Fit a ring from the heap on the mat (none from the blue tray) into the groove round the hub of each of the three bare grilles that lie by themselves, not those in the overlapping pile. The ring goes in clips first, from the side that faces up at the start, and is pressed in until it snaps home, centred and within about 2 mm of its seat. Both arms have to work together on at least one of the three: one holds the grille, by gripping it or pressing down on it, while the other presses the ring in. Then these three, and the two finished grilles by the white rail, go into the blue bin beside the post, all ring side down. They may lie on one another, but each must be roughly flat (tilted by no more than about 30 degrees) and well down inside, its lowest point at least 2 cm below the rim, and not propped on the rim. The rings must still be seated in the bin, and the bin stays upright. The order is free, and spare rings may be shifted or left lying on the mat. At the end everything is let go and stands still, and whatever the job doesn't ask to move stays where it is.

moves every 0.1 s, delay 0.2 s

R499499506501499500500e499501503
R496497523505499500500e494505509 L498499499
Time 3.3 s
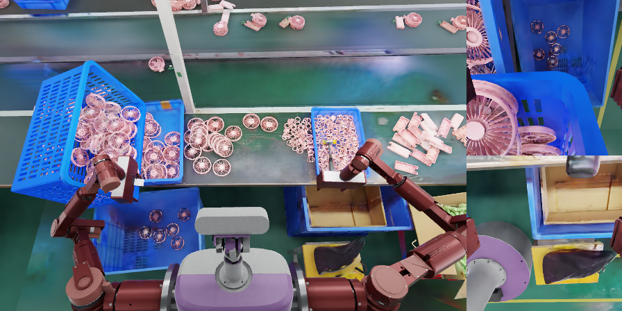C567 R600780330499600501600501497092e674711278 L397764326501600500500500400092e343747285

R490493544509497500500e488510518 L498499499
R484487564512495501500e481515527
R477480579516495502500e474519534
R472474589518495501500e466522538
R469469593518495501500e457524542
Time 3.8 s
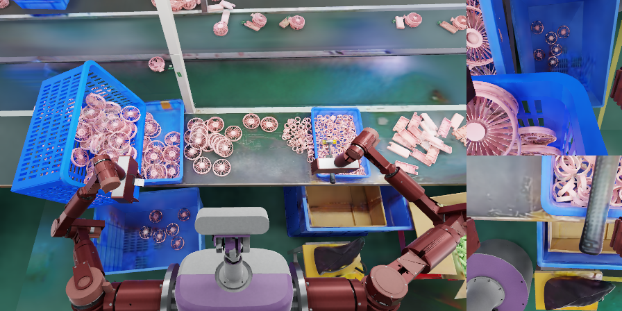C567 R595776348497599513600502503092e669715285 L398764326501600500500500400092e344748285

R467465593518496502500e450525541
R466464590516497502500e442526540
R467468583513498501500e435525538
R468476573510499501500e429523533
R469489560506499501500e427520526
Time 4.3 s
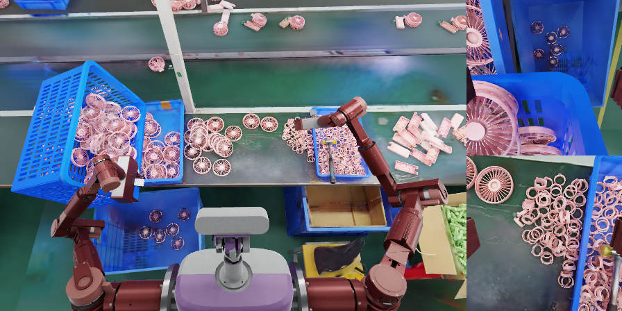C567 R575756402492588548599502514092e640728308 L397764326501600500500500400092e344748285

R468503547e425516520
R466517534497499499500e424512514
R462529521494496498500e425508508
R459537508492495498500e431506502
R457542497490494498500e437502498
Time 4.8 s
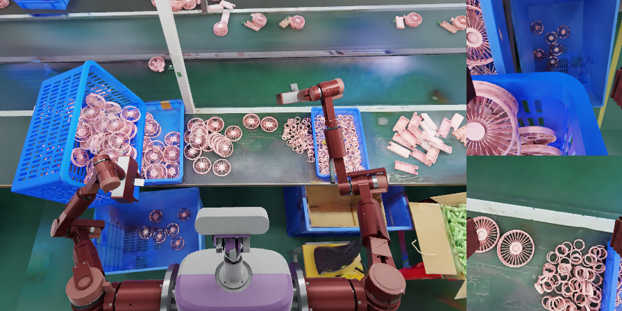C567 R557754430491584553598500518092e601736320 L397764326501600500500500400092e344748285

R455543489489492498500e444499496
R457540484490492498500e452497494
R464534483491492498500e462497493
R473526485493494498500e473497495
R484516489496497499500e485499496
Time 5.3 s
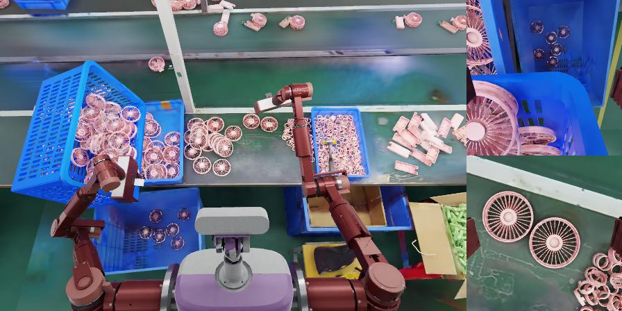C567 R534773426488592537595499531092e571737319 L397764326501600500500500400092e344748285

R495508495e495501498
R501505498
R503504499
R503504499
R503504499
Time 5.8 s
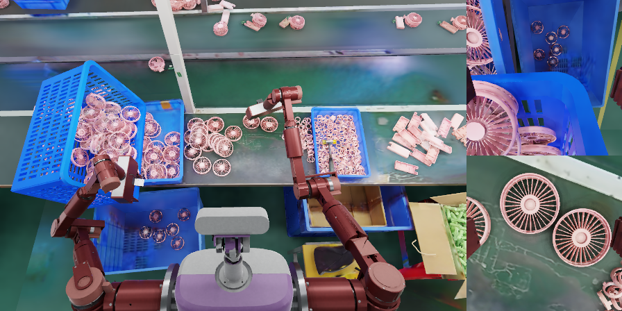C567 R528779423488594531593500536092e564736317 L397764326501600500500500400092e344748285

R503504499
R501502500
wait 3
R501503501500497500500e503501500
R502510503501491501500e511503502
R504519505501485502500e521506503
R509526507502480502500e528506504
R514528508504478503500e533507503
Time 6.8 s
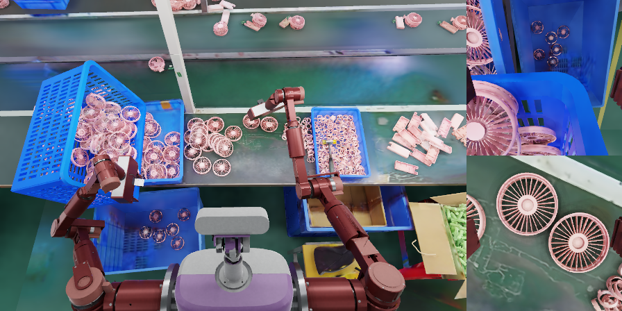C567 R529782424484594531589501545092e568737317 L397764326501600500500500400092e344748285

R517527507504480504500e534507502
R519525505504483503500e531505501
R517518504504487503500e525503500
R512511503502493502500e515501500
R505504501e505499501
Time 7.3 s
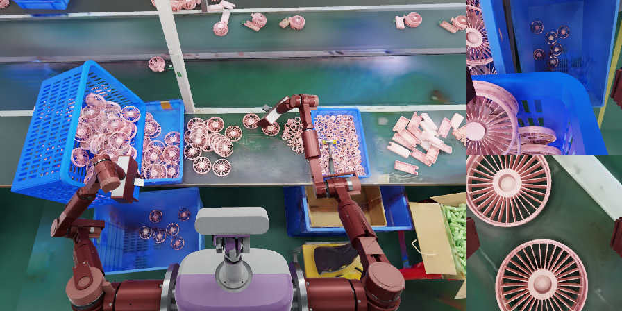C567 R536795428468590529566500575092e583741319 L397764326501600500500500400092e344748285

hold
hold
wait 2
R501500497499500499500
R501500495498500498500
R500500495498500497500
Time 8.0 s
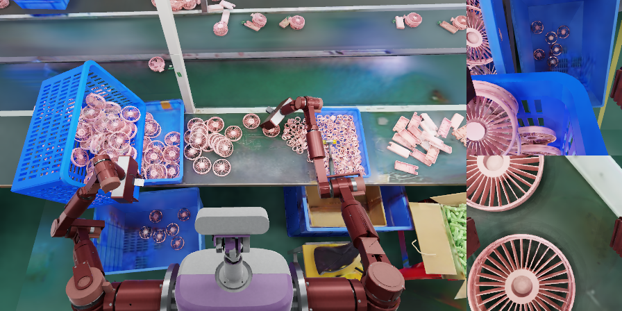C567 R538798427466590528563500577092e587741319 L397764326501600500500500400092e344748285

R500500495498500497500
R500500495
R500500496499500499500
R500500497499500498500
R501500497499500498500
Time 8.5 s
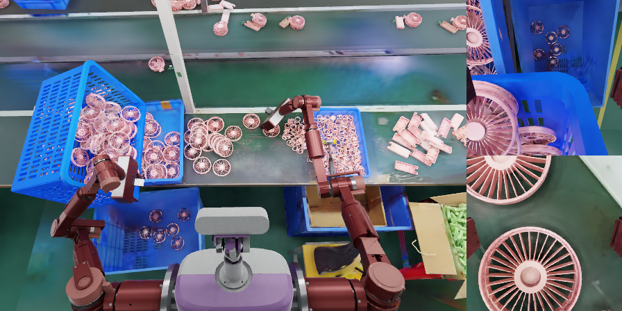C567 R538798425469592525563500577092e587740319 L397764326501600500500500400092e344748285

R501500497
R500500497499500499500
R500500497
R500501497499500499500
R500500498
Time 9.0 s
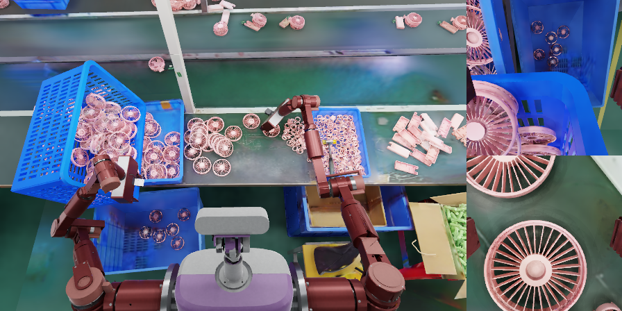C567 R539798423472593524563499577092e586740319 L397764326501600500500500400092e344748285

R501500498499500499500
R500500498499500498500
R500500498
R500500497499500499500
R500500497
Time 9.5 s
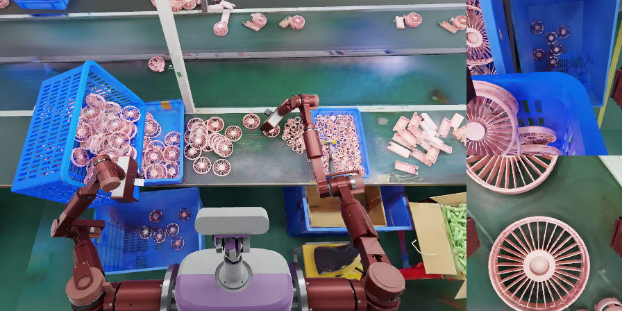C567 R539798422474594522563499577092e586740319 L397764326501600500500500400092e344748285

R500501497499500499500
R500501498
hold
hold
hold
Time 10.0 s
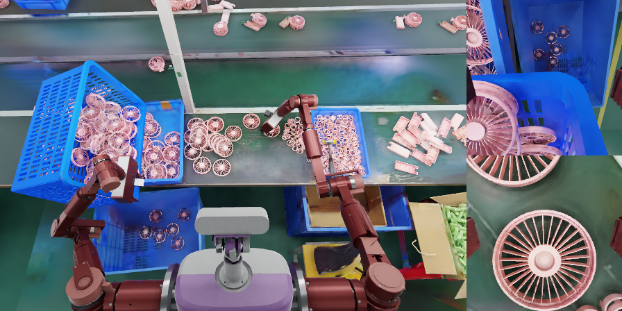C567 R539799421475595521563500577092e586740319 L397764326501600500500500400092e344748285

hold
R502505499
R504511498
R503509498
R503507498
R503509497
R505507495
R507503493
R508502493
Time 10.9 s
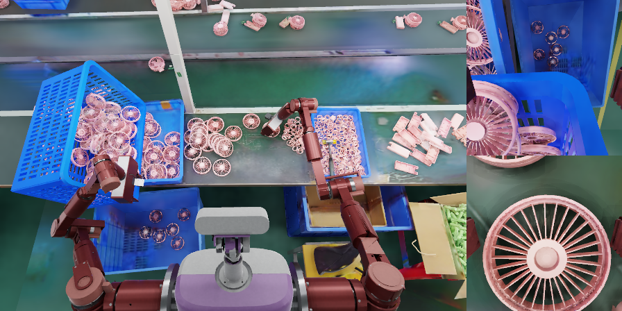C567 R540803419475595520563500577092e587743318 L397764326501600500500500400092e344748285

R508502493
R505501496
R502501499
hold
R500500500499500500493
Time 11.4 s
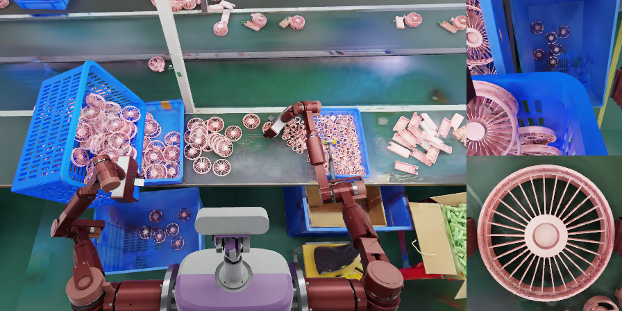C567 R544804417475595521563499577092e590747316 L397764326501600500500500400092e344748285

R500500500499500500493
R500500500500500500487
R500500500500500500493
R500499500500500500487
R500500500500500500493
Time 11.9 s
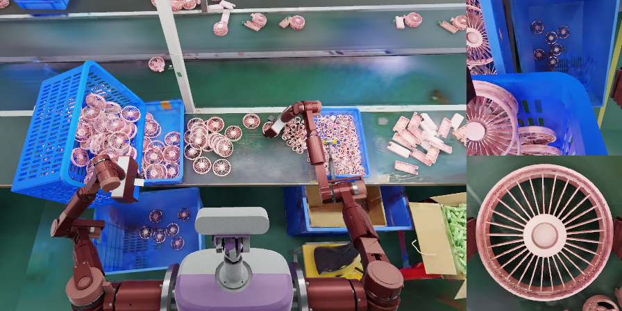C567 R544804417475595520563500577089e590747316 L397764326501600500500500400092e344748285

R500501500500500500493
R501494501500500500493
R500488501
R500489501
R500489501
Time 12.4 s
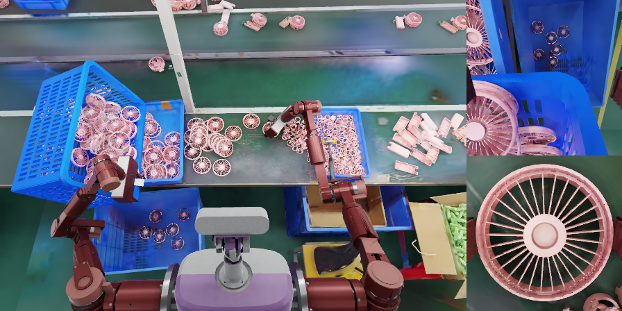C567 R544803416476595520563500578089e590746316 L397764326501600500500500400092e344748285

R500487501
R500486501
R500490500
R500496500
hold
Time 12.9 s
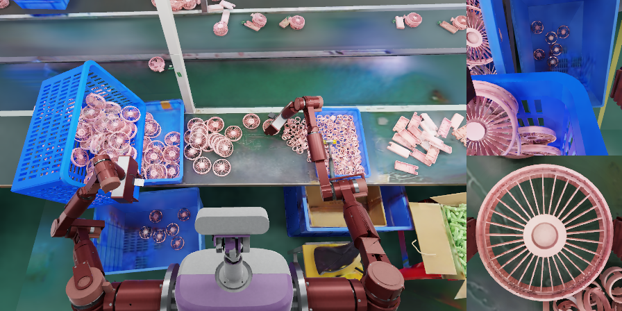C567 R544797417476595520563500578089e590744317 L397764326501600500500500400092e344748285

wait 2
R499500498e500502499
R495502492500503499490e500508496
R489504484500506497490e500515491
R482507474500507497490e500521487
R476507465500509498490e500526482
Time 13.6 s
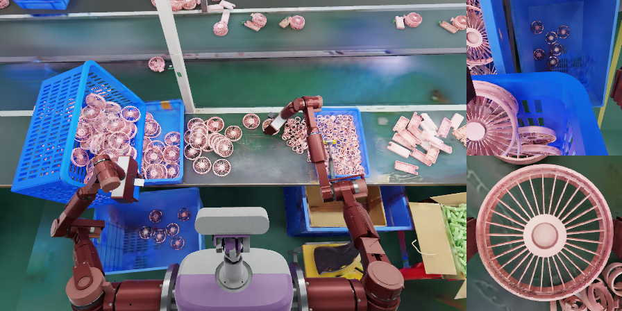C567 R542796415477595521566499575089e590747316 L397764326501600500500500400092e344748285

R472508457501510498490e500529479
R469508450502509499490e501530476
R467507445501509500490e501528475
R468504443501509501490e500525476
R471502445502507503490e501523476
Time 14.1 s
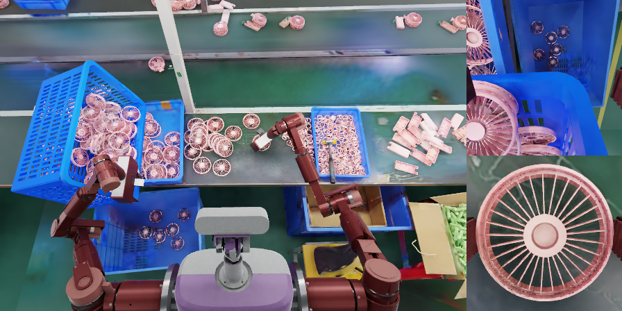C567 R528799393484595526579497561089e591760306 L397764326501600500500500400092e344748285

R476501451501506503490e501519479
R482500461500505502490e500513485
R490500477e500508490
R496500491e501504496
hold
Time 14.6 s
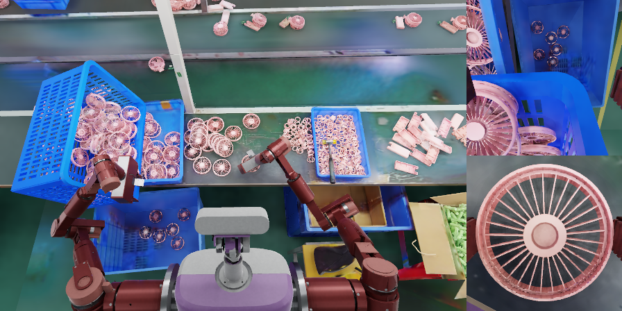C567 R516799367484594529586499551089e591770296 L397764326501600500500500400092e344748285

hold
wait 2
R501505500
R501510500
R500510500
R501507500
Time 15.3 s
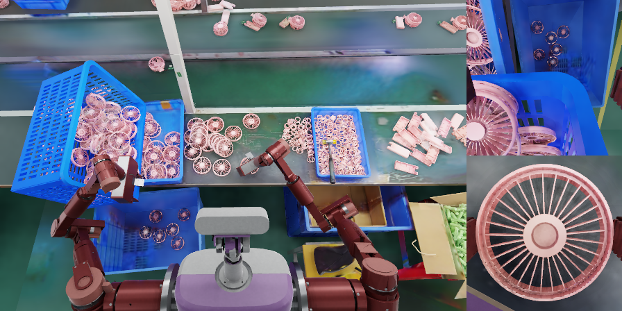C567 R515800366483594529586500551089e591771295 L397764326501600500500500400092e344748285

R500505500
R500505500
R500505500
R500503500
hold
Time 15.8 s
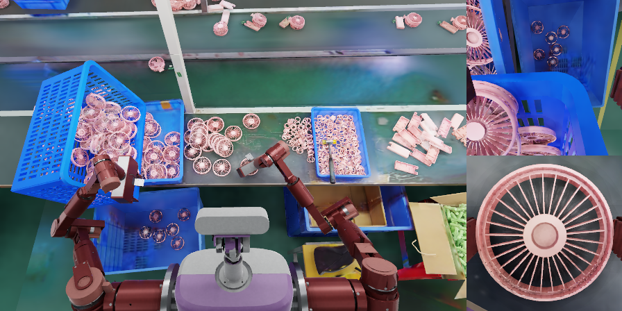C567 R515804366483594529586500551089e592772293 L397764326501600500500500400092e344748285

R500500500500500501514
R500500500500500501505
hold
hold
hold
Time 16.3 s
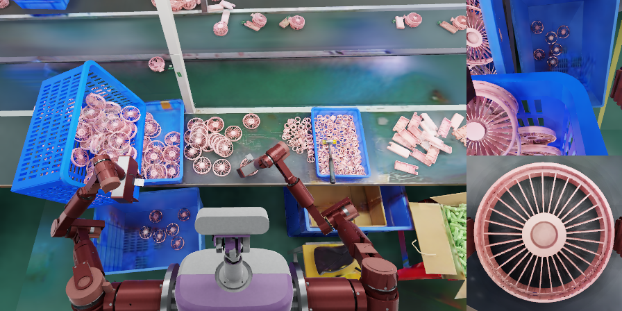C567 R515804366483594529586500551093e592772293 L397764326501600500500500400092e344748285

hold
R499494500
R498488500
R498487500
R499486500
R500486500
R500487501
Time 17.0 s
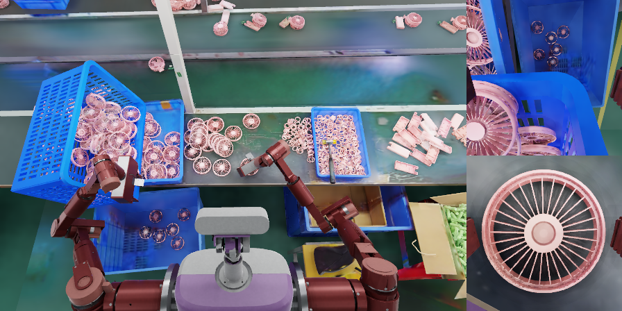C567 R515801366483594529586500551093e592771294 L397764326501600500500500400092e344748285

R499493501
hold
hold
hold
R500499507501501500500e498499501
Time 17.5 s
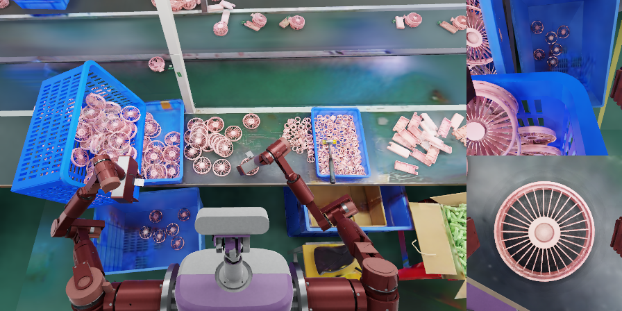C567 R515797366483594529586500551093e590770296 L397764326501600500500500400092e344748285

R501497527503504501500e493495505
R502493552505507503500e486490511
R504491571506509504500e480486515
R508492581507510504500e475481517
R510493583507510504500e473478518
R511497577506509503500e471475518
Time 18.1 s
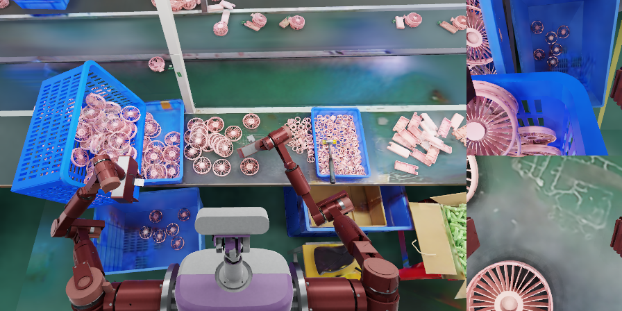C567 R516794391483591538591500541093e584765301 L397764326501600500500500400092e344748285

R509502568505508502500e471473517
R504506555504506501500e473473515
R499509542503503501500e476475512
R494509529503500501500e480479508
R494508519e485484506
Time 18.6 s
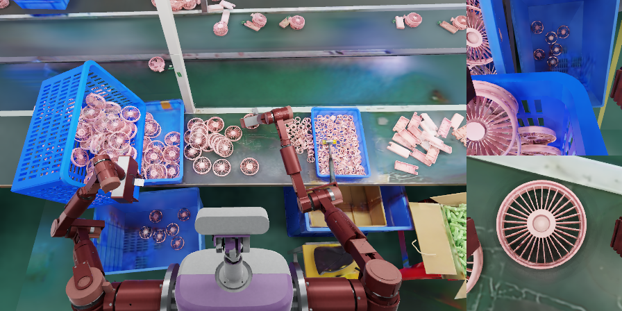C567 R521795428486586550596500527093e569752309 L397764326501600500500500400092e344748285

R495505509e491489504
R497501503e497495502
hold
hold
hold
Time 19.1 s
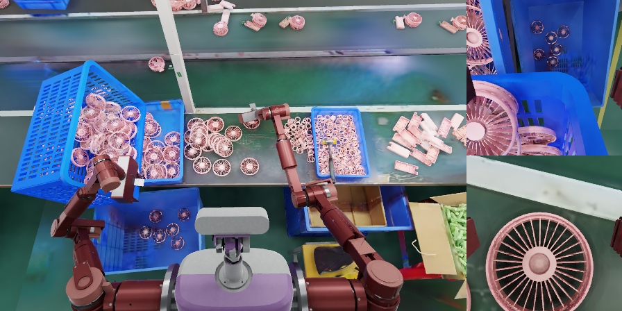C567 R518798435485584551596501527093e563746312 L397764326501600500500500400092e344748285

hold
R497505499
R494511498
R496508498
R500507498
R503509499e509503501
R503506494e512508499
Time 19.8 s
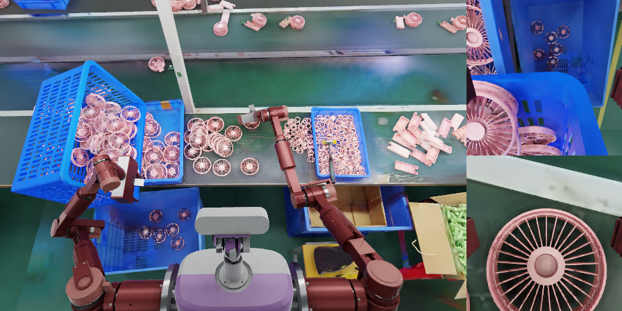C567 R517800435485584551596501527093e563746311 L397764326501600500500500400092e344748285

R504503490
R502502494
R501502494
R502501492
R502501494
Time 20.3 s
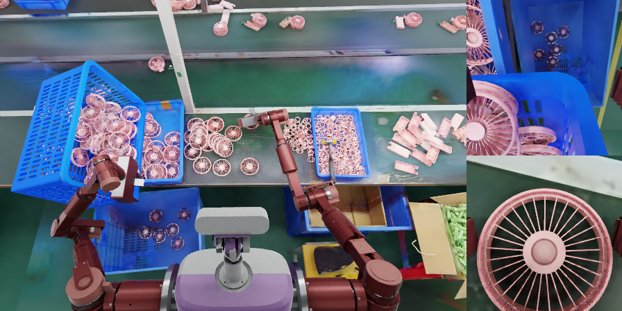C567 R518803432485584552596501528093e566750310 L397764326501600500500500400092e344748285

R501500498e507501501
Re507499502
R501500500500500499493
R500500500500500499493
R500500500500500500487
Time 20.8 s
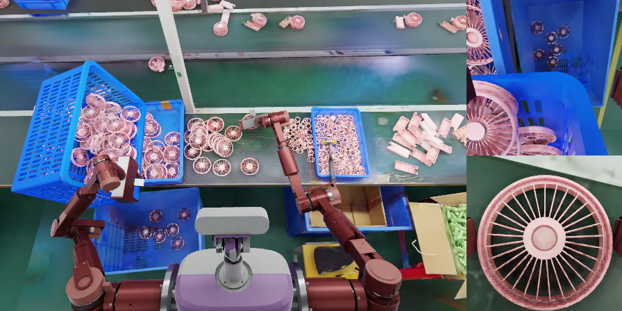C567 R518803430485584552596501528093e569753309 L397764326501600500500500400092e344748285

R500501500500500500493
R500500500500500500487
R500500500500500500493
R500500500500500500493
R499494500500500500493
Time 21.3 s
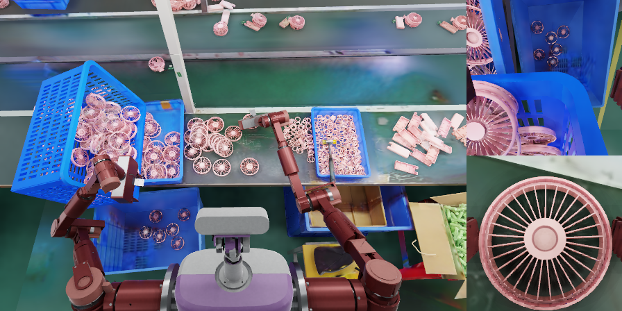C567 R518803430485584552596500527089e569752309 L397764326501600500500500400092e344748285

R498488501
R498488501
R500488501
R500487500
R500486500e507495505
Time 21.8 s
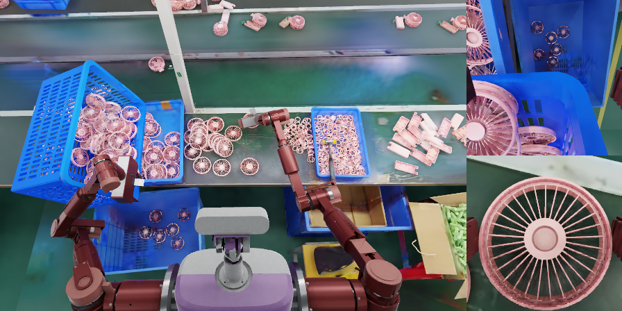C567 R518800430485585551596500527089e569751310 L397764326501600500500500400092e344748285

R500490500e508495505
R501496501
hold
hold
hold
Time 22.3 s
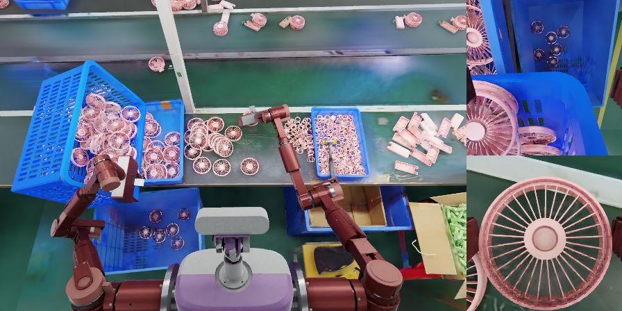C567 R518795430485585551596500527089e570749311 L397764326501600500500500400092e343747285

L500498501e499498501
L502492504502499500500e496490504
L504485508504498500500e492481507
L504478511506497501500e489471510
L504472513507496501500e487463510
L504467513508495500500e485456509
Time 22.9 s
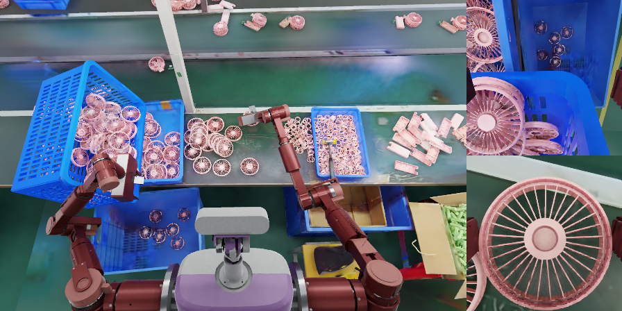C567 R518795430485584551596500527089e570749311 L398760328500600503502503400092e341741286

L504463512508493499500e483450505
L503461510508491498500e482446500
L502460507507489497500e481445494
L501460505507487495500e481445488
L501460503507486493500e481448481
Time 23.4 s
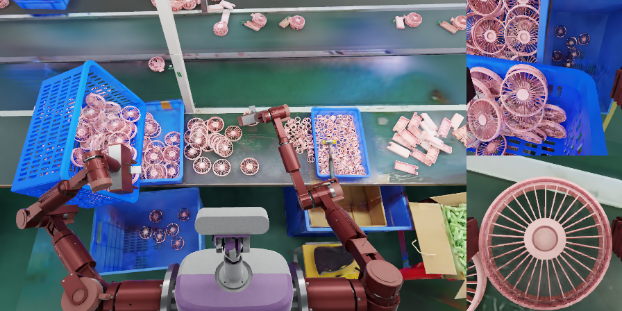C567 R518795430485584551596500527089e570749311 L401741334501599517516516403092e332716288

L501461499506485491500e482451475
L501462498505484490500e484457471
L502463496504484488500e485464469
L504464495504484486500e486471467
L505466494503485485500e487478466
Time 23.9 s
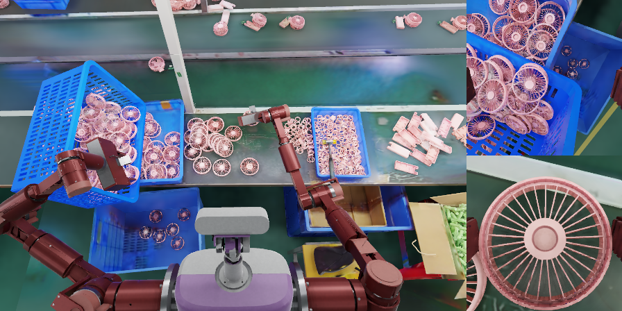C567 R518795430485584551596500527089e570749311 L402721334510596528546520414092e323691277

L505468494503487485500e489485468
L506470494503489485500e491491471
L506474494502491486500e493494476
L506479495501493489500e495496482
L505485496500495492500e497498488
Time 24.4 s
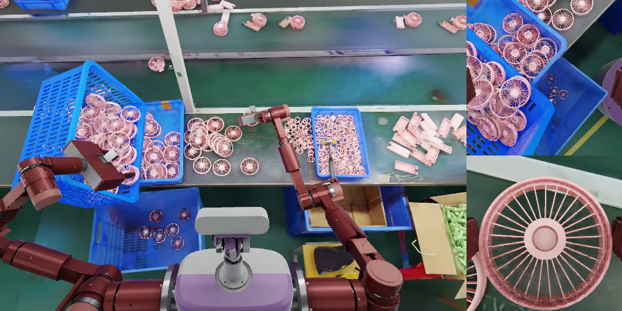C567 R518795430485584551596500527089e570749311 L406705331528589537570507429092e318681262

L502491498500497495500e498499493
L500496499e499500496
hold
hold
hold
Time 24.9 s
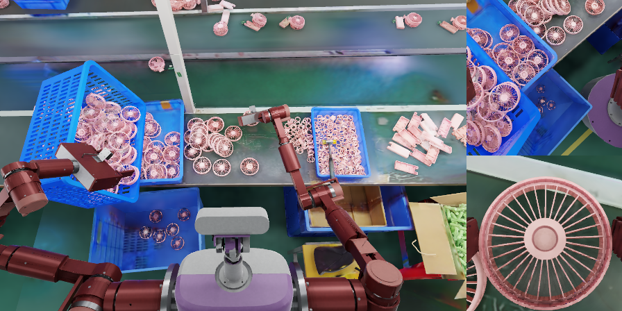C567 R518795430485584551596500527089e570749311 L407699330534585539575500434092e316680256

hold
L503501502e501498502
L509502507498500500500e504493508
L517504514497499499500e509485517
L526507522495498499500e514479524
L534512527493498500500e521473533
L542518532493497500500e528470539
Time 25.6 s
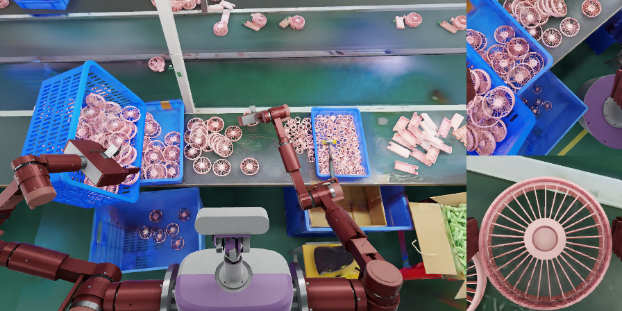C567 R518795430485584551596500527089e570749311 L411700332535586537576497434092e318677260

L548526535492496500500e536470544
L553533537492495501500e544470548
L558542538493495503500e553473551
L561550537493495503500e562478552
L563558534494494504500e569483550
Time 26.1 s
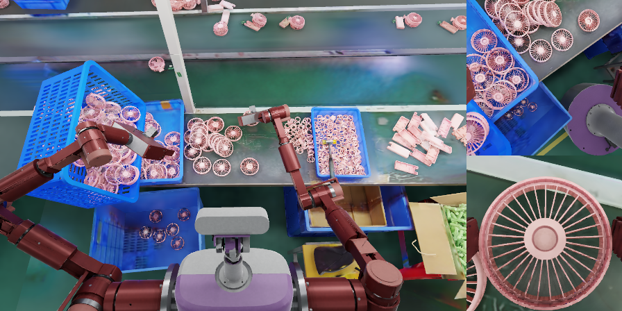C567 R518795430485584551596500527089e570749311 L435712350534590527581488442092e335661281

L564564530496494505500e576490547
L564570525498495505500e581497542
L562572520499496505500e583504535
L561572515501498505500e585510528
L559570509502499504500e583515520
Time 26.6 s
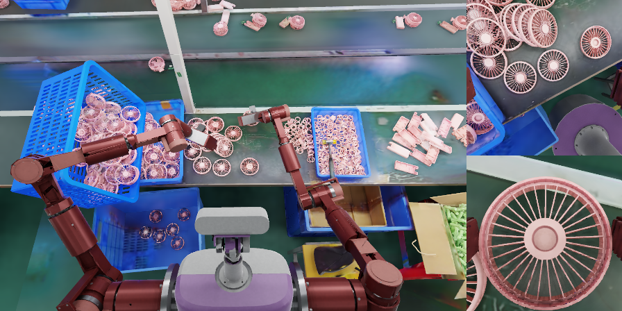C567 R518795430485584551596500527089e570749311 L471747370523595523588489455092e377654308

L556567503503501504500e580519513
L554561499504502503500e575522506
L551553495504502501500e567522500
L546546491504503501500e559522496
L540539490503504501500e550520494
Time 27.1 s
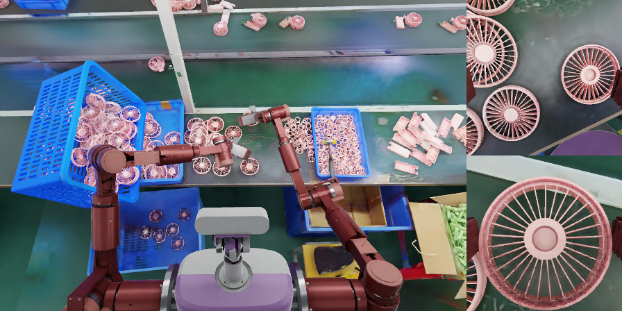C567 R518795430485584551596500527089e570749311 L502782374518594528590497456092e418663317

L532531490503504500500e539517493
L523521492502503500500e527512494
L514512494e516507496
L506505497e506503498
hold
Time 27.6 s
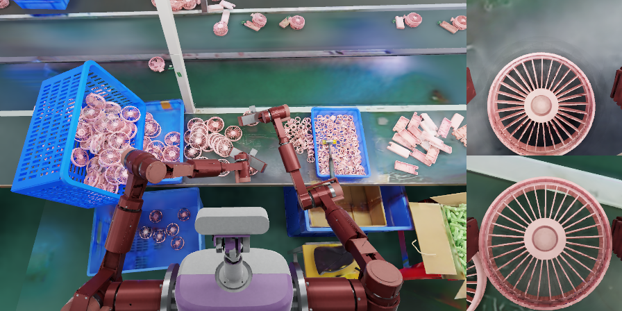C567 R518795430485584551596500527089e570749311 L519799370519593532587500450092e440672315

hold
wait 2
L497504502
L493508503
L495510500
L497510498e492510506
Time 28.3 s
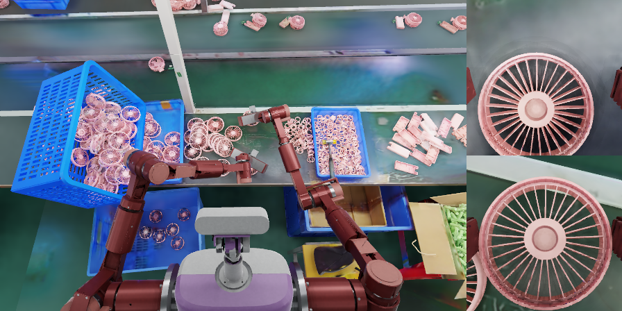C567 R518795430485584551596500527089e570749311 L519800370519593532587500450092e441673315

L497504495e488507507
L497500492
L495500492
L493501492
L496501496e490503504
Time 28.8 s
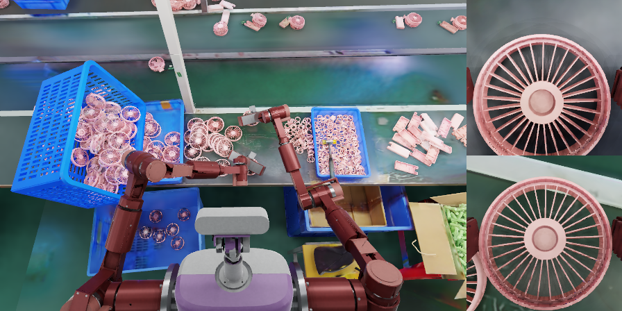C567 R518795430485584551596500527089e570749311 L517803368519593532587499451092e438675317

Le491506505
L500500500500500500493
L500500500501500500493
L500500500500500500487
L500499501500500500493
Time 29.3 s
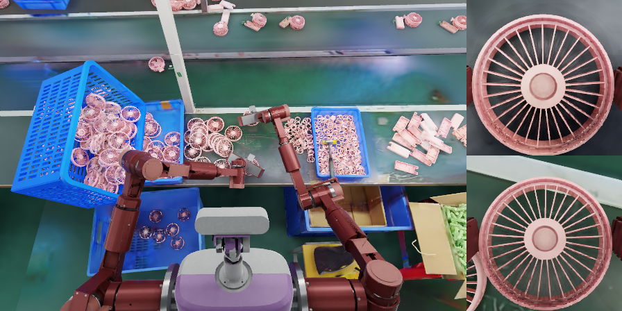C567 R518795430485584551596500527089e570749311 L516804366519593532587499451089e436675317

L500501499500500500487
L500500500500500500493
L500500500500500500493
L500494499500500500493
L500488499
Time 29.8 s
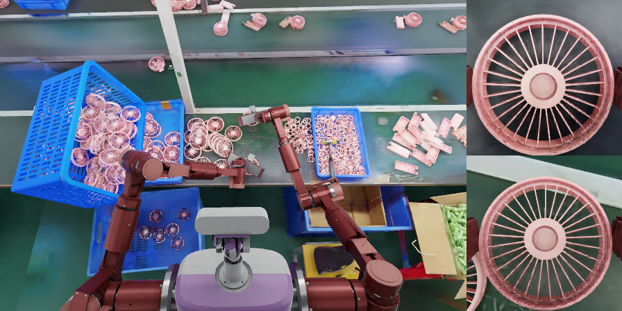C567 R518795430485584551596500527089e570749311 L516803366519593532587500450089e436674317

L500491500e488503505
L500491500e486505506
L500489499
L500487500
L500486500
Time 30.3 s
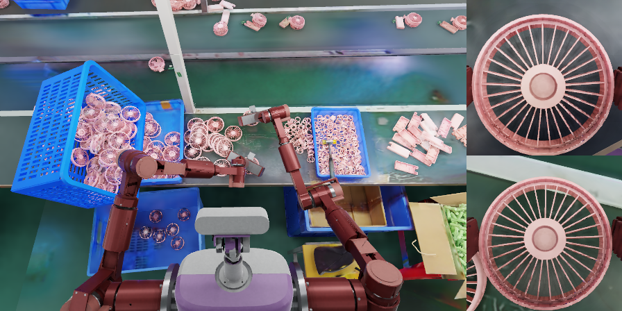C567 R518795430485584551596500527089e570749311 L516799366519593532587499451089e432674318

L500486500e489500503
L500490500e489504504
L500490500
L500487500
L500487500
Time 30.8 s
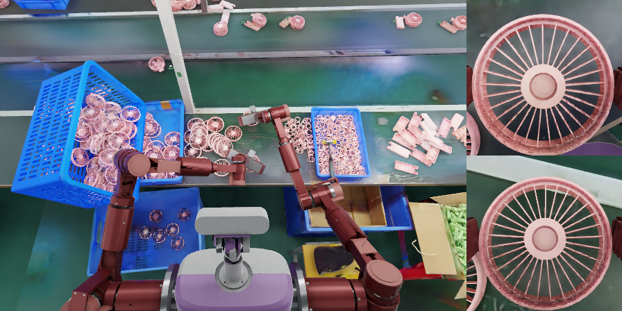C567 R518795430485584551596500527089e570749311 L516792366519593532587499451089e428673319

L500486501
L500486501e491500502
L500490500e491503503
L500497500
hold
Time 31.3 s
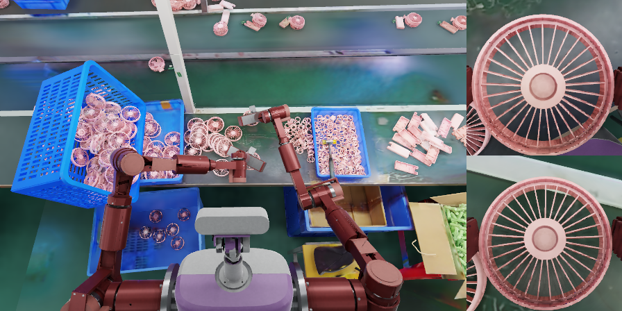C567 R518795430485584551596500527089e570749311 L516785366519593532587499451089e425670319

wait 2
L490500511500498500490e496499501
L464500539500492502490e487498502
L430498571500486503490e476498504
L399494591499481503490e465498505
L375490596499478502490e460499505
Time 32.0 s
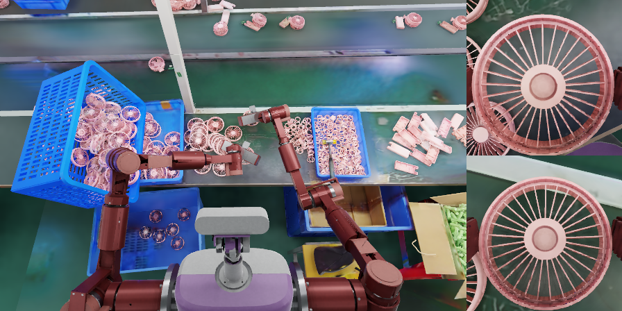C567 R518795430485584551596500527089e570749311 L505785377515593533590501457089e420671320

L362487588500477500490e456500503
L359485575501478499490e456501502
L372484556501482499490e462502500
L399486537502486498490e470502499
L438491520502491499490e481501499
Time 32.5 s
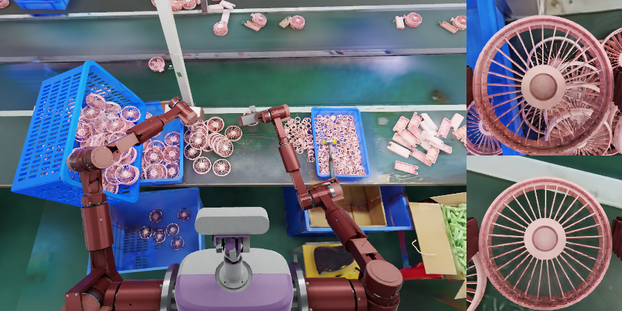C567 R518795430485584551596500527089e570749311 L436778423499593536600504494089e400671322

L477496507500497499490e493501500
L497500501
hold
hold
hold
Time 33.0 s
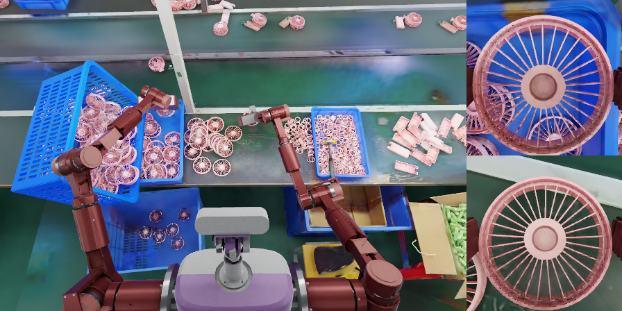C567 R518795430485584551596500527089e570749311 L413775431497593537600502504089e392671321

L501505502
L501511504
L501514504
L501514504
L501513505
L501514505
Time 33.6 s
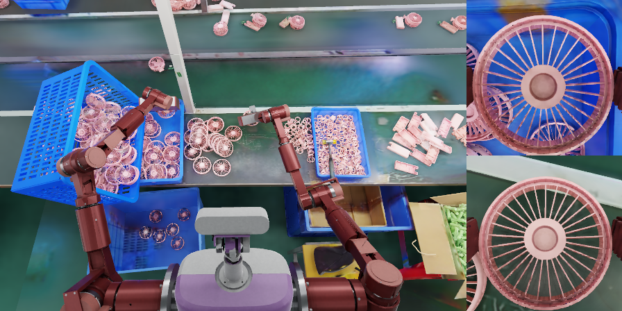C567 R518795430485584551596500527089e570749311 L413779432497593537600502504089e394675322

L501509503
L501509501
L500512501
L500513501
L500514501
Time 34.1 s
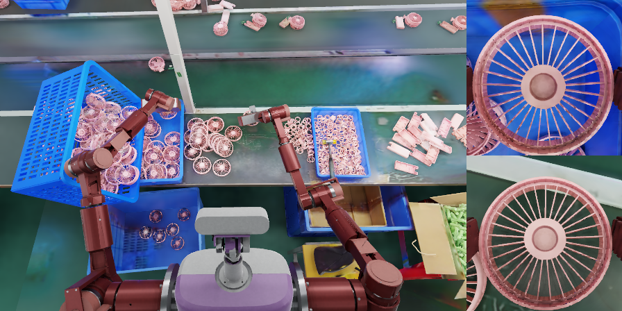C567 R518795430485584551596500527089e570749311 L414785434497593537600502504089e395681324

L500514502
L500514501
L500514500
L500514500
L499515500
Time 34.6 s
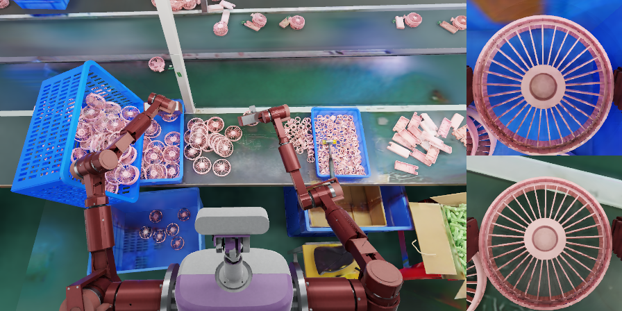C567 R518795430485584551596500527089e570749311 L414792434497593537600502504089e397687325

L499514500
L499514500
L500515499
L500509499
L500504500
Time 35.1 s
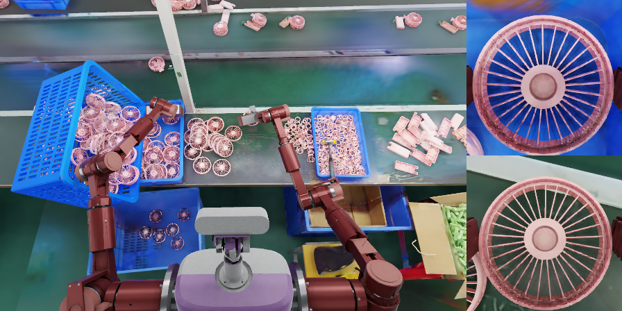C567 R518795430485584551596500527089e570749311 L414800434497593537600502504089e398692326

L500504500
L500505500
L500504501
L500500500500500500490
L500500500
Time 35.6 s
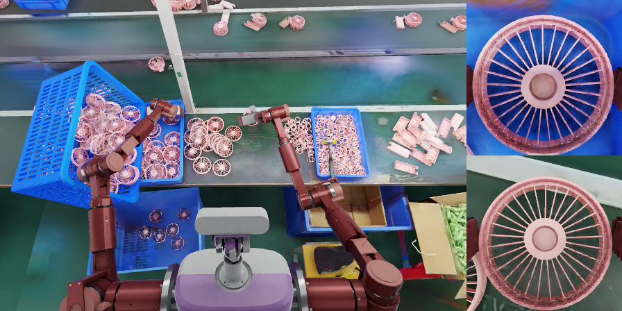C567 R518795430485584551596500527089e570749311 L414801435498593537600501504089e398693326

L498497500
L499496500
L500500500500500500514
hold
hold
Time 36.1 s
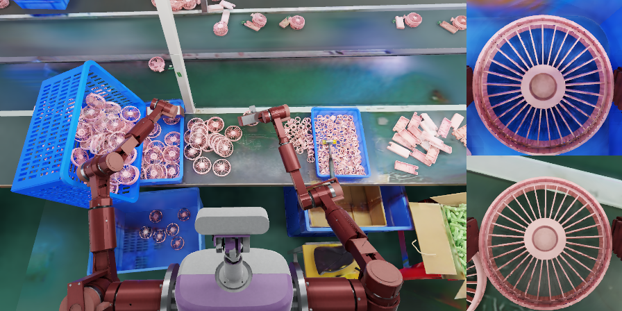C567 R518795430485584551596500527089e570749311 L414801435498593537600501504089e398693326

hold
hold
hold
L499494499
L499488500
L499490501
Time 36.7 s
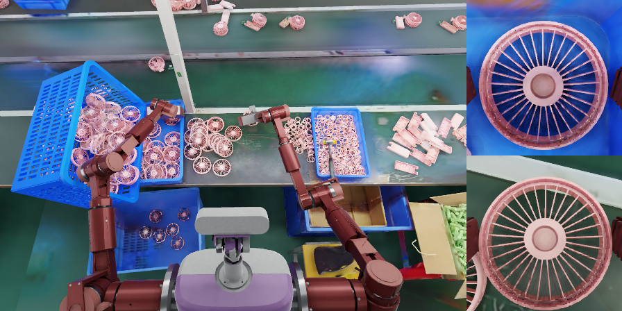C567 R518795430485584551596500527089e570749311 L414801435498593537600501504091e398693326

L499490500
L500488499
L500486500
L500485500
L500485500
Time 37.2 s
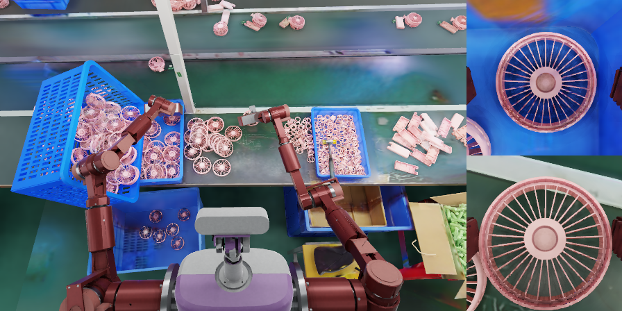C567 R518795430485584551596500527089e570749311 L414795435498593538600501504091e397689325

L500486499
L500486499
L500491500
L500492497
L500489494
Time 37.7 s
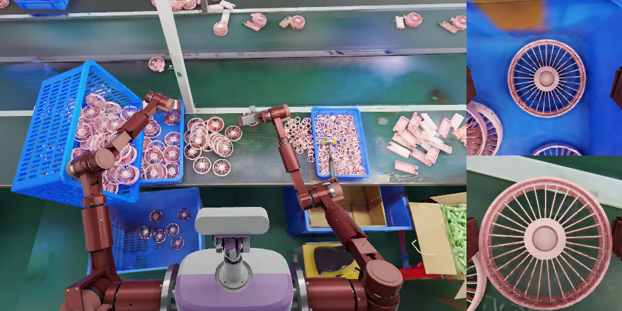C567 R518795430485584551596500527089e570749311 L413787435498593538600501504091e395682324

L499487493
L499488493
L500489492
L499488493
L499488493
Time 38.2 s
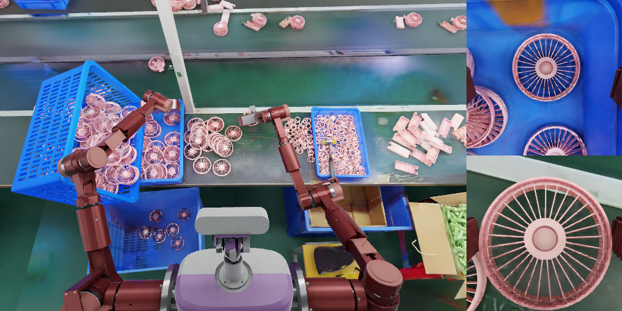C567 R518795430485584551596500527089e570749311 L414782431498593537600501504091e393675323

L500493496
L500497500
hold
hold
R501498499e503502499
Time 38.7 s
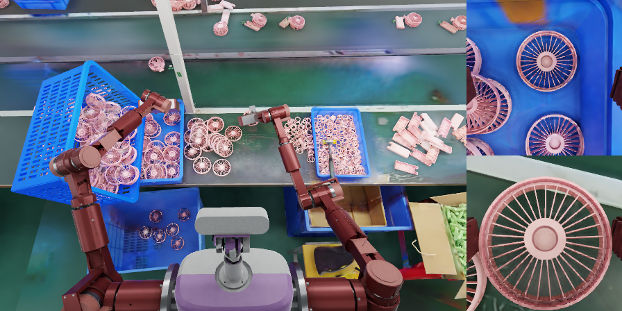C567 R518795430485584551596500527089e571750311 L414778429498593537600501504091e392670321

R504493498502501500490e511506498
R507487494504501501490e521512496
R507484485505499501490e531516494
R504487473505497500490e539519491
R498493459504495500490e543519489
R492501443502493499490e547518486
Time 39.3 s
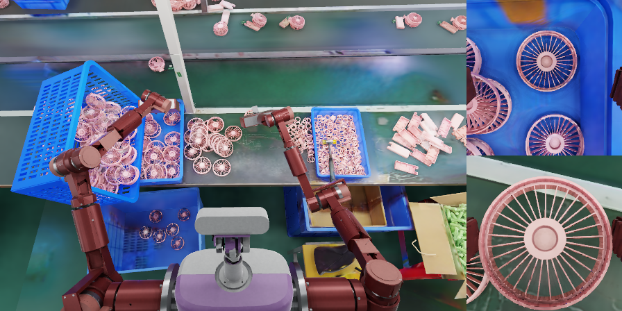C567 R520788425484581556596500528089e581754309 L414778429498593537600501504091e392670321

R489510429499491499490e547515484
R489518420497489499490e546513483
R493523417495489498490e542509483
R496522423494490498490e535506485
R499518438495493499490e527504488
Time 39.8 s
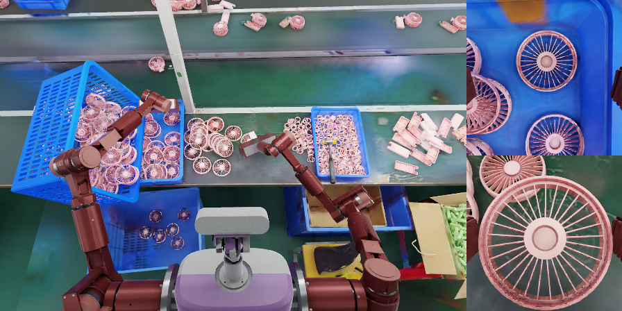C567 R515792389475581553591500542089e604762302 L414778429498593537600501504091e392670321

R500511462497496499490e516502492
R501505486e506501497
R501501498
hold
hold
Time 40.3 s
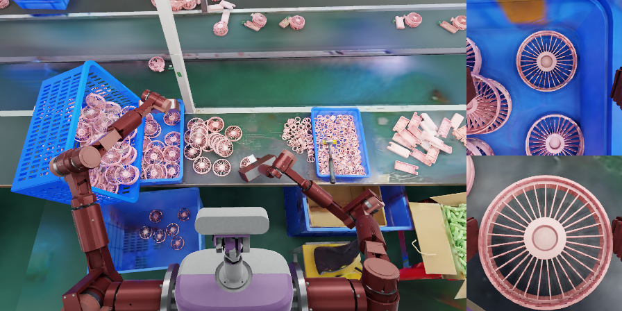C567 R515799366473585544586501551089e614764298 L414778429498593537600501504091e392670321

hold
R500505499
R501511500
R501511500
R500507500
R500505500
R500504500
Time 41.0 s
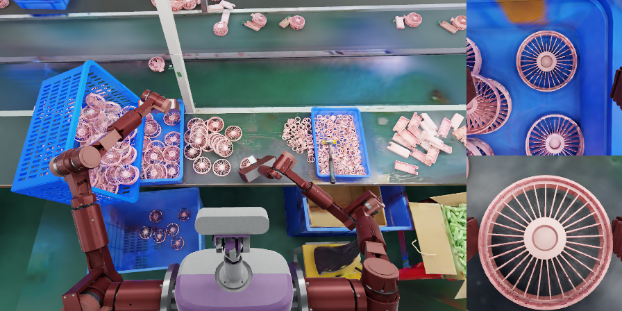C567 R514802366472585545586501551089e615765296 L414778429498593537600501504091e392670321

R500504500
R500503500
hold
R500500500500500500514
R500500500500500500505
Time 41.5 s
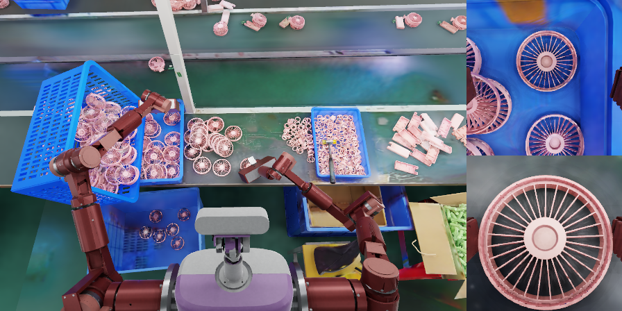C567 R514803366472585545586502551089e615766296 L414778429498593537600501504091e392670321

hold
hold
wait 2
R499494500
R499488500
R498486500
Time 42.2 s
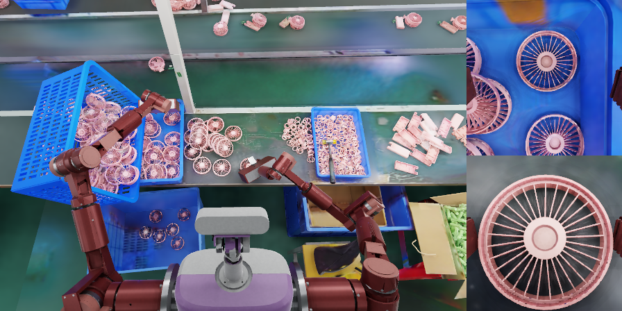C567 R515803366472585545586501551093e615766296 L414778429498593537600501504091e392670321

R499486500
R499486500
R499487500
R500493500e502494505
Re503496503
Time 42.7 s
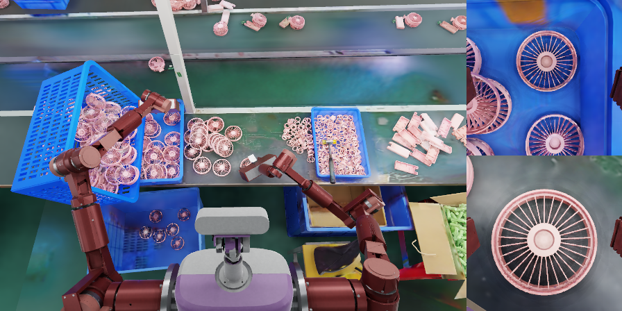C567 R515798366473585545586501551093e614764298 L414778429498593537600501504091e392670321

hold
hold
hold
R504499505e500499501
R518496520500501497500e500498502
R536492536499502494500e500497504
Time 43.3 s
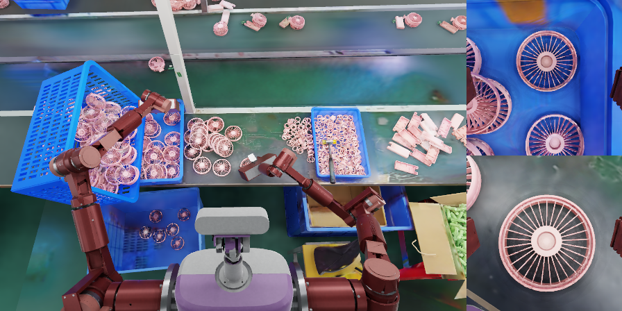C567 R515796366472585545586501551093e614762300 L414778429498593537600501504091e392670321

R552488546498503494500e500496504
R564486548496503494500e501496505
R573486546494502494500e501494506
R575486539493501496500e502494507
R572486530493501499500e503494506
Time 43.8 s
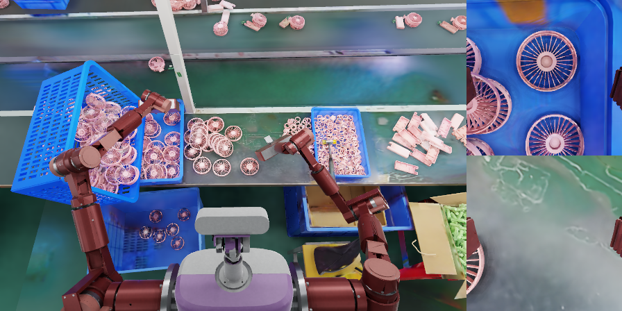C567 R540790388483589542587493549093e615761302 L414778429498593537600501504091e392670321

R564488520493500501500e503494506
R553491512494499502500e503494505
R540493507495499502500e503495504
R523496503497499502500e501496503
R507498502e500499501
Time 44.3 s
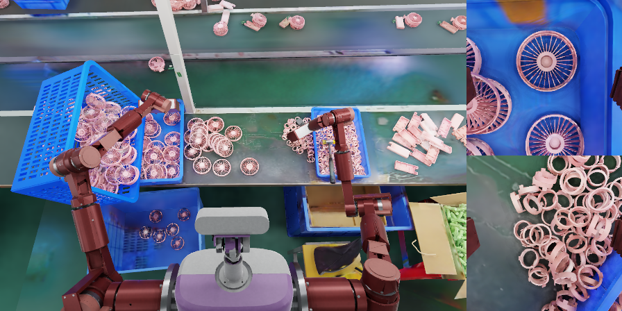C567 R574784401484594531586498551093e616758304 L414778429498593537600501504091e392670321

hold
hold
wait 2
L525501496500504500500e509500501
L589505481500514500500e530498502
L659509454500526499500e552498501
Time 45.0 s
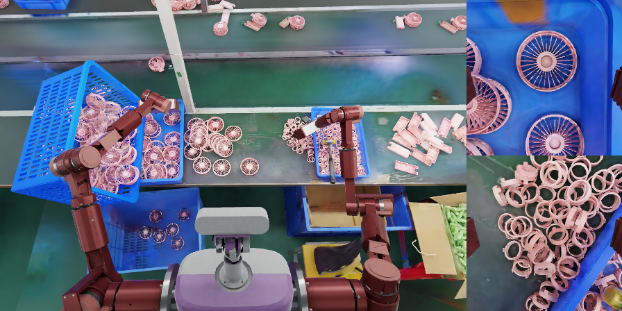C567 R578783402483594529586500551093e616757305 L414778429498593537600501504091e392670321

L607507465500518499500e535499500
L617509444500521498500e539500497
L665512402500530497500e556501494
L608507430500520497500e538500495
L575507436499517498500e529501494
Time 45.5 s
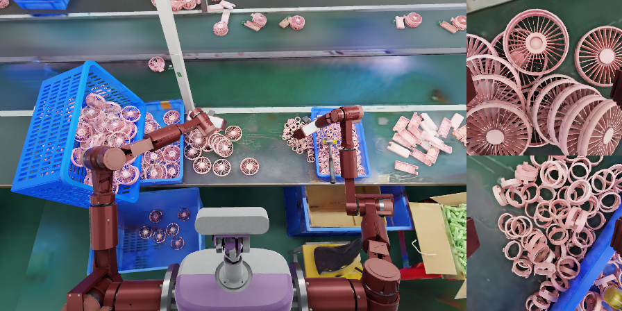C567 R578783402483594529586500551093e616757305 L483782404515592536593498464091e412670321

L570505437499516498500e527502494
L537503465499508499500e515501497
L504501496
hold
hold
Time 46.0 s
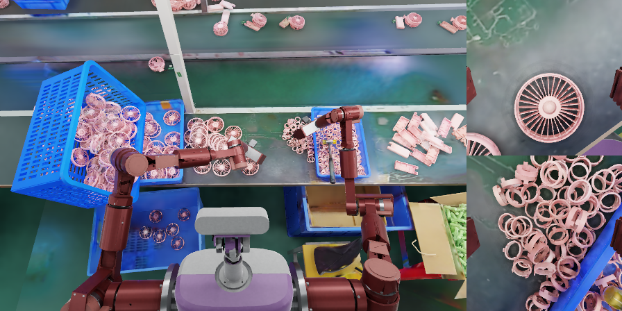C567 R578783402483594529586500551093e617757305 L518785375527592528581494442091e428671318

hold
L500506497500498501500e504501499
L501518489501494503500e514505497
L503526484502492504500e521508496
L503522486501495503500e518507496
L502509494e508503498
L501502499
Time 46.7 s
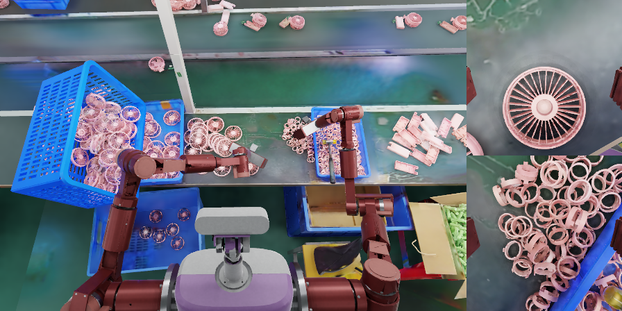C567 R578783402483594529586500551093e617757305 L519792372520593532587498450091e433672318

hold
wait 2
L499506501
L499512501
L500508500
L500508500e495513505
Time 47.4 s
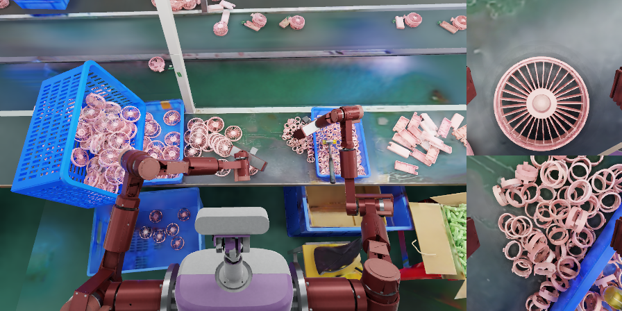C567 R578783402483594529586500551093e617757305 L519795371519593532587499450091e434673317

L499512502e494518507
L499515499
L499514496
L498508498
L497501497e491507504
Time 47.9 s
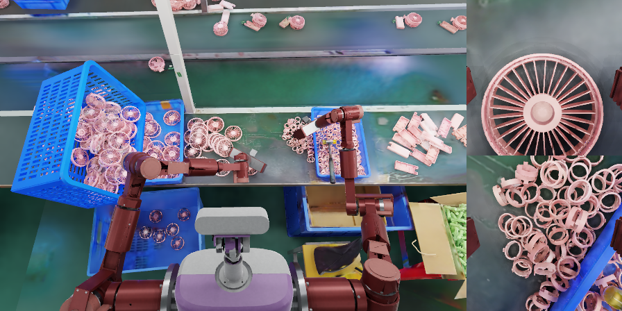C567 R578783402483594529586500551093e617757305 L518802371519593532587499451091e433679319

L494499495e486505505
L493501492
L494501491
L497500495
Le496503502
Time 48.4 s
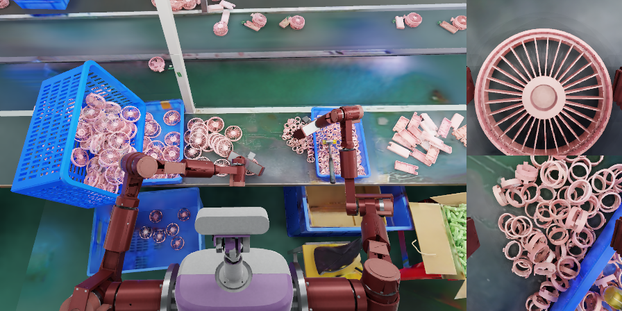C567 R578783402483594529586500551093e617757305 L516803367519593532587499451091e430681320

L500500500500500500493e497504502
L500501499500500500493
L500500500500500500487
L500500500500500500493
L500500500500500500487
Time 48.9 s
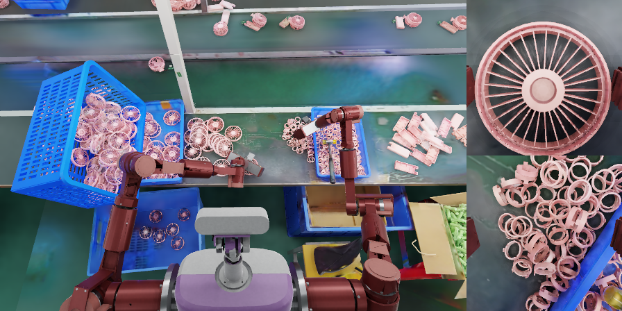C567 R578783402483594529586500551093e617757305 L515803367519593532587499450089e429681321

L500500500500500500493
L500500500500500500493
L500494499500500500493
L501488499
L501491500
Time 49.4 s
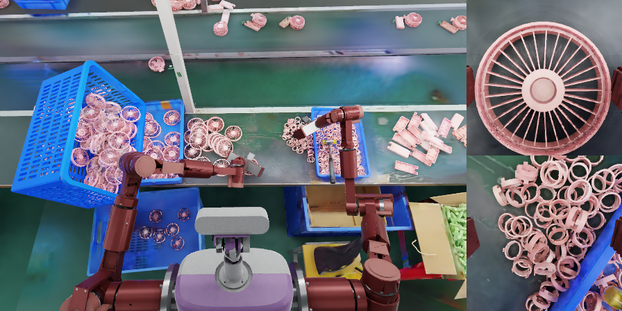C567 R578783402483594529586500551093e617757305 L515803367519593532587499450089e429681321

L500491500e492503503
L500488500e490502503
L500487500
L499486500
L500486500
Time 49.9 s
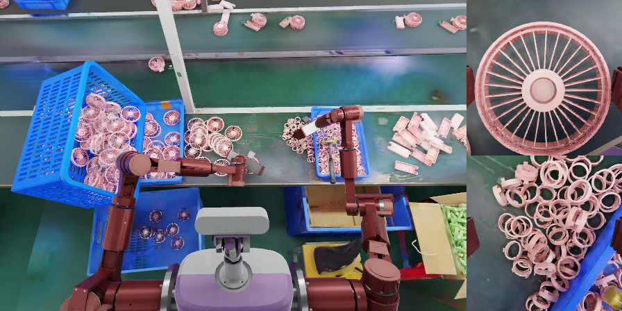C567 R578783402483594529586500551093e617757305 L516797367519593532587499451089e426679321

L500490500
L500490500e493502502
L500488500e492501502
L500487500
L500486500
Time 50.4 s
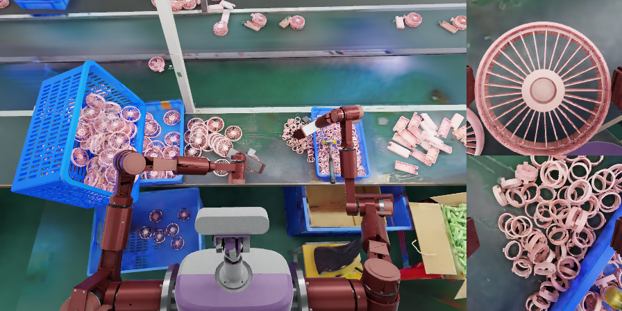C567 R578783402483594529586500551093e616757305 L516790367519593532587499451089e424677321

L500486501
L500490501
L500496500
hold
hold
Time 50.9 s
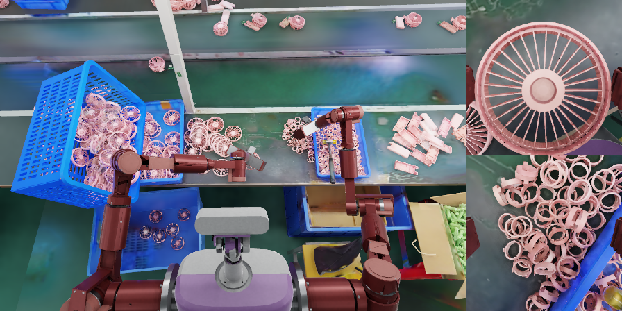C567 R578783402483594529586500551093e616757305 L516784367519593532587499450089e421675321

hold
L488500513500497501490e496499500
L456501546500491503490e485497502
L415500582499484504490e471495504
L379495601499478503490e460494504
L355488602500475501490e453494502
L413491556500485500490e472497501
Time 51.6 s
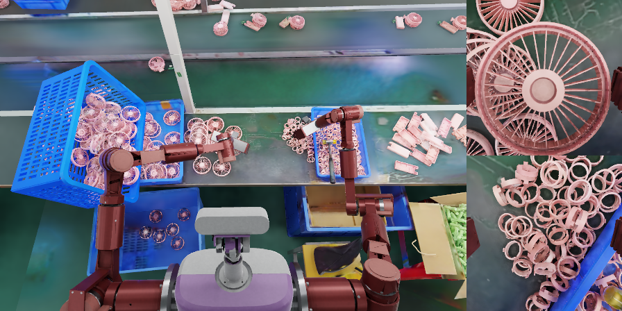C567 R578783402483594529586500551093e616757305 L489784391509594534594503465089e414673322

L412489547501486499490e473499500
L378484557502482498490e464498498
L377482549503482498490e464499497
L428487526502490498490e478499498
L472495509501497500490e492500499
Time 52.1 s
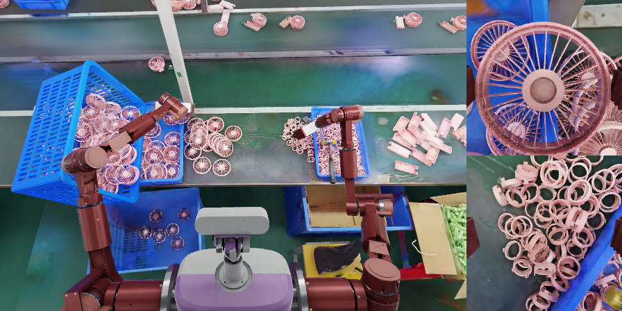C567 R578783402483594529586500551093e616757305 L426777427497593537600503499088e396672322

L496499501
hold
hold
hold
L501506502
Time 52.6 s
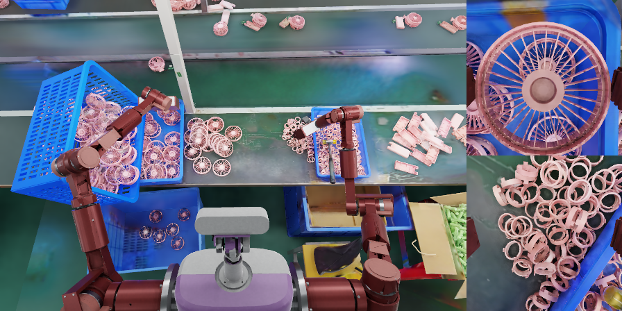C567 R578783402483594529586500551093e616757305 L414775430496593538600502504088e391672321

L501511505
L501513505
L501514505
L501514505
L502509503
L501509502
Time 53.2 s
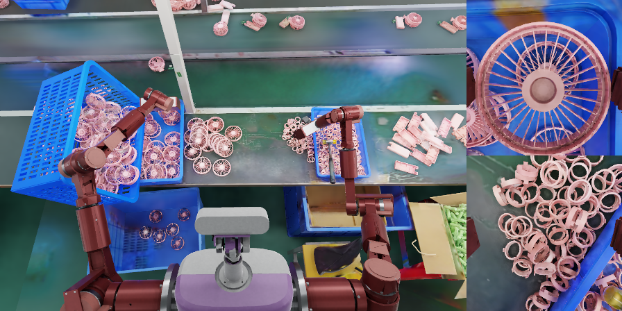C567 R578783402483594529586500551093e616757305 L414780433496592538600502504088e393677323

L500512503
L501514503
L501514503
L500514503
L500514502
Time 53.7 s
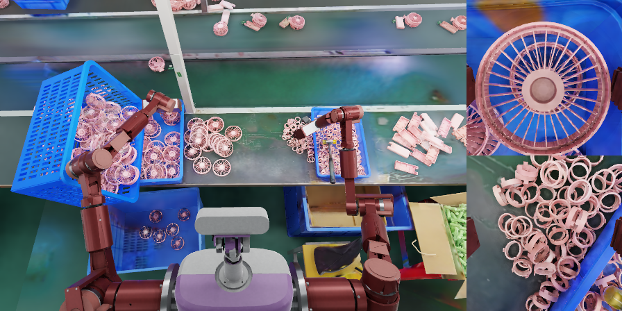C567 R578783402483594529586500551093e616757305 L414786434496593538600502504088e394682324

L500515500
L500515500
L499514500
L499514499
L500509499
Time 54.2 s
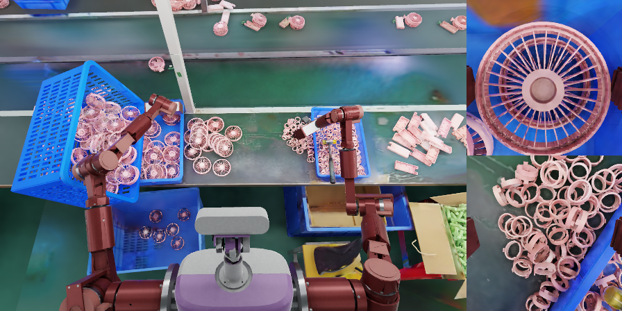C567 R578783402483594529586500551093e616757305 L414794435497593538600502504088e396689325

L500505500
L500505500
L500505500
L500505500
L500503500
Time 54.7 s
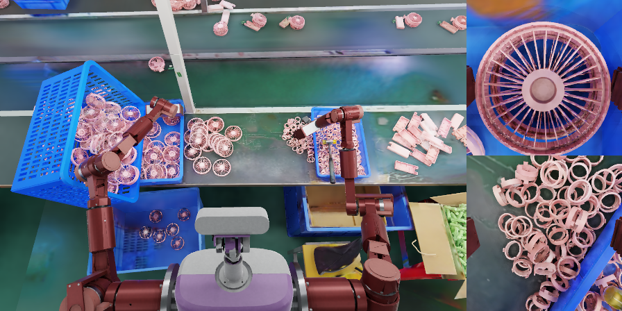C567 R578783402483594529586500551093e616757305 L414798435497593538600502504088e396691325

hold
L501500500500500500514
hold
hold
hold
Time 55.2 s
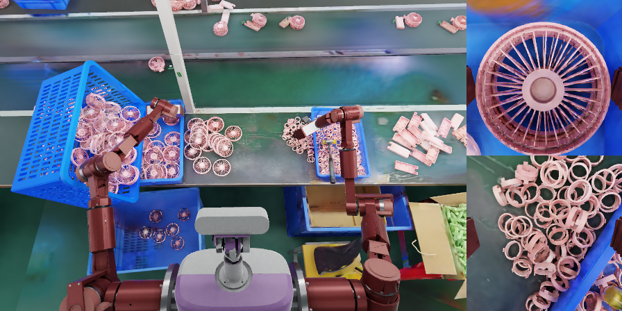C567 R578783402483594529586500551093e616757305 L414799435497593538600502504091e397692326

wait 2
L499494500
L498488500
L498489500
L499489500
L500487500
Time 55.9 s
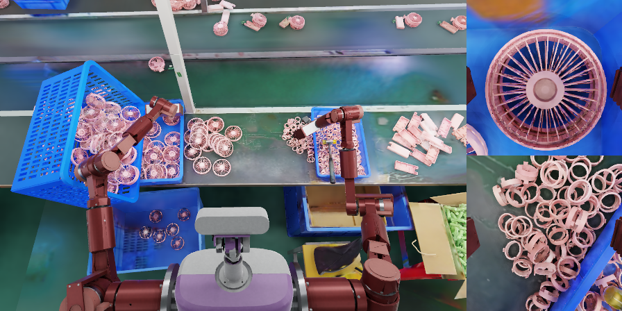C567 R578783402483594529586500551093e616757305 L414796436496592538600502504091e396690325

L500485500
L500485500
L500485500
L501486499
L501490500
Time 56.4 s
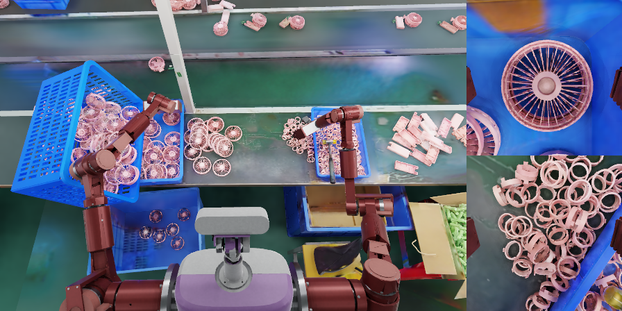C567 R578783402483594529586500551093e616757305 L414789435496592538600502504091e395685325

L499491497
L499489493
L499488492
L499488493
L500487493
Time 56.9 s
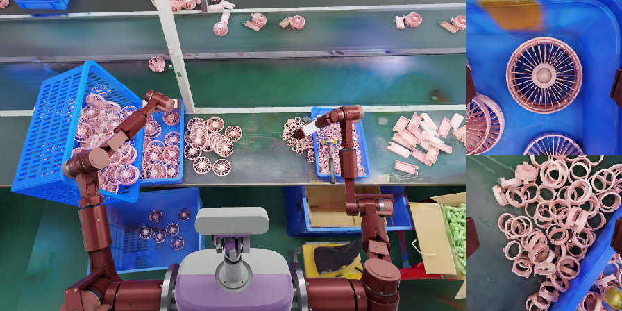C567 R578783402483594529586500551093e616757305 L414784433497593537600501504091e393679323

L499488492
L499493495
L499497499
hold
hold
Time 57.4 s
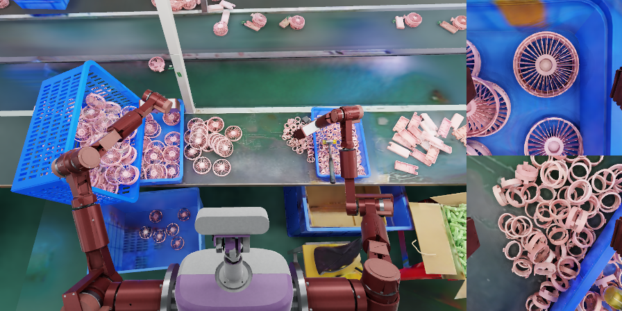C567 R578783402483594529586500551093e616757305 L414779429497593538600502504091e390672321

hold
R500500499500500500460
R500500500500500500460
R500500500500500500465
R500500500500500500478
R500500500500500500492
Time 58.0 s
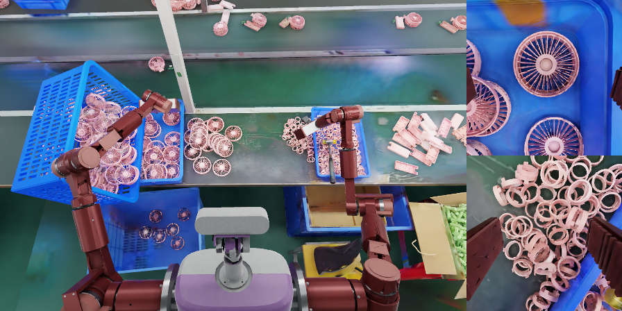C567 R578783402483594529586500551051e616757305 L414779429497593538600502504091e390672321

hold
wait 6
R501500501e499499501
R503498504500499499500e497499502
R506496508501497498500e494498504
R509494511502496498500e491498505
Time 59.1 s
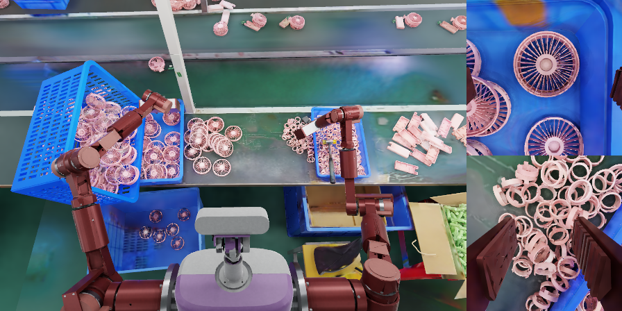C567 R578783402483594529586500552037e616757305 L414778429497593538600502504091e390672321

R510493513502496498500e488497507
R511493514501495497500e485495508
R513494514501494497500e483494510
R513494514501493497500e481493510
R513496512500491496500e480491511
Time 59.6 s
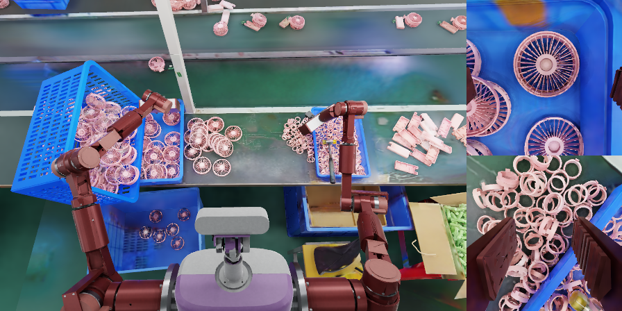C567 R584780409485594530580493559037e610754309 L414778429497593538600502504091e390672321

R511498510499490497500e478490511
R509501508498489497500e477489511
R506503504497487497500e476488511
R502505501496486498500e476487511
R498508498495485499500e475486510
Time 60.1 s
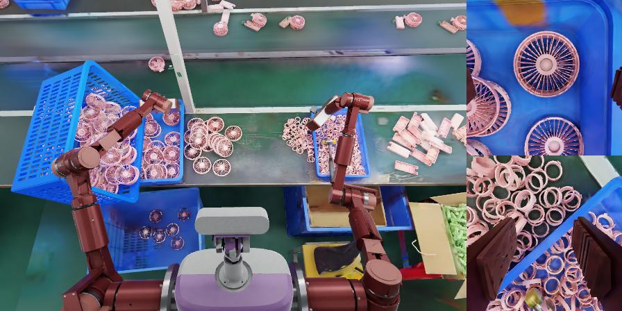C567 R591779414487596526566489574037e599750314 L414778429497593538600502504091e390672321

R495510495495483499500e476486509
R489510493495482501500e476485508
R486511491494482501500e477485508
R483512488494482502500e478485506
R479511487495481503500e479486505
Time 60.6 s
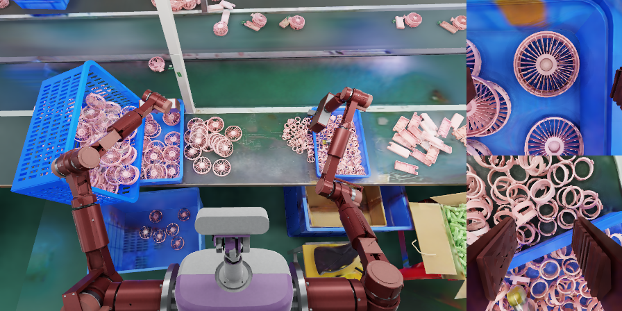C567 R589784412483598512539495592037e586742319 L414778429497593538600502504091e390672321

R478510486495481503500e480486504
R478509486495482503500e482486504
R478507487496483503500e484487503
R479506487497484504500e486489502
R482505488497487503500e488491502
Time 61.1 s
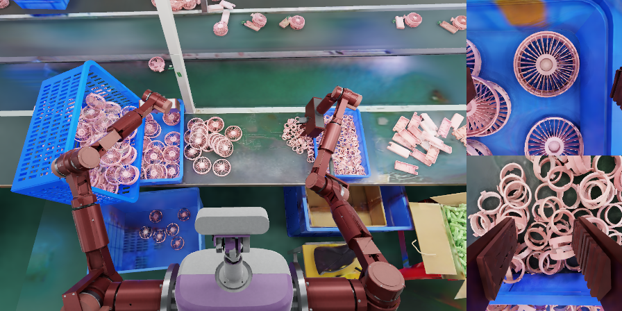C567 R579790405477597496504505600037e575735321 L414778429497593538600502504091e390672321

R485504491497490502500e491492501
R488502493498492502500e494494501
R494501496499495502500e496498500
R498501499e498499500
hold
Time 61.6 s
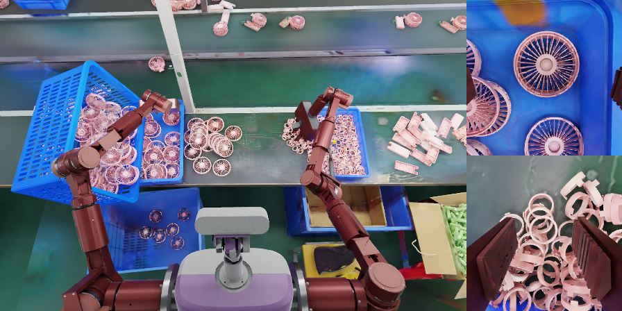C567 R571792400475596486483509598037e570731322 L414778429497593538600502504091e390672321

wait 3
R499502499
R500504499
R500505500
R500504500
R500503500499500501500
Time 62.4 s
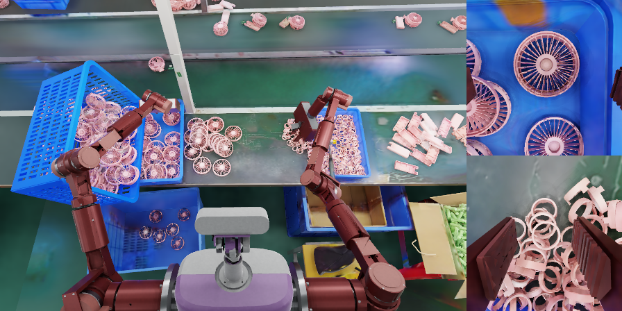C567 R570793399474595485481510598037e570731322 L414778429497593538600502504091e390672321

R500503499
R500504499e505505499
R500503500
R501503500
R500502500
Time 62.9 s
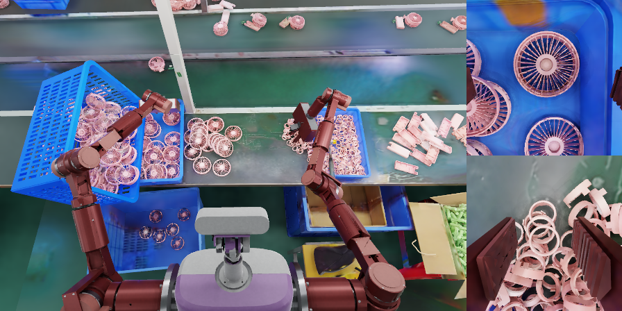C567 R569795399473595485481510598037e571731322 L414778429497593538600502504091e390672321

R500502500
R500503499
R500503499499501501500
R500503500
R501502500
R501502500
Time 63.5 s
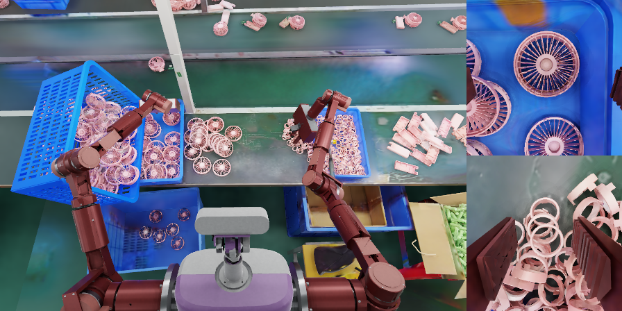C567 R570797398473595484481511598037e572732322 L414778429497593538600502504091e390672321

R500503500
hold
Re505503500
Re505503500
hold
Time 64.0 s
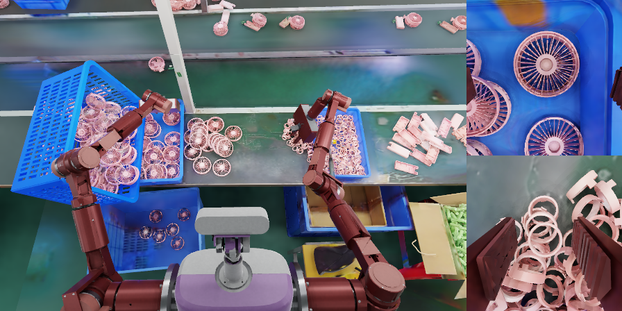C567 R570797399472595484482511598037e573732322 L414778429497593538600502504091e390672321

hold
hold
hold
R499501498
R498502497
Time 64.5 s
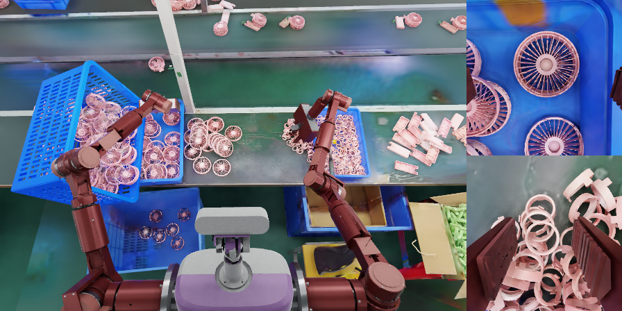C567 R570797399472595485482511598037e574733322 L414778429497593538600502504091e390672321

R500506498
R502508499
R501505500
R500502500
R501500500500500500495
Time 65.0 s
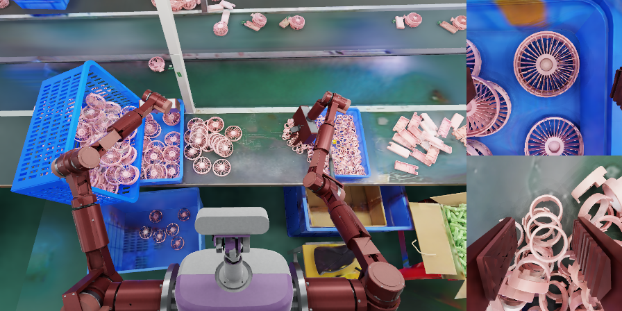C567 R570800398472595484482512598037e573734322 L414778429497593538600502504091e390672321

R500500500500500500495
R500500500500500500491
R500500500500500500495
R500500500500500500491
R500500500500500500495
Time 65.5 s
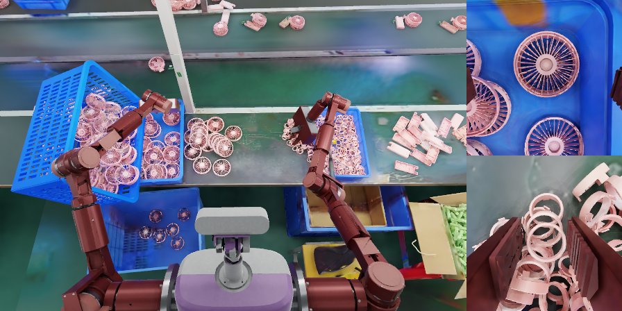C567 R570800398472595484482512598029e574735321 L414778429497593538600502504091e390672321

R500500500500500500491
R500500500500500500495
R500500500500500500491
R500500500500500500495
R500500500500500500495
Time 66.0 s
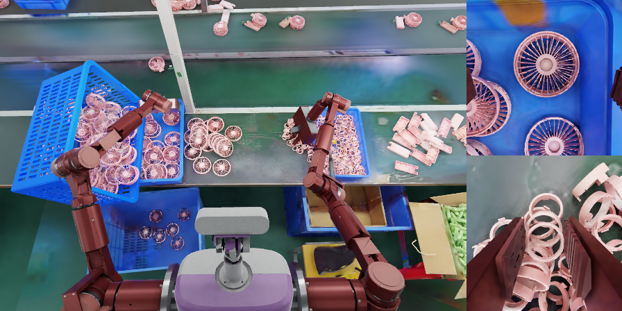C567 R570800398472595484482512598025e574735321 L414778429497593538600502504091e390672321

R500494501500500500495
R500489501500500500506
R500487501
R500486501
R499486501
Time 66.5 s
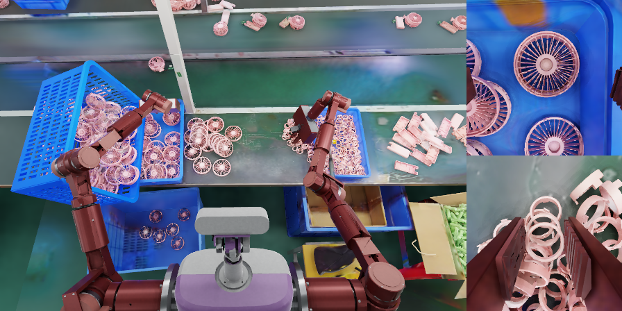C567 R570798398472595483481512598025e574733322 L414778429497593538600502504091e390672321

R499486500
R499486500
R499490500
R500496500
Re505502500
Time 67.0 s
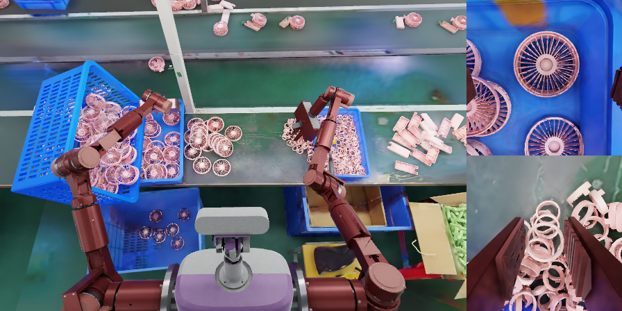C567 R570790398472595484482512598025e573731323 L414778429497593538600502504091e390672321

Re505502500
hold
hold
hold
hold
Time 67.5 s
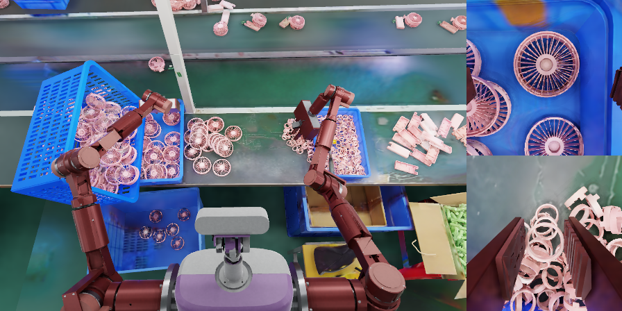C567 R569789399472595484481511598025e574731323 L414778429497593538600502504091e390672321

hold
L505501497499500501500e502500500
L515503487497502503500e507498500
L529505474495504507500e514495500
L539505464494505511500e521494500
L545503456494507514500e527492499
L547498453497509517500e531491498
L547492454501510520500e533491497
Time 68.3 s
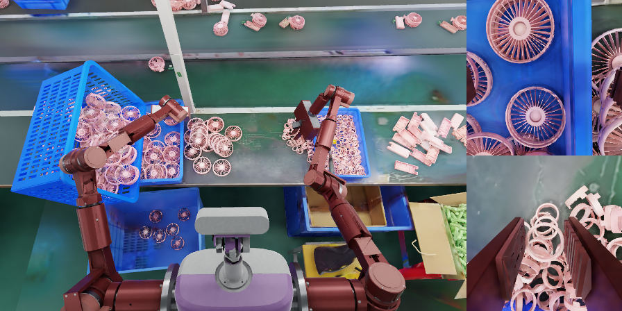C567 R570789398472595484481511598025e574731323 L427781417487594530599514499091e398671321

L547485456505510520500e535493496
L548480459509511519500e535493494
L547475465513512517500e535494493
L547473469515512513500e531494493
L545473473515511509500e528496493
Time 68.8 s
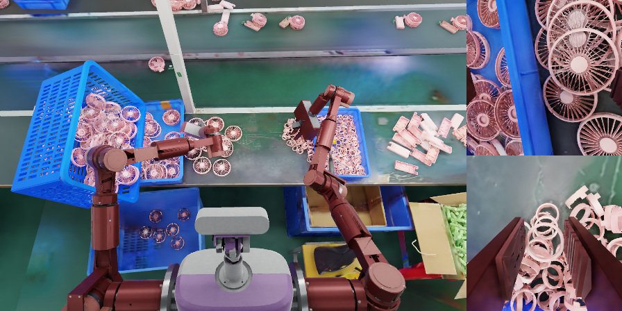C567 R570789398472595484481511598025e574731323 L452774393461582542586549486091e415666319

L539476477514510506500e523497493
L530482482511508504500e517498495
L519489489506505502500e510499497
L507497496502502500500e503499499
hold
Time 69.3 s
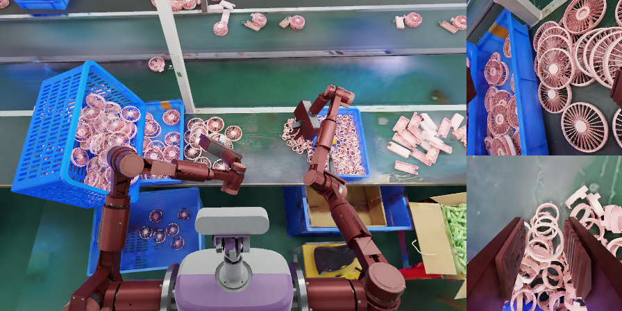C567 R570789398472595484481511598025e574731323 L472762381460563566576564485091e427665316

hold
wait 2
L501503499e500503501
L502510497503499499500e500514505
L505520494505497496500e500527510
L508529490506497494500e500540512
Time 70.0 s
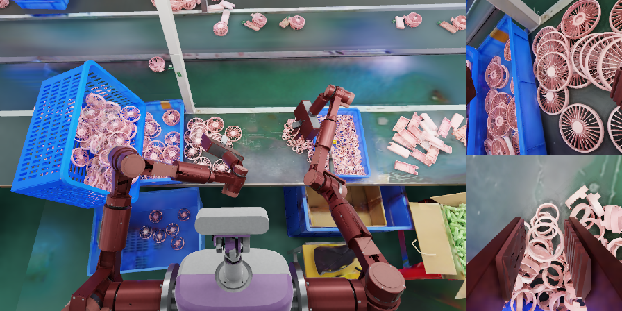C567 R570789398472595484481511598025e574731323 L473762380461561568576563487091e428667317

L511535486508496492500e500551513
L514539481510495490500e501561511
L515540477511494487500e500567507
L516539472511493484500e499570502
L516535468511492482500e499570496
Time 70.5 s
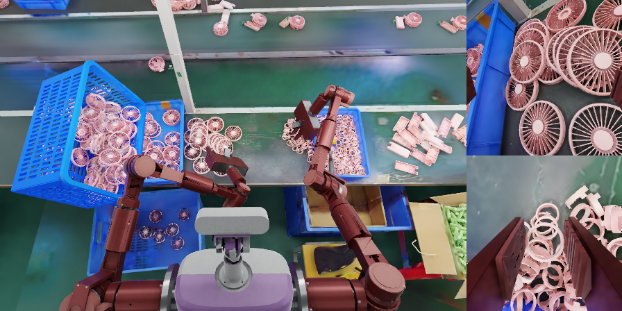C567 R570789398472595484481511598025e574731323 L478778373463555575586552504091e428691322

L514532465511492481500e500568491
L511527465510492482500e500563487
L509522466509492483500e500555484
L506517470507492485500e501545484
L504512478505494489500e500533487
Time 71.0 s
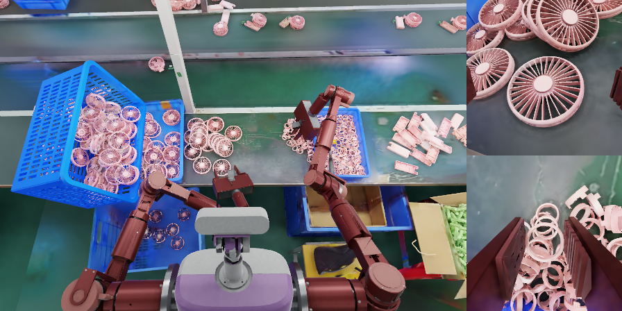C567 R570789398472595484481511598025e574731323 L486793357469549581595516527091e427725319

L502507487503497494500e500519492
L500503494e499507497
hold
hold
hold
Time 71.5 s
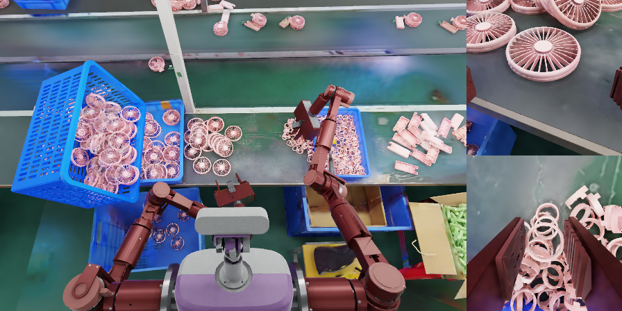C567 R570789398472595484481511598025e574731323 L487798349469548582594501534091e428738314

hold
R499500500e500499500
R499499502500501499500e500500500
R499498503500503498500e500500500
R498498504501504497500e499502499
R496496506502506497500e498502499
R495495507502507496500e498502499
R494495508502508495500e499501499
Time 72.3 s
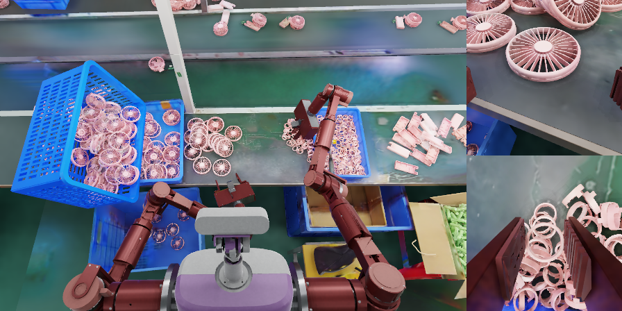C567 R569788400475596485487512599025e574732322 L487798349469548582594501534091e428738314

R493494510502509495500e499501499
R491493510503509495500e499501499
R490492510503510495500e498503498
R487491510504512495500e498503498
R485491510505512495500e498505497
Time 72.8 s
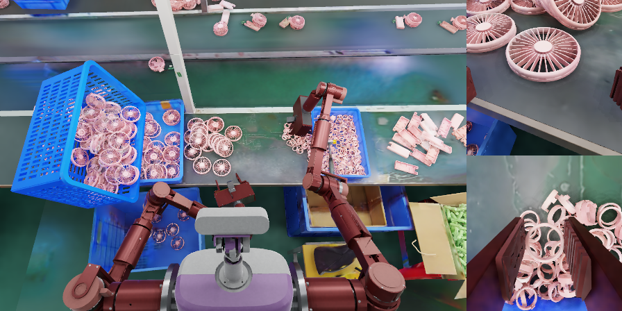C567 R565785404482598494506508600025e573733321 L487798349469548582594501534091e428738314

R483491510505512495500e499503498
R480490510505512496500e499502498
R478490509506512497500e498503497
R475491507506513497500e498505497
R472490505506513498500e499504497
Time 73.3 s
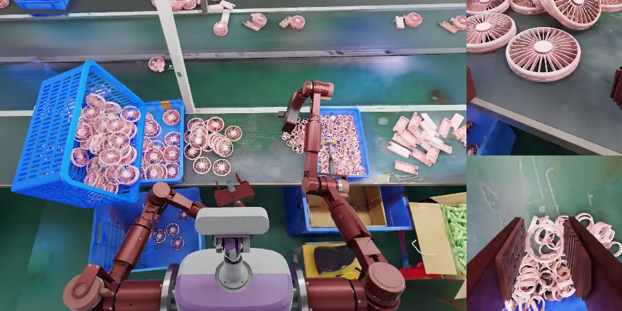C567 R556780410490599506531497595025e572735320 L487798349469548582594501534091e428738314

R470492503506512499500e499505496
R468493501506512499500e499505496
R466494498507512500500e499506496
R464496496507512501500e500507496
R463498493506511502500e500505497
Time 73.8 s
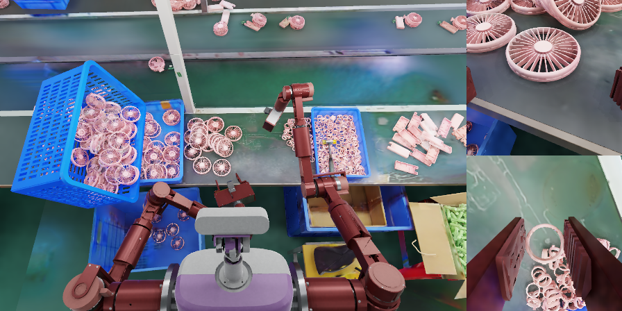C567 R540775411495598520554486583025e571738318 L487798349469548582594501534091e428738314

R462500490505510503500e500505497
R462502487504510503500e500504497
R462503485504509504500e500504497
R462504482504509504500e501505496
R463506479503508504500e501505497
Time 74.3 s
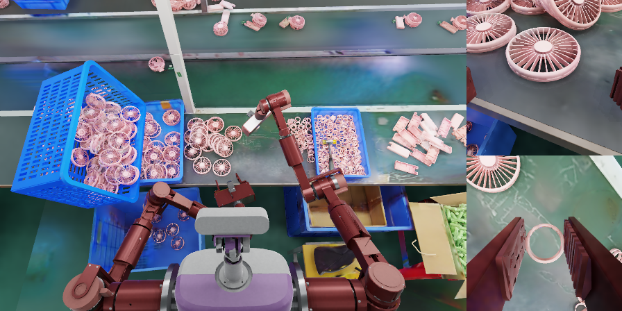C567 R520775406496595530572482567025e572741316 L487798349469548582594501534091e428738314

R464509477503507505500e502505497
R466510476502508505500e502505497
R469512474501507504500e501503498
R472512473500506504500e502504498
R474513472500506505500e502504498
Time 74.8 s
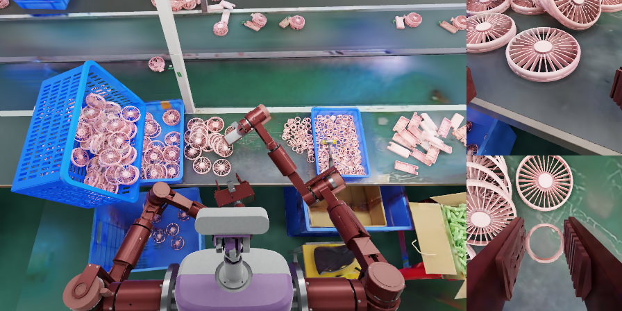C567 R500780394493593536584486553025e572743315 L487798349469548582594501534091e428738314

R476514473500506505500e503504498
R479514473499505503500e501502498
R482513474499504503500e501502499
R485513476499504503500e502503499
R487512478498504503500e501502499
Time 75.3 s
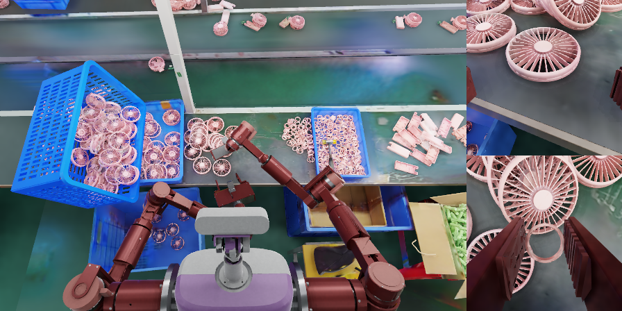C567 R488787379489593536590494542025e573745313 L487798349469548582594501534091e428738314

R489510480498503502500e501501499
R492508484499502502500e501501499
R493507487499502501500e501501499
R495505490e500500500
R497502495500501501500e501501500
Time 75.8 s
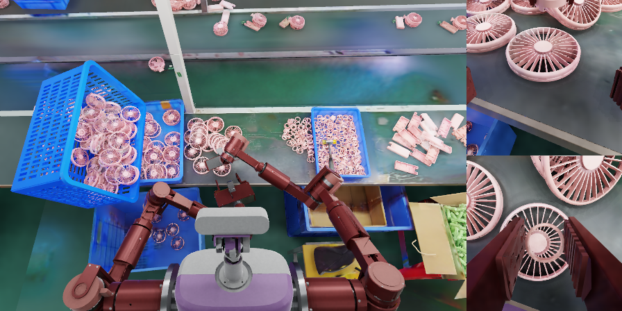C567 R481792368487593534593499537025e574746313 L487798349469548582594501534091e428738314

Re502501500
hold
hold
hold
hold
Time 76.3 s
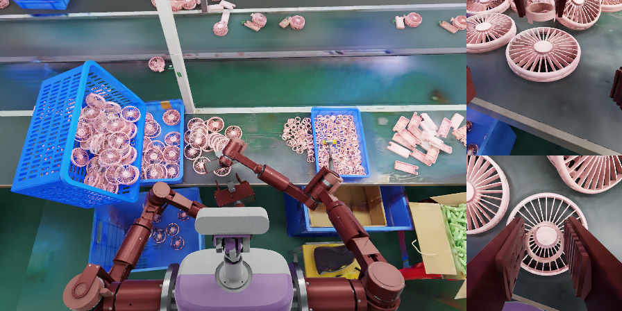C567 R480794366487593534594500535025e574746313 L487798349469548582594501534091e428738314

R501506500 L500500502500500500495
R501512501 L499500504500500500495
R501514502 L499500504500500500491
R501513502 L499500504500500500491
R501512501 L499500504500500500492
R501511501 L498500503500500500495e496505499
R501506501 L499500502e496507498
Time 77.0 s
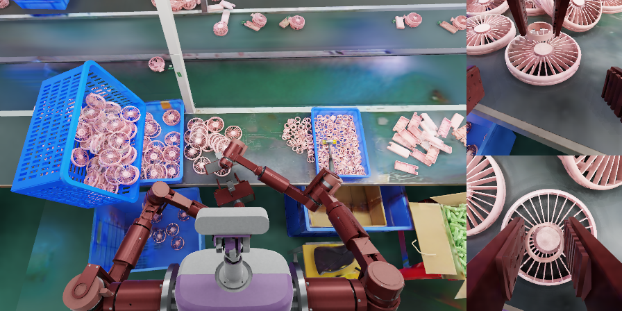C567 R480799366486593534593501536025e575748312 L487798350469548582594501535078e427738314

L498501504500500500495
L497501507500500500495
L498501505500499500491
L499501504500500500491
L498501505500500500491
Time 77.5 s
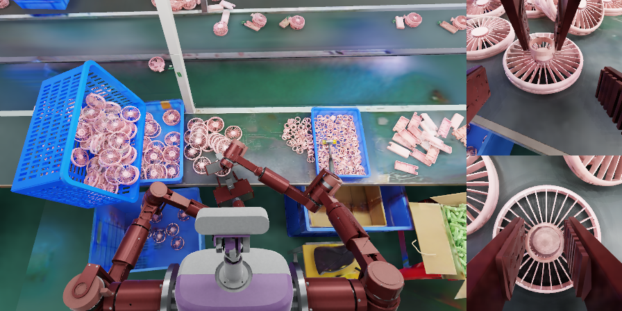C567 R480801366486593534593501536025e575749311 L486798353469548582594501535069e425739314

L498501505500500500491
Re502495503 L499501505500500500491
Re502495504 L498501505500500500491e495505499
L498501504500500500491e494506498
L498502503500500500491
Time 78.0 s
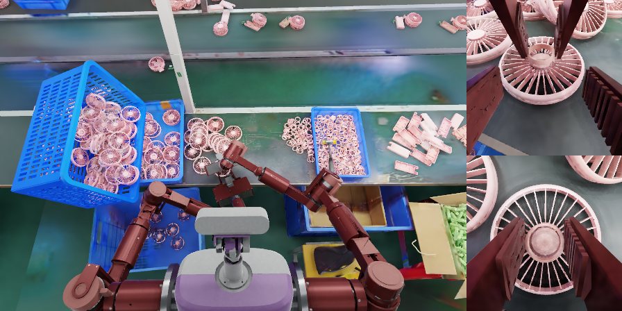C567 R480801366486593534593501536025e575749312 L485798355469547582594500535051e424739314

L499502502500500500491
L499503501500500500491
L500503500500500500491
L500503500500500500491
L500503500500500500491
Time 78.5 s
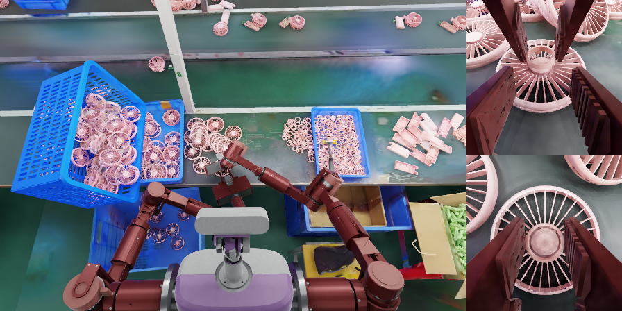C567 R480801366486593534593501536025e575748312 L485799357469547582594500535034e423740314

L500503500500500500491
L500502500500500500494
L500502500
L500502500e498507497
L501502500e498507496
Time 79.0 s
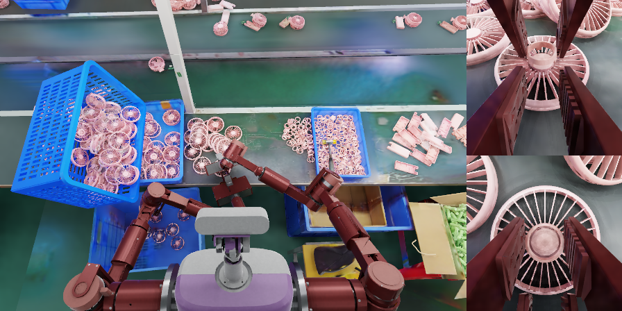C567 R480801366486593534593501536025e575748312 L485800357469547582594501535020e423741314

L501503499
L501503499
L501502500
L501502500
Re502496503
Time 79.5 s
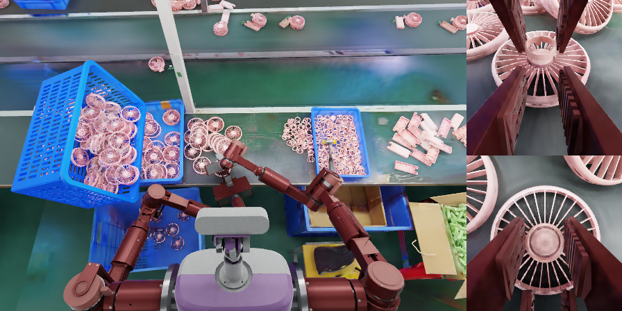C567 R480801366486593534593501536025e576748312 L485801357469547582594500535020e422743313

Re502496503
hold
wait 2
R501499501
R502497502
R501498502
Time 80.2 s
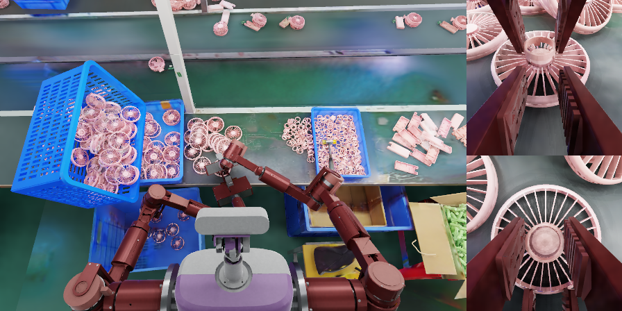C567 R480801366486593534593501536025e576747313 L485802357469547583594500535020e423743312

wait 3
R498502498 L499501500
R497503496 L499503500
R499504498 L500502500
R502505501
R502505500
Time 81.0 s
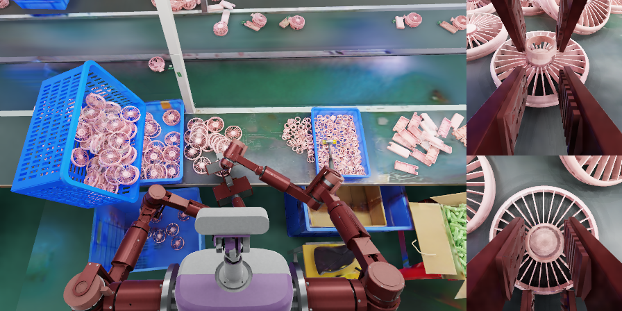C567 R481801366486593534593501535025e576747313 L485802357469547583594500535020e423743312

R500504499
R500504500
R500504500
hold
Le498505498
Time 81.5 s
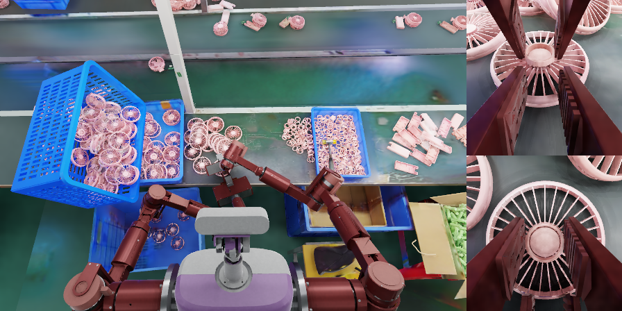C567 R481803366486593534593501536025e576748312 L485802357469546583594500535020e423743312

L499495500e496503499
L498489500
L497488502
L501492496500500500514
L504494490500500500514
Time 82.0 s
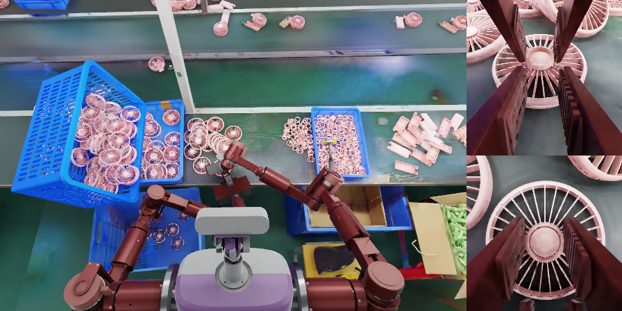C567 R481803366486593534593501536025e576748312 L485800357470547583594500535020e422744312

L504495489
R498496500 L504494489500500500519
R497493499 L504493488500500500519
R498493499 L503494490500500500505
R499490500 L502497492500500500520
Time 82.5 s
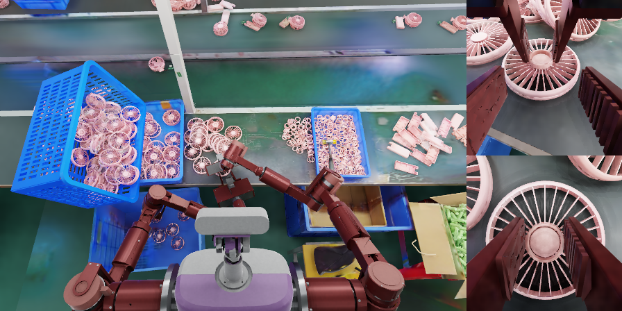C567 R481803366486593534593501536025e576747313 L487796352470547583594500535050e424743312

R499489499e501491505 L502497493500500500519
R499490499 L502497494
R500490500 L502498495
R500491500 L501498495
R500495500 L501498496
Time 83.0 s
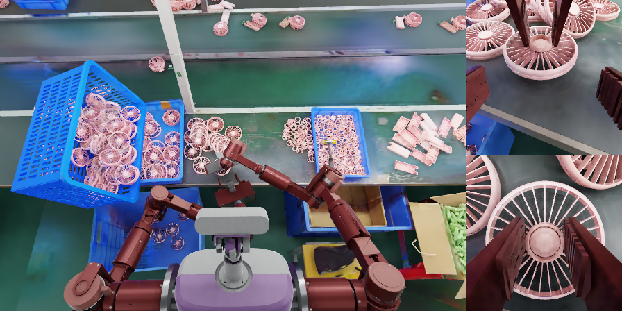C567 R480799366487593534594500535025e576745314 L488794349470547583594500534072e425744311

R500495500 L501499497500500500519e501505497
R500494500 L500499498500500500519e500505497
R500494500 L500499498500500500505
R500494500 L500498498
R500495500 L500499498
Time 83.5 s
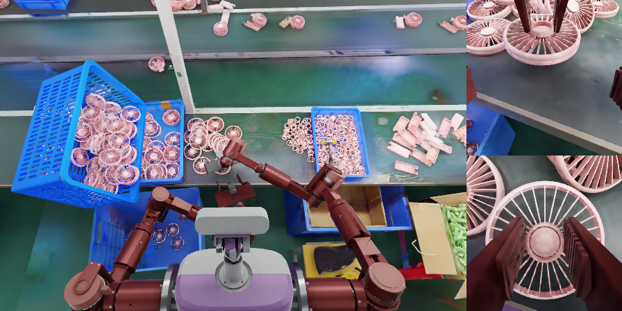C567 R481795366487593534594500535025e576743315 L489794346470548582594500535091e426745310

R500496500 L500499498
R500496500 L500499498
R500496500 L501499498
R500497500
R500497500 L500499499
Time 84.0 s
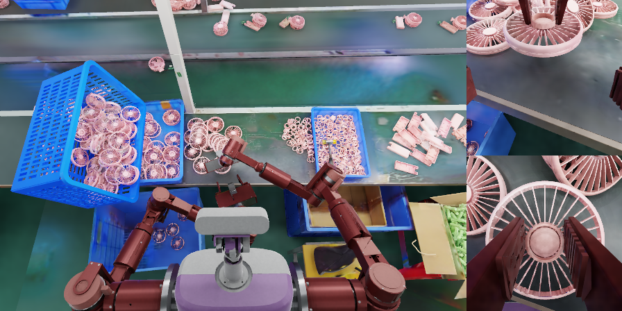C567 R481793366487593534594500535025e576742315 L489793345470548582594500535091e427745310

R500497500
R499497500 L499499499
R499498500 L500499498
R500498500e502494503
R500497500e502494504
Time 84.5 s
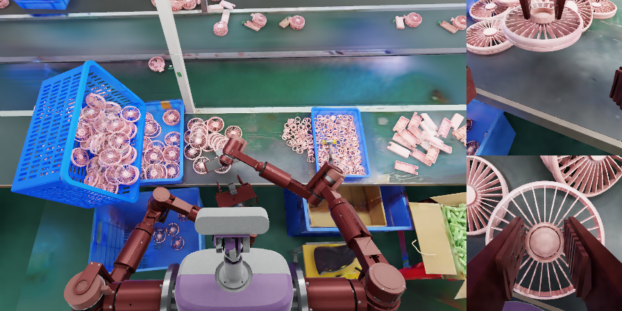C567 R481792366487593534594500535025e576742316 L489793345470548583594500534091e427745310

R500497500 L500499499
R500498500
R500498500
R500497500 L500499499
R500497500 L500499498
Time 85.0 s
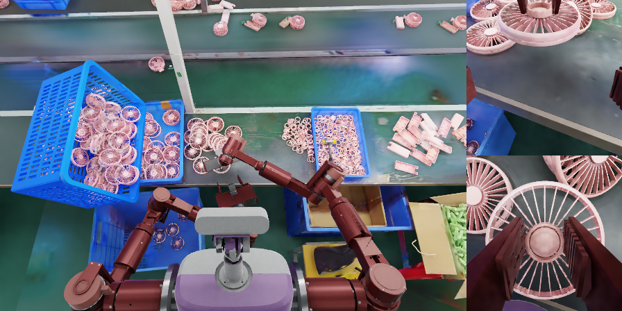C567 R480790366487593534594501535025e576740317 L490793344470548583594500535091e427745310

hold
hold
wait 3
R500500500499499500500e500500500
R500502499497498502500e503501500
R500503497494498504500e507502500
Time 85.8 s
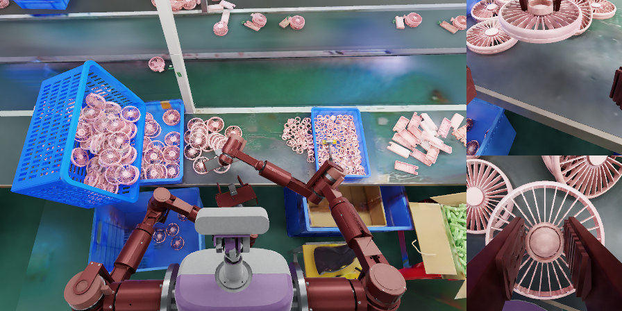C567 R480789366486593534593501536025e576740317 L489792344470547583594500535091e427745310

R501503496491496505500e509503500
R499501495489495508500e512504500
R499499496488495511500e516505500
R499494498487494514500e519505500
R500488500487494517500e521506499
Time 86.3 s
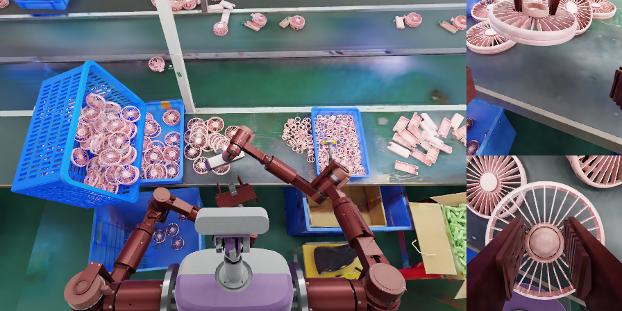C567 R480789363475595518590516542025e581741317 L489792344470547583594500535091e427745310

R501480505489495520500e523506498
R502472510490496522500e524506498
R505463516492497525500e524505497
R510455523494498527500e526505497
R517448530497500528500e526504496
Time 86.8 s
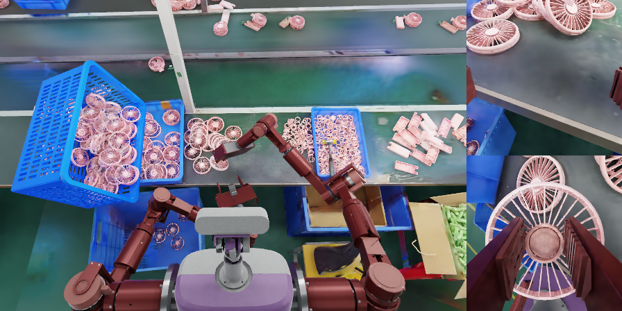C567 R479780365445584496574551544025e591743317 L489792344470547583594500535091e427745310

R525443536500503528500e526504495
R534440541502505528500e526504495
R541437544503506528500e525502495
R549437544505508527500e524501495
R556439544507510525500e524502493
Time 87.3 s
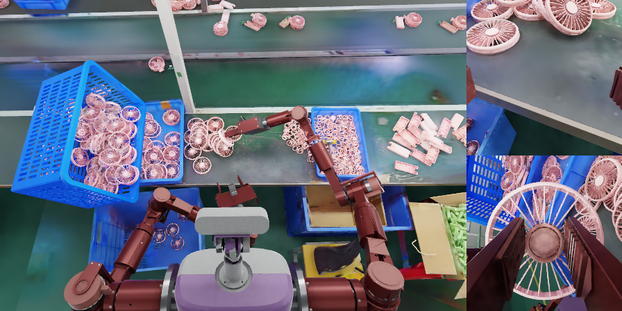C567 R492747384408539495534585541025e606746314 L489792344470547583594500535091e427745310

R559443541507510522500e521501494
R560448537507510520500e519500495
R558454531507510517500e518500494
R553462525506510514500e515501494
R545469520505508511500e512501495
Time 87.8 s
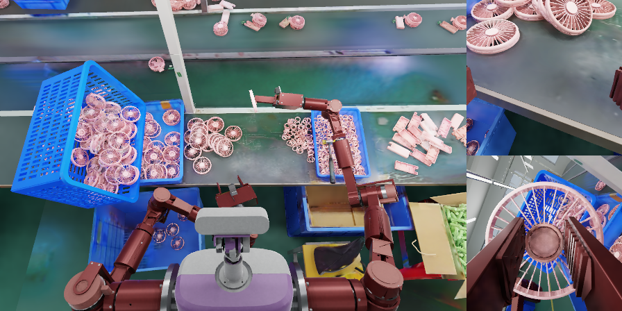C567 R521716406401497514504587549025e617746312 L489792344470547583594500535091e427745310

R534479514504506508500e508500497
R520487507503504505500e505501498
R508495503e502500499
hold
hold
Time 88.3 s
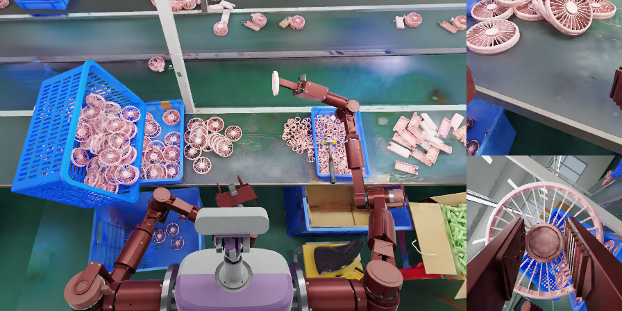C567 R539705414405480524496584554025e623747310 L489792344470547583594500535091e427745310

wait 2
L498499505500499501500e500498501
L492497520498496501500e497492506
L484493538496492501500e492483512
L475487555494488500500e488474516
L468479567493485498500e484466519
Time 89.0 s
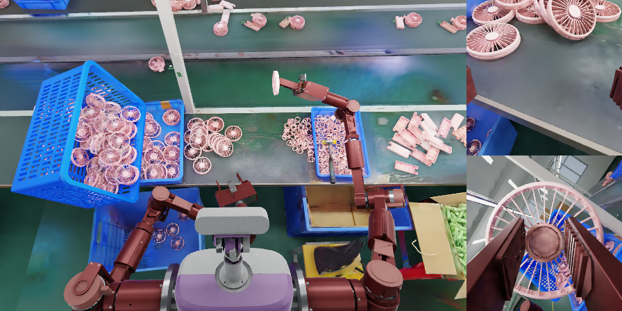C567 R539704414405480525496584555025e623747310 L489792347468548581593501536091e427744311

L463470573492484494500e481459521
L460460575490483489500e477453520
L461448574490483484500e476448518
L467437570491485478500e475445514
L473426565493487472500e474443510
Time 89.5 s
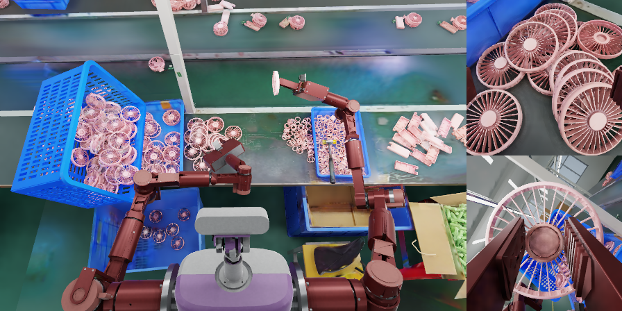C567 R539704414405480525496584555025e623747310 L469777386453566558578501562091e416722321

L480416558496489468500e474443506
L487406552499492466500e475445501
L492400543502495465500e477448498
L496399535504497466500e478454495
L496404527505498470500e483460493
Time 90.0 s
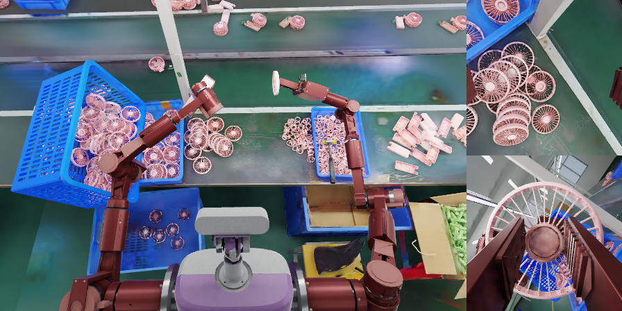C567 R539704414405480525496584555025e623747310 L458734418489589544556469577091e403693325

L496415518506499475500e486468493
L496434511505500481500e488477494
L498461506503500489500e494486496
L499485502502500496500e498495498
L500497500
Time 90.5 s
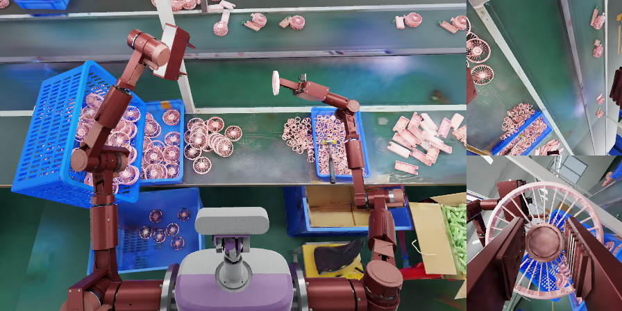C567 R539704414405480525496584555025e623747310 L456691429528581552532441574091e395676322

hold
hold
hold
L507503500500502499500e503501501
L526511500500506495500e504506502
L550522499500511490500e506514504
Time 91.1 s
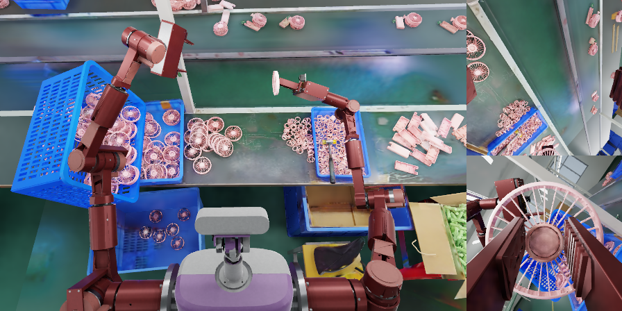C567 R539704414405480525496584555025e623747310 L456689430530579553531439573091e394676322

L570529495500515485500e508521505
L583532490500516481500e509526506
L587530486499515478500e510529505
L585526483498512475500e511532504
L577522482498509474500e509533503
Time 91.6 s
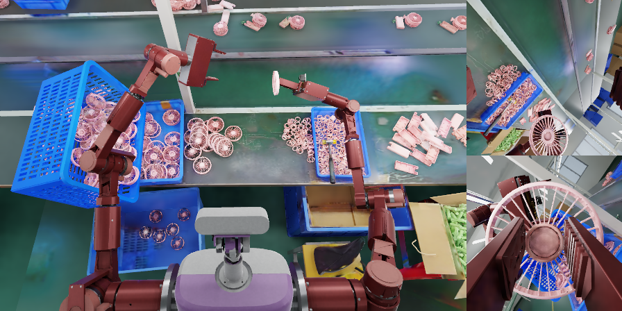C567 R539704414405480525496584555025e623747310 L489701427562566543530430564091e397685324

L566518484497505475500e509532502
L552515488496501478500e509529501
L539513492496499482500e508524500
L526510495496499487500e507518499
L514506498497499493500e505511499
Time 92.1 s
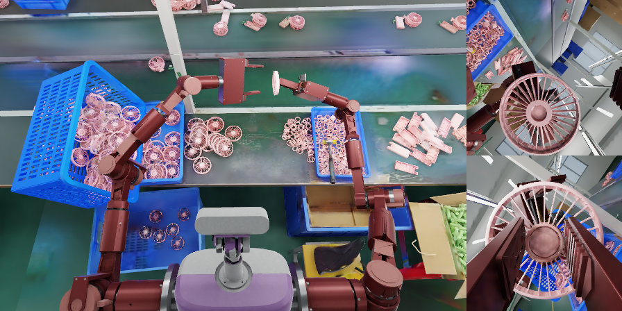C567 R539704414405480525496584555025e623747310 L525710420589532533503424565091e402701325

L505503499e502504500
hold
hold
hold
hold
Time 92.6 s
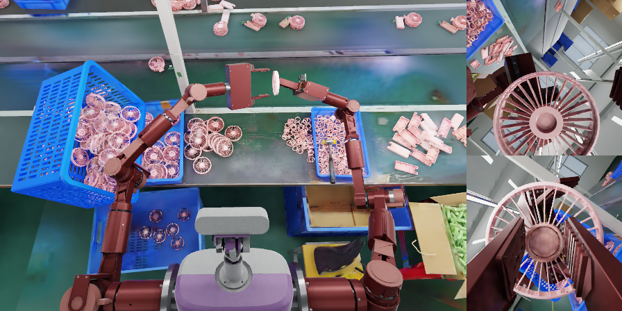C567 R539704414405480525496584555025e623747310 L531712419591525533496426567091e404705325

L505497500
L510494500
L507496499
L506497499
L507498499
L507498498
L504499499
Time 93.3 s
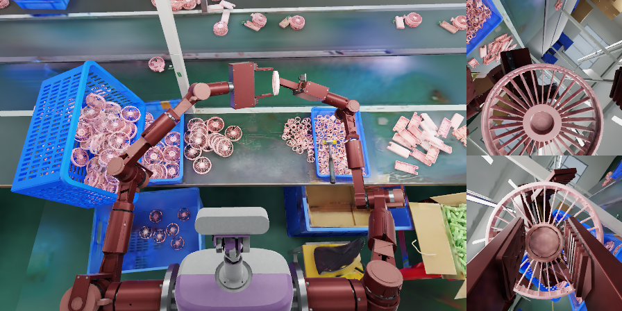C567 R539704414405480525496584555025e623747310 L535711419591525533496426567091e407704325

L503496497
L502494495
L502493493
L502493493
L502493493
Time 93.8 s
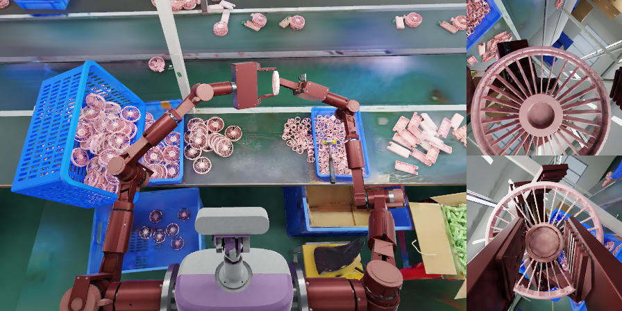C567 R539704414405479525496584555025e623747310 L537709417591525533496426568091e407702325

L502493493
L501496497
hold
L499500500500500500495
L499500500500500500495
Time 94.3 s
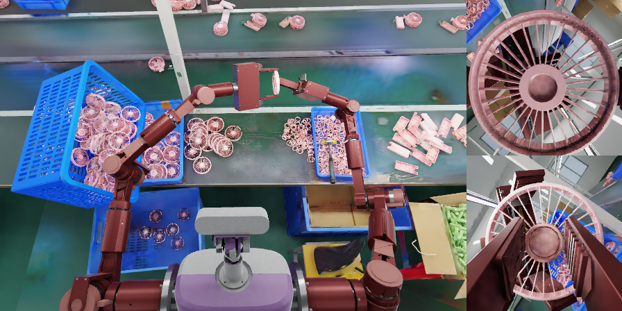C567 R540704414405479524496584555025e623747310 L538706413591525532496426568091e405700325

L500500500500500500491
L500500500500500500495
L500500500500500500491
L500500500500500500495
L500500500500500500495
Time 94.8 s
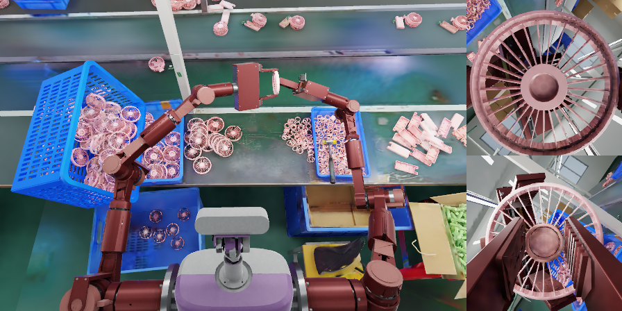C567 R540704414405479525496584555025e623747310 L538706413591525532496426568088e405700325

L500500500500500500495
L500500500500500500506
hold
hold
R500500500500500500514 L500500500500500500490
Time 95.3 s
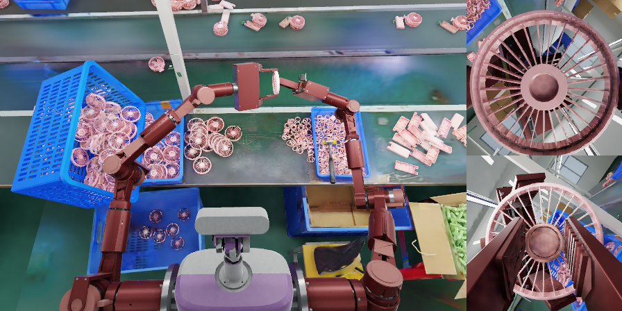C567 R540704414405479525496584555025e623747310 L538706413591525532496426568088e405700325

R500501500500500500511
hold
hold
hold
hold
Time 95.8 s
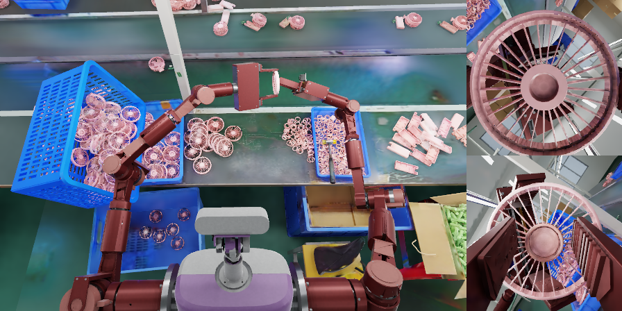C567 R540704414405479525496584555037e623747310 L538706413591525532496426568088e405700325

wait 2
L498501500
L496501500
L495501501
L496501501
L497501500
L497501500
hold
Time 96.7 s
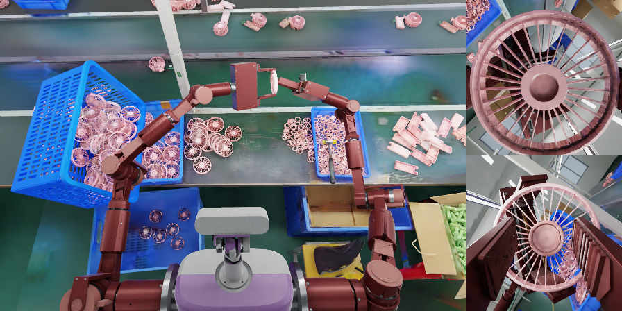C567 R540704414405479525496584555037e623747310 L536706414591525533496426568088e403700325

L499499500
L499499500
L498499500
L498498500
L498498500
L498499500
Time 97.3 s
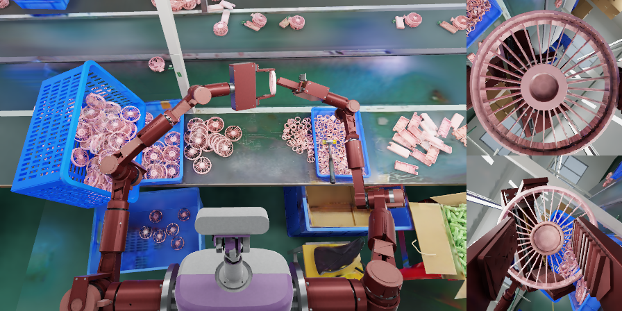C567 R540704414405479525496584555037e623747310 L535706414591525533496426568088e402700325

L498499500
L498498500
L498498500
L498499500
L499499500
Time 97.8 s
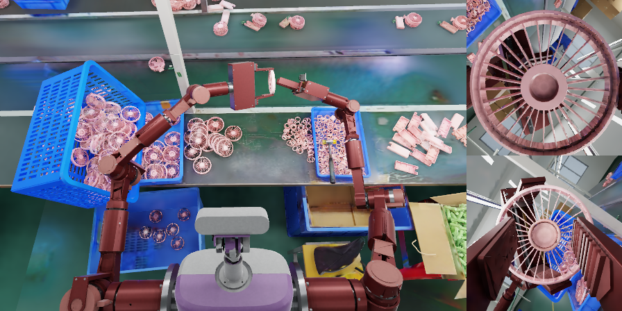C567 R540704414405479525496584555037e623747310 L534705414591525533495426567088e401700325

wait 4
L498500499502501502490e498496500
L492500496508503508490e492483499
L482501493514504516490e485466498
L468504493517505522490e479452494
L451508498518506527490e475443489
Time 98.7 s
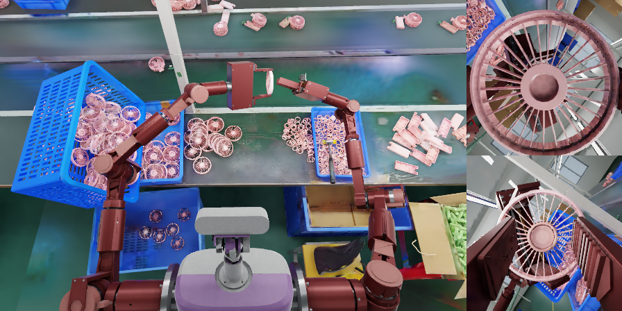C567 R540704414405479525496584555037e623747310 L531705413590530533505421561088e398694324

L434511503517505530490e473439483
L419512504515504530490e471440477
L409510505511503528490e471444473
L408507505508501524490e474451471
L416503502505499519490e477460473
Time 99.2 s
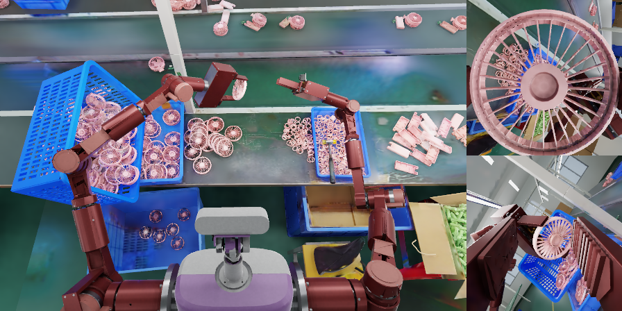C567 R540704414405479525496584555037e623747310 L498712412568563538554422533088e385665317

L433501499502499514490e482471478
L461500498501500508490e490484486
L486499499e495494494
L497500500
L500500500
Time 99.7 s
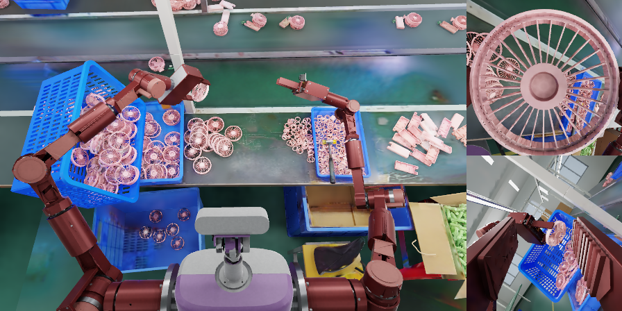C567 R540704414405479525496584555037e623747310 L465715412548577542573438529088e376649306

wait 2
L495509504501500502490e501501501
L480536514503501508490e507503505
L461566523505504516490e514506510
L444586525506506523490e518510514
L431592522506508526490e520513515
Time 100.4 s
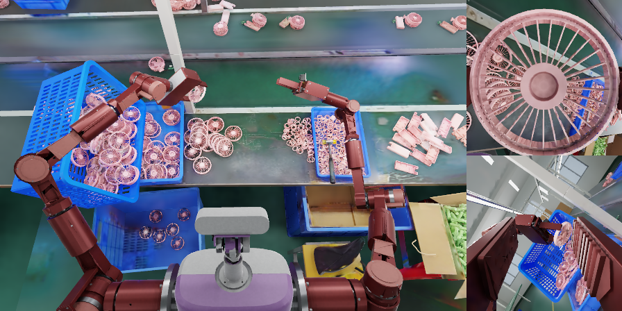C567 R540704414405479525496584555037e623747310 L461720415545578544576441527088e377649307

L423588517505510527490e521513515
L425574510504510525490e519513513
L439555504503509521490e514511510
L462532501501505513490e509507506
L486511500500502504490e504503502
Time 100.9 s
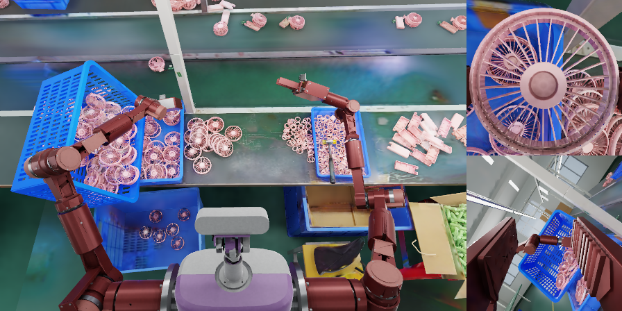C567 R540704414405479525496584555037e623747310 L423766425512587548598482508088e387655314

L498502500
hold
hold
hold
L501504504
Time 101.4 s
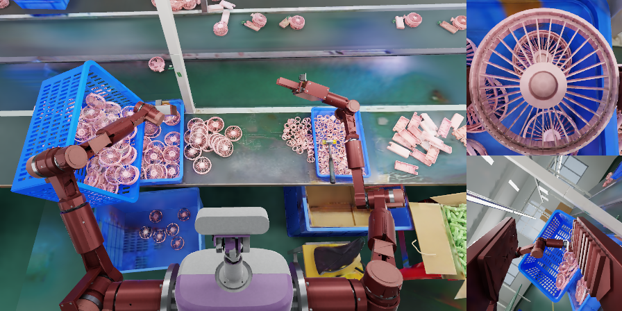C567 R540704414405479525496584555037e623747310 L413775424504588548600494502088e389658316

L501509508
L500511508
L501512507
L501512508
L501508505
L500507505
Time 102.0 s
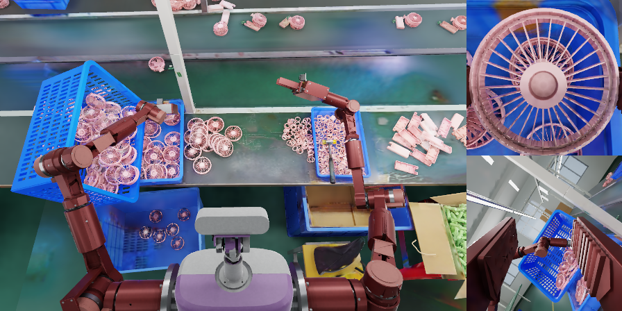C567 R540704414405479525496584555037e623747310 L414778428505587548600494502088e390663318

L500509507
L500512508
L500512508
L500512508
L501513504
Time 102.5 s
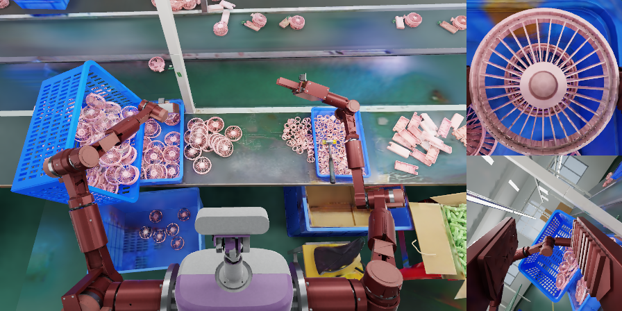C567 R540704414405479525496584555037e623747310 L414784433505587548600494502088e391670321

L500515501
L500514501
L500514501
L500514501
L499511500
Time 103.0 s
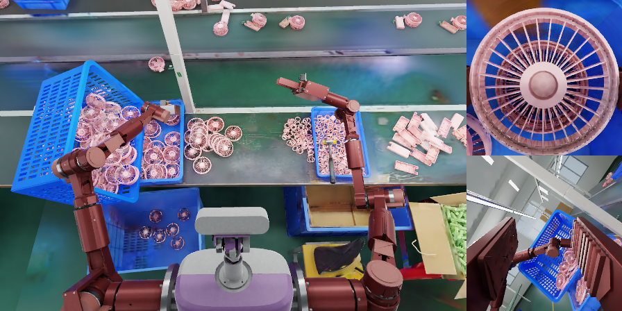C567 R540704414405479525496584555037e623747310 L414791434504588548600494502088e392676323

L499507500
L500505500
L500505500
L500503500
hold
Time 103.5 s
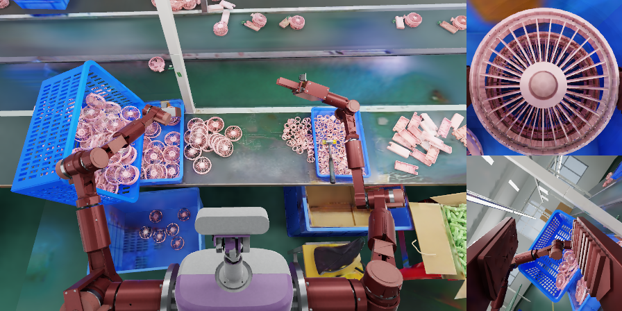C567 R540704414405479525496584555037e623747310 L414795435505588548600494502088e392680324

L500500500500500500514
hold
hold
hold
hold
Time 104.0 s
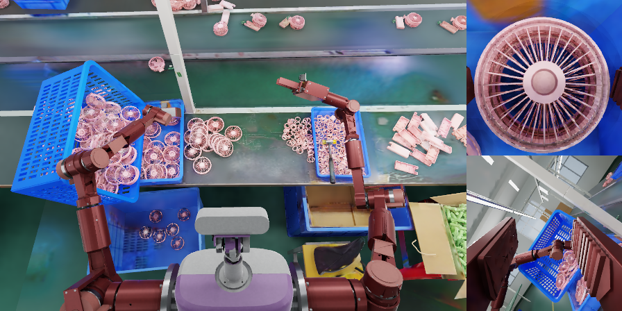C567 R540704414405479525496584555037e623747310 L414796435505588548600494502091e392680324

hold
L499494499
L499488499
L499489500
L498489499
L499487498
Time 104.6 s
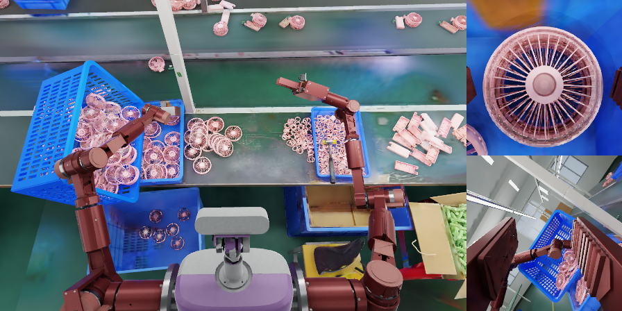C567 R540704414405479525496584555037e623747310 L413793435505587548600494502091e392678323

L500485499
L499486499
L499486499
L499491499
L500492496
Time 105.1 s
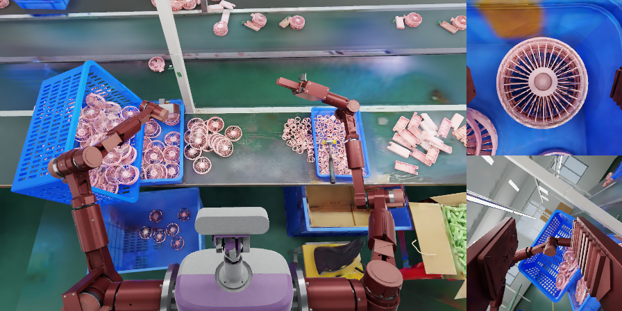C567 R540704414405479525496584555037e623747310 L413786434505587548600494502091e391673322

L500490493
L499487493
L499487492
L500489491
L500492495
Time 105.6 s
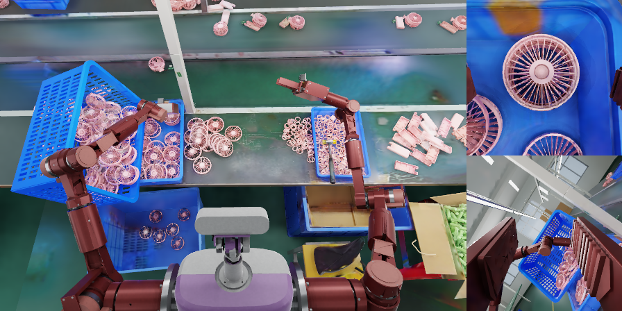C567 R540704414405479525496584555037e623747310 L414781431505588548600493502091e390667320

L500496499
hold
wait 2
R499503500501500498500e500498501
R494513499503499494500e500496502
R488527499506499489500e500494503
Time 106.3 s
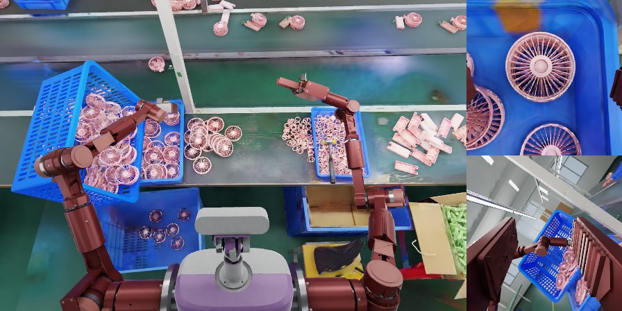C567 R540704414405479525496583555037e623746310 L414778429505588548600493502091e389663318

R485541499509498484500e500492504
R484553497512496479500e499489506
R487561495514494476500e500487507
R493569493515492474500e501485507
R501574491515490472500e500484507
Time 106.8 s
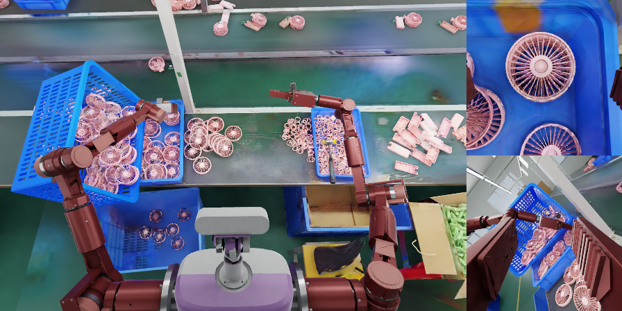C567 R533726413402504519516570570037e623743312 L414778429505588548600493502091e389663318

R511576489514487471500e500484507
R521576487513485471500e500483508
R531571485512483472500e502483506
R540564484510482474500e502484506
R545555484508483476500e502485504
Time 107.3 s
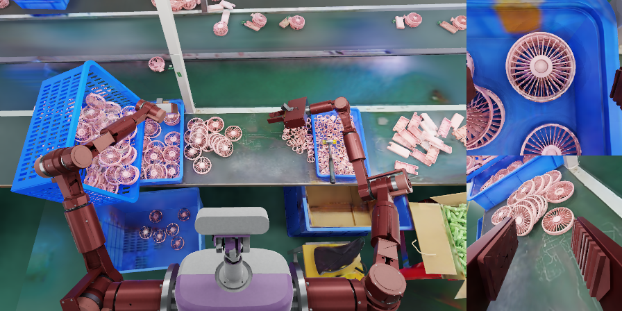C567 R539767407414551504525534591037e623734316 L414778429505588548600493502091e389663318

R547546485506484479500e503486504
R545536487504485482500e501487504
R540526489502488485500e500489503
R530517492501491489500e501492502
R518509495500495494500e501495501
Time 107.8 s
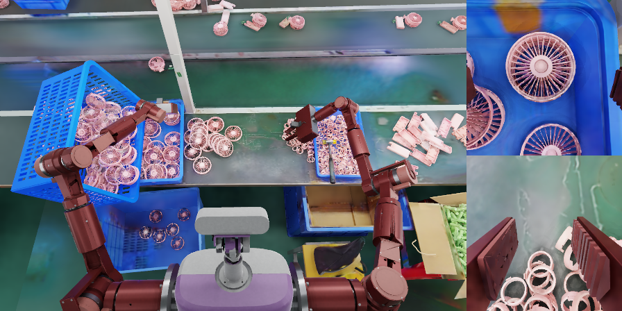C567 R563793400442581491504514599037e624727318 L414778429505588548600493502091e389663318

R506503498e501499500
hold
hold
hold
hold
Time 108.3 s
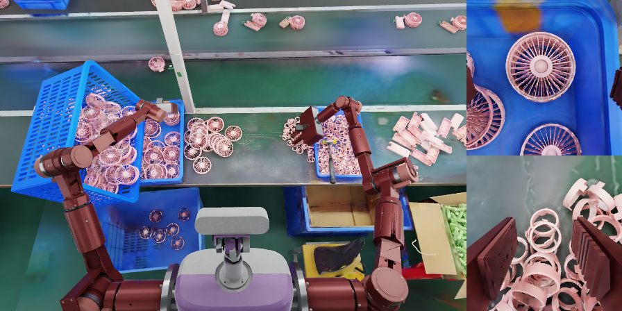C567 R569797398450586487499514599037e624725319 L414778429505588548600493502091e389663318

hold
R499502500
R499503500
R500502500
R500502499
R499502499
R499502500
R500502500
R500503500
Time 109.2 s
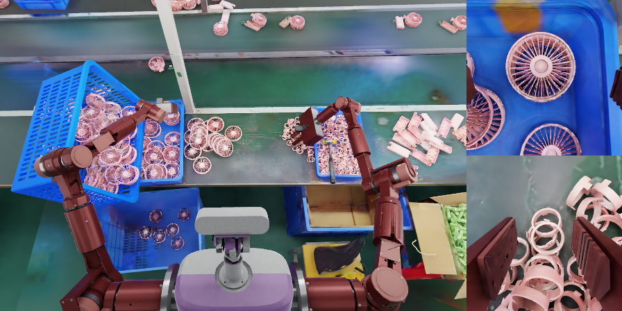C567 R569798397450586487498514599037e623725319 L414778429505588548600493502091e389663318

R500503500
hold
hold
hold
hold
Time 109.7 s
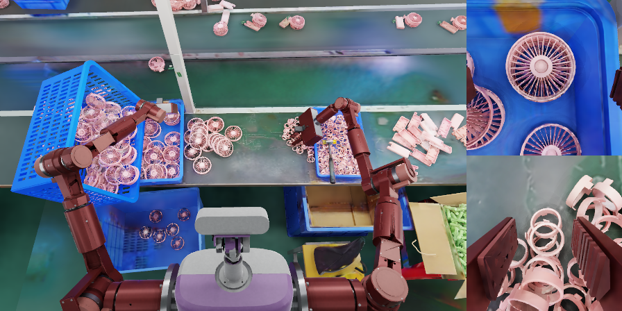C567 R569799397450586487498514599037e623725319 L414778429505588548600493502091e389663318

hold
R500503500
R501505501
R500506500
R499507499
R499505499
hold
R500500500500500500495
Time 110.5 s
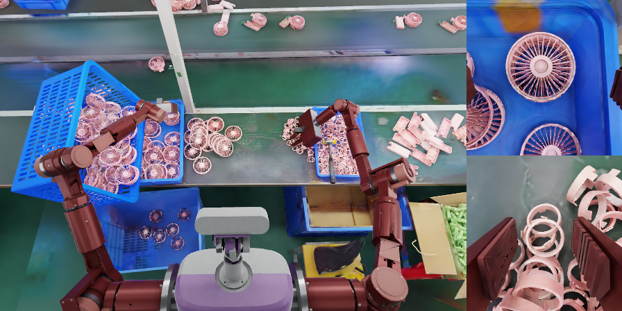C567 R569801397450586487498514599037e622726319 L414778429505588548600493502091e389663318

R500500500500500500495
R500500500500500500491
R500500500500500500491
R500500500500500500491
R500500500500500500491
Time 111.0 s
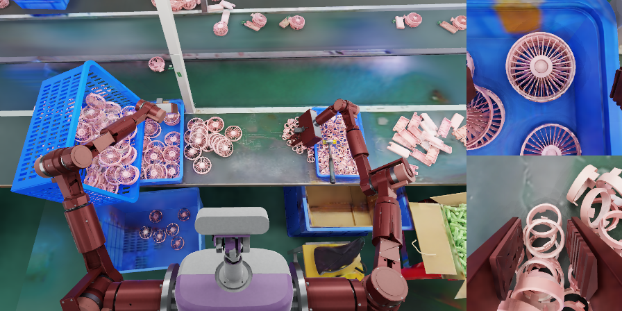C567 R569802397450586487498514599028e622726318 L414778429505588548600493502091e389663318

R500500500500500500491
R500500500500500500495
R500500500500500500495
R502494501500500500495
R503488502500500500506
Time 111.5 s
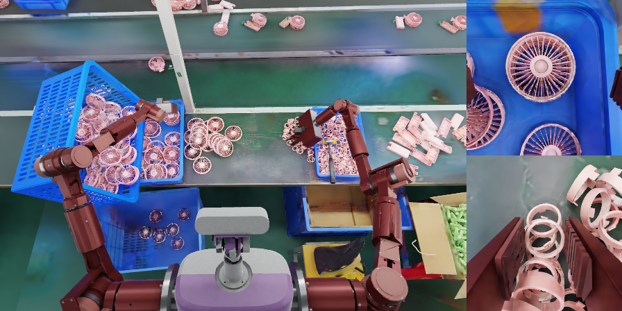C567 R569802397450586487498514599026e622726319 L414778429505588548600493502091e389663318

R502492502
R501491501
R500488500
R501487500
R500486500
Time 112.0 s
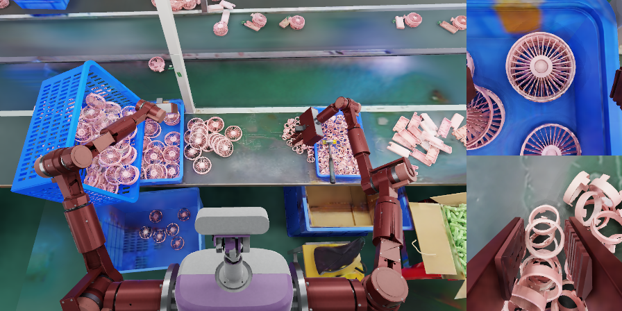C567 R570798398450586487499514599026e623725319 L414778429505588548600493502091e389663318

R500486500
R500486500
R500487500
R500493500
hold
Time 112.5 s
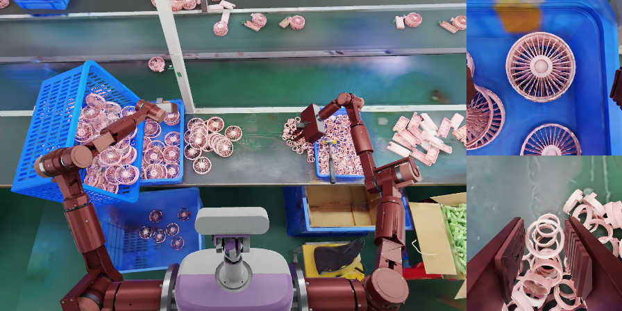C567 R569791398450586487499514599026e624722319 L414778429505588548600493502091e389663318

hold
hold
L505501496499500501500e504499500
L518504483495502503500e510496500
L534506467491504506500e518493499
L544506454489505511500e526490498
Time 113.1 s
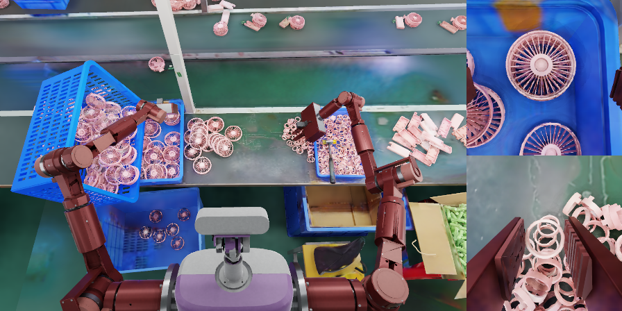C567 R569790398450586487499514599026e625722319 L415779427504589546600494502091e391662318

L547504443489506516500e532489497
L543499438491506520500e536487494
L538491438495507523500e539487492
L531483443501507525500e540487490
L526475451506508526500e541489488
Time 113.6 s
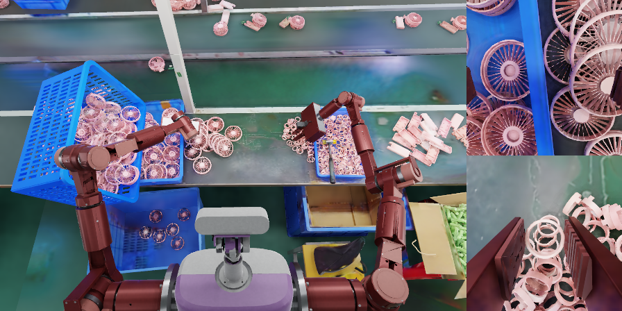C567 R569790398450586487499514599026e625722319 L437780399481594529597521493091e407658316

L524468461511509525500e540491487
L526465469515509521500e537493487
L526464475516509517500e532495487
L525468481516508512500e526496489
L520475486513507508500e519498491
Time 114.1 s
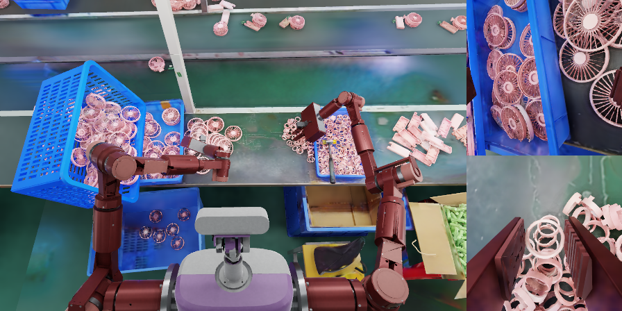C567 R569790398450586487499514599026e625722319 L451765376449571549577563489091e427652311

L512485491507505505500e511498495
L505495497502502501500e504499498
hold
hold
hold
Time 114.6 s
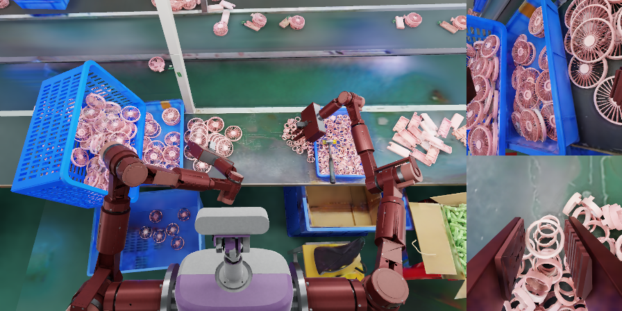C567 R569790398450586487499514599026e625722319 L459756370447557563569572494091e434652308

hold
L502502500e501504502
L507507501502500499500e500512507
L513514501504500496500e498523514
L519520500505499494500e495535520
L523525499507499492500e494546523
L525530498508498489500e492555523
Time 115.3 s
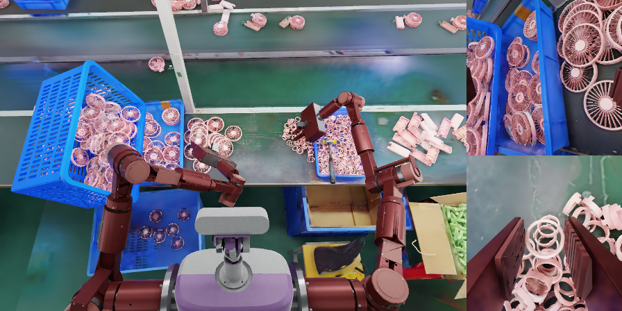C567 R569790398450586487499514599026e625722319 L462759371449556565571570496091e434656310

L524531496509496487500e491564521
L521533494510493485500e491571517
L517534491511491483500e491576511
L510533488511488483500e490578504
L502532486511486484500e491578497
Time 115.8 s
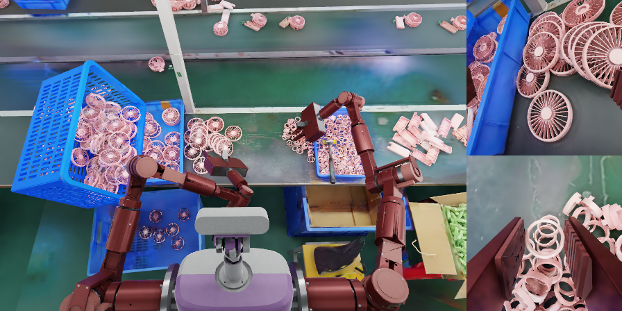C567 R569789398450586487499514599026e625722319 L475774369456554572586549516091e429691321

L496532484512485484500e491576490
L489531481511484486500e491570485
L484529480510483488500e492562481
L484526479509485491500e494554479
L484521481507488493500e494543480
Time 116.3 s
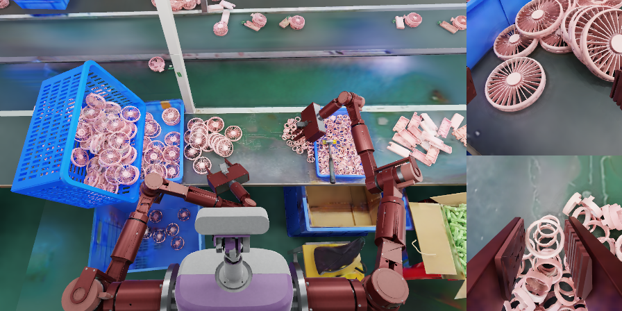C567 R569789398450586487499514599026e625722319 L474789362451550572586515549091e424729318

L487516485505490495500e495530485
L492510490503494498500e498518490
L497504496e499507496
hold
hold
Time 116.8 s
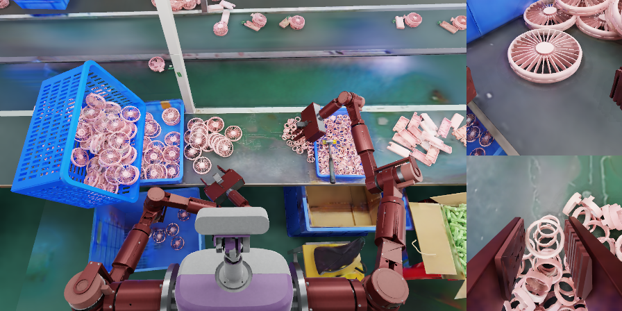C567 R569789398450586487499514599026e625722319 L468797355443547567576501564091e422747310

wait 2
R494500500e499501500
R476497499500500498500e491501503
R455493497500500496500e480500507
R434489494500499495500e469499511
R420485491501499493500e459497513
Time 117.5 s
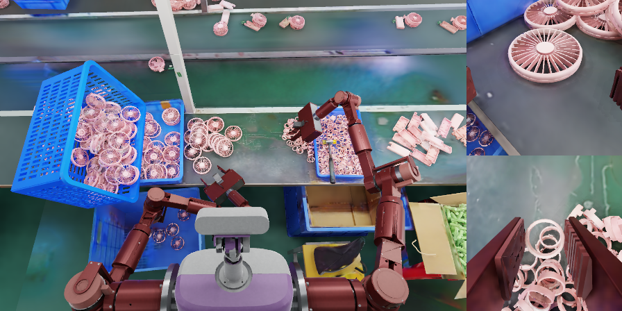C567 R563788397452587487500515599026e622722320 L468797355443547567576501565091e422747310

R410480486502499493500e453495512
R405476480503499494500e451494510
R405474475505500495500e451493507
R411473472506500496500e454493504
R421474471507500497500e457493502
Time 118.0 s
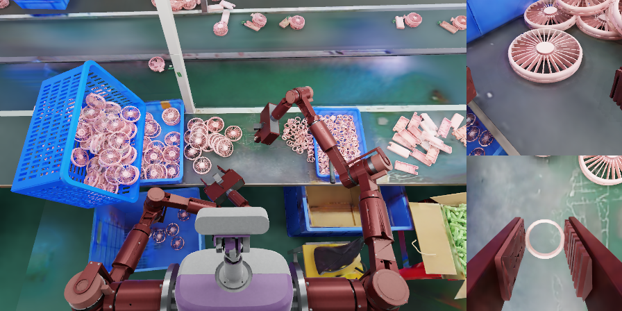C567 R518778389463592490503512599026e600720325 L468797355443547567576501565091e422747310

R434477472506501498500e464494500
R451482477504501499500e472495499
R471489486503500500500e484497499
R490496495e495499500
hold
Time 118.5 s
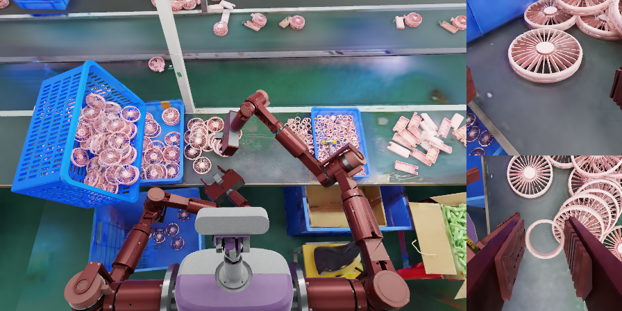C567 R482766375466594499504502600026e581717325 L468797355443547567576501565091e422747310

hold
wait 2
R499502500500501500500e498501500
R495507500499505499500e495502499
R490512499499509498500e489503498
R486517497499513497500e485506497
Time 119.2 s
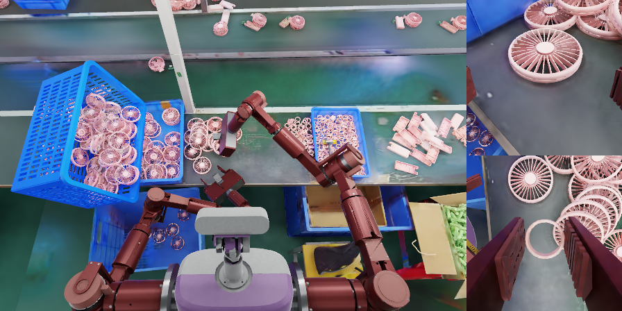C567 R481766374466594501507501600026e579717325 L468797355443547567576501565091e422747310

R482521496499516497500e482507495
R479523495499518497500e479508494
R478523494499519498500e477509493
R477523493500519498500e477509492
R477522493501519498500e476508491
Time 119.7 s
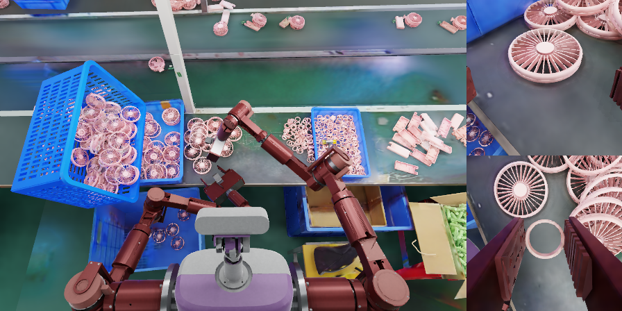C567 R472776373473596508536502593026e571720323 L468797355443547567576501565091e422747310

R477519493502519499500e478508491
R477516492502518501500e480507491
R480513492502515501500e482506492
R484511494501512501500e484504492
R486507495501508501500e488503494
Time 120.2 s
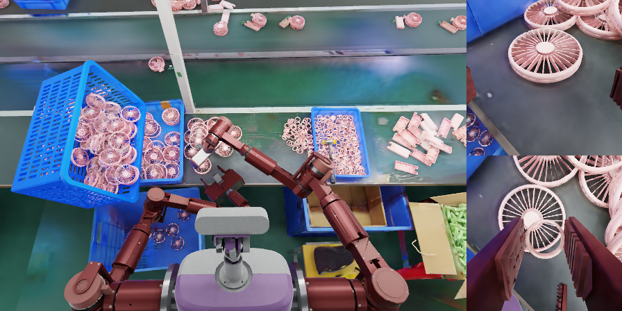C567 R460787370478596519568500574026e560724318 L468797355443547567576501565091e422747310

R492504497501505500500e493502496
R497501498e498501499
hold
hold
hold
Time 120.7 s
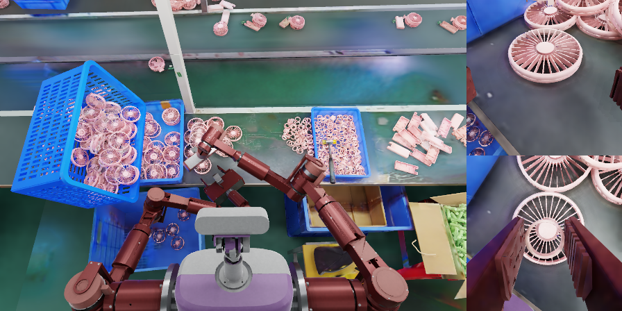C567 R456789368480595523576500565026e555725316 L468797355443547567576501565091e422747310

hold
R501506501 L499500501500500500495
R501512501 L498501502500500500495
R501514501 L498501503500500500491
R502514501 L498501504500500500491
R502510501 L498501503500500500495
R500510500 L498501502500500500491
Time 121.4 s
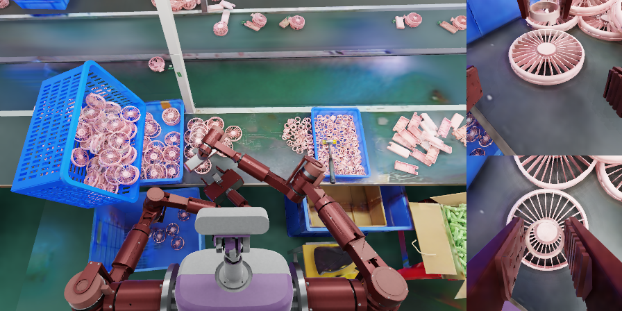C567 R456794368480595523576500565026e555727315 L467798355443547567576501565081e421747310

R499512500 L498501503500500500491
R500512500 L498501503500500500491e498493505
R500511500 L498501503500500500492e499492505
R499509499 L498500503
R499504499 L497501504500500500491
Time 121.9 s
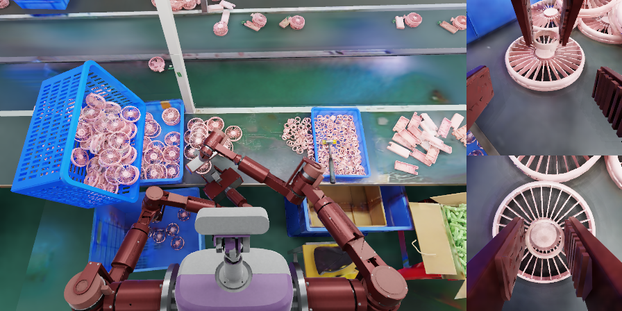C567 R456800369480595523576500565026e555729314 L466798357443547567576500565066e421746311

L496502506500500500495
L497501504500500500491
L498501503500500500495
L497502504500500500491
L497502504500500500495
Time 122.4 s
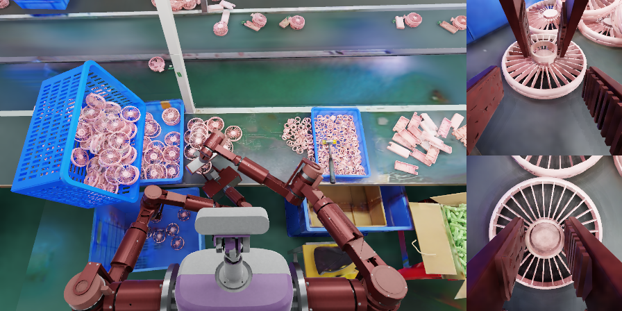C567 R456802368480595523576500565026e555730314 L465799359443547567576500565052e419745312

L497501504500500500491
L497501504500500500495e498494504
L498501504500500500491e499493504
L498501504500500500495
L499501502500500500491
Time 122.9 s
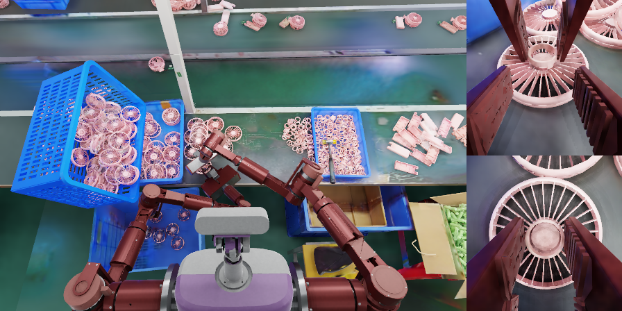C567 R456802368480595523576500565026e555730314 L463800361443547567576500565037e418744313

L500501500500500500495
L500502500500500500491
L500503500500500500495
L501503499
L501502499
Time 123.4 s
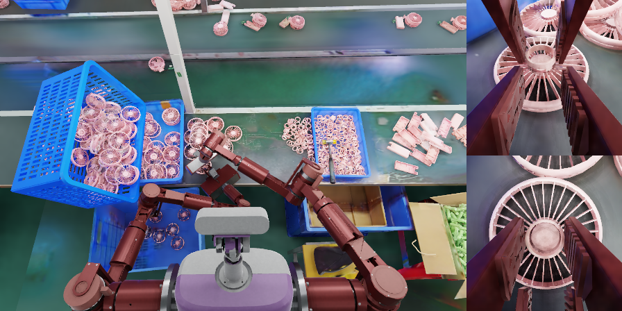C567 R456802368480595523576500565026e555730314 L463800362443547567576500565022e418743313

L501502500
L501502500
hold
L500502500
L500503500
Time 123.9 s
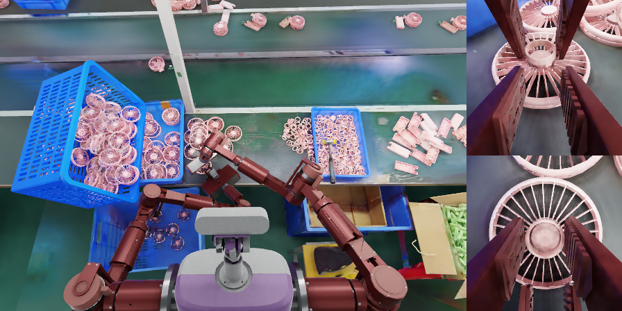C567 R456802368480595523576500565026e555730314 L463801362443547567576500565022e419744313

L500502500
L500502500
L500503500e501496502
L501503500e501496502
L501502500
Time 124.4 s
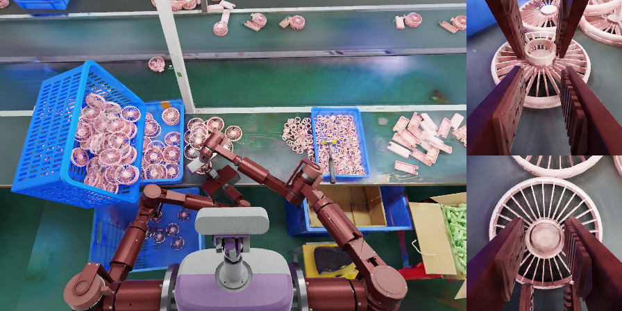C567 R456802368480595523576500565026e555730314 L463802362442546567576500565022e419744313

hold
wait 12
R502500502 L500502500
R503500503 L499504500
R502503501 L499503500
R501505499
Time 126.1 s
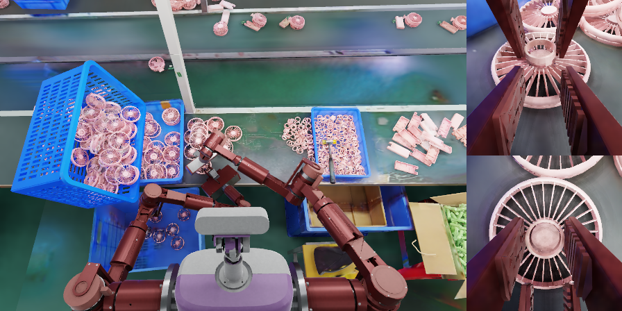C567 R456802369480595523576500565026e555730314 L463802362442546568576500565022e419743313

R499505499 L500502500
R498504499 L501502500
R499503499 L501502500
R500504500 L500502500
R500503500 L500502500
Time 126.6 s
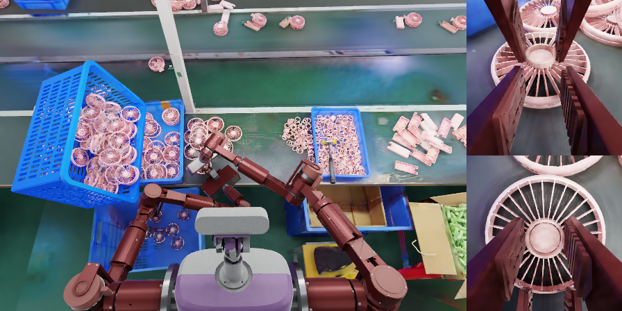C567 R456803369480595523576500565026e555731314 L463802362443546568576500565022e419743313

L500502500
L500497500
L500490501
L499489501
L503491497500500500511
L507493492500500500511
L508494491
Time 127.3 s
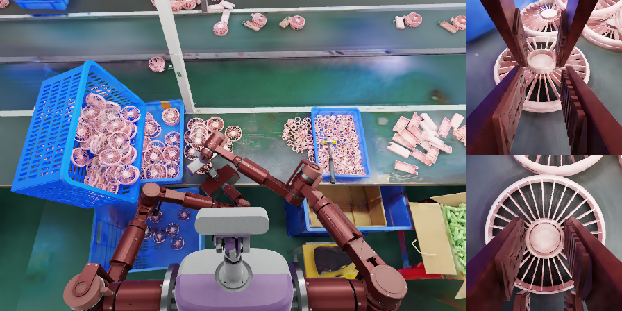C567 R456803369480595523576500565026e554731314 L463800362443547567576500565027e419742314

R500497500 L508494492500500500519
R500493501 L509494492500500500519e509494501
R500494501 L508495492500500500505e508493502
R501494495 L506495494500500500520
R501494489 L505497494500500500519
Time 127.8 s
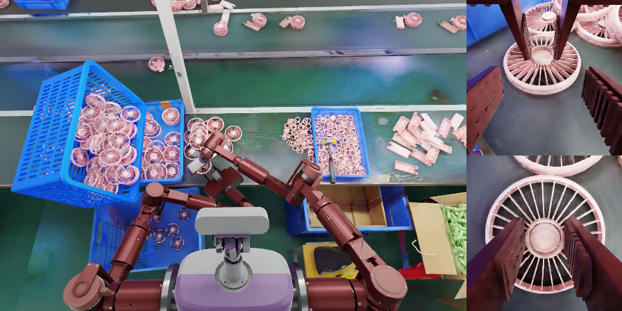C567 R456803369480595523576500565026e555731314 L467796357443547567576500565052e422741314

R501494489 L504498494
R501495490 L504499494
R502496491 L504499495
R501498495 L502499497
R500496499 L501499498500500500519e502493503
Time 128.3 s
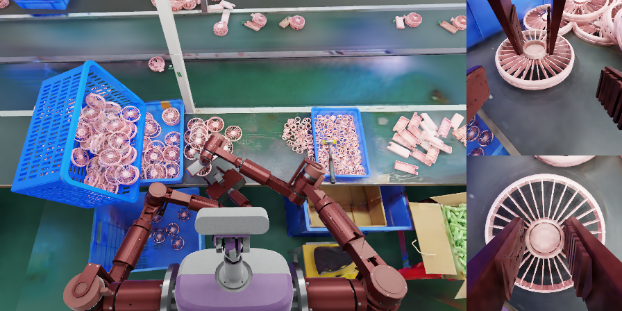C567 R457800364480595523576500565026e557731315 L469795354442547567576500565072e425740313

R500493500 L502499498500500500519e503491503
R500492500 L502498499500501500505
R500493500 L502499498
R500493501 L502499498
R500494501
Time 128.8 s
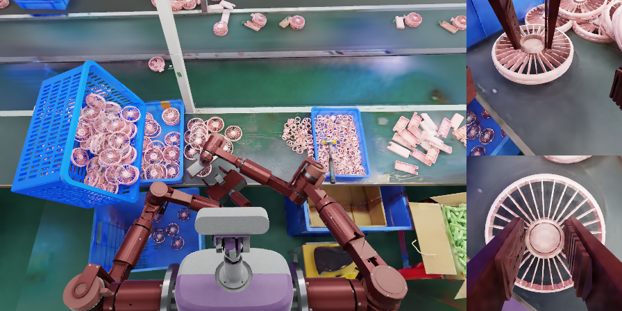C567 R457798363480595523576500565026e558731315 L470794353443547567576500565091e426738314

R500495500 L501499499
R500496500
R500496500 L501499499e504493502
R500496500 L501499499e504492503
R500496500 L501499500
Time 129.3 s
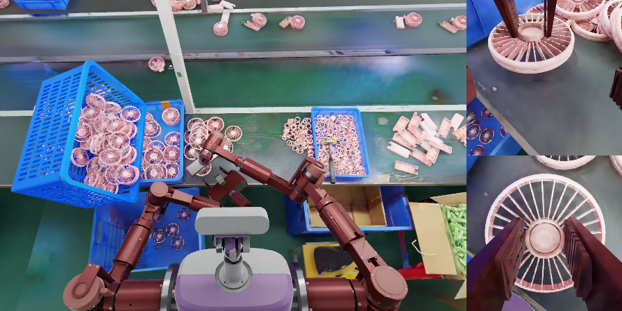C567 R457795363480595523576500565026e558730315 L471794352443547567576500565091e427738314

R500497500 L501500499
R500497500
R500498500e503494503 L501499499
R500498500e503494503
R501497501 Le503493502
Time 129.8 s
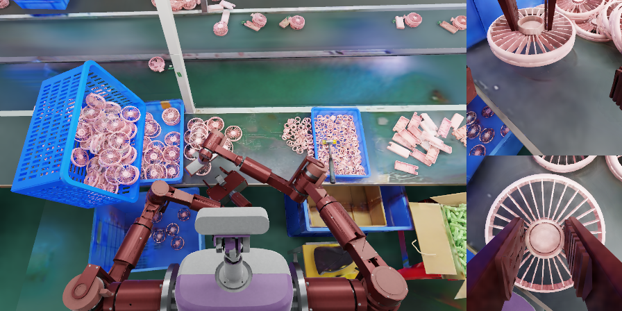C567 R457793363480595523576500565026e558729316 L471794352443547567576500565091e428736314

R500497501 Le503492502
R500498500 L501499500
R500498500
R500498500 L500500499
R500498500 L501499499
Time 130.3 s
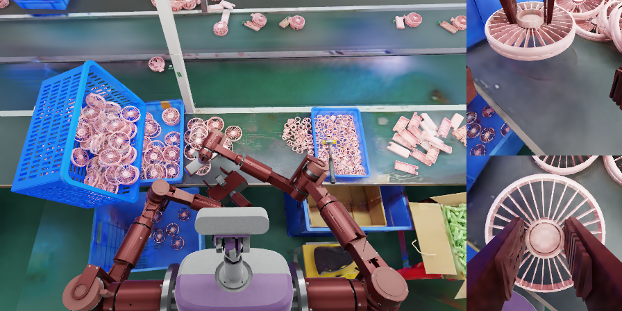C567 R457791363480595523576500565026e558727317 L472794351443547567576500565091e429735315

R500497500
R500497500
hold
hold
hold
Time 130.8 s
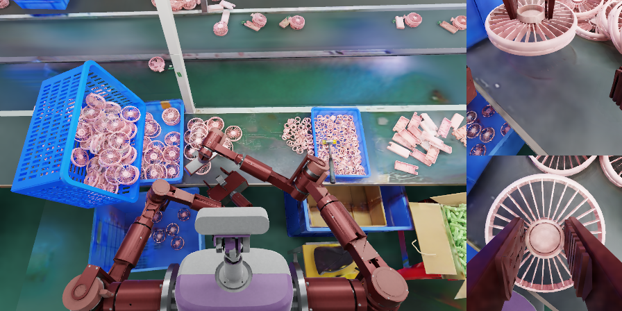C567 R457790363480595523576500565026e559726317 L472793351443547567576500565091e429734315

hold
R499493506499499504500e505499502
R497471524496498512500e515495507
R498441548495497522500e525489512
R503412567498498531500e534485515
R514396577502500533500e537483515
R523399569505501529500e531484511
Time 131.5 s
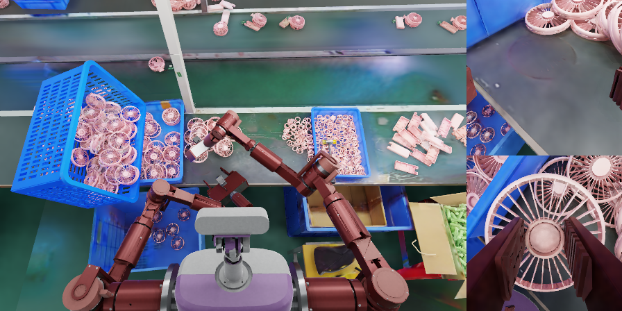C567 R455771377456588516569522569026e565723320 L472793351443547567576500565091e429734315

R521431545505502518500e521490507
R510473518502501507500e509496502
R501496503
hold
hold
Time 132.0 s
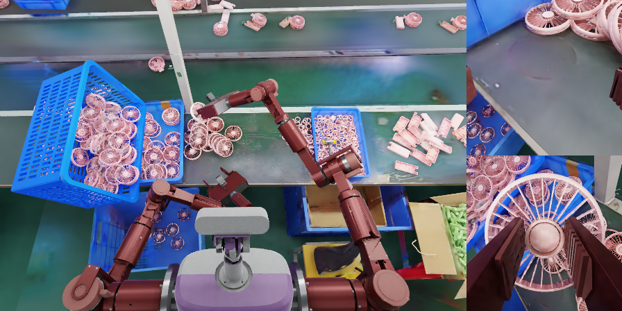C567 R463736402428566522559541570026e577718325 L472793351443547567576500565091e429734315

hold
R504498500498501503500e505505500
R517491502490502511500e514514499
R537481507482504521500e524525497
R559470514479506529500e535534494
R583462520479507534500e542539490
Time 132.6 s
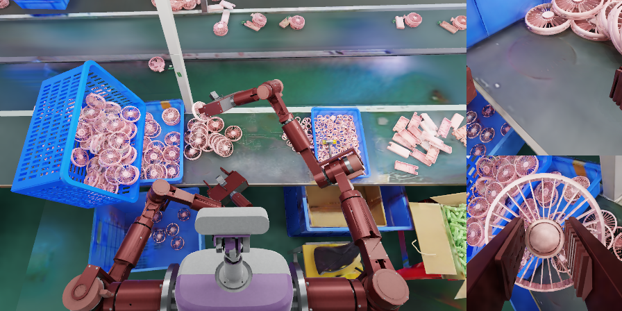C567 R467732402421559516554555564026e581722324 L472793351443547567576500565091e429734315

R604458523483507536500e544539486
R617459521488508534500e544535483
R615464514492507529500e540529482
R598474507496506522500e531521485
R562485502499505513500e519514489
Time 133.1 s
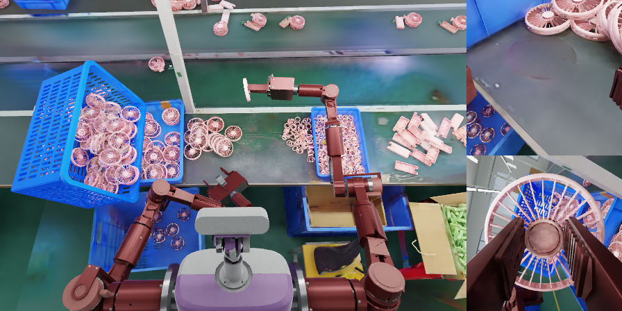C567 R518711413401507515512593535026e602740319 L472793351443547567576500565091e429734315

R523496500500502504500e507505496
R503500500
hold
hold
hold
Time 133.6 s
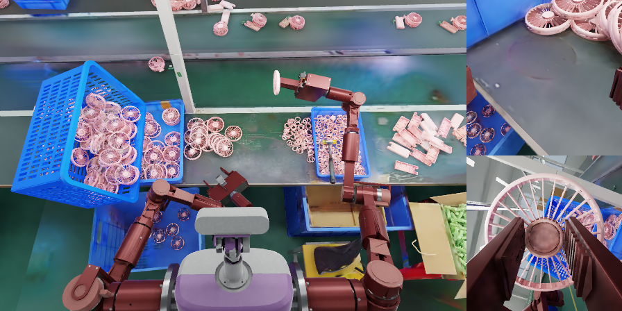C567 R540705414402491520498595533026e610746315 L472793351443547567576500565091e428733316

L495496508499497500500e497495503
L480482532497491500500e488481510
L462462559495485497500e476463519
L448440578493480492500e465445523
L442418584491478484500e459431521
L443397580492479475500e454421514
L450381571495484467500e452417505
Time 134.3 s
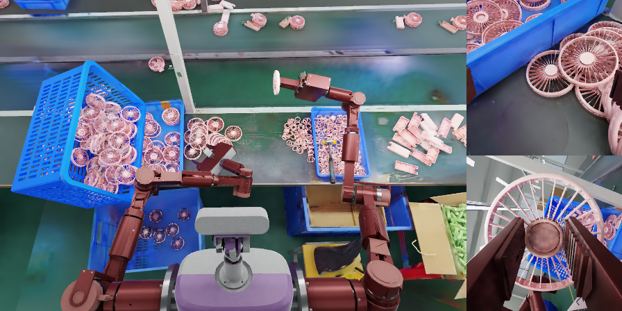C567 R540705414402491520498594533026e610746315 L454774377434559546559503581091e418716322

L459369557499491461500e451418495
L469366542504497460500e455427486
L479375527507501464500e463440482
L485396514508503472500e473455483
L491436505506502483500e482474488
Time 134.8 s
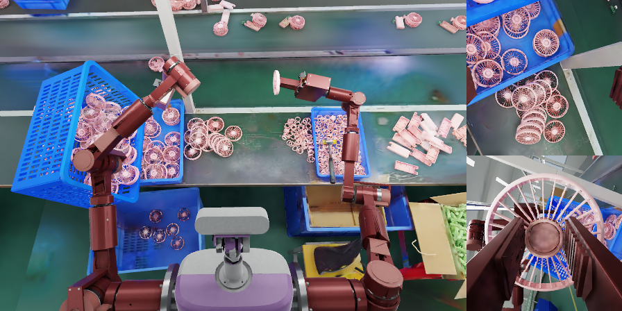C567 R540705414402491520498594533026e610746315 L432710409478592533537476590091e394677322

L496476501502500493500e493490495
L499496500
hold
hold
hold
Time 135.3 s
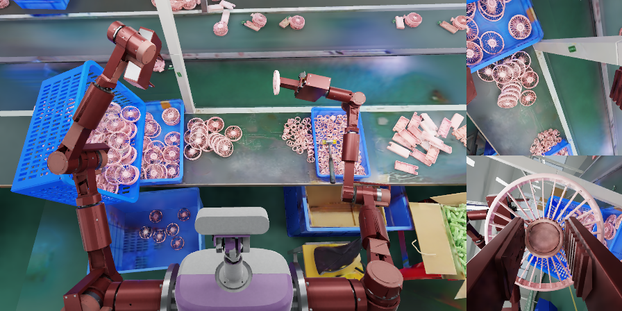C567 R540705414402491520498594533026e610746315 L429687411499592539532463587091e387666318

L505502502500502499500e500501501
L519509505501505497500e502505502
L537519508501509493500e504510505
L553527510500513489500e507515506
L567532510500515485500e509519508
L578534508501516482500e510523509
L585532504501516479500e511526509
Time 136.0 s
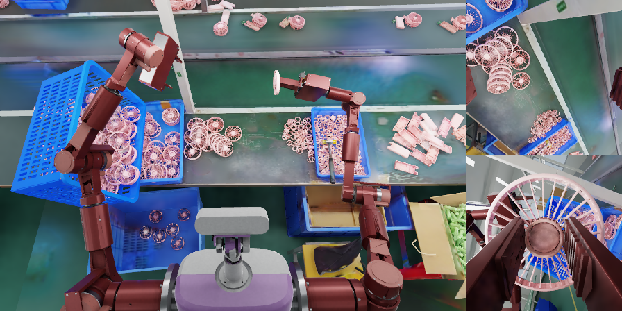C567 R540705414402491520498594533026e610746315 L448696415518590539540457581091e389671320

L588528501501515477500e513528508
L588523498501513475500e514529507
L585518496501510474500e513531506
L576512496500506474500e513531505
L566507498500503475500e512530504
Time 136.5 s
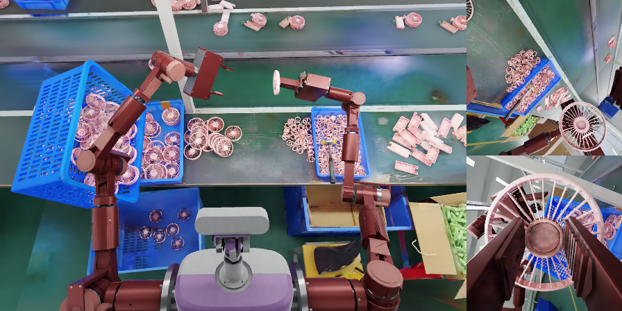C567 R540705414402491520498594533026e610746315 L495709417564570531538436567091e395685324

L555504500499500477500e511528502
L544503502499498479500e510526501
L533503504499497482500e509524500
L524503505498497486500e508519500
L516502504498497490500e506513500
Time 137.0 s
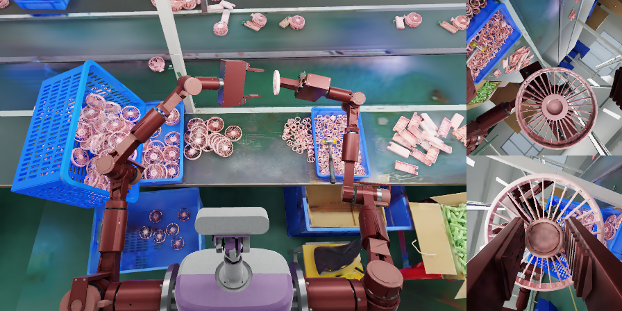C567 R540705414402491520498594533026e610746315 L525711417588536530508425565091e401699325

L508502502499497494500e502508500
L503501501e500503500
hold
hold
hold
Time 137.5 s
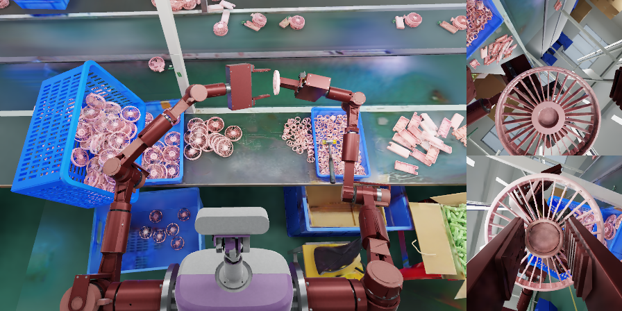C567 R540705414402491520498594533026e610746315 L532712419591524533496426567091e404705325

hold
L504499501
L508497502
L508497501
L507498499
L507498499
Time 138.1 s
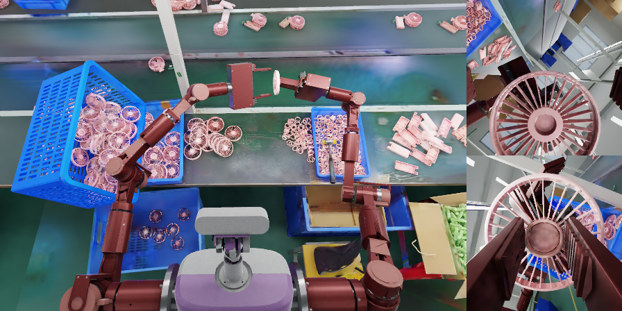C567 R540705414402491520498594533026e610746315 L533712420591524534495426567091e406704325

L507498499
L505496496
L502494494
L501493494
L501494494
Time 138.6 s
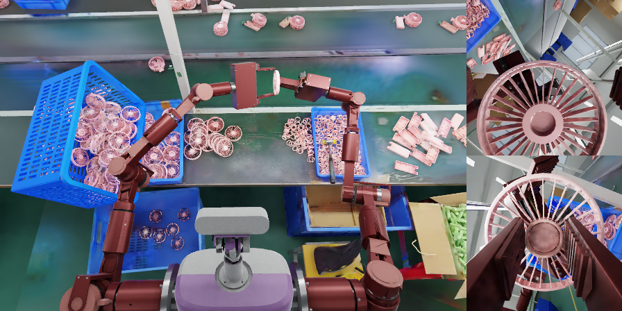C567 R540705414402491520498594533026e610746315 L536710418591524533495426567091e408703325

L502494493
L502493493
L501496496
hold
L500500500500500500495
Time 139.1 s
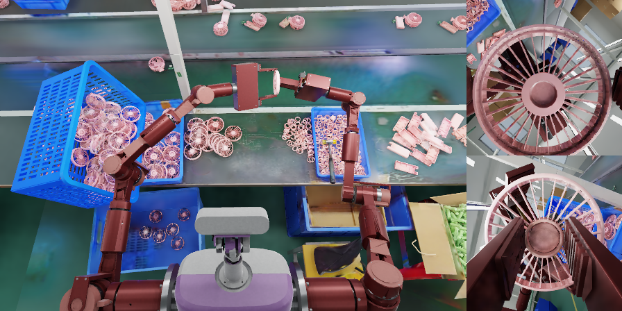C567 R540705414402491520498594533026e610746315 L538707415591524533495426567091e405701325

L500500501500500500495
L500499501500500500491
L500500500499500500495
L500500500500500500491
L500500500500500500495
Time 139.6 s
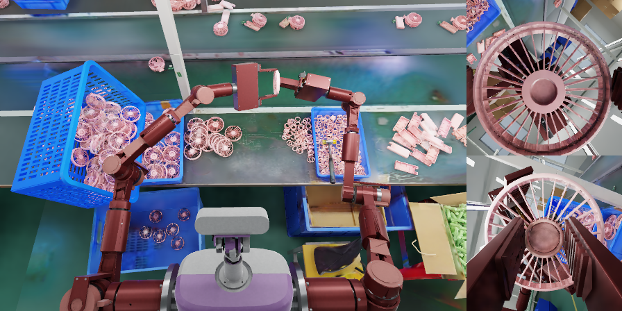C567 R540705414402491520498594533026e610746315 L538707415591524533495426567088e405700325

L500500500500500500495
L500500500500500500495
L500500500500500500506
hold
hold
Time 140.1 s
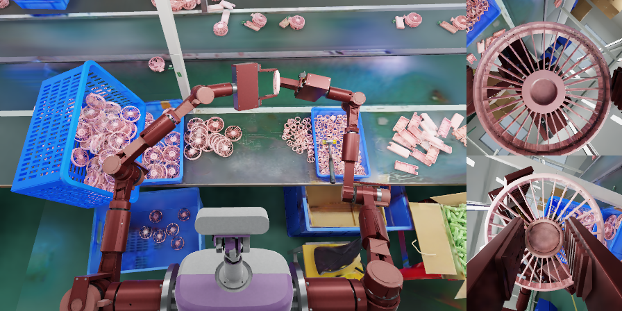C567 R540705414402491520498594533026e610746315 L538707415591524533495426567088e405700325

R500500500500500500514 L500500500500500500490
R500500500500500500510
hold
hold
hold
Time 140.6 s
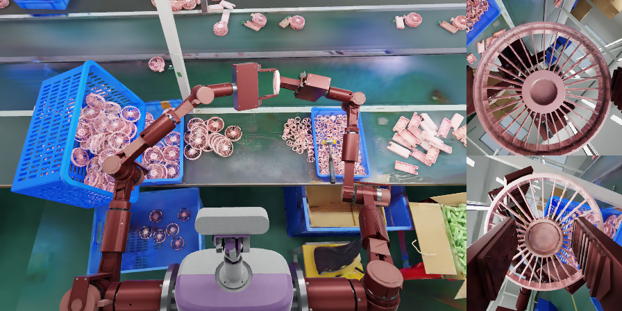C567 R540705414402491520498594533037e610746315 L538707415591524533495426567088e405700325

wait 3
L498501500
L497501500
L496501500
L496501500
L497501500
L497501500
L498501500
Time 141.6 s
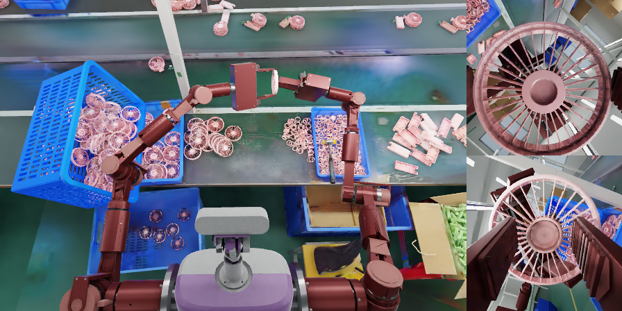C567 R540705414402491520498594533036e610746315 L536707415591524533495426567088e403700325

L498500500
L498499500
L498499500
L499498499
L498498499
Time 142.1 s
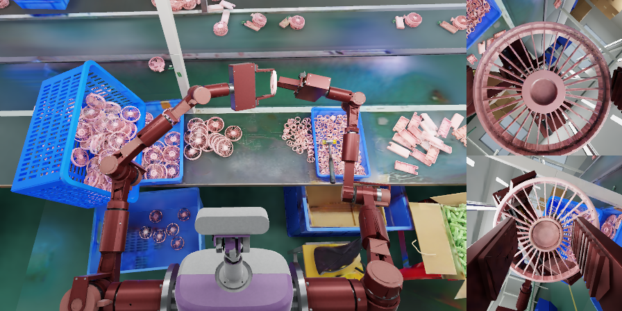C567 R540705414402491520498594533036e610746315 L535707415591524533495426567088e402701325

L498499500
L498499501
L498498500
L498498500
L498499500
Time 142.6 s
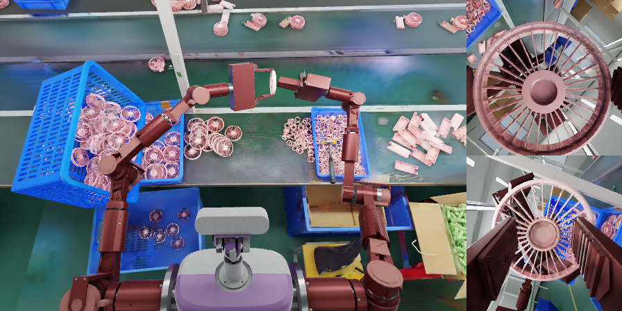C567 R540705414402491520498594533036e610746315 L534706415591524533495426567088e401700325

hold
hold
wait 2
L499503500501501502490e500498500
L497512500505502507490e499494500
L492525500509503513490e497489500
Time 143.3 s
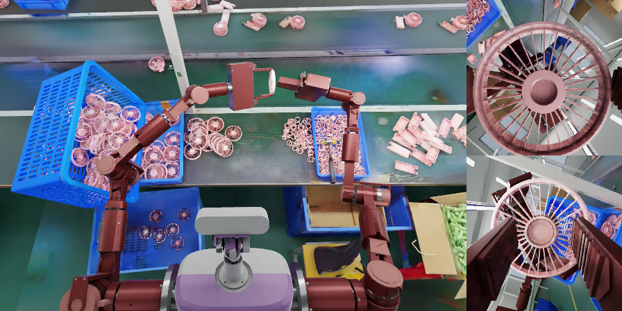C567 R540705414402491520498594533036e610746315 L533706414591524533496426567088e400699325

L485537502513504518490e495484499
L476546505515505523490e493480499
L463555509516506527490e493477498
L450560512517507530490e491475497
L434563516517508533490e491474496
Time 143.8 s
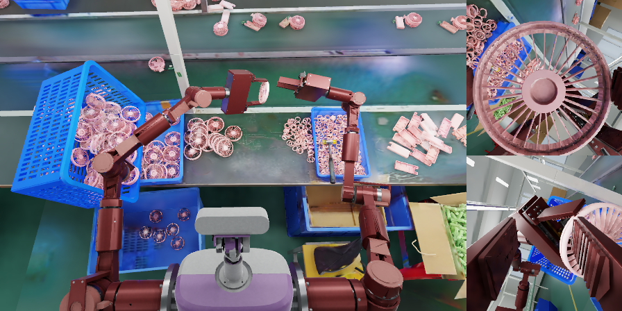C567 R540705414402491520498594533036e610746315 L525725416582546534527417548088e399692325

L419561518515509535490e491474496
L405558519512508535490e491474495
L396549518509508534490e490475494
L389541515506508533490e490477494
L388533510503506530490e490479494
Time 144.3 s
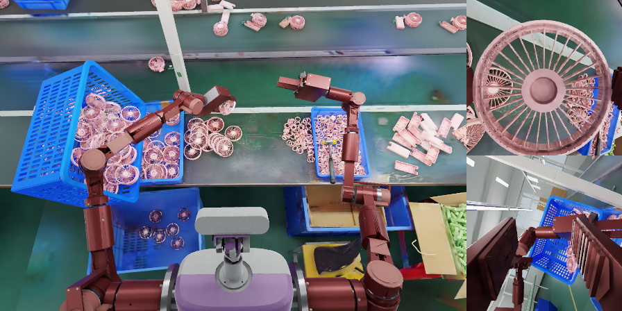C567 R540705414402491520498594533036e610746315 L483759424547579540580443518088e394678323

L393524505501505526490e490480494
L404516501499505522490e492483494
L419510498498503518490e493487495
L441506496498501513490e494491496
L466502497499501507490e496494498
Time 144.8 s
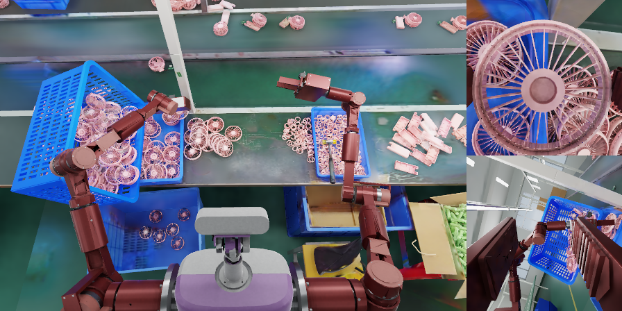C567 R540705414402491520498594533036e610746315 L427774427507592539599490505088e390669320

L488500499e498497499
L498500500
hold
hold
hold
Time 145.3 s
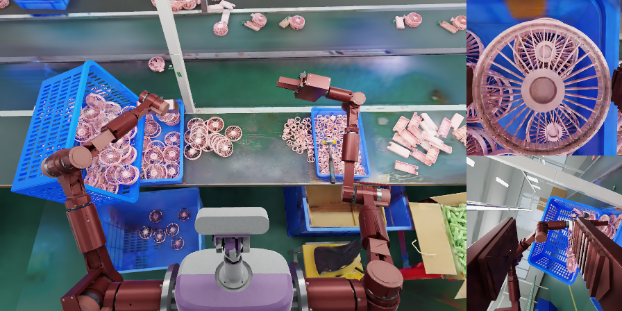C567 R540705414402491520498594533036e610746315 L414775426499593538600500504088e388667319

L500505504
L500509508
L501511508
L501512508
L501512508
L501512508
L501510507
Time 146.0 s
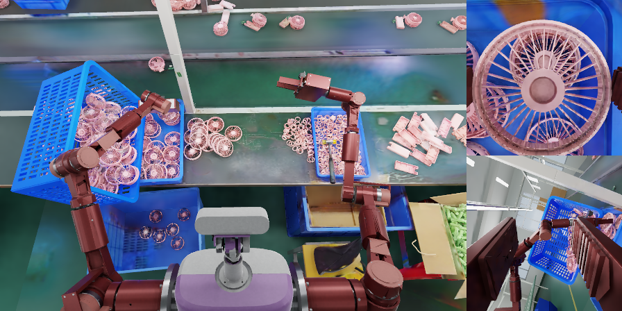C567 R540705414402491520498594533036e610746315 L414779430499592538600500504088e390673321

L501510505
L501513504
L500514505
L500514505
L500514504
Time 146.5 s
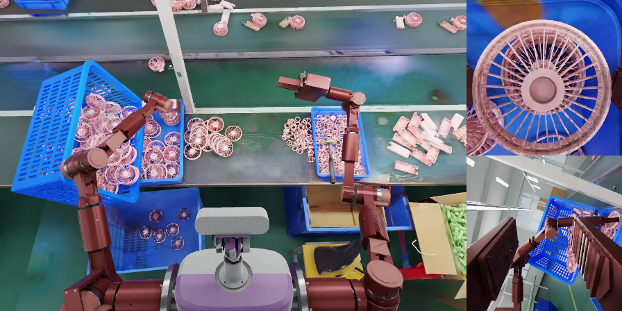C567 R540705414402491520498594533036e610746315 L414784433499592538600500504088e392679323

L500514504
L500509503
L500506501
L500505500
L500504500
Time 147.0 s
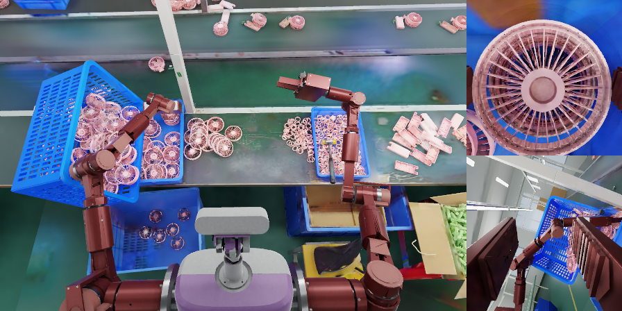C567 R540705414402491520498594533036e610746315 L414791435499592538600500504088e395687325

L501504501
L501503501
hold
L500500500500500500514
hold
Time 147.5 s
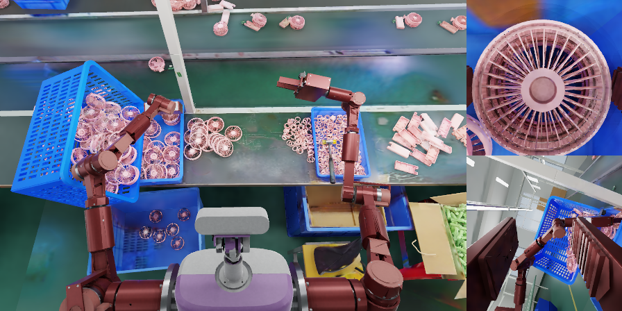C567 R540705414402491520498594533036e610746315 L414793436498593538600500504088e395688325

hold
hold
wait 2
L499494499
L498489499
L498489500
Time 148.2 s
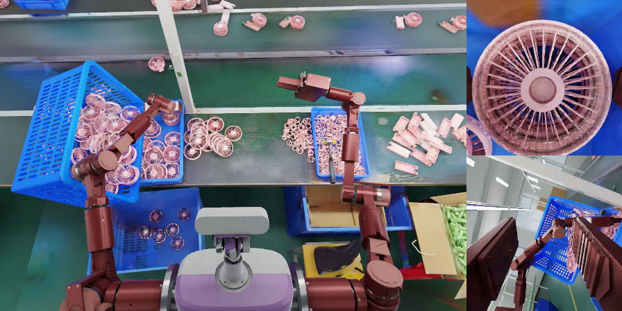C567 R540705414402491520498594533036e610746315 L414793436499593538600500504091e395688325

L498489498
L498487497
L499486497
L499487496
L499491497
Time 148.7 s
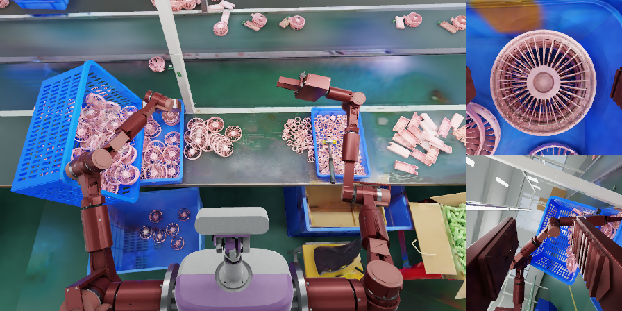C567 R540705414402491520498594533036e610746315 L414786435499592538600499504091e393683324

L499492496
L500490493
L500488492
L499488493
L499491495
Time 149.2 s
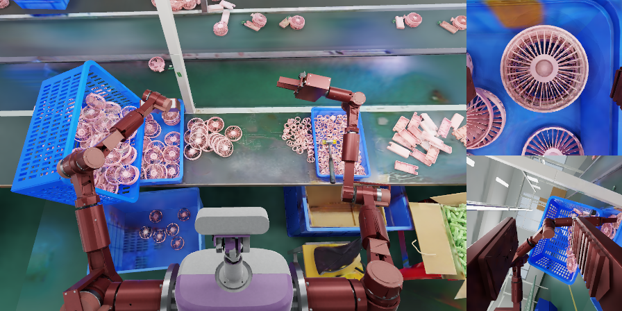C567 R540705414402491520498594533036e610746315 L414781431499593537600499504091e391676322

L500496498
hold
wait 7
R496506499501500497500e501499500
R484524495506498488500e504497500
R473548490513496475500e508493501
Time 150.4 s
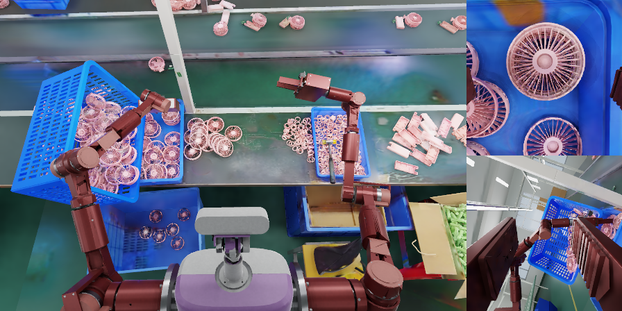C567 R540706414402491520499594533036e611745315 L414778430499593538600499504091e390672321

R471570484518493465500e512491500
R479588481522489459500e516489500
R495603478524484454500e518488499
R517605479524481452500e520487499
R537600481522478452500e521486498
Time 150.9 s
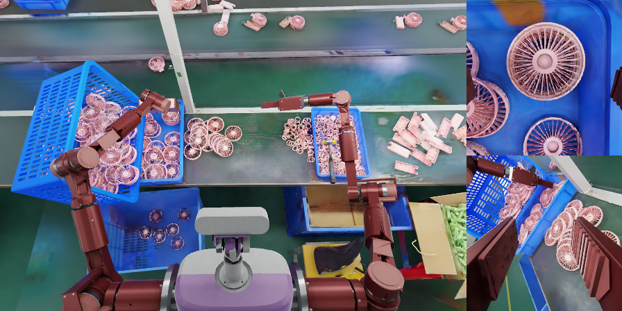C567 R528741406411543512540565564036e616742315 L414778430499593538600499504091e390672321

R552590483519475454500e520486498
R560574486516475459500e519487497
R560554491512479465500e517489497
R550536494507484474500e512491498
R530519497504490485500e507494499
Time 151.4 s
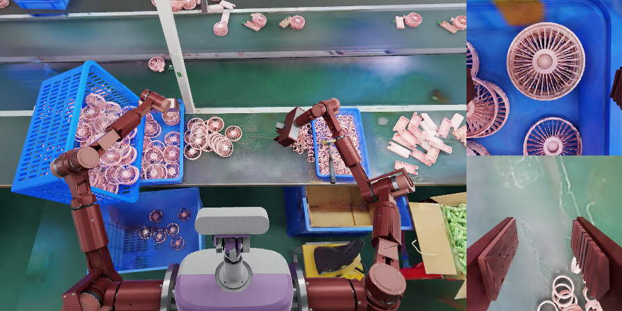C567 R551789397467593512530498596036e626735314 L414778430499593538600499504091e390672321

R511507499501497494500e503498500
R502501500
hold
hold
hold
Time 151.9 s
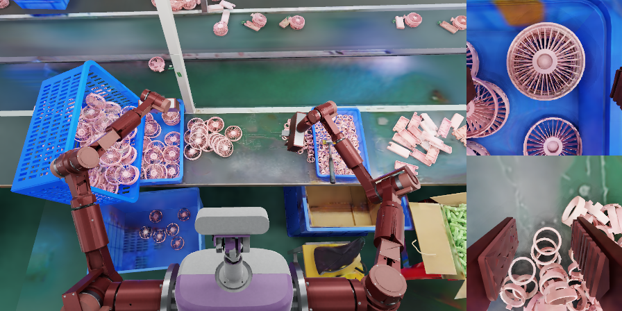C567 R562796396484598515516488598036e629733313 L414778430499593538600499504091e390672321

R501502500
R501504500501500501500
R502504501
R503504501
R502503501500499501500
R501503500
R502503500
R502503500
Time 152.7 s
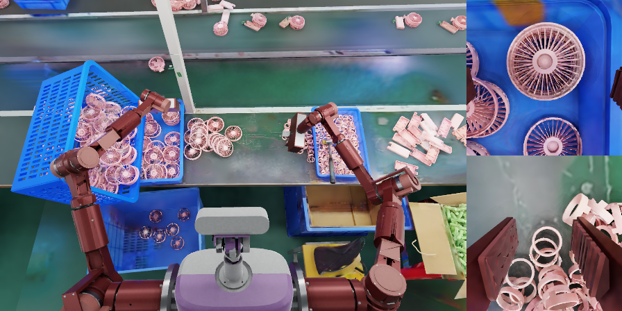C567 R562798396483597515515487598036e630733313 L414778430499593538600499504091e390672321

R501503500
R501502501500500501500
R501502501
R501502500
R501502500
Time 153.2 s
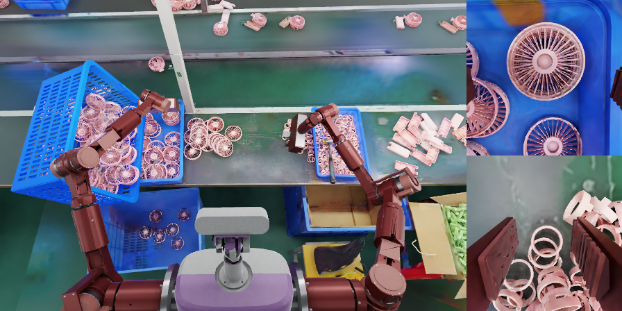C567 R563799397482597515515487598036e630734312 L414778430499593538600499504091e390672321

R501502500
R501502500500500501500
R501502501
R501503501
R501502500
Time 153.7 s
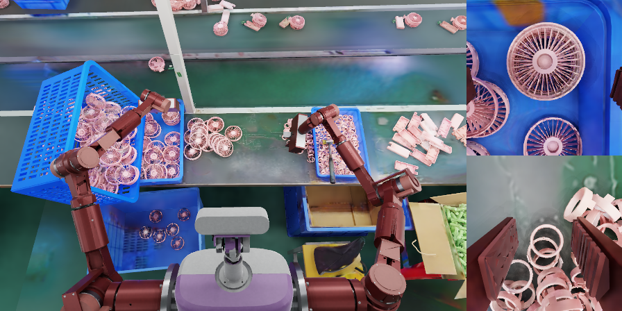C567 R564800397481597515515488598036e631735312 L414778430499593538600499504091e390672321

hold
hold
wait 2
R499502501
R498503501
R501505501
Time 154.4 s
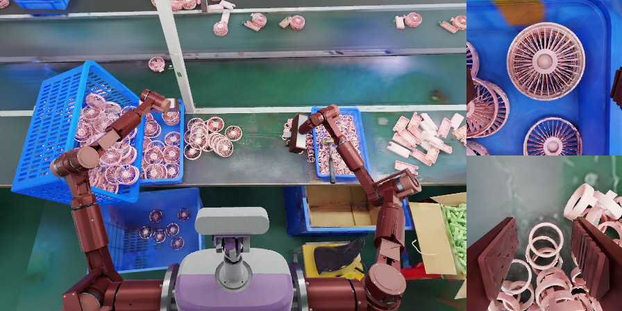C567 R564801397481597515515488598036e631735312 L414778430499593538600499504091e390672321

R504508501
R503505500
hold
R501502499500500500495
R500500500500500501495
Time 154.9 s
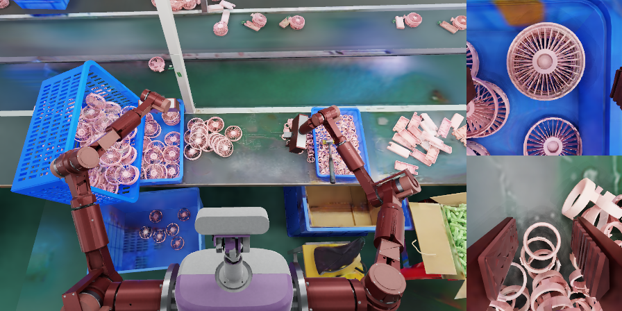C567 R564803398480597515515488598036e631736311 L414778430499593538600499504091e390672321

R500500500500500500491
R501500500500500500491
R500500500500500500491
R500500500500500500491
R500500500500500500491
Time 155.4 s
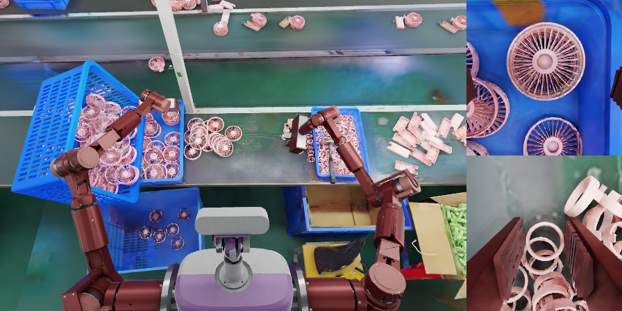C567 R564804397480597515515488598026e631736311 L414778430499593538600499504091e390672321

R500500500500500500495
R500500500500500500495
R497495500500500500495
R494489499500500500506
R496491499
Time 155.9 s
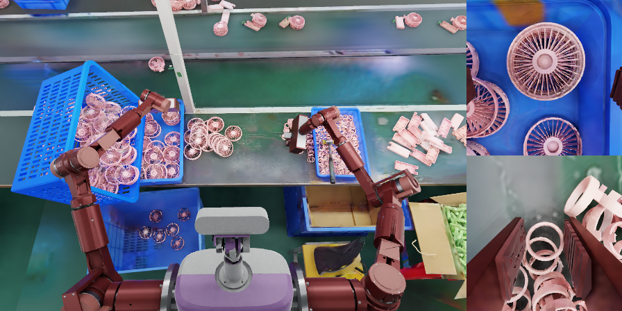C567 R564803397480597515515488598025e631736311 L414778430499593538600499504091e390672321

R499491500
R501488501
R501486501
R501487500
R501487500
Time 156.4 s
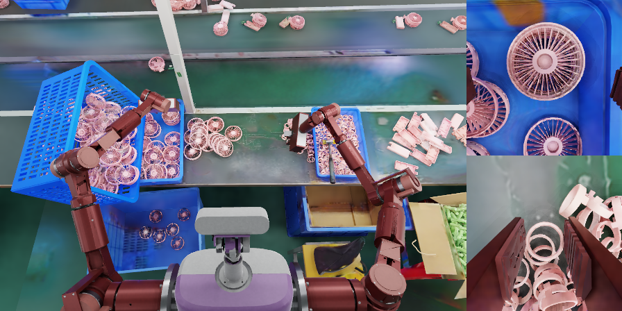C567 R564799397481597515516488598025e631734312 L414778430499593538600499504091e390672321

R501486500
R500485500
R500486500
R500493501
hold
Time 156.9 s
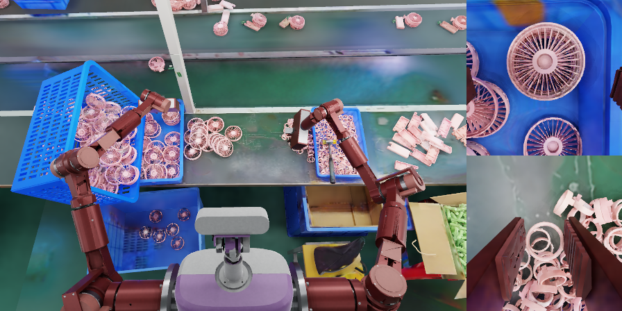C567 R564792397481597515516488598025e631731313 L414778430499593538600499504091e390672321

hold
hold
R495500504501502501500e497502501
R483500513502506501500e485506505
R468499524503512502500e468510511
R452500530504516505500e454514513
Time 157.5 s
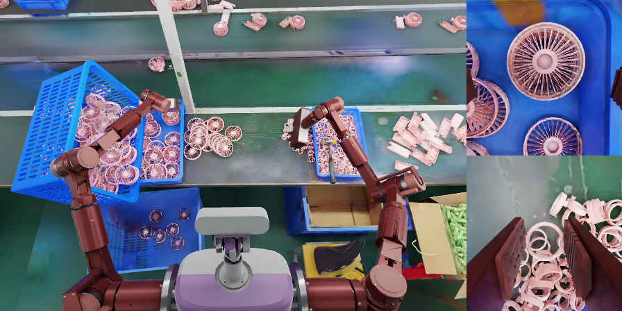C567 R563789399481597517519487597025e629731314 L414778430499593538600499504091e390672321

R441502531504519506500e443515512
R433504527502522507500e434515510
R426506519500523508500e428513505
R424509511499522508500e427510500
R426511502498520508500e430507495
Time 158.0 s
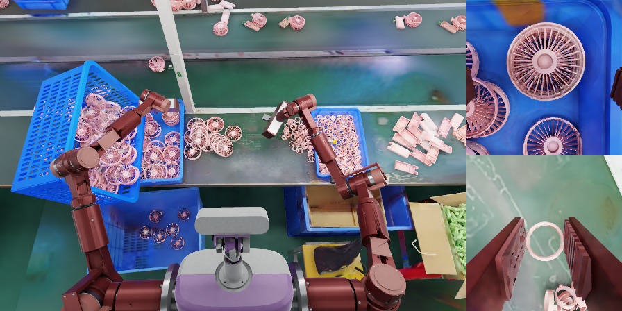C567 R534790414480593529554486583025e602737319 L414778430499593538600499504091e390672321

R432511493497517507500e438504492
R441510488496514506500e447501490
R455508488497510504500e459499491
R472505491498505502500e476499494
R489502496e491499498
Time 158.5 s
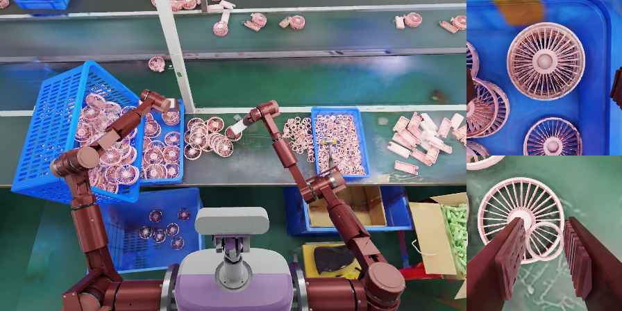C567 R499795413478592532580498560025e570740316 L414778430499593538600499504091e390672321

R498500499
hold
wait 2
R500502501
R500503502
R500504502
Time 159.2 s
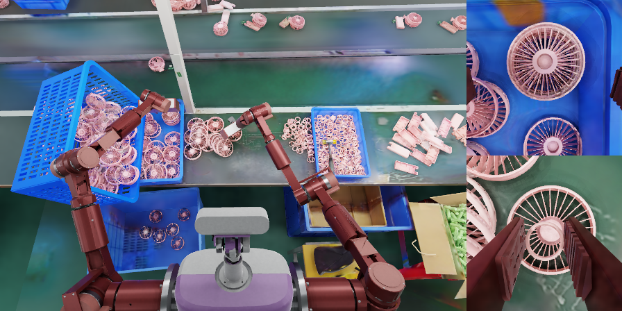C567 R494796411478592531582500558025e564740314 L414778430499593538600499504091e390672321

R500504502
R500503502
R500502502
R500502501e505496503
R500502501e505496503
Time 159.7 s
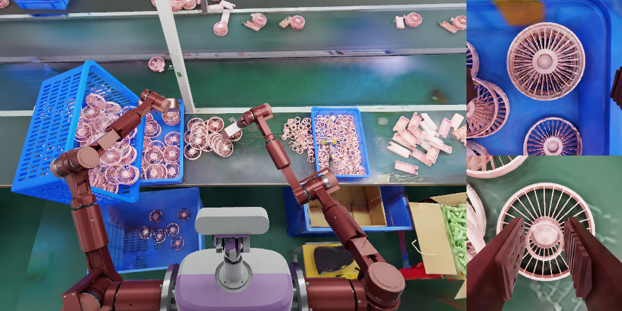C567 R495799412478593531582500557025e564739315 L414778430499593538600499504091e390672321

R501502502
R500502501
R500502501
R500502501
R500502501
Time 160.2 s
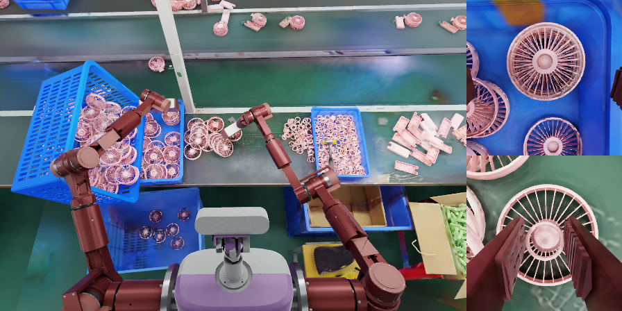C567 R495799413478592531582500557025e565738315 L414778430499593538600499504091e390672321

R500502501
R500501501
R500501501e504495503
R500502501e505495503
hold
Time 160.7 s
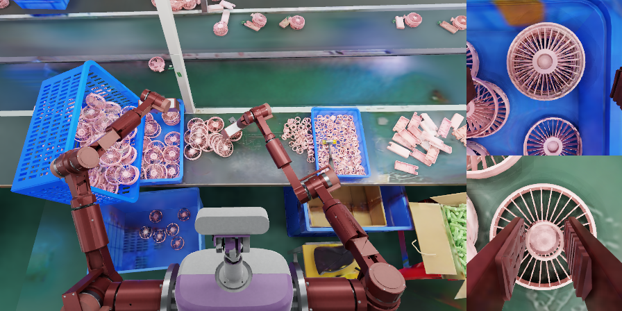C567 R495800413478592531582500557025e565737316 L414778430499593538600499504091e390672321

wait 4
R499500500
R498501499
R499504499
R502506500
R501505499
R498504498
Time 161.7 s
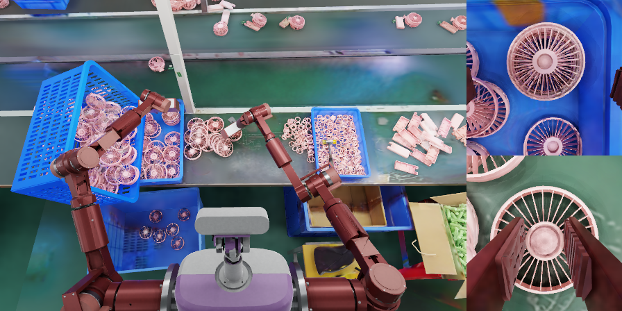C567 R494801414478592531582500557025e565736316 L414778430499593538600499504091e390672321

R498504499
R499504500
R499502500
hold
R500501500500500500514
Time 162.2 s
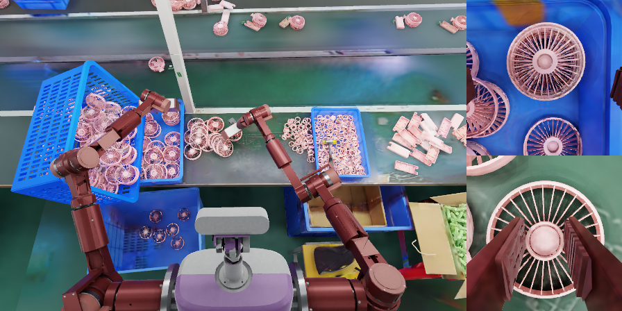C567 R495803413478592531582500557025e565737316 L414778430499593538600499504091e390672321

R500501500500500500506
hold
hold
hold
hold
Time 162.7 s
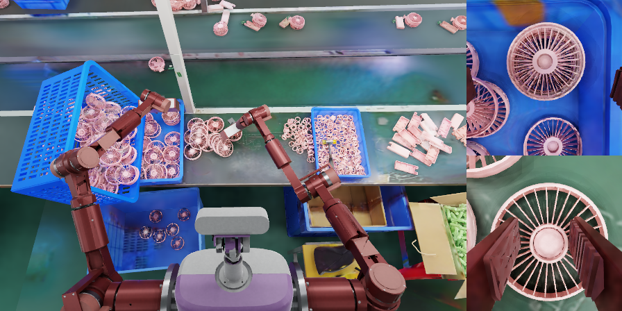C567 R494803413478592531582500557033e565737316 L414778430499593538600499504091e390672321

hold
R500498500
R500496500
R500498500500500500495e504496503
R500499501500500500495e504496503
R501499501500500500491
R500500500500500500491
R500500500500500500491
R500500500500500500495
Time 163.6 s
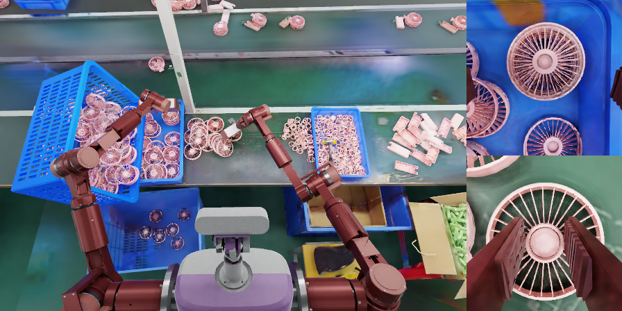C567 R494803413478592531582500557026e566736317 L414778430499593538600499504091e390672321

R500500500500500500495
R499495500500500500495
R499491500500500500506
R504491502
R509492504
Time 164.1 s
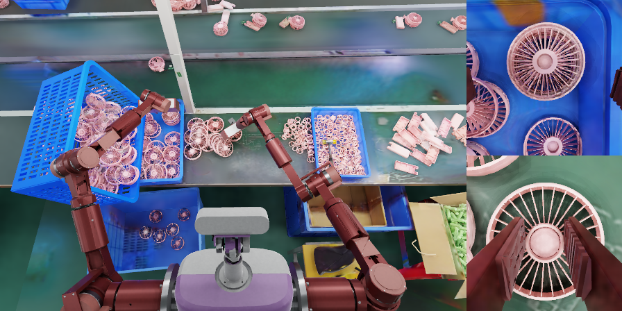C567 R494802413478593531582500557025e566736317 L414778430499593538600499504091e390672321

R511494504
R510495503
R509495503
R507496503
R503492502
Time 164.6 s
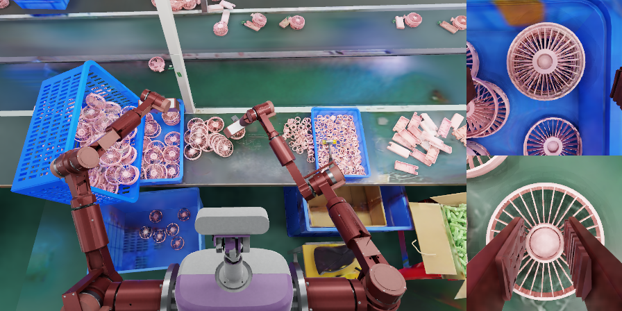C567 R499799415478593531582500557025e569735318 L414778430499593538600499504091e390672321

R501487500
R500486500
R501487500
R500486500e505492504
R500486500e505492504
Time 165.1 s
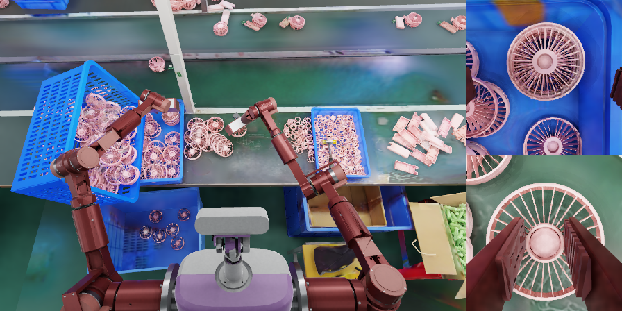C567 R500793415479593531582500558025e570734319 L414778430499593538600499504091e390672321

R501492501
hold
hold
hold
R498497499499501502500e500501500
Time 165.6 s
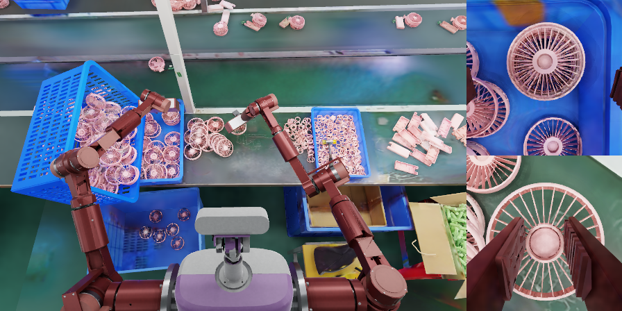C567 R500789415478592531582500557025e571731320 L414778430499593538600499504091e390672321

R493490497497504507500e500502500
R489480496494508512500e500503500
R486470495491511518500e500503500
R486459495489514523500e501505499
R490449497487515526500e501505499
R497440500485516528500e501504500
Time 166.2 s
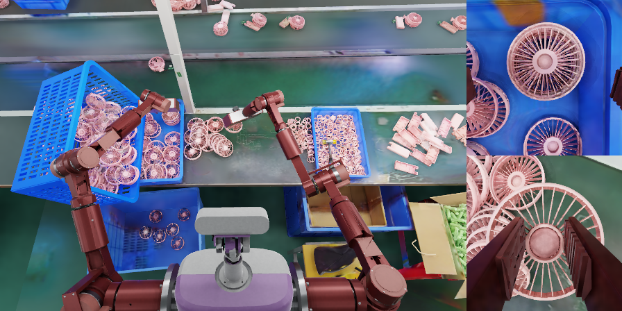C567 R495777413461589525586525544025e571732320 L414778430499593538600499504091e390672321

R507434502484516530500e502505500
R519430504484516531500e504507500
R531430505484516531500e504507500
R542432506485514531500e505507500
R551439505486512529500e505506500
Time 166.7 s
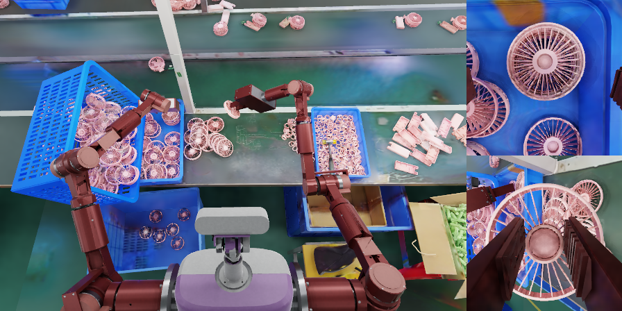C567 R498742414424563519564577503025e572735320 L414778430499593538600499504091e390672321

R557447503487511527500e506506500
R557455501490510524500e506506499
R554465499492508520500e505506499
R547474497494506516500e505504500
R536482496495505511500e503503500
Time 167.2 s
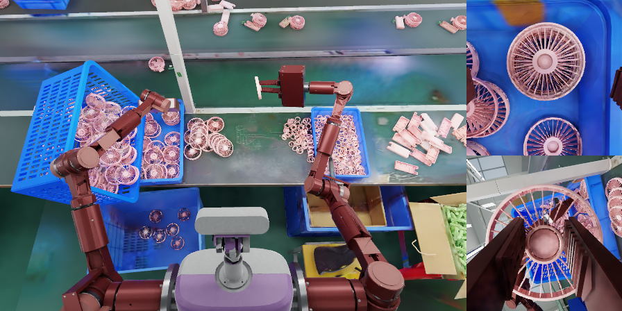C567 R526713416407524526517594472025e575738320 L414778430499593538600499504091e390672321

R521491498497503506500e502502500
R507497500e501501500
hold
hold
hold
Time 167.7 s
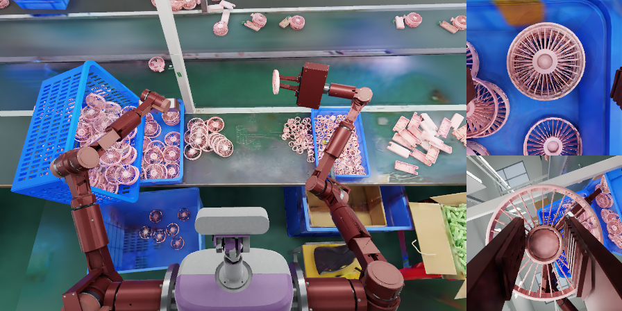C567 R540705415406512531501594466025e577739320 L414778430499593538600499504091e390673321

hold
L507500501500500498500e500501500
L525498502501499494500e502504501
L549495503502497489500e504506502
L573490503502497484500e507510503
L590485500501496479500e509514504
L602477496499495474500e510516504
L608470492497494470500e510519504
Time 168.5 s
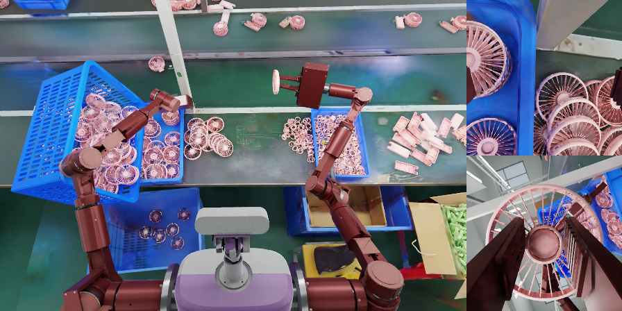C567 R540705415406512531501594466025e577739320 L439775431516590540597479508091e392676322

L609462487494492468500e510521504
L605454483491492466500e511523504
L595447482489492466500e510524503
L584441482487491466500e510525503
L569441484485492467500e509525502
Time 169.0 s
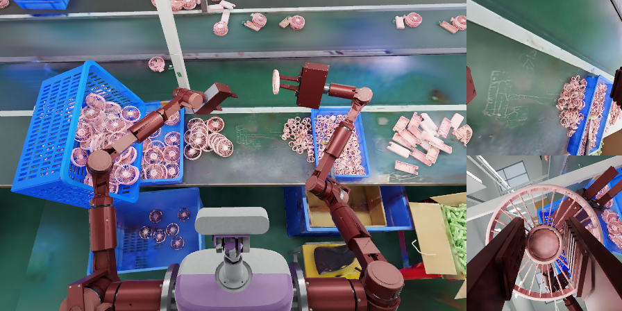C567 R540705415406512531501594466025e577739320 L496753426559571538567430526091e397686324

L555443487483493469500e509524502
L541447491483493472500e509522501
L529454494484494475500e506520500
L518464497486496480500e505517500
L511474499490497486500e504513500
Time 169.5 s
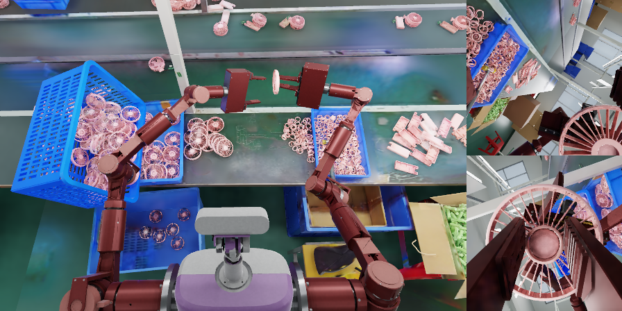C567 R540705415406512531501594466025e577739320 L527722419587537534513419557091e402698325

L506486499494498492500e502507500
L502495499498500497500e501502500
hold
hold
hold
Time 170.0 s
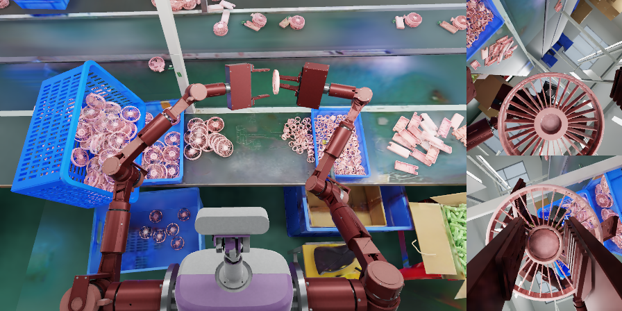C567 R540705415406512531501594466025e577739320 L531712419591525533496426567091e403703325

hold
L504496500
L508492501
L509494500
L508496498
L507498498
L504499499
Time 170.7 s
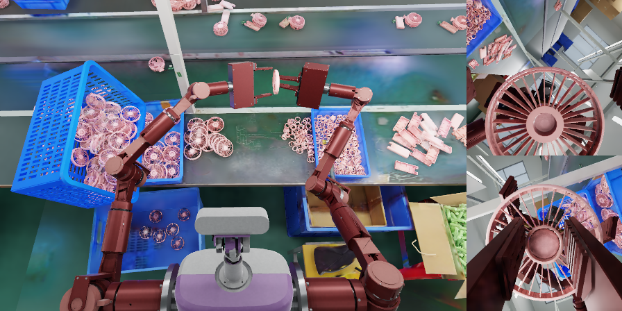C567 R540705415406512531501594466025e577739320 L534711419591525533496426567091e406702325

L502497497
L501495495
L502493494
L502493493
L502493493
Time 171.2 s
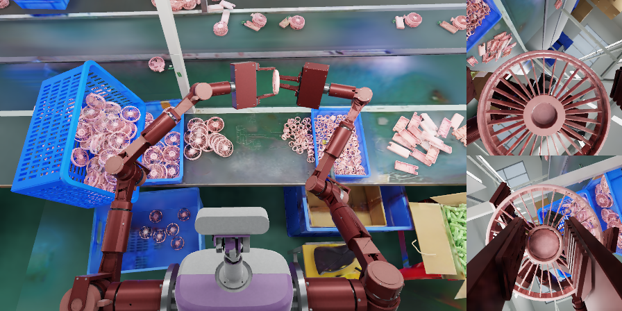C567 R540705415406512531501594466025e577739320 L536708417591525533496426567091e406700325

L501493493
L500496496
hold
L500500500500500500495
L500500500500500500495
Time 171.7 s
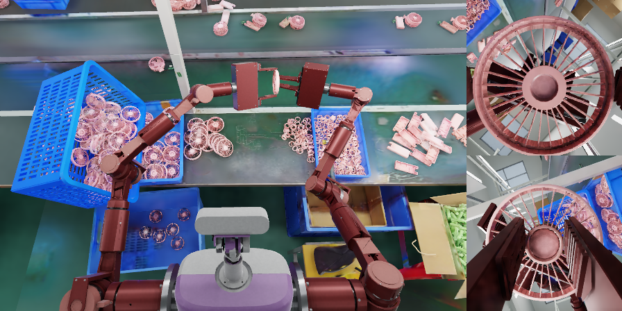C567 R540705415406512531501594466025e577739320 L537705414591525533496426567091e404698325

L500500501500500500491
L500500500500500500495
L500500500500500500491
L500500500500500500495
L500500500500500500495
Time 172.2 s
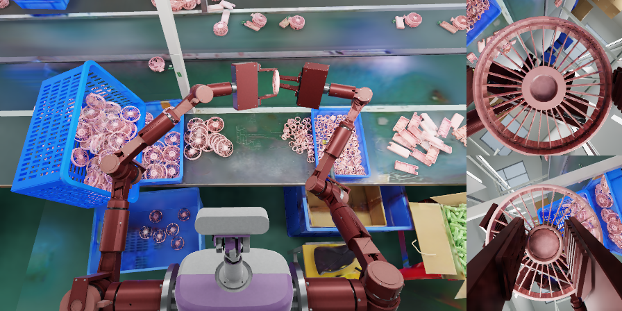C567 R540705415406512531501594466025e577739320 L537705414591525533496426567088e404698325

L500500500500500500495
L500500500500500500506
hold
hold
R500500500500500500514 L500500500500500500490
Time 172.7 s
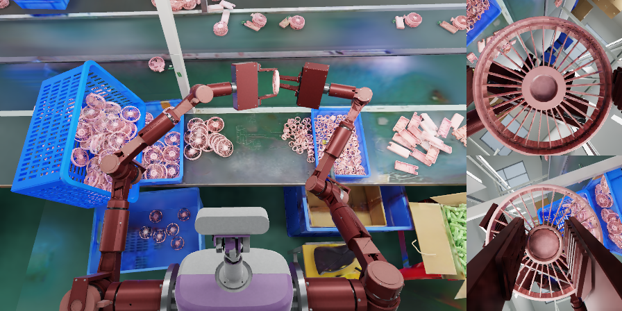C567 R540705415406512531501594466025e577739320 L537705414591525533496426567088e404698325

R500500500500500500511
hold
hold
hold
hold
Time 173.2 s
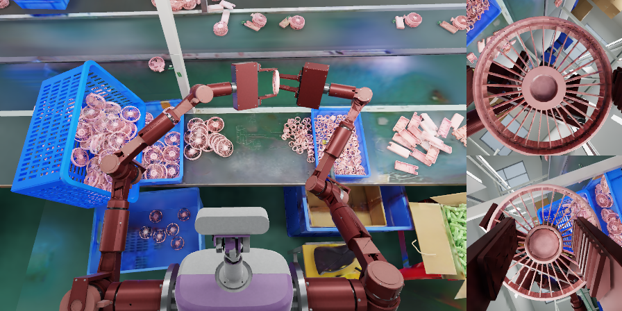C567 R540705415406512531501594466037e577739320 L537705414591524533496426567088e404698325

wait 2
L498501500
L497501500
L496501501
L496501500
L496501500
L497501500
hold
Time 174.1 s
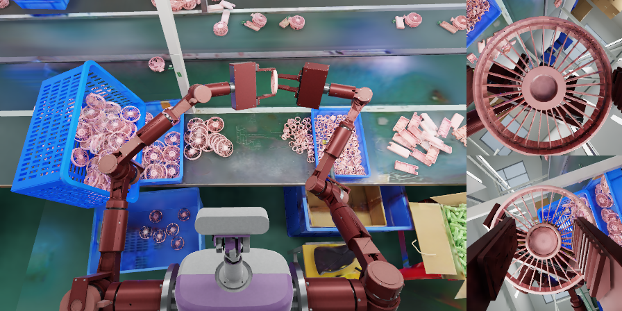C567 R540705415406512531501594466037e577739320 L535706414591524533496426567088e402698325

L498500500
L498499500
L498499500
L498499500
L498498500
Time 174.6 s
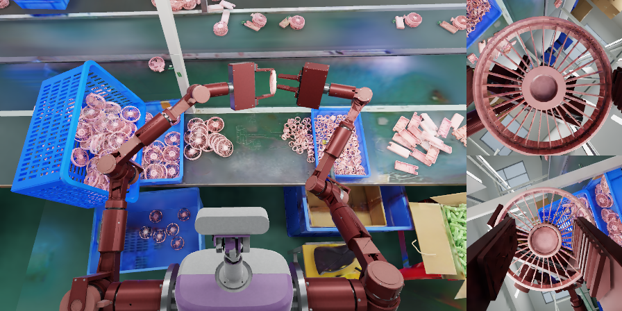C567 R540705415406512531501594466037e577739320 L534706414591525533496426567088e401698325

L498498500
L498498500
L498499500
L498499500
L498499500
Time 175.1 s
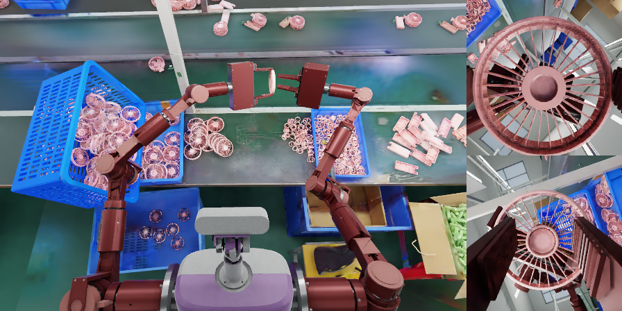C567 R540705415406512531501594466037e577739320 L533705414591524533495426567088e400698325

hold
hold
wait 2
L499503500501500501490e499499500
L496513500505501506490e498495500
L492527500509503513490e498489500
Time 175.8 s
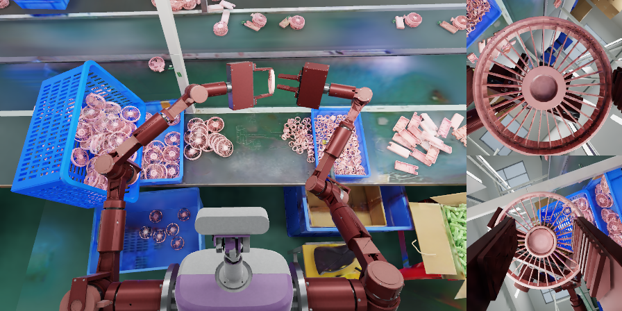C567 R540705415406512531501594466037e577739320 L533705414591525533496426567088e400697325

L486539502512504519490e498484499
L477549505515505523490e497480499
L464557508517507527490e495478498
L449563512517508531490e495476497
L435564516515508533490e495475496
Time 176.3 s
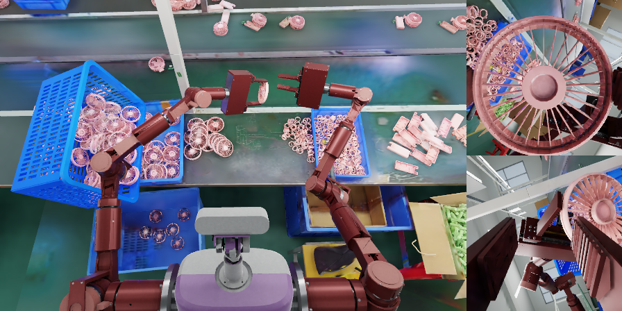C567 R540705415406512531501594466037e577739320 L524725415582546534527417548088e398690325

L419563518514508534490e494474496
L406558519512509535490e493474495
L396550517509509534490e494476495
L390542514506508532490e493478494
L388532510503507530490e493480494
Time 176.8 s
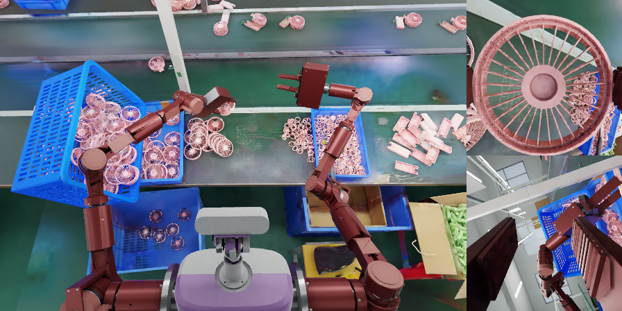C567 R540705415406512531501594466037e577739320 L489757422551577538576439521088e396678323

L394523505501506527490e494482495
L404515501499504523490e494485495
L420509498498503518490e495488496
L442504497498502512490e496491497
L466501498499501507490e497495498
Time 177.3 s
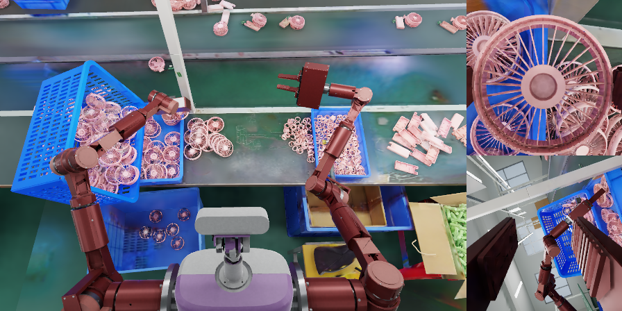C567 R540705415406512531501594466037e577739320 L427774426507592538599490506088e392667320

L488500500e499498499
hold
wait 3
L500504504
L500508508
L501511509
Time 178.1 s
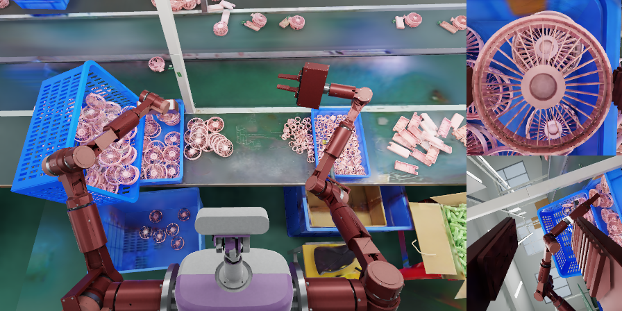C567 R540705415406512531501594466037e577739320 L414775425498593536600500505088e391666319

L501511509
L501511509
L501509508
L501510507
L501512506
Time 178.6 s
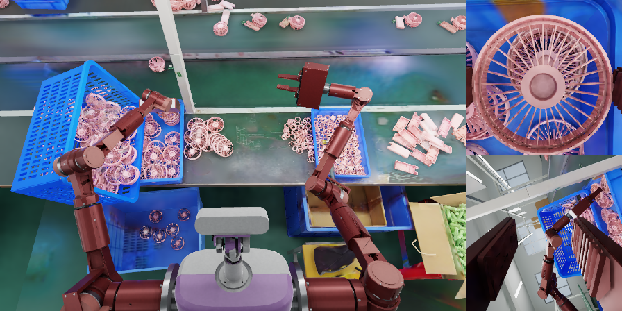C567 R540705415406512531501594466037e577739320 L414780431498593537600501504088e393673322

L501513506
L501513506
L500514506
L500509504
L500506501
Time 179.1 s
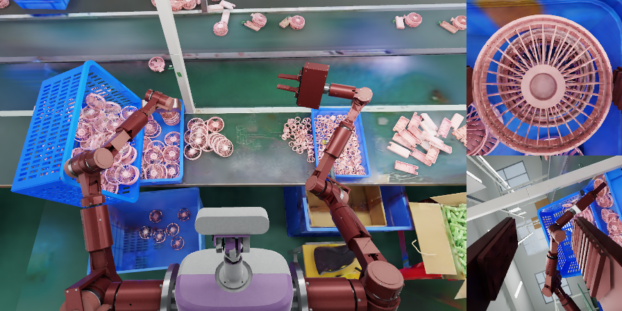C567 R540705415406512531501594466037e577739320 L414786434498593537600501504088e396681324

L501505500
L501505500
L501504501
L500502501
hold
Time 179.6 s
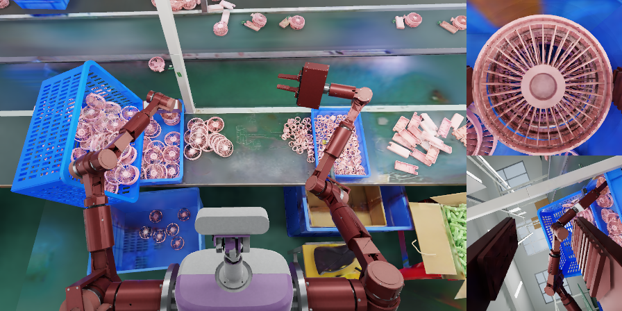C567 R540705415406512531501594466037e577739320 L414789435498593536600501504088e397684325

L500500500500500500514
L500500500500500500505
hold
hold
hold
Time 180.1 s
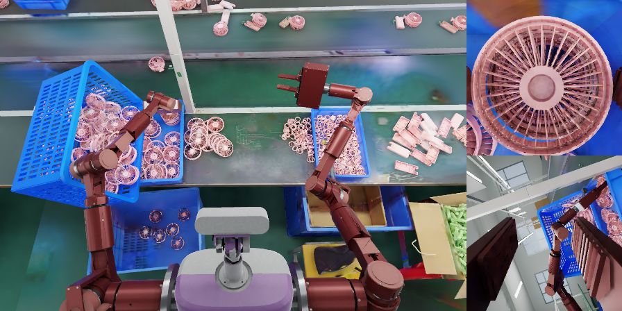C567 R540705415406512531501594466037e577739320 L414790435498593537600501504091e397685325

hold
L499494500
L498488499
L499489500
L499490497
L499489493
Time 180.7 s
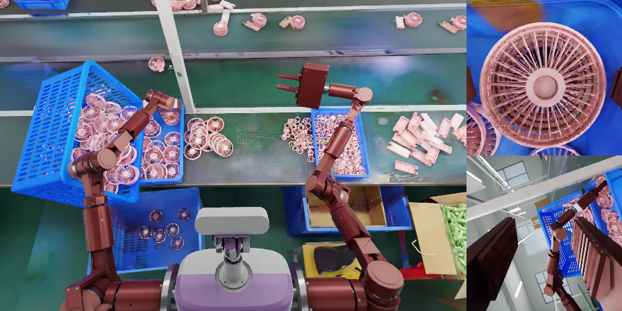C567 R540705415406512531501594466037e577739320 L414786435498593537600501504091e396683324

L499488492
L498487492
L499488492
L499488493
L499491495
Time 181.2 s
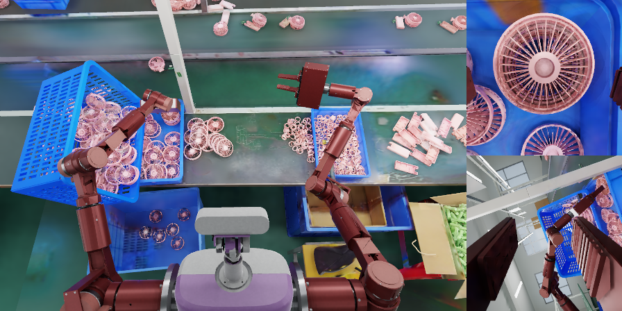C567 R540705415406512531501594466037e577739320 L414781431499593536600500504091e393675323

L499496498
hold
hold
hold
hold
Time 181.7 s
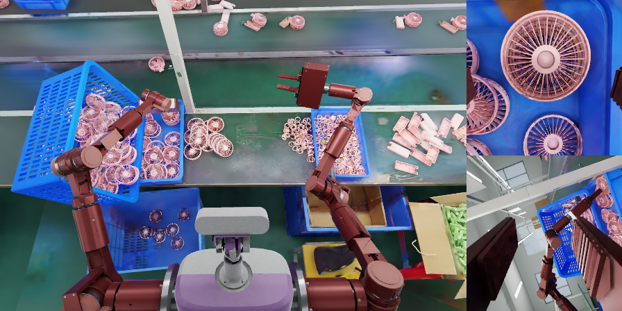C567 R540705415406512531501594466037e577739320 L414779429499593536600500504091e392671321

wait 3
L503492497e499493497
L511474486e498473490
L517457472e496453480
L517449464e496444473
L513454464e496449472
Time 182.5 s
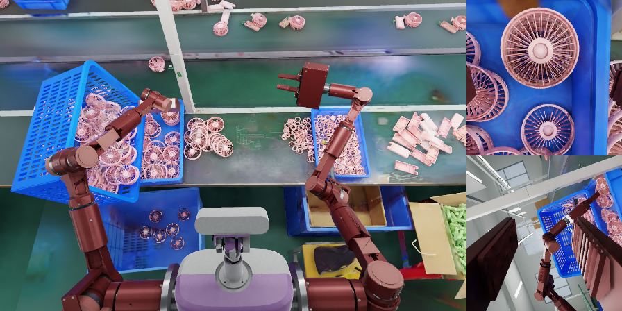C567 R540705415406512531501594466037e577739320 L417772424499593536600500505091e392664319

L507470475e497467479
L503487490e499487491
L500497499
hold
hold
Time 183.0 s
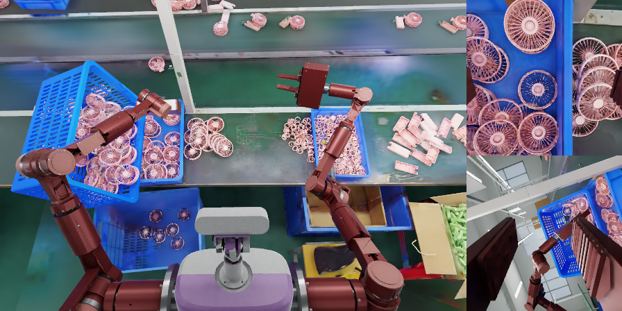C567 R540705415406512531501594466037e577739320 L422756412498593537600500504091e390646309

hold
hold
hold
hold
hold
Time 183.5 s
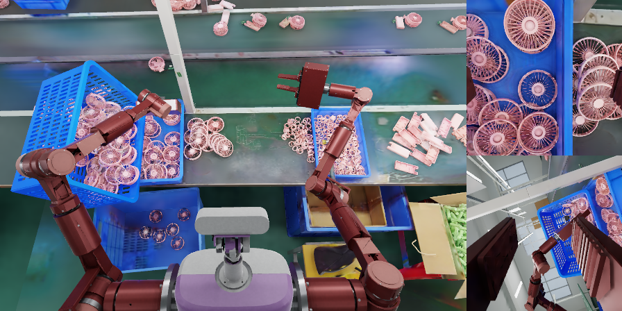C567 R540705415406512531501594466037e577739320 L422756412498593537600500504091e390646309

hold
hold
hold
hold
hold
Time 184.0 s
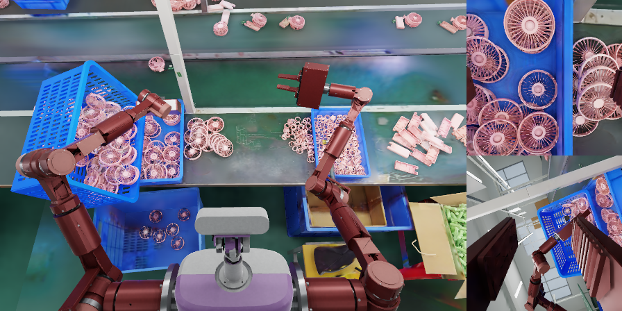C567 R540705415406512531501594466037e577739320 L422756412498593537600500504091e390646309

hold
hold
hold
hold
hold
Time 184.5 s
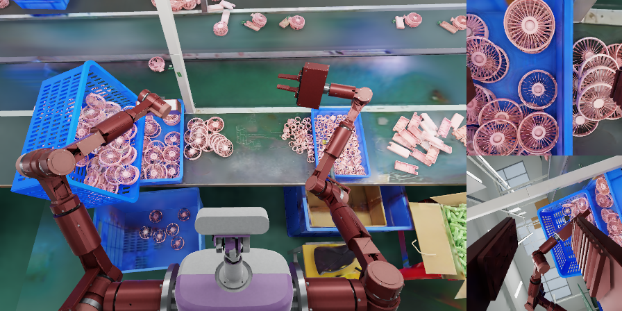C567 R540705415406512531501594466037e577739320 L422756412498593537600500504091e390646309

done
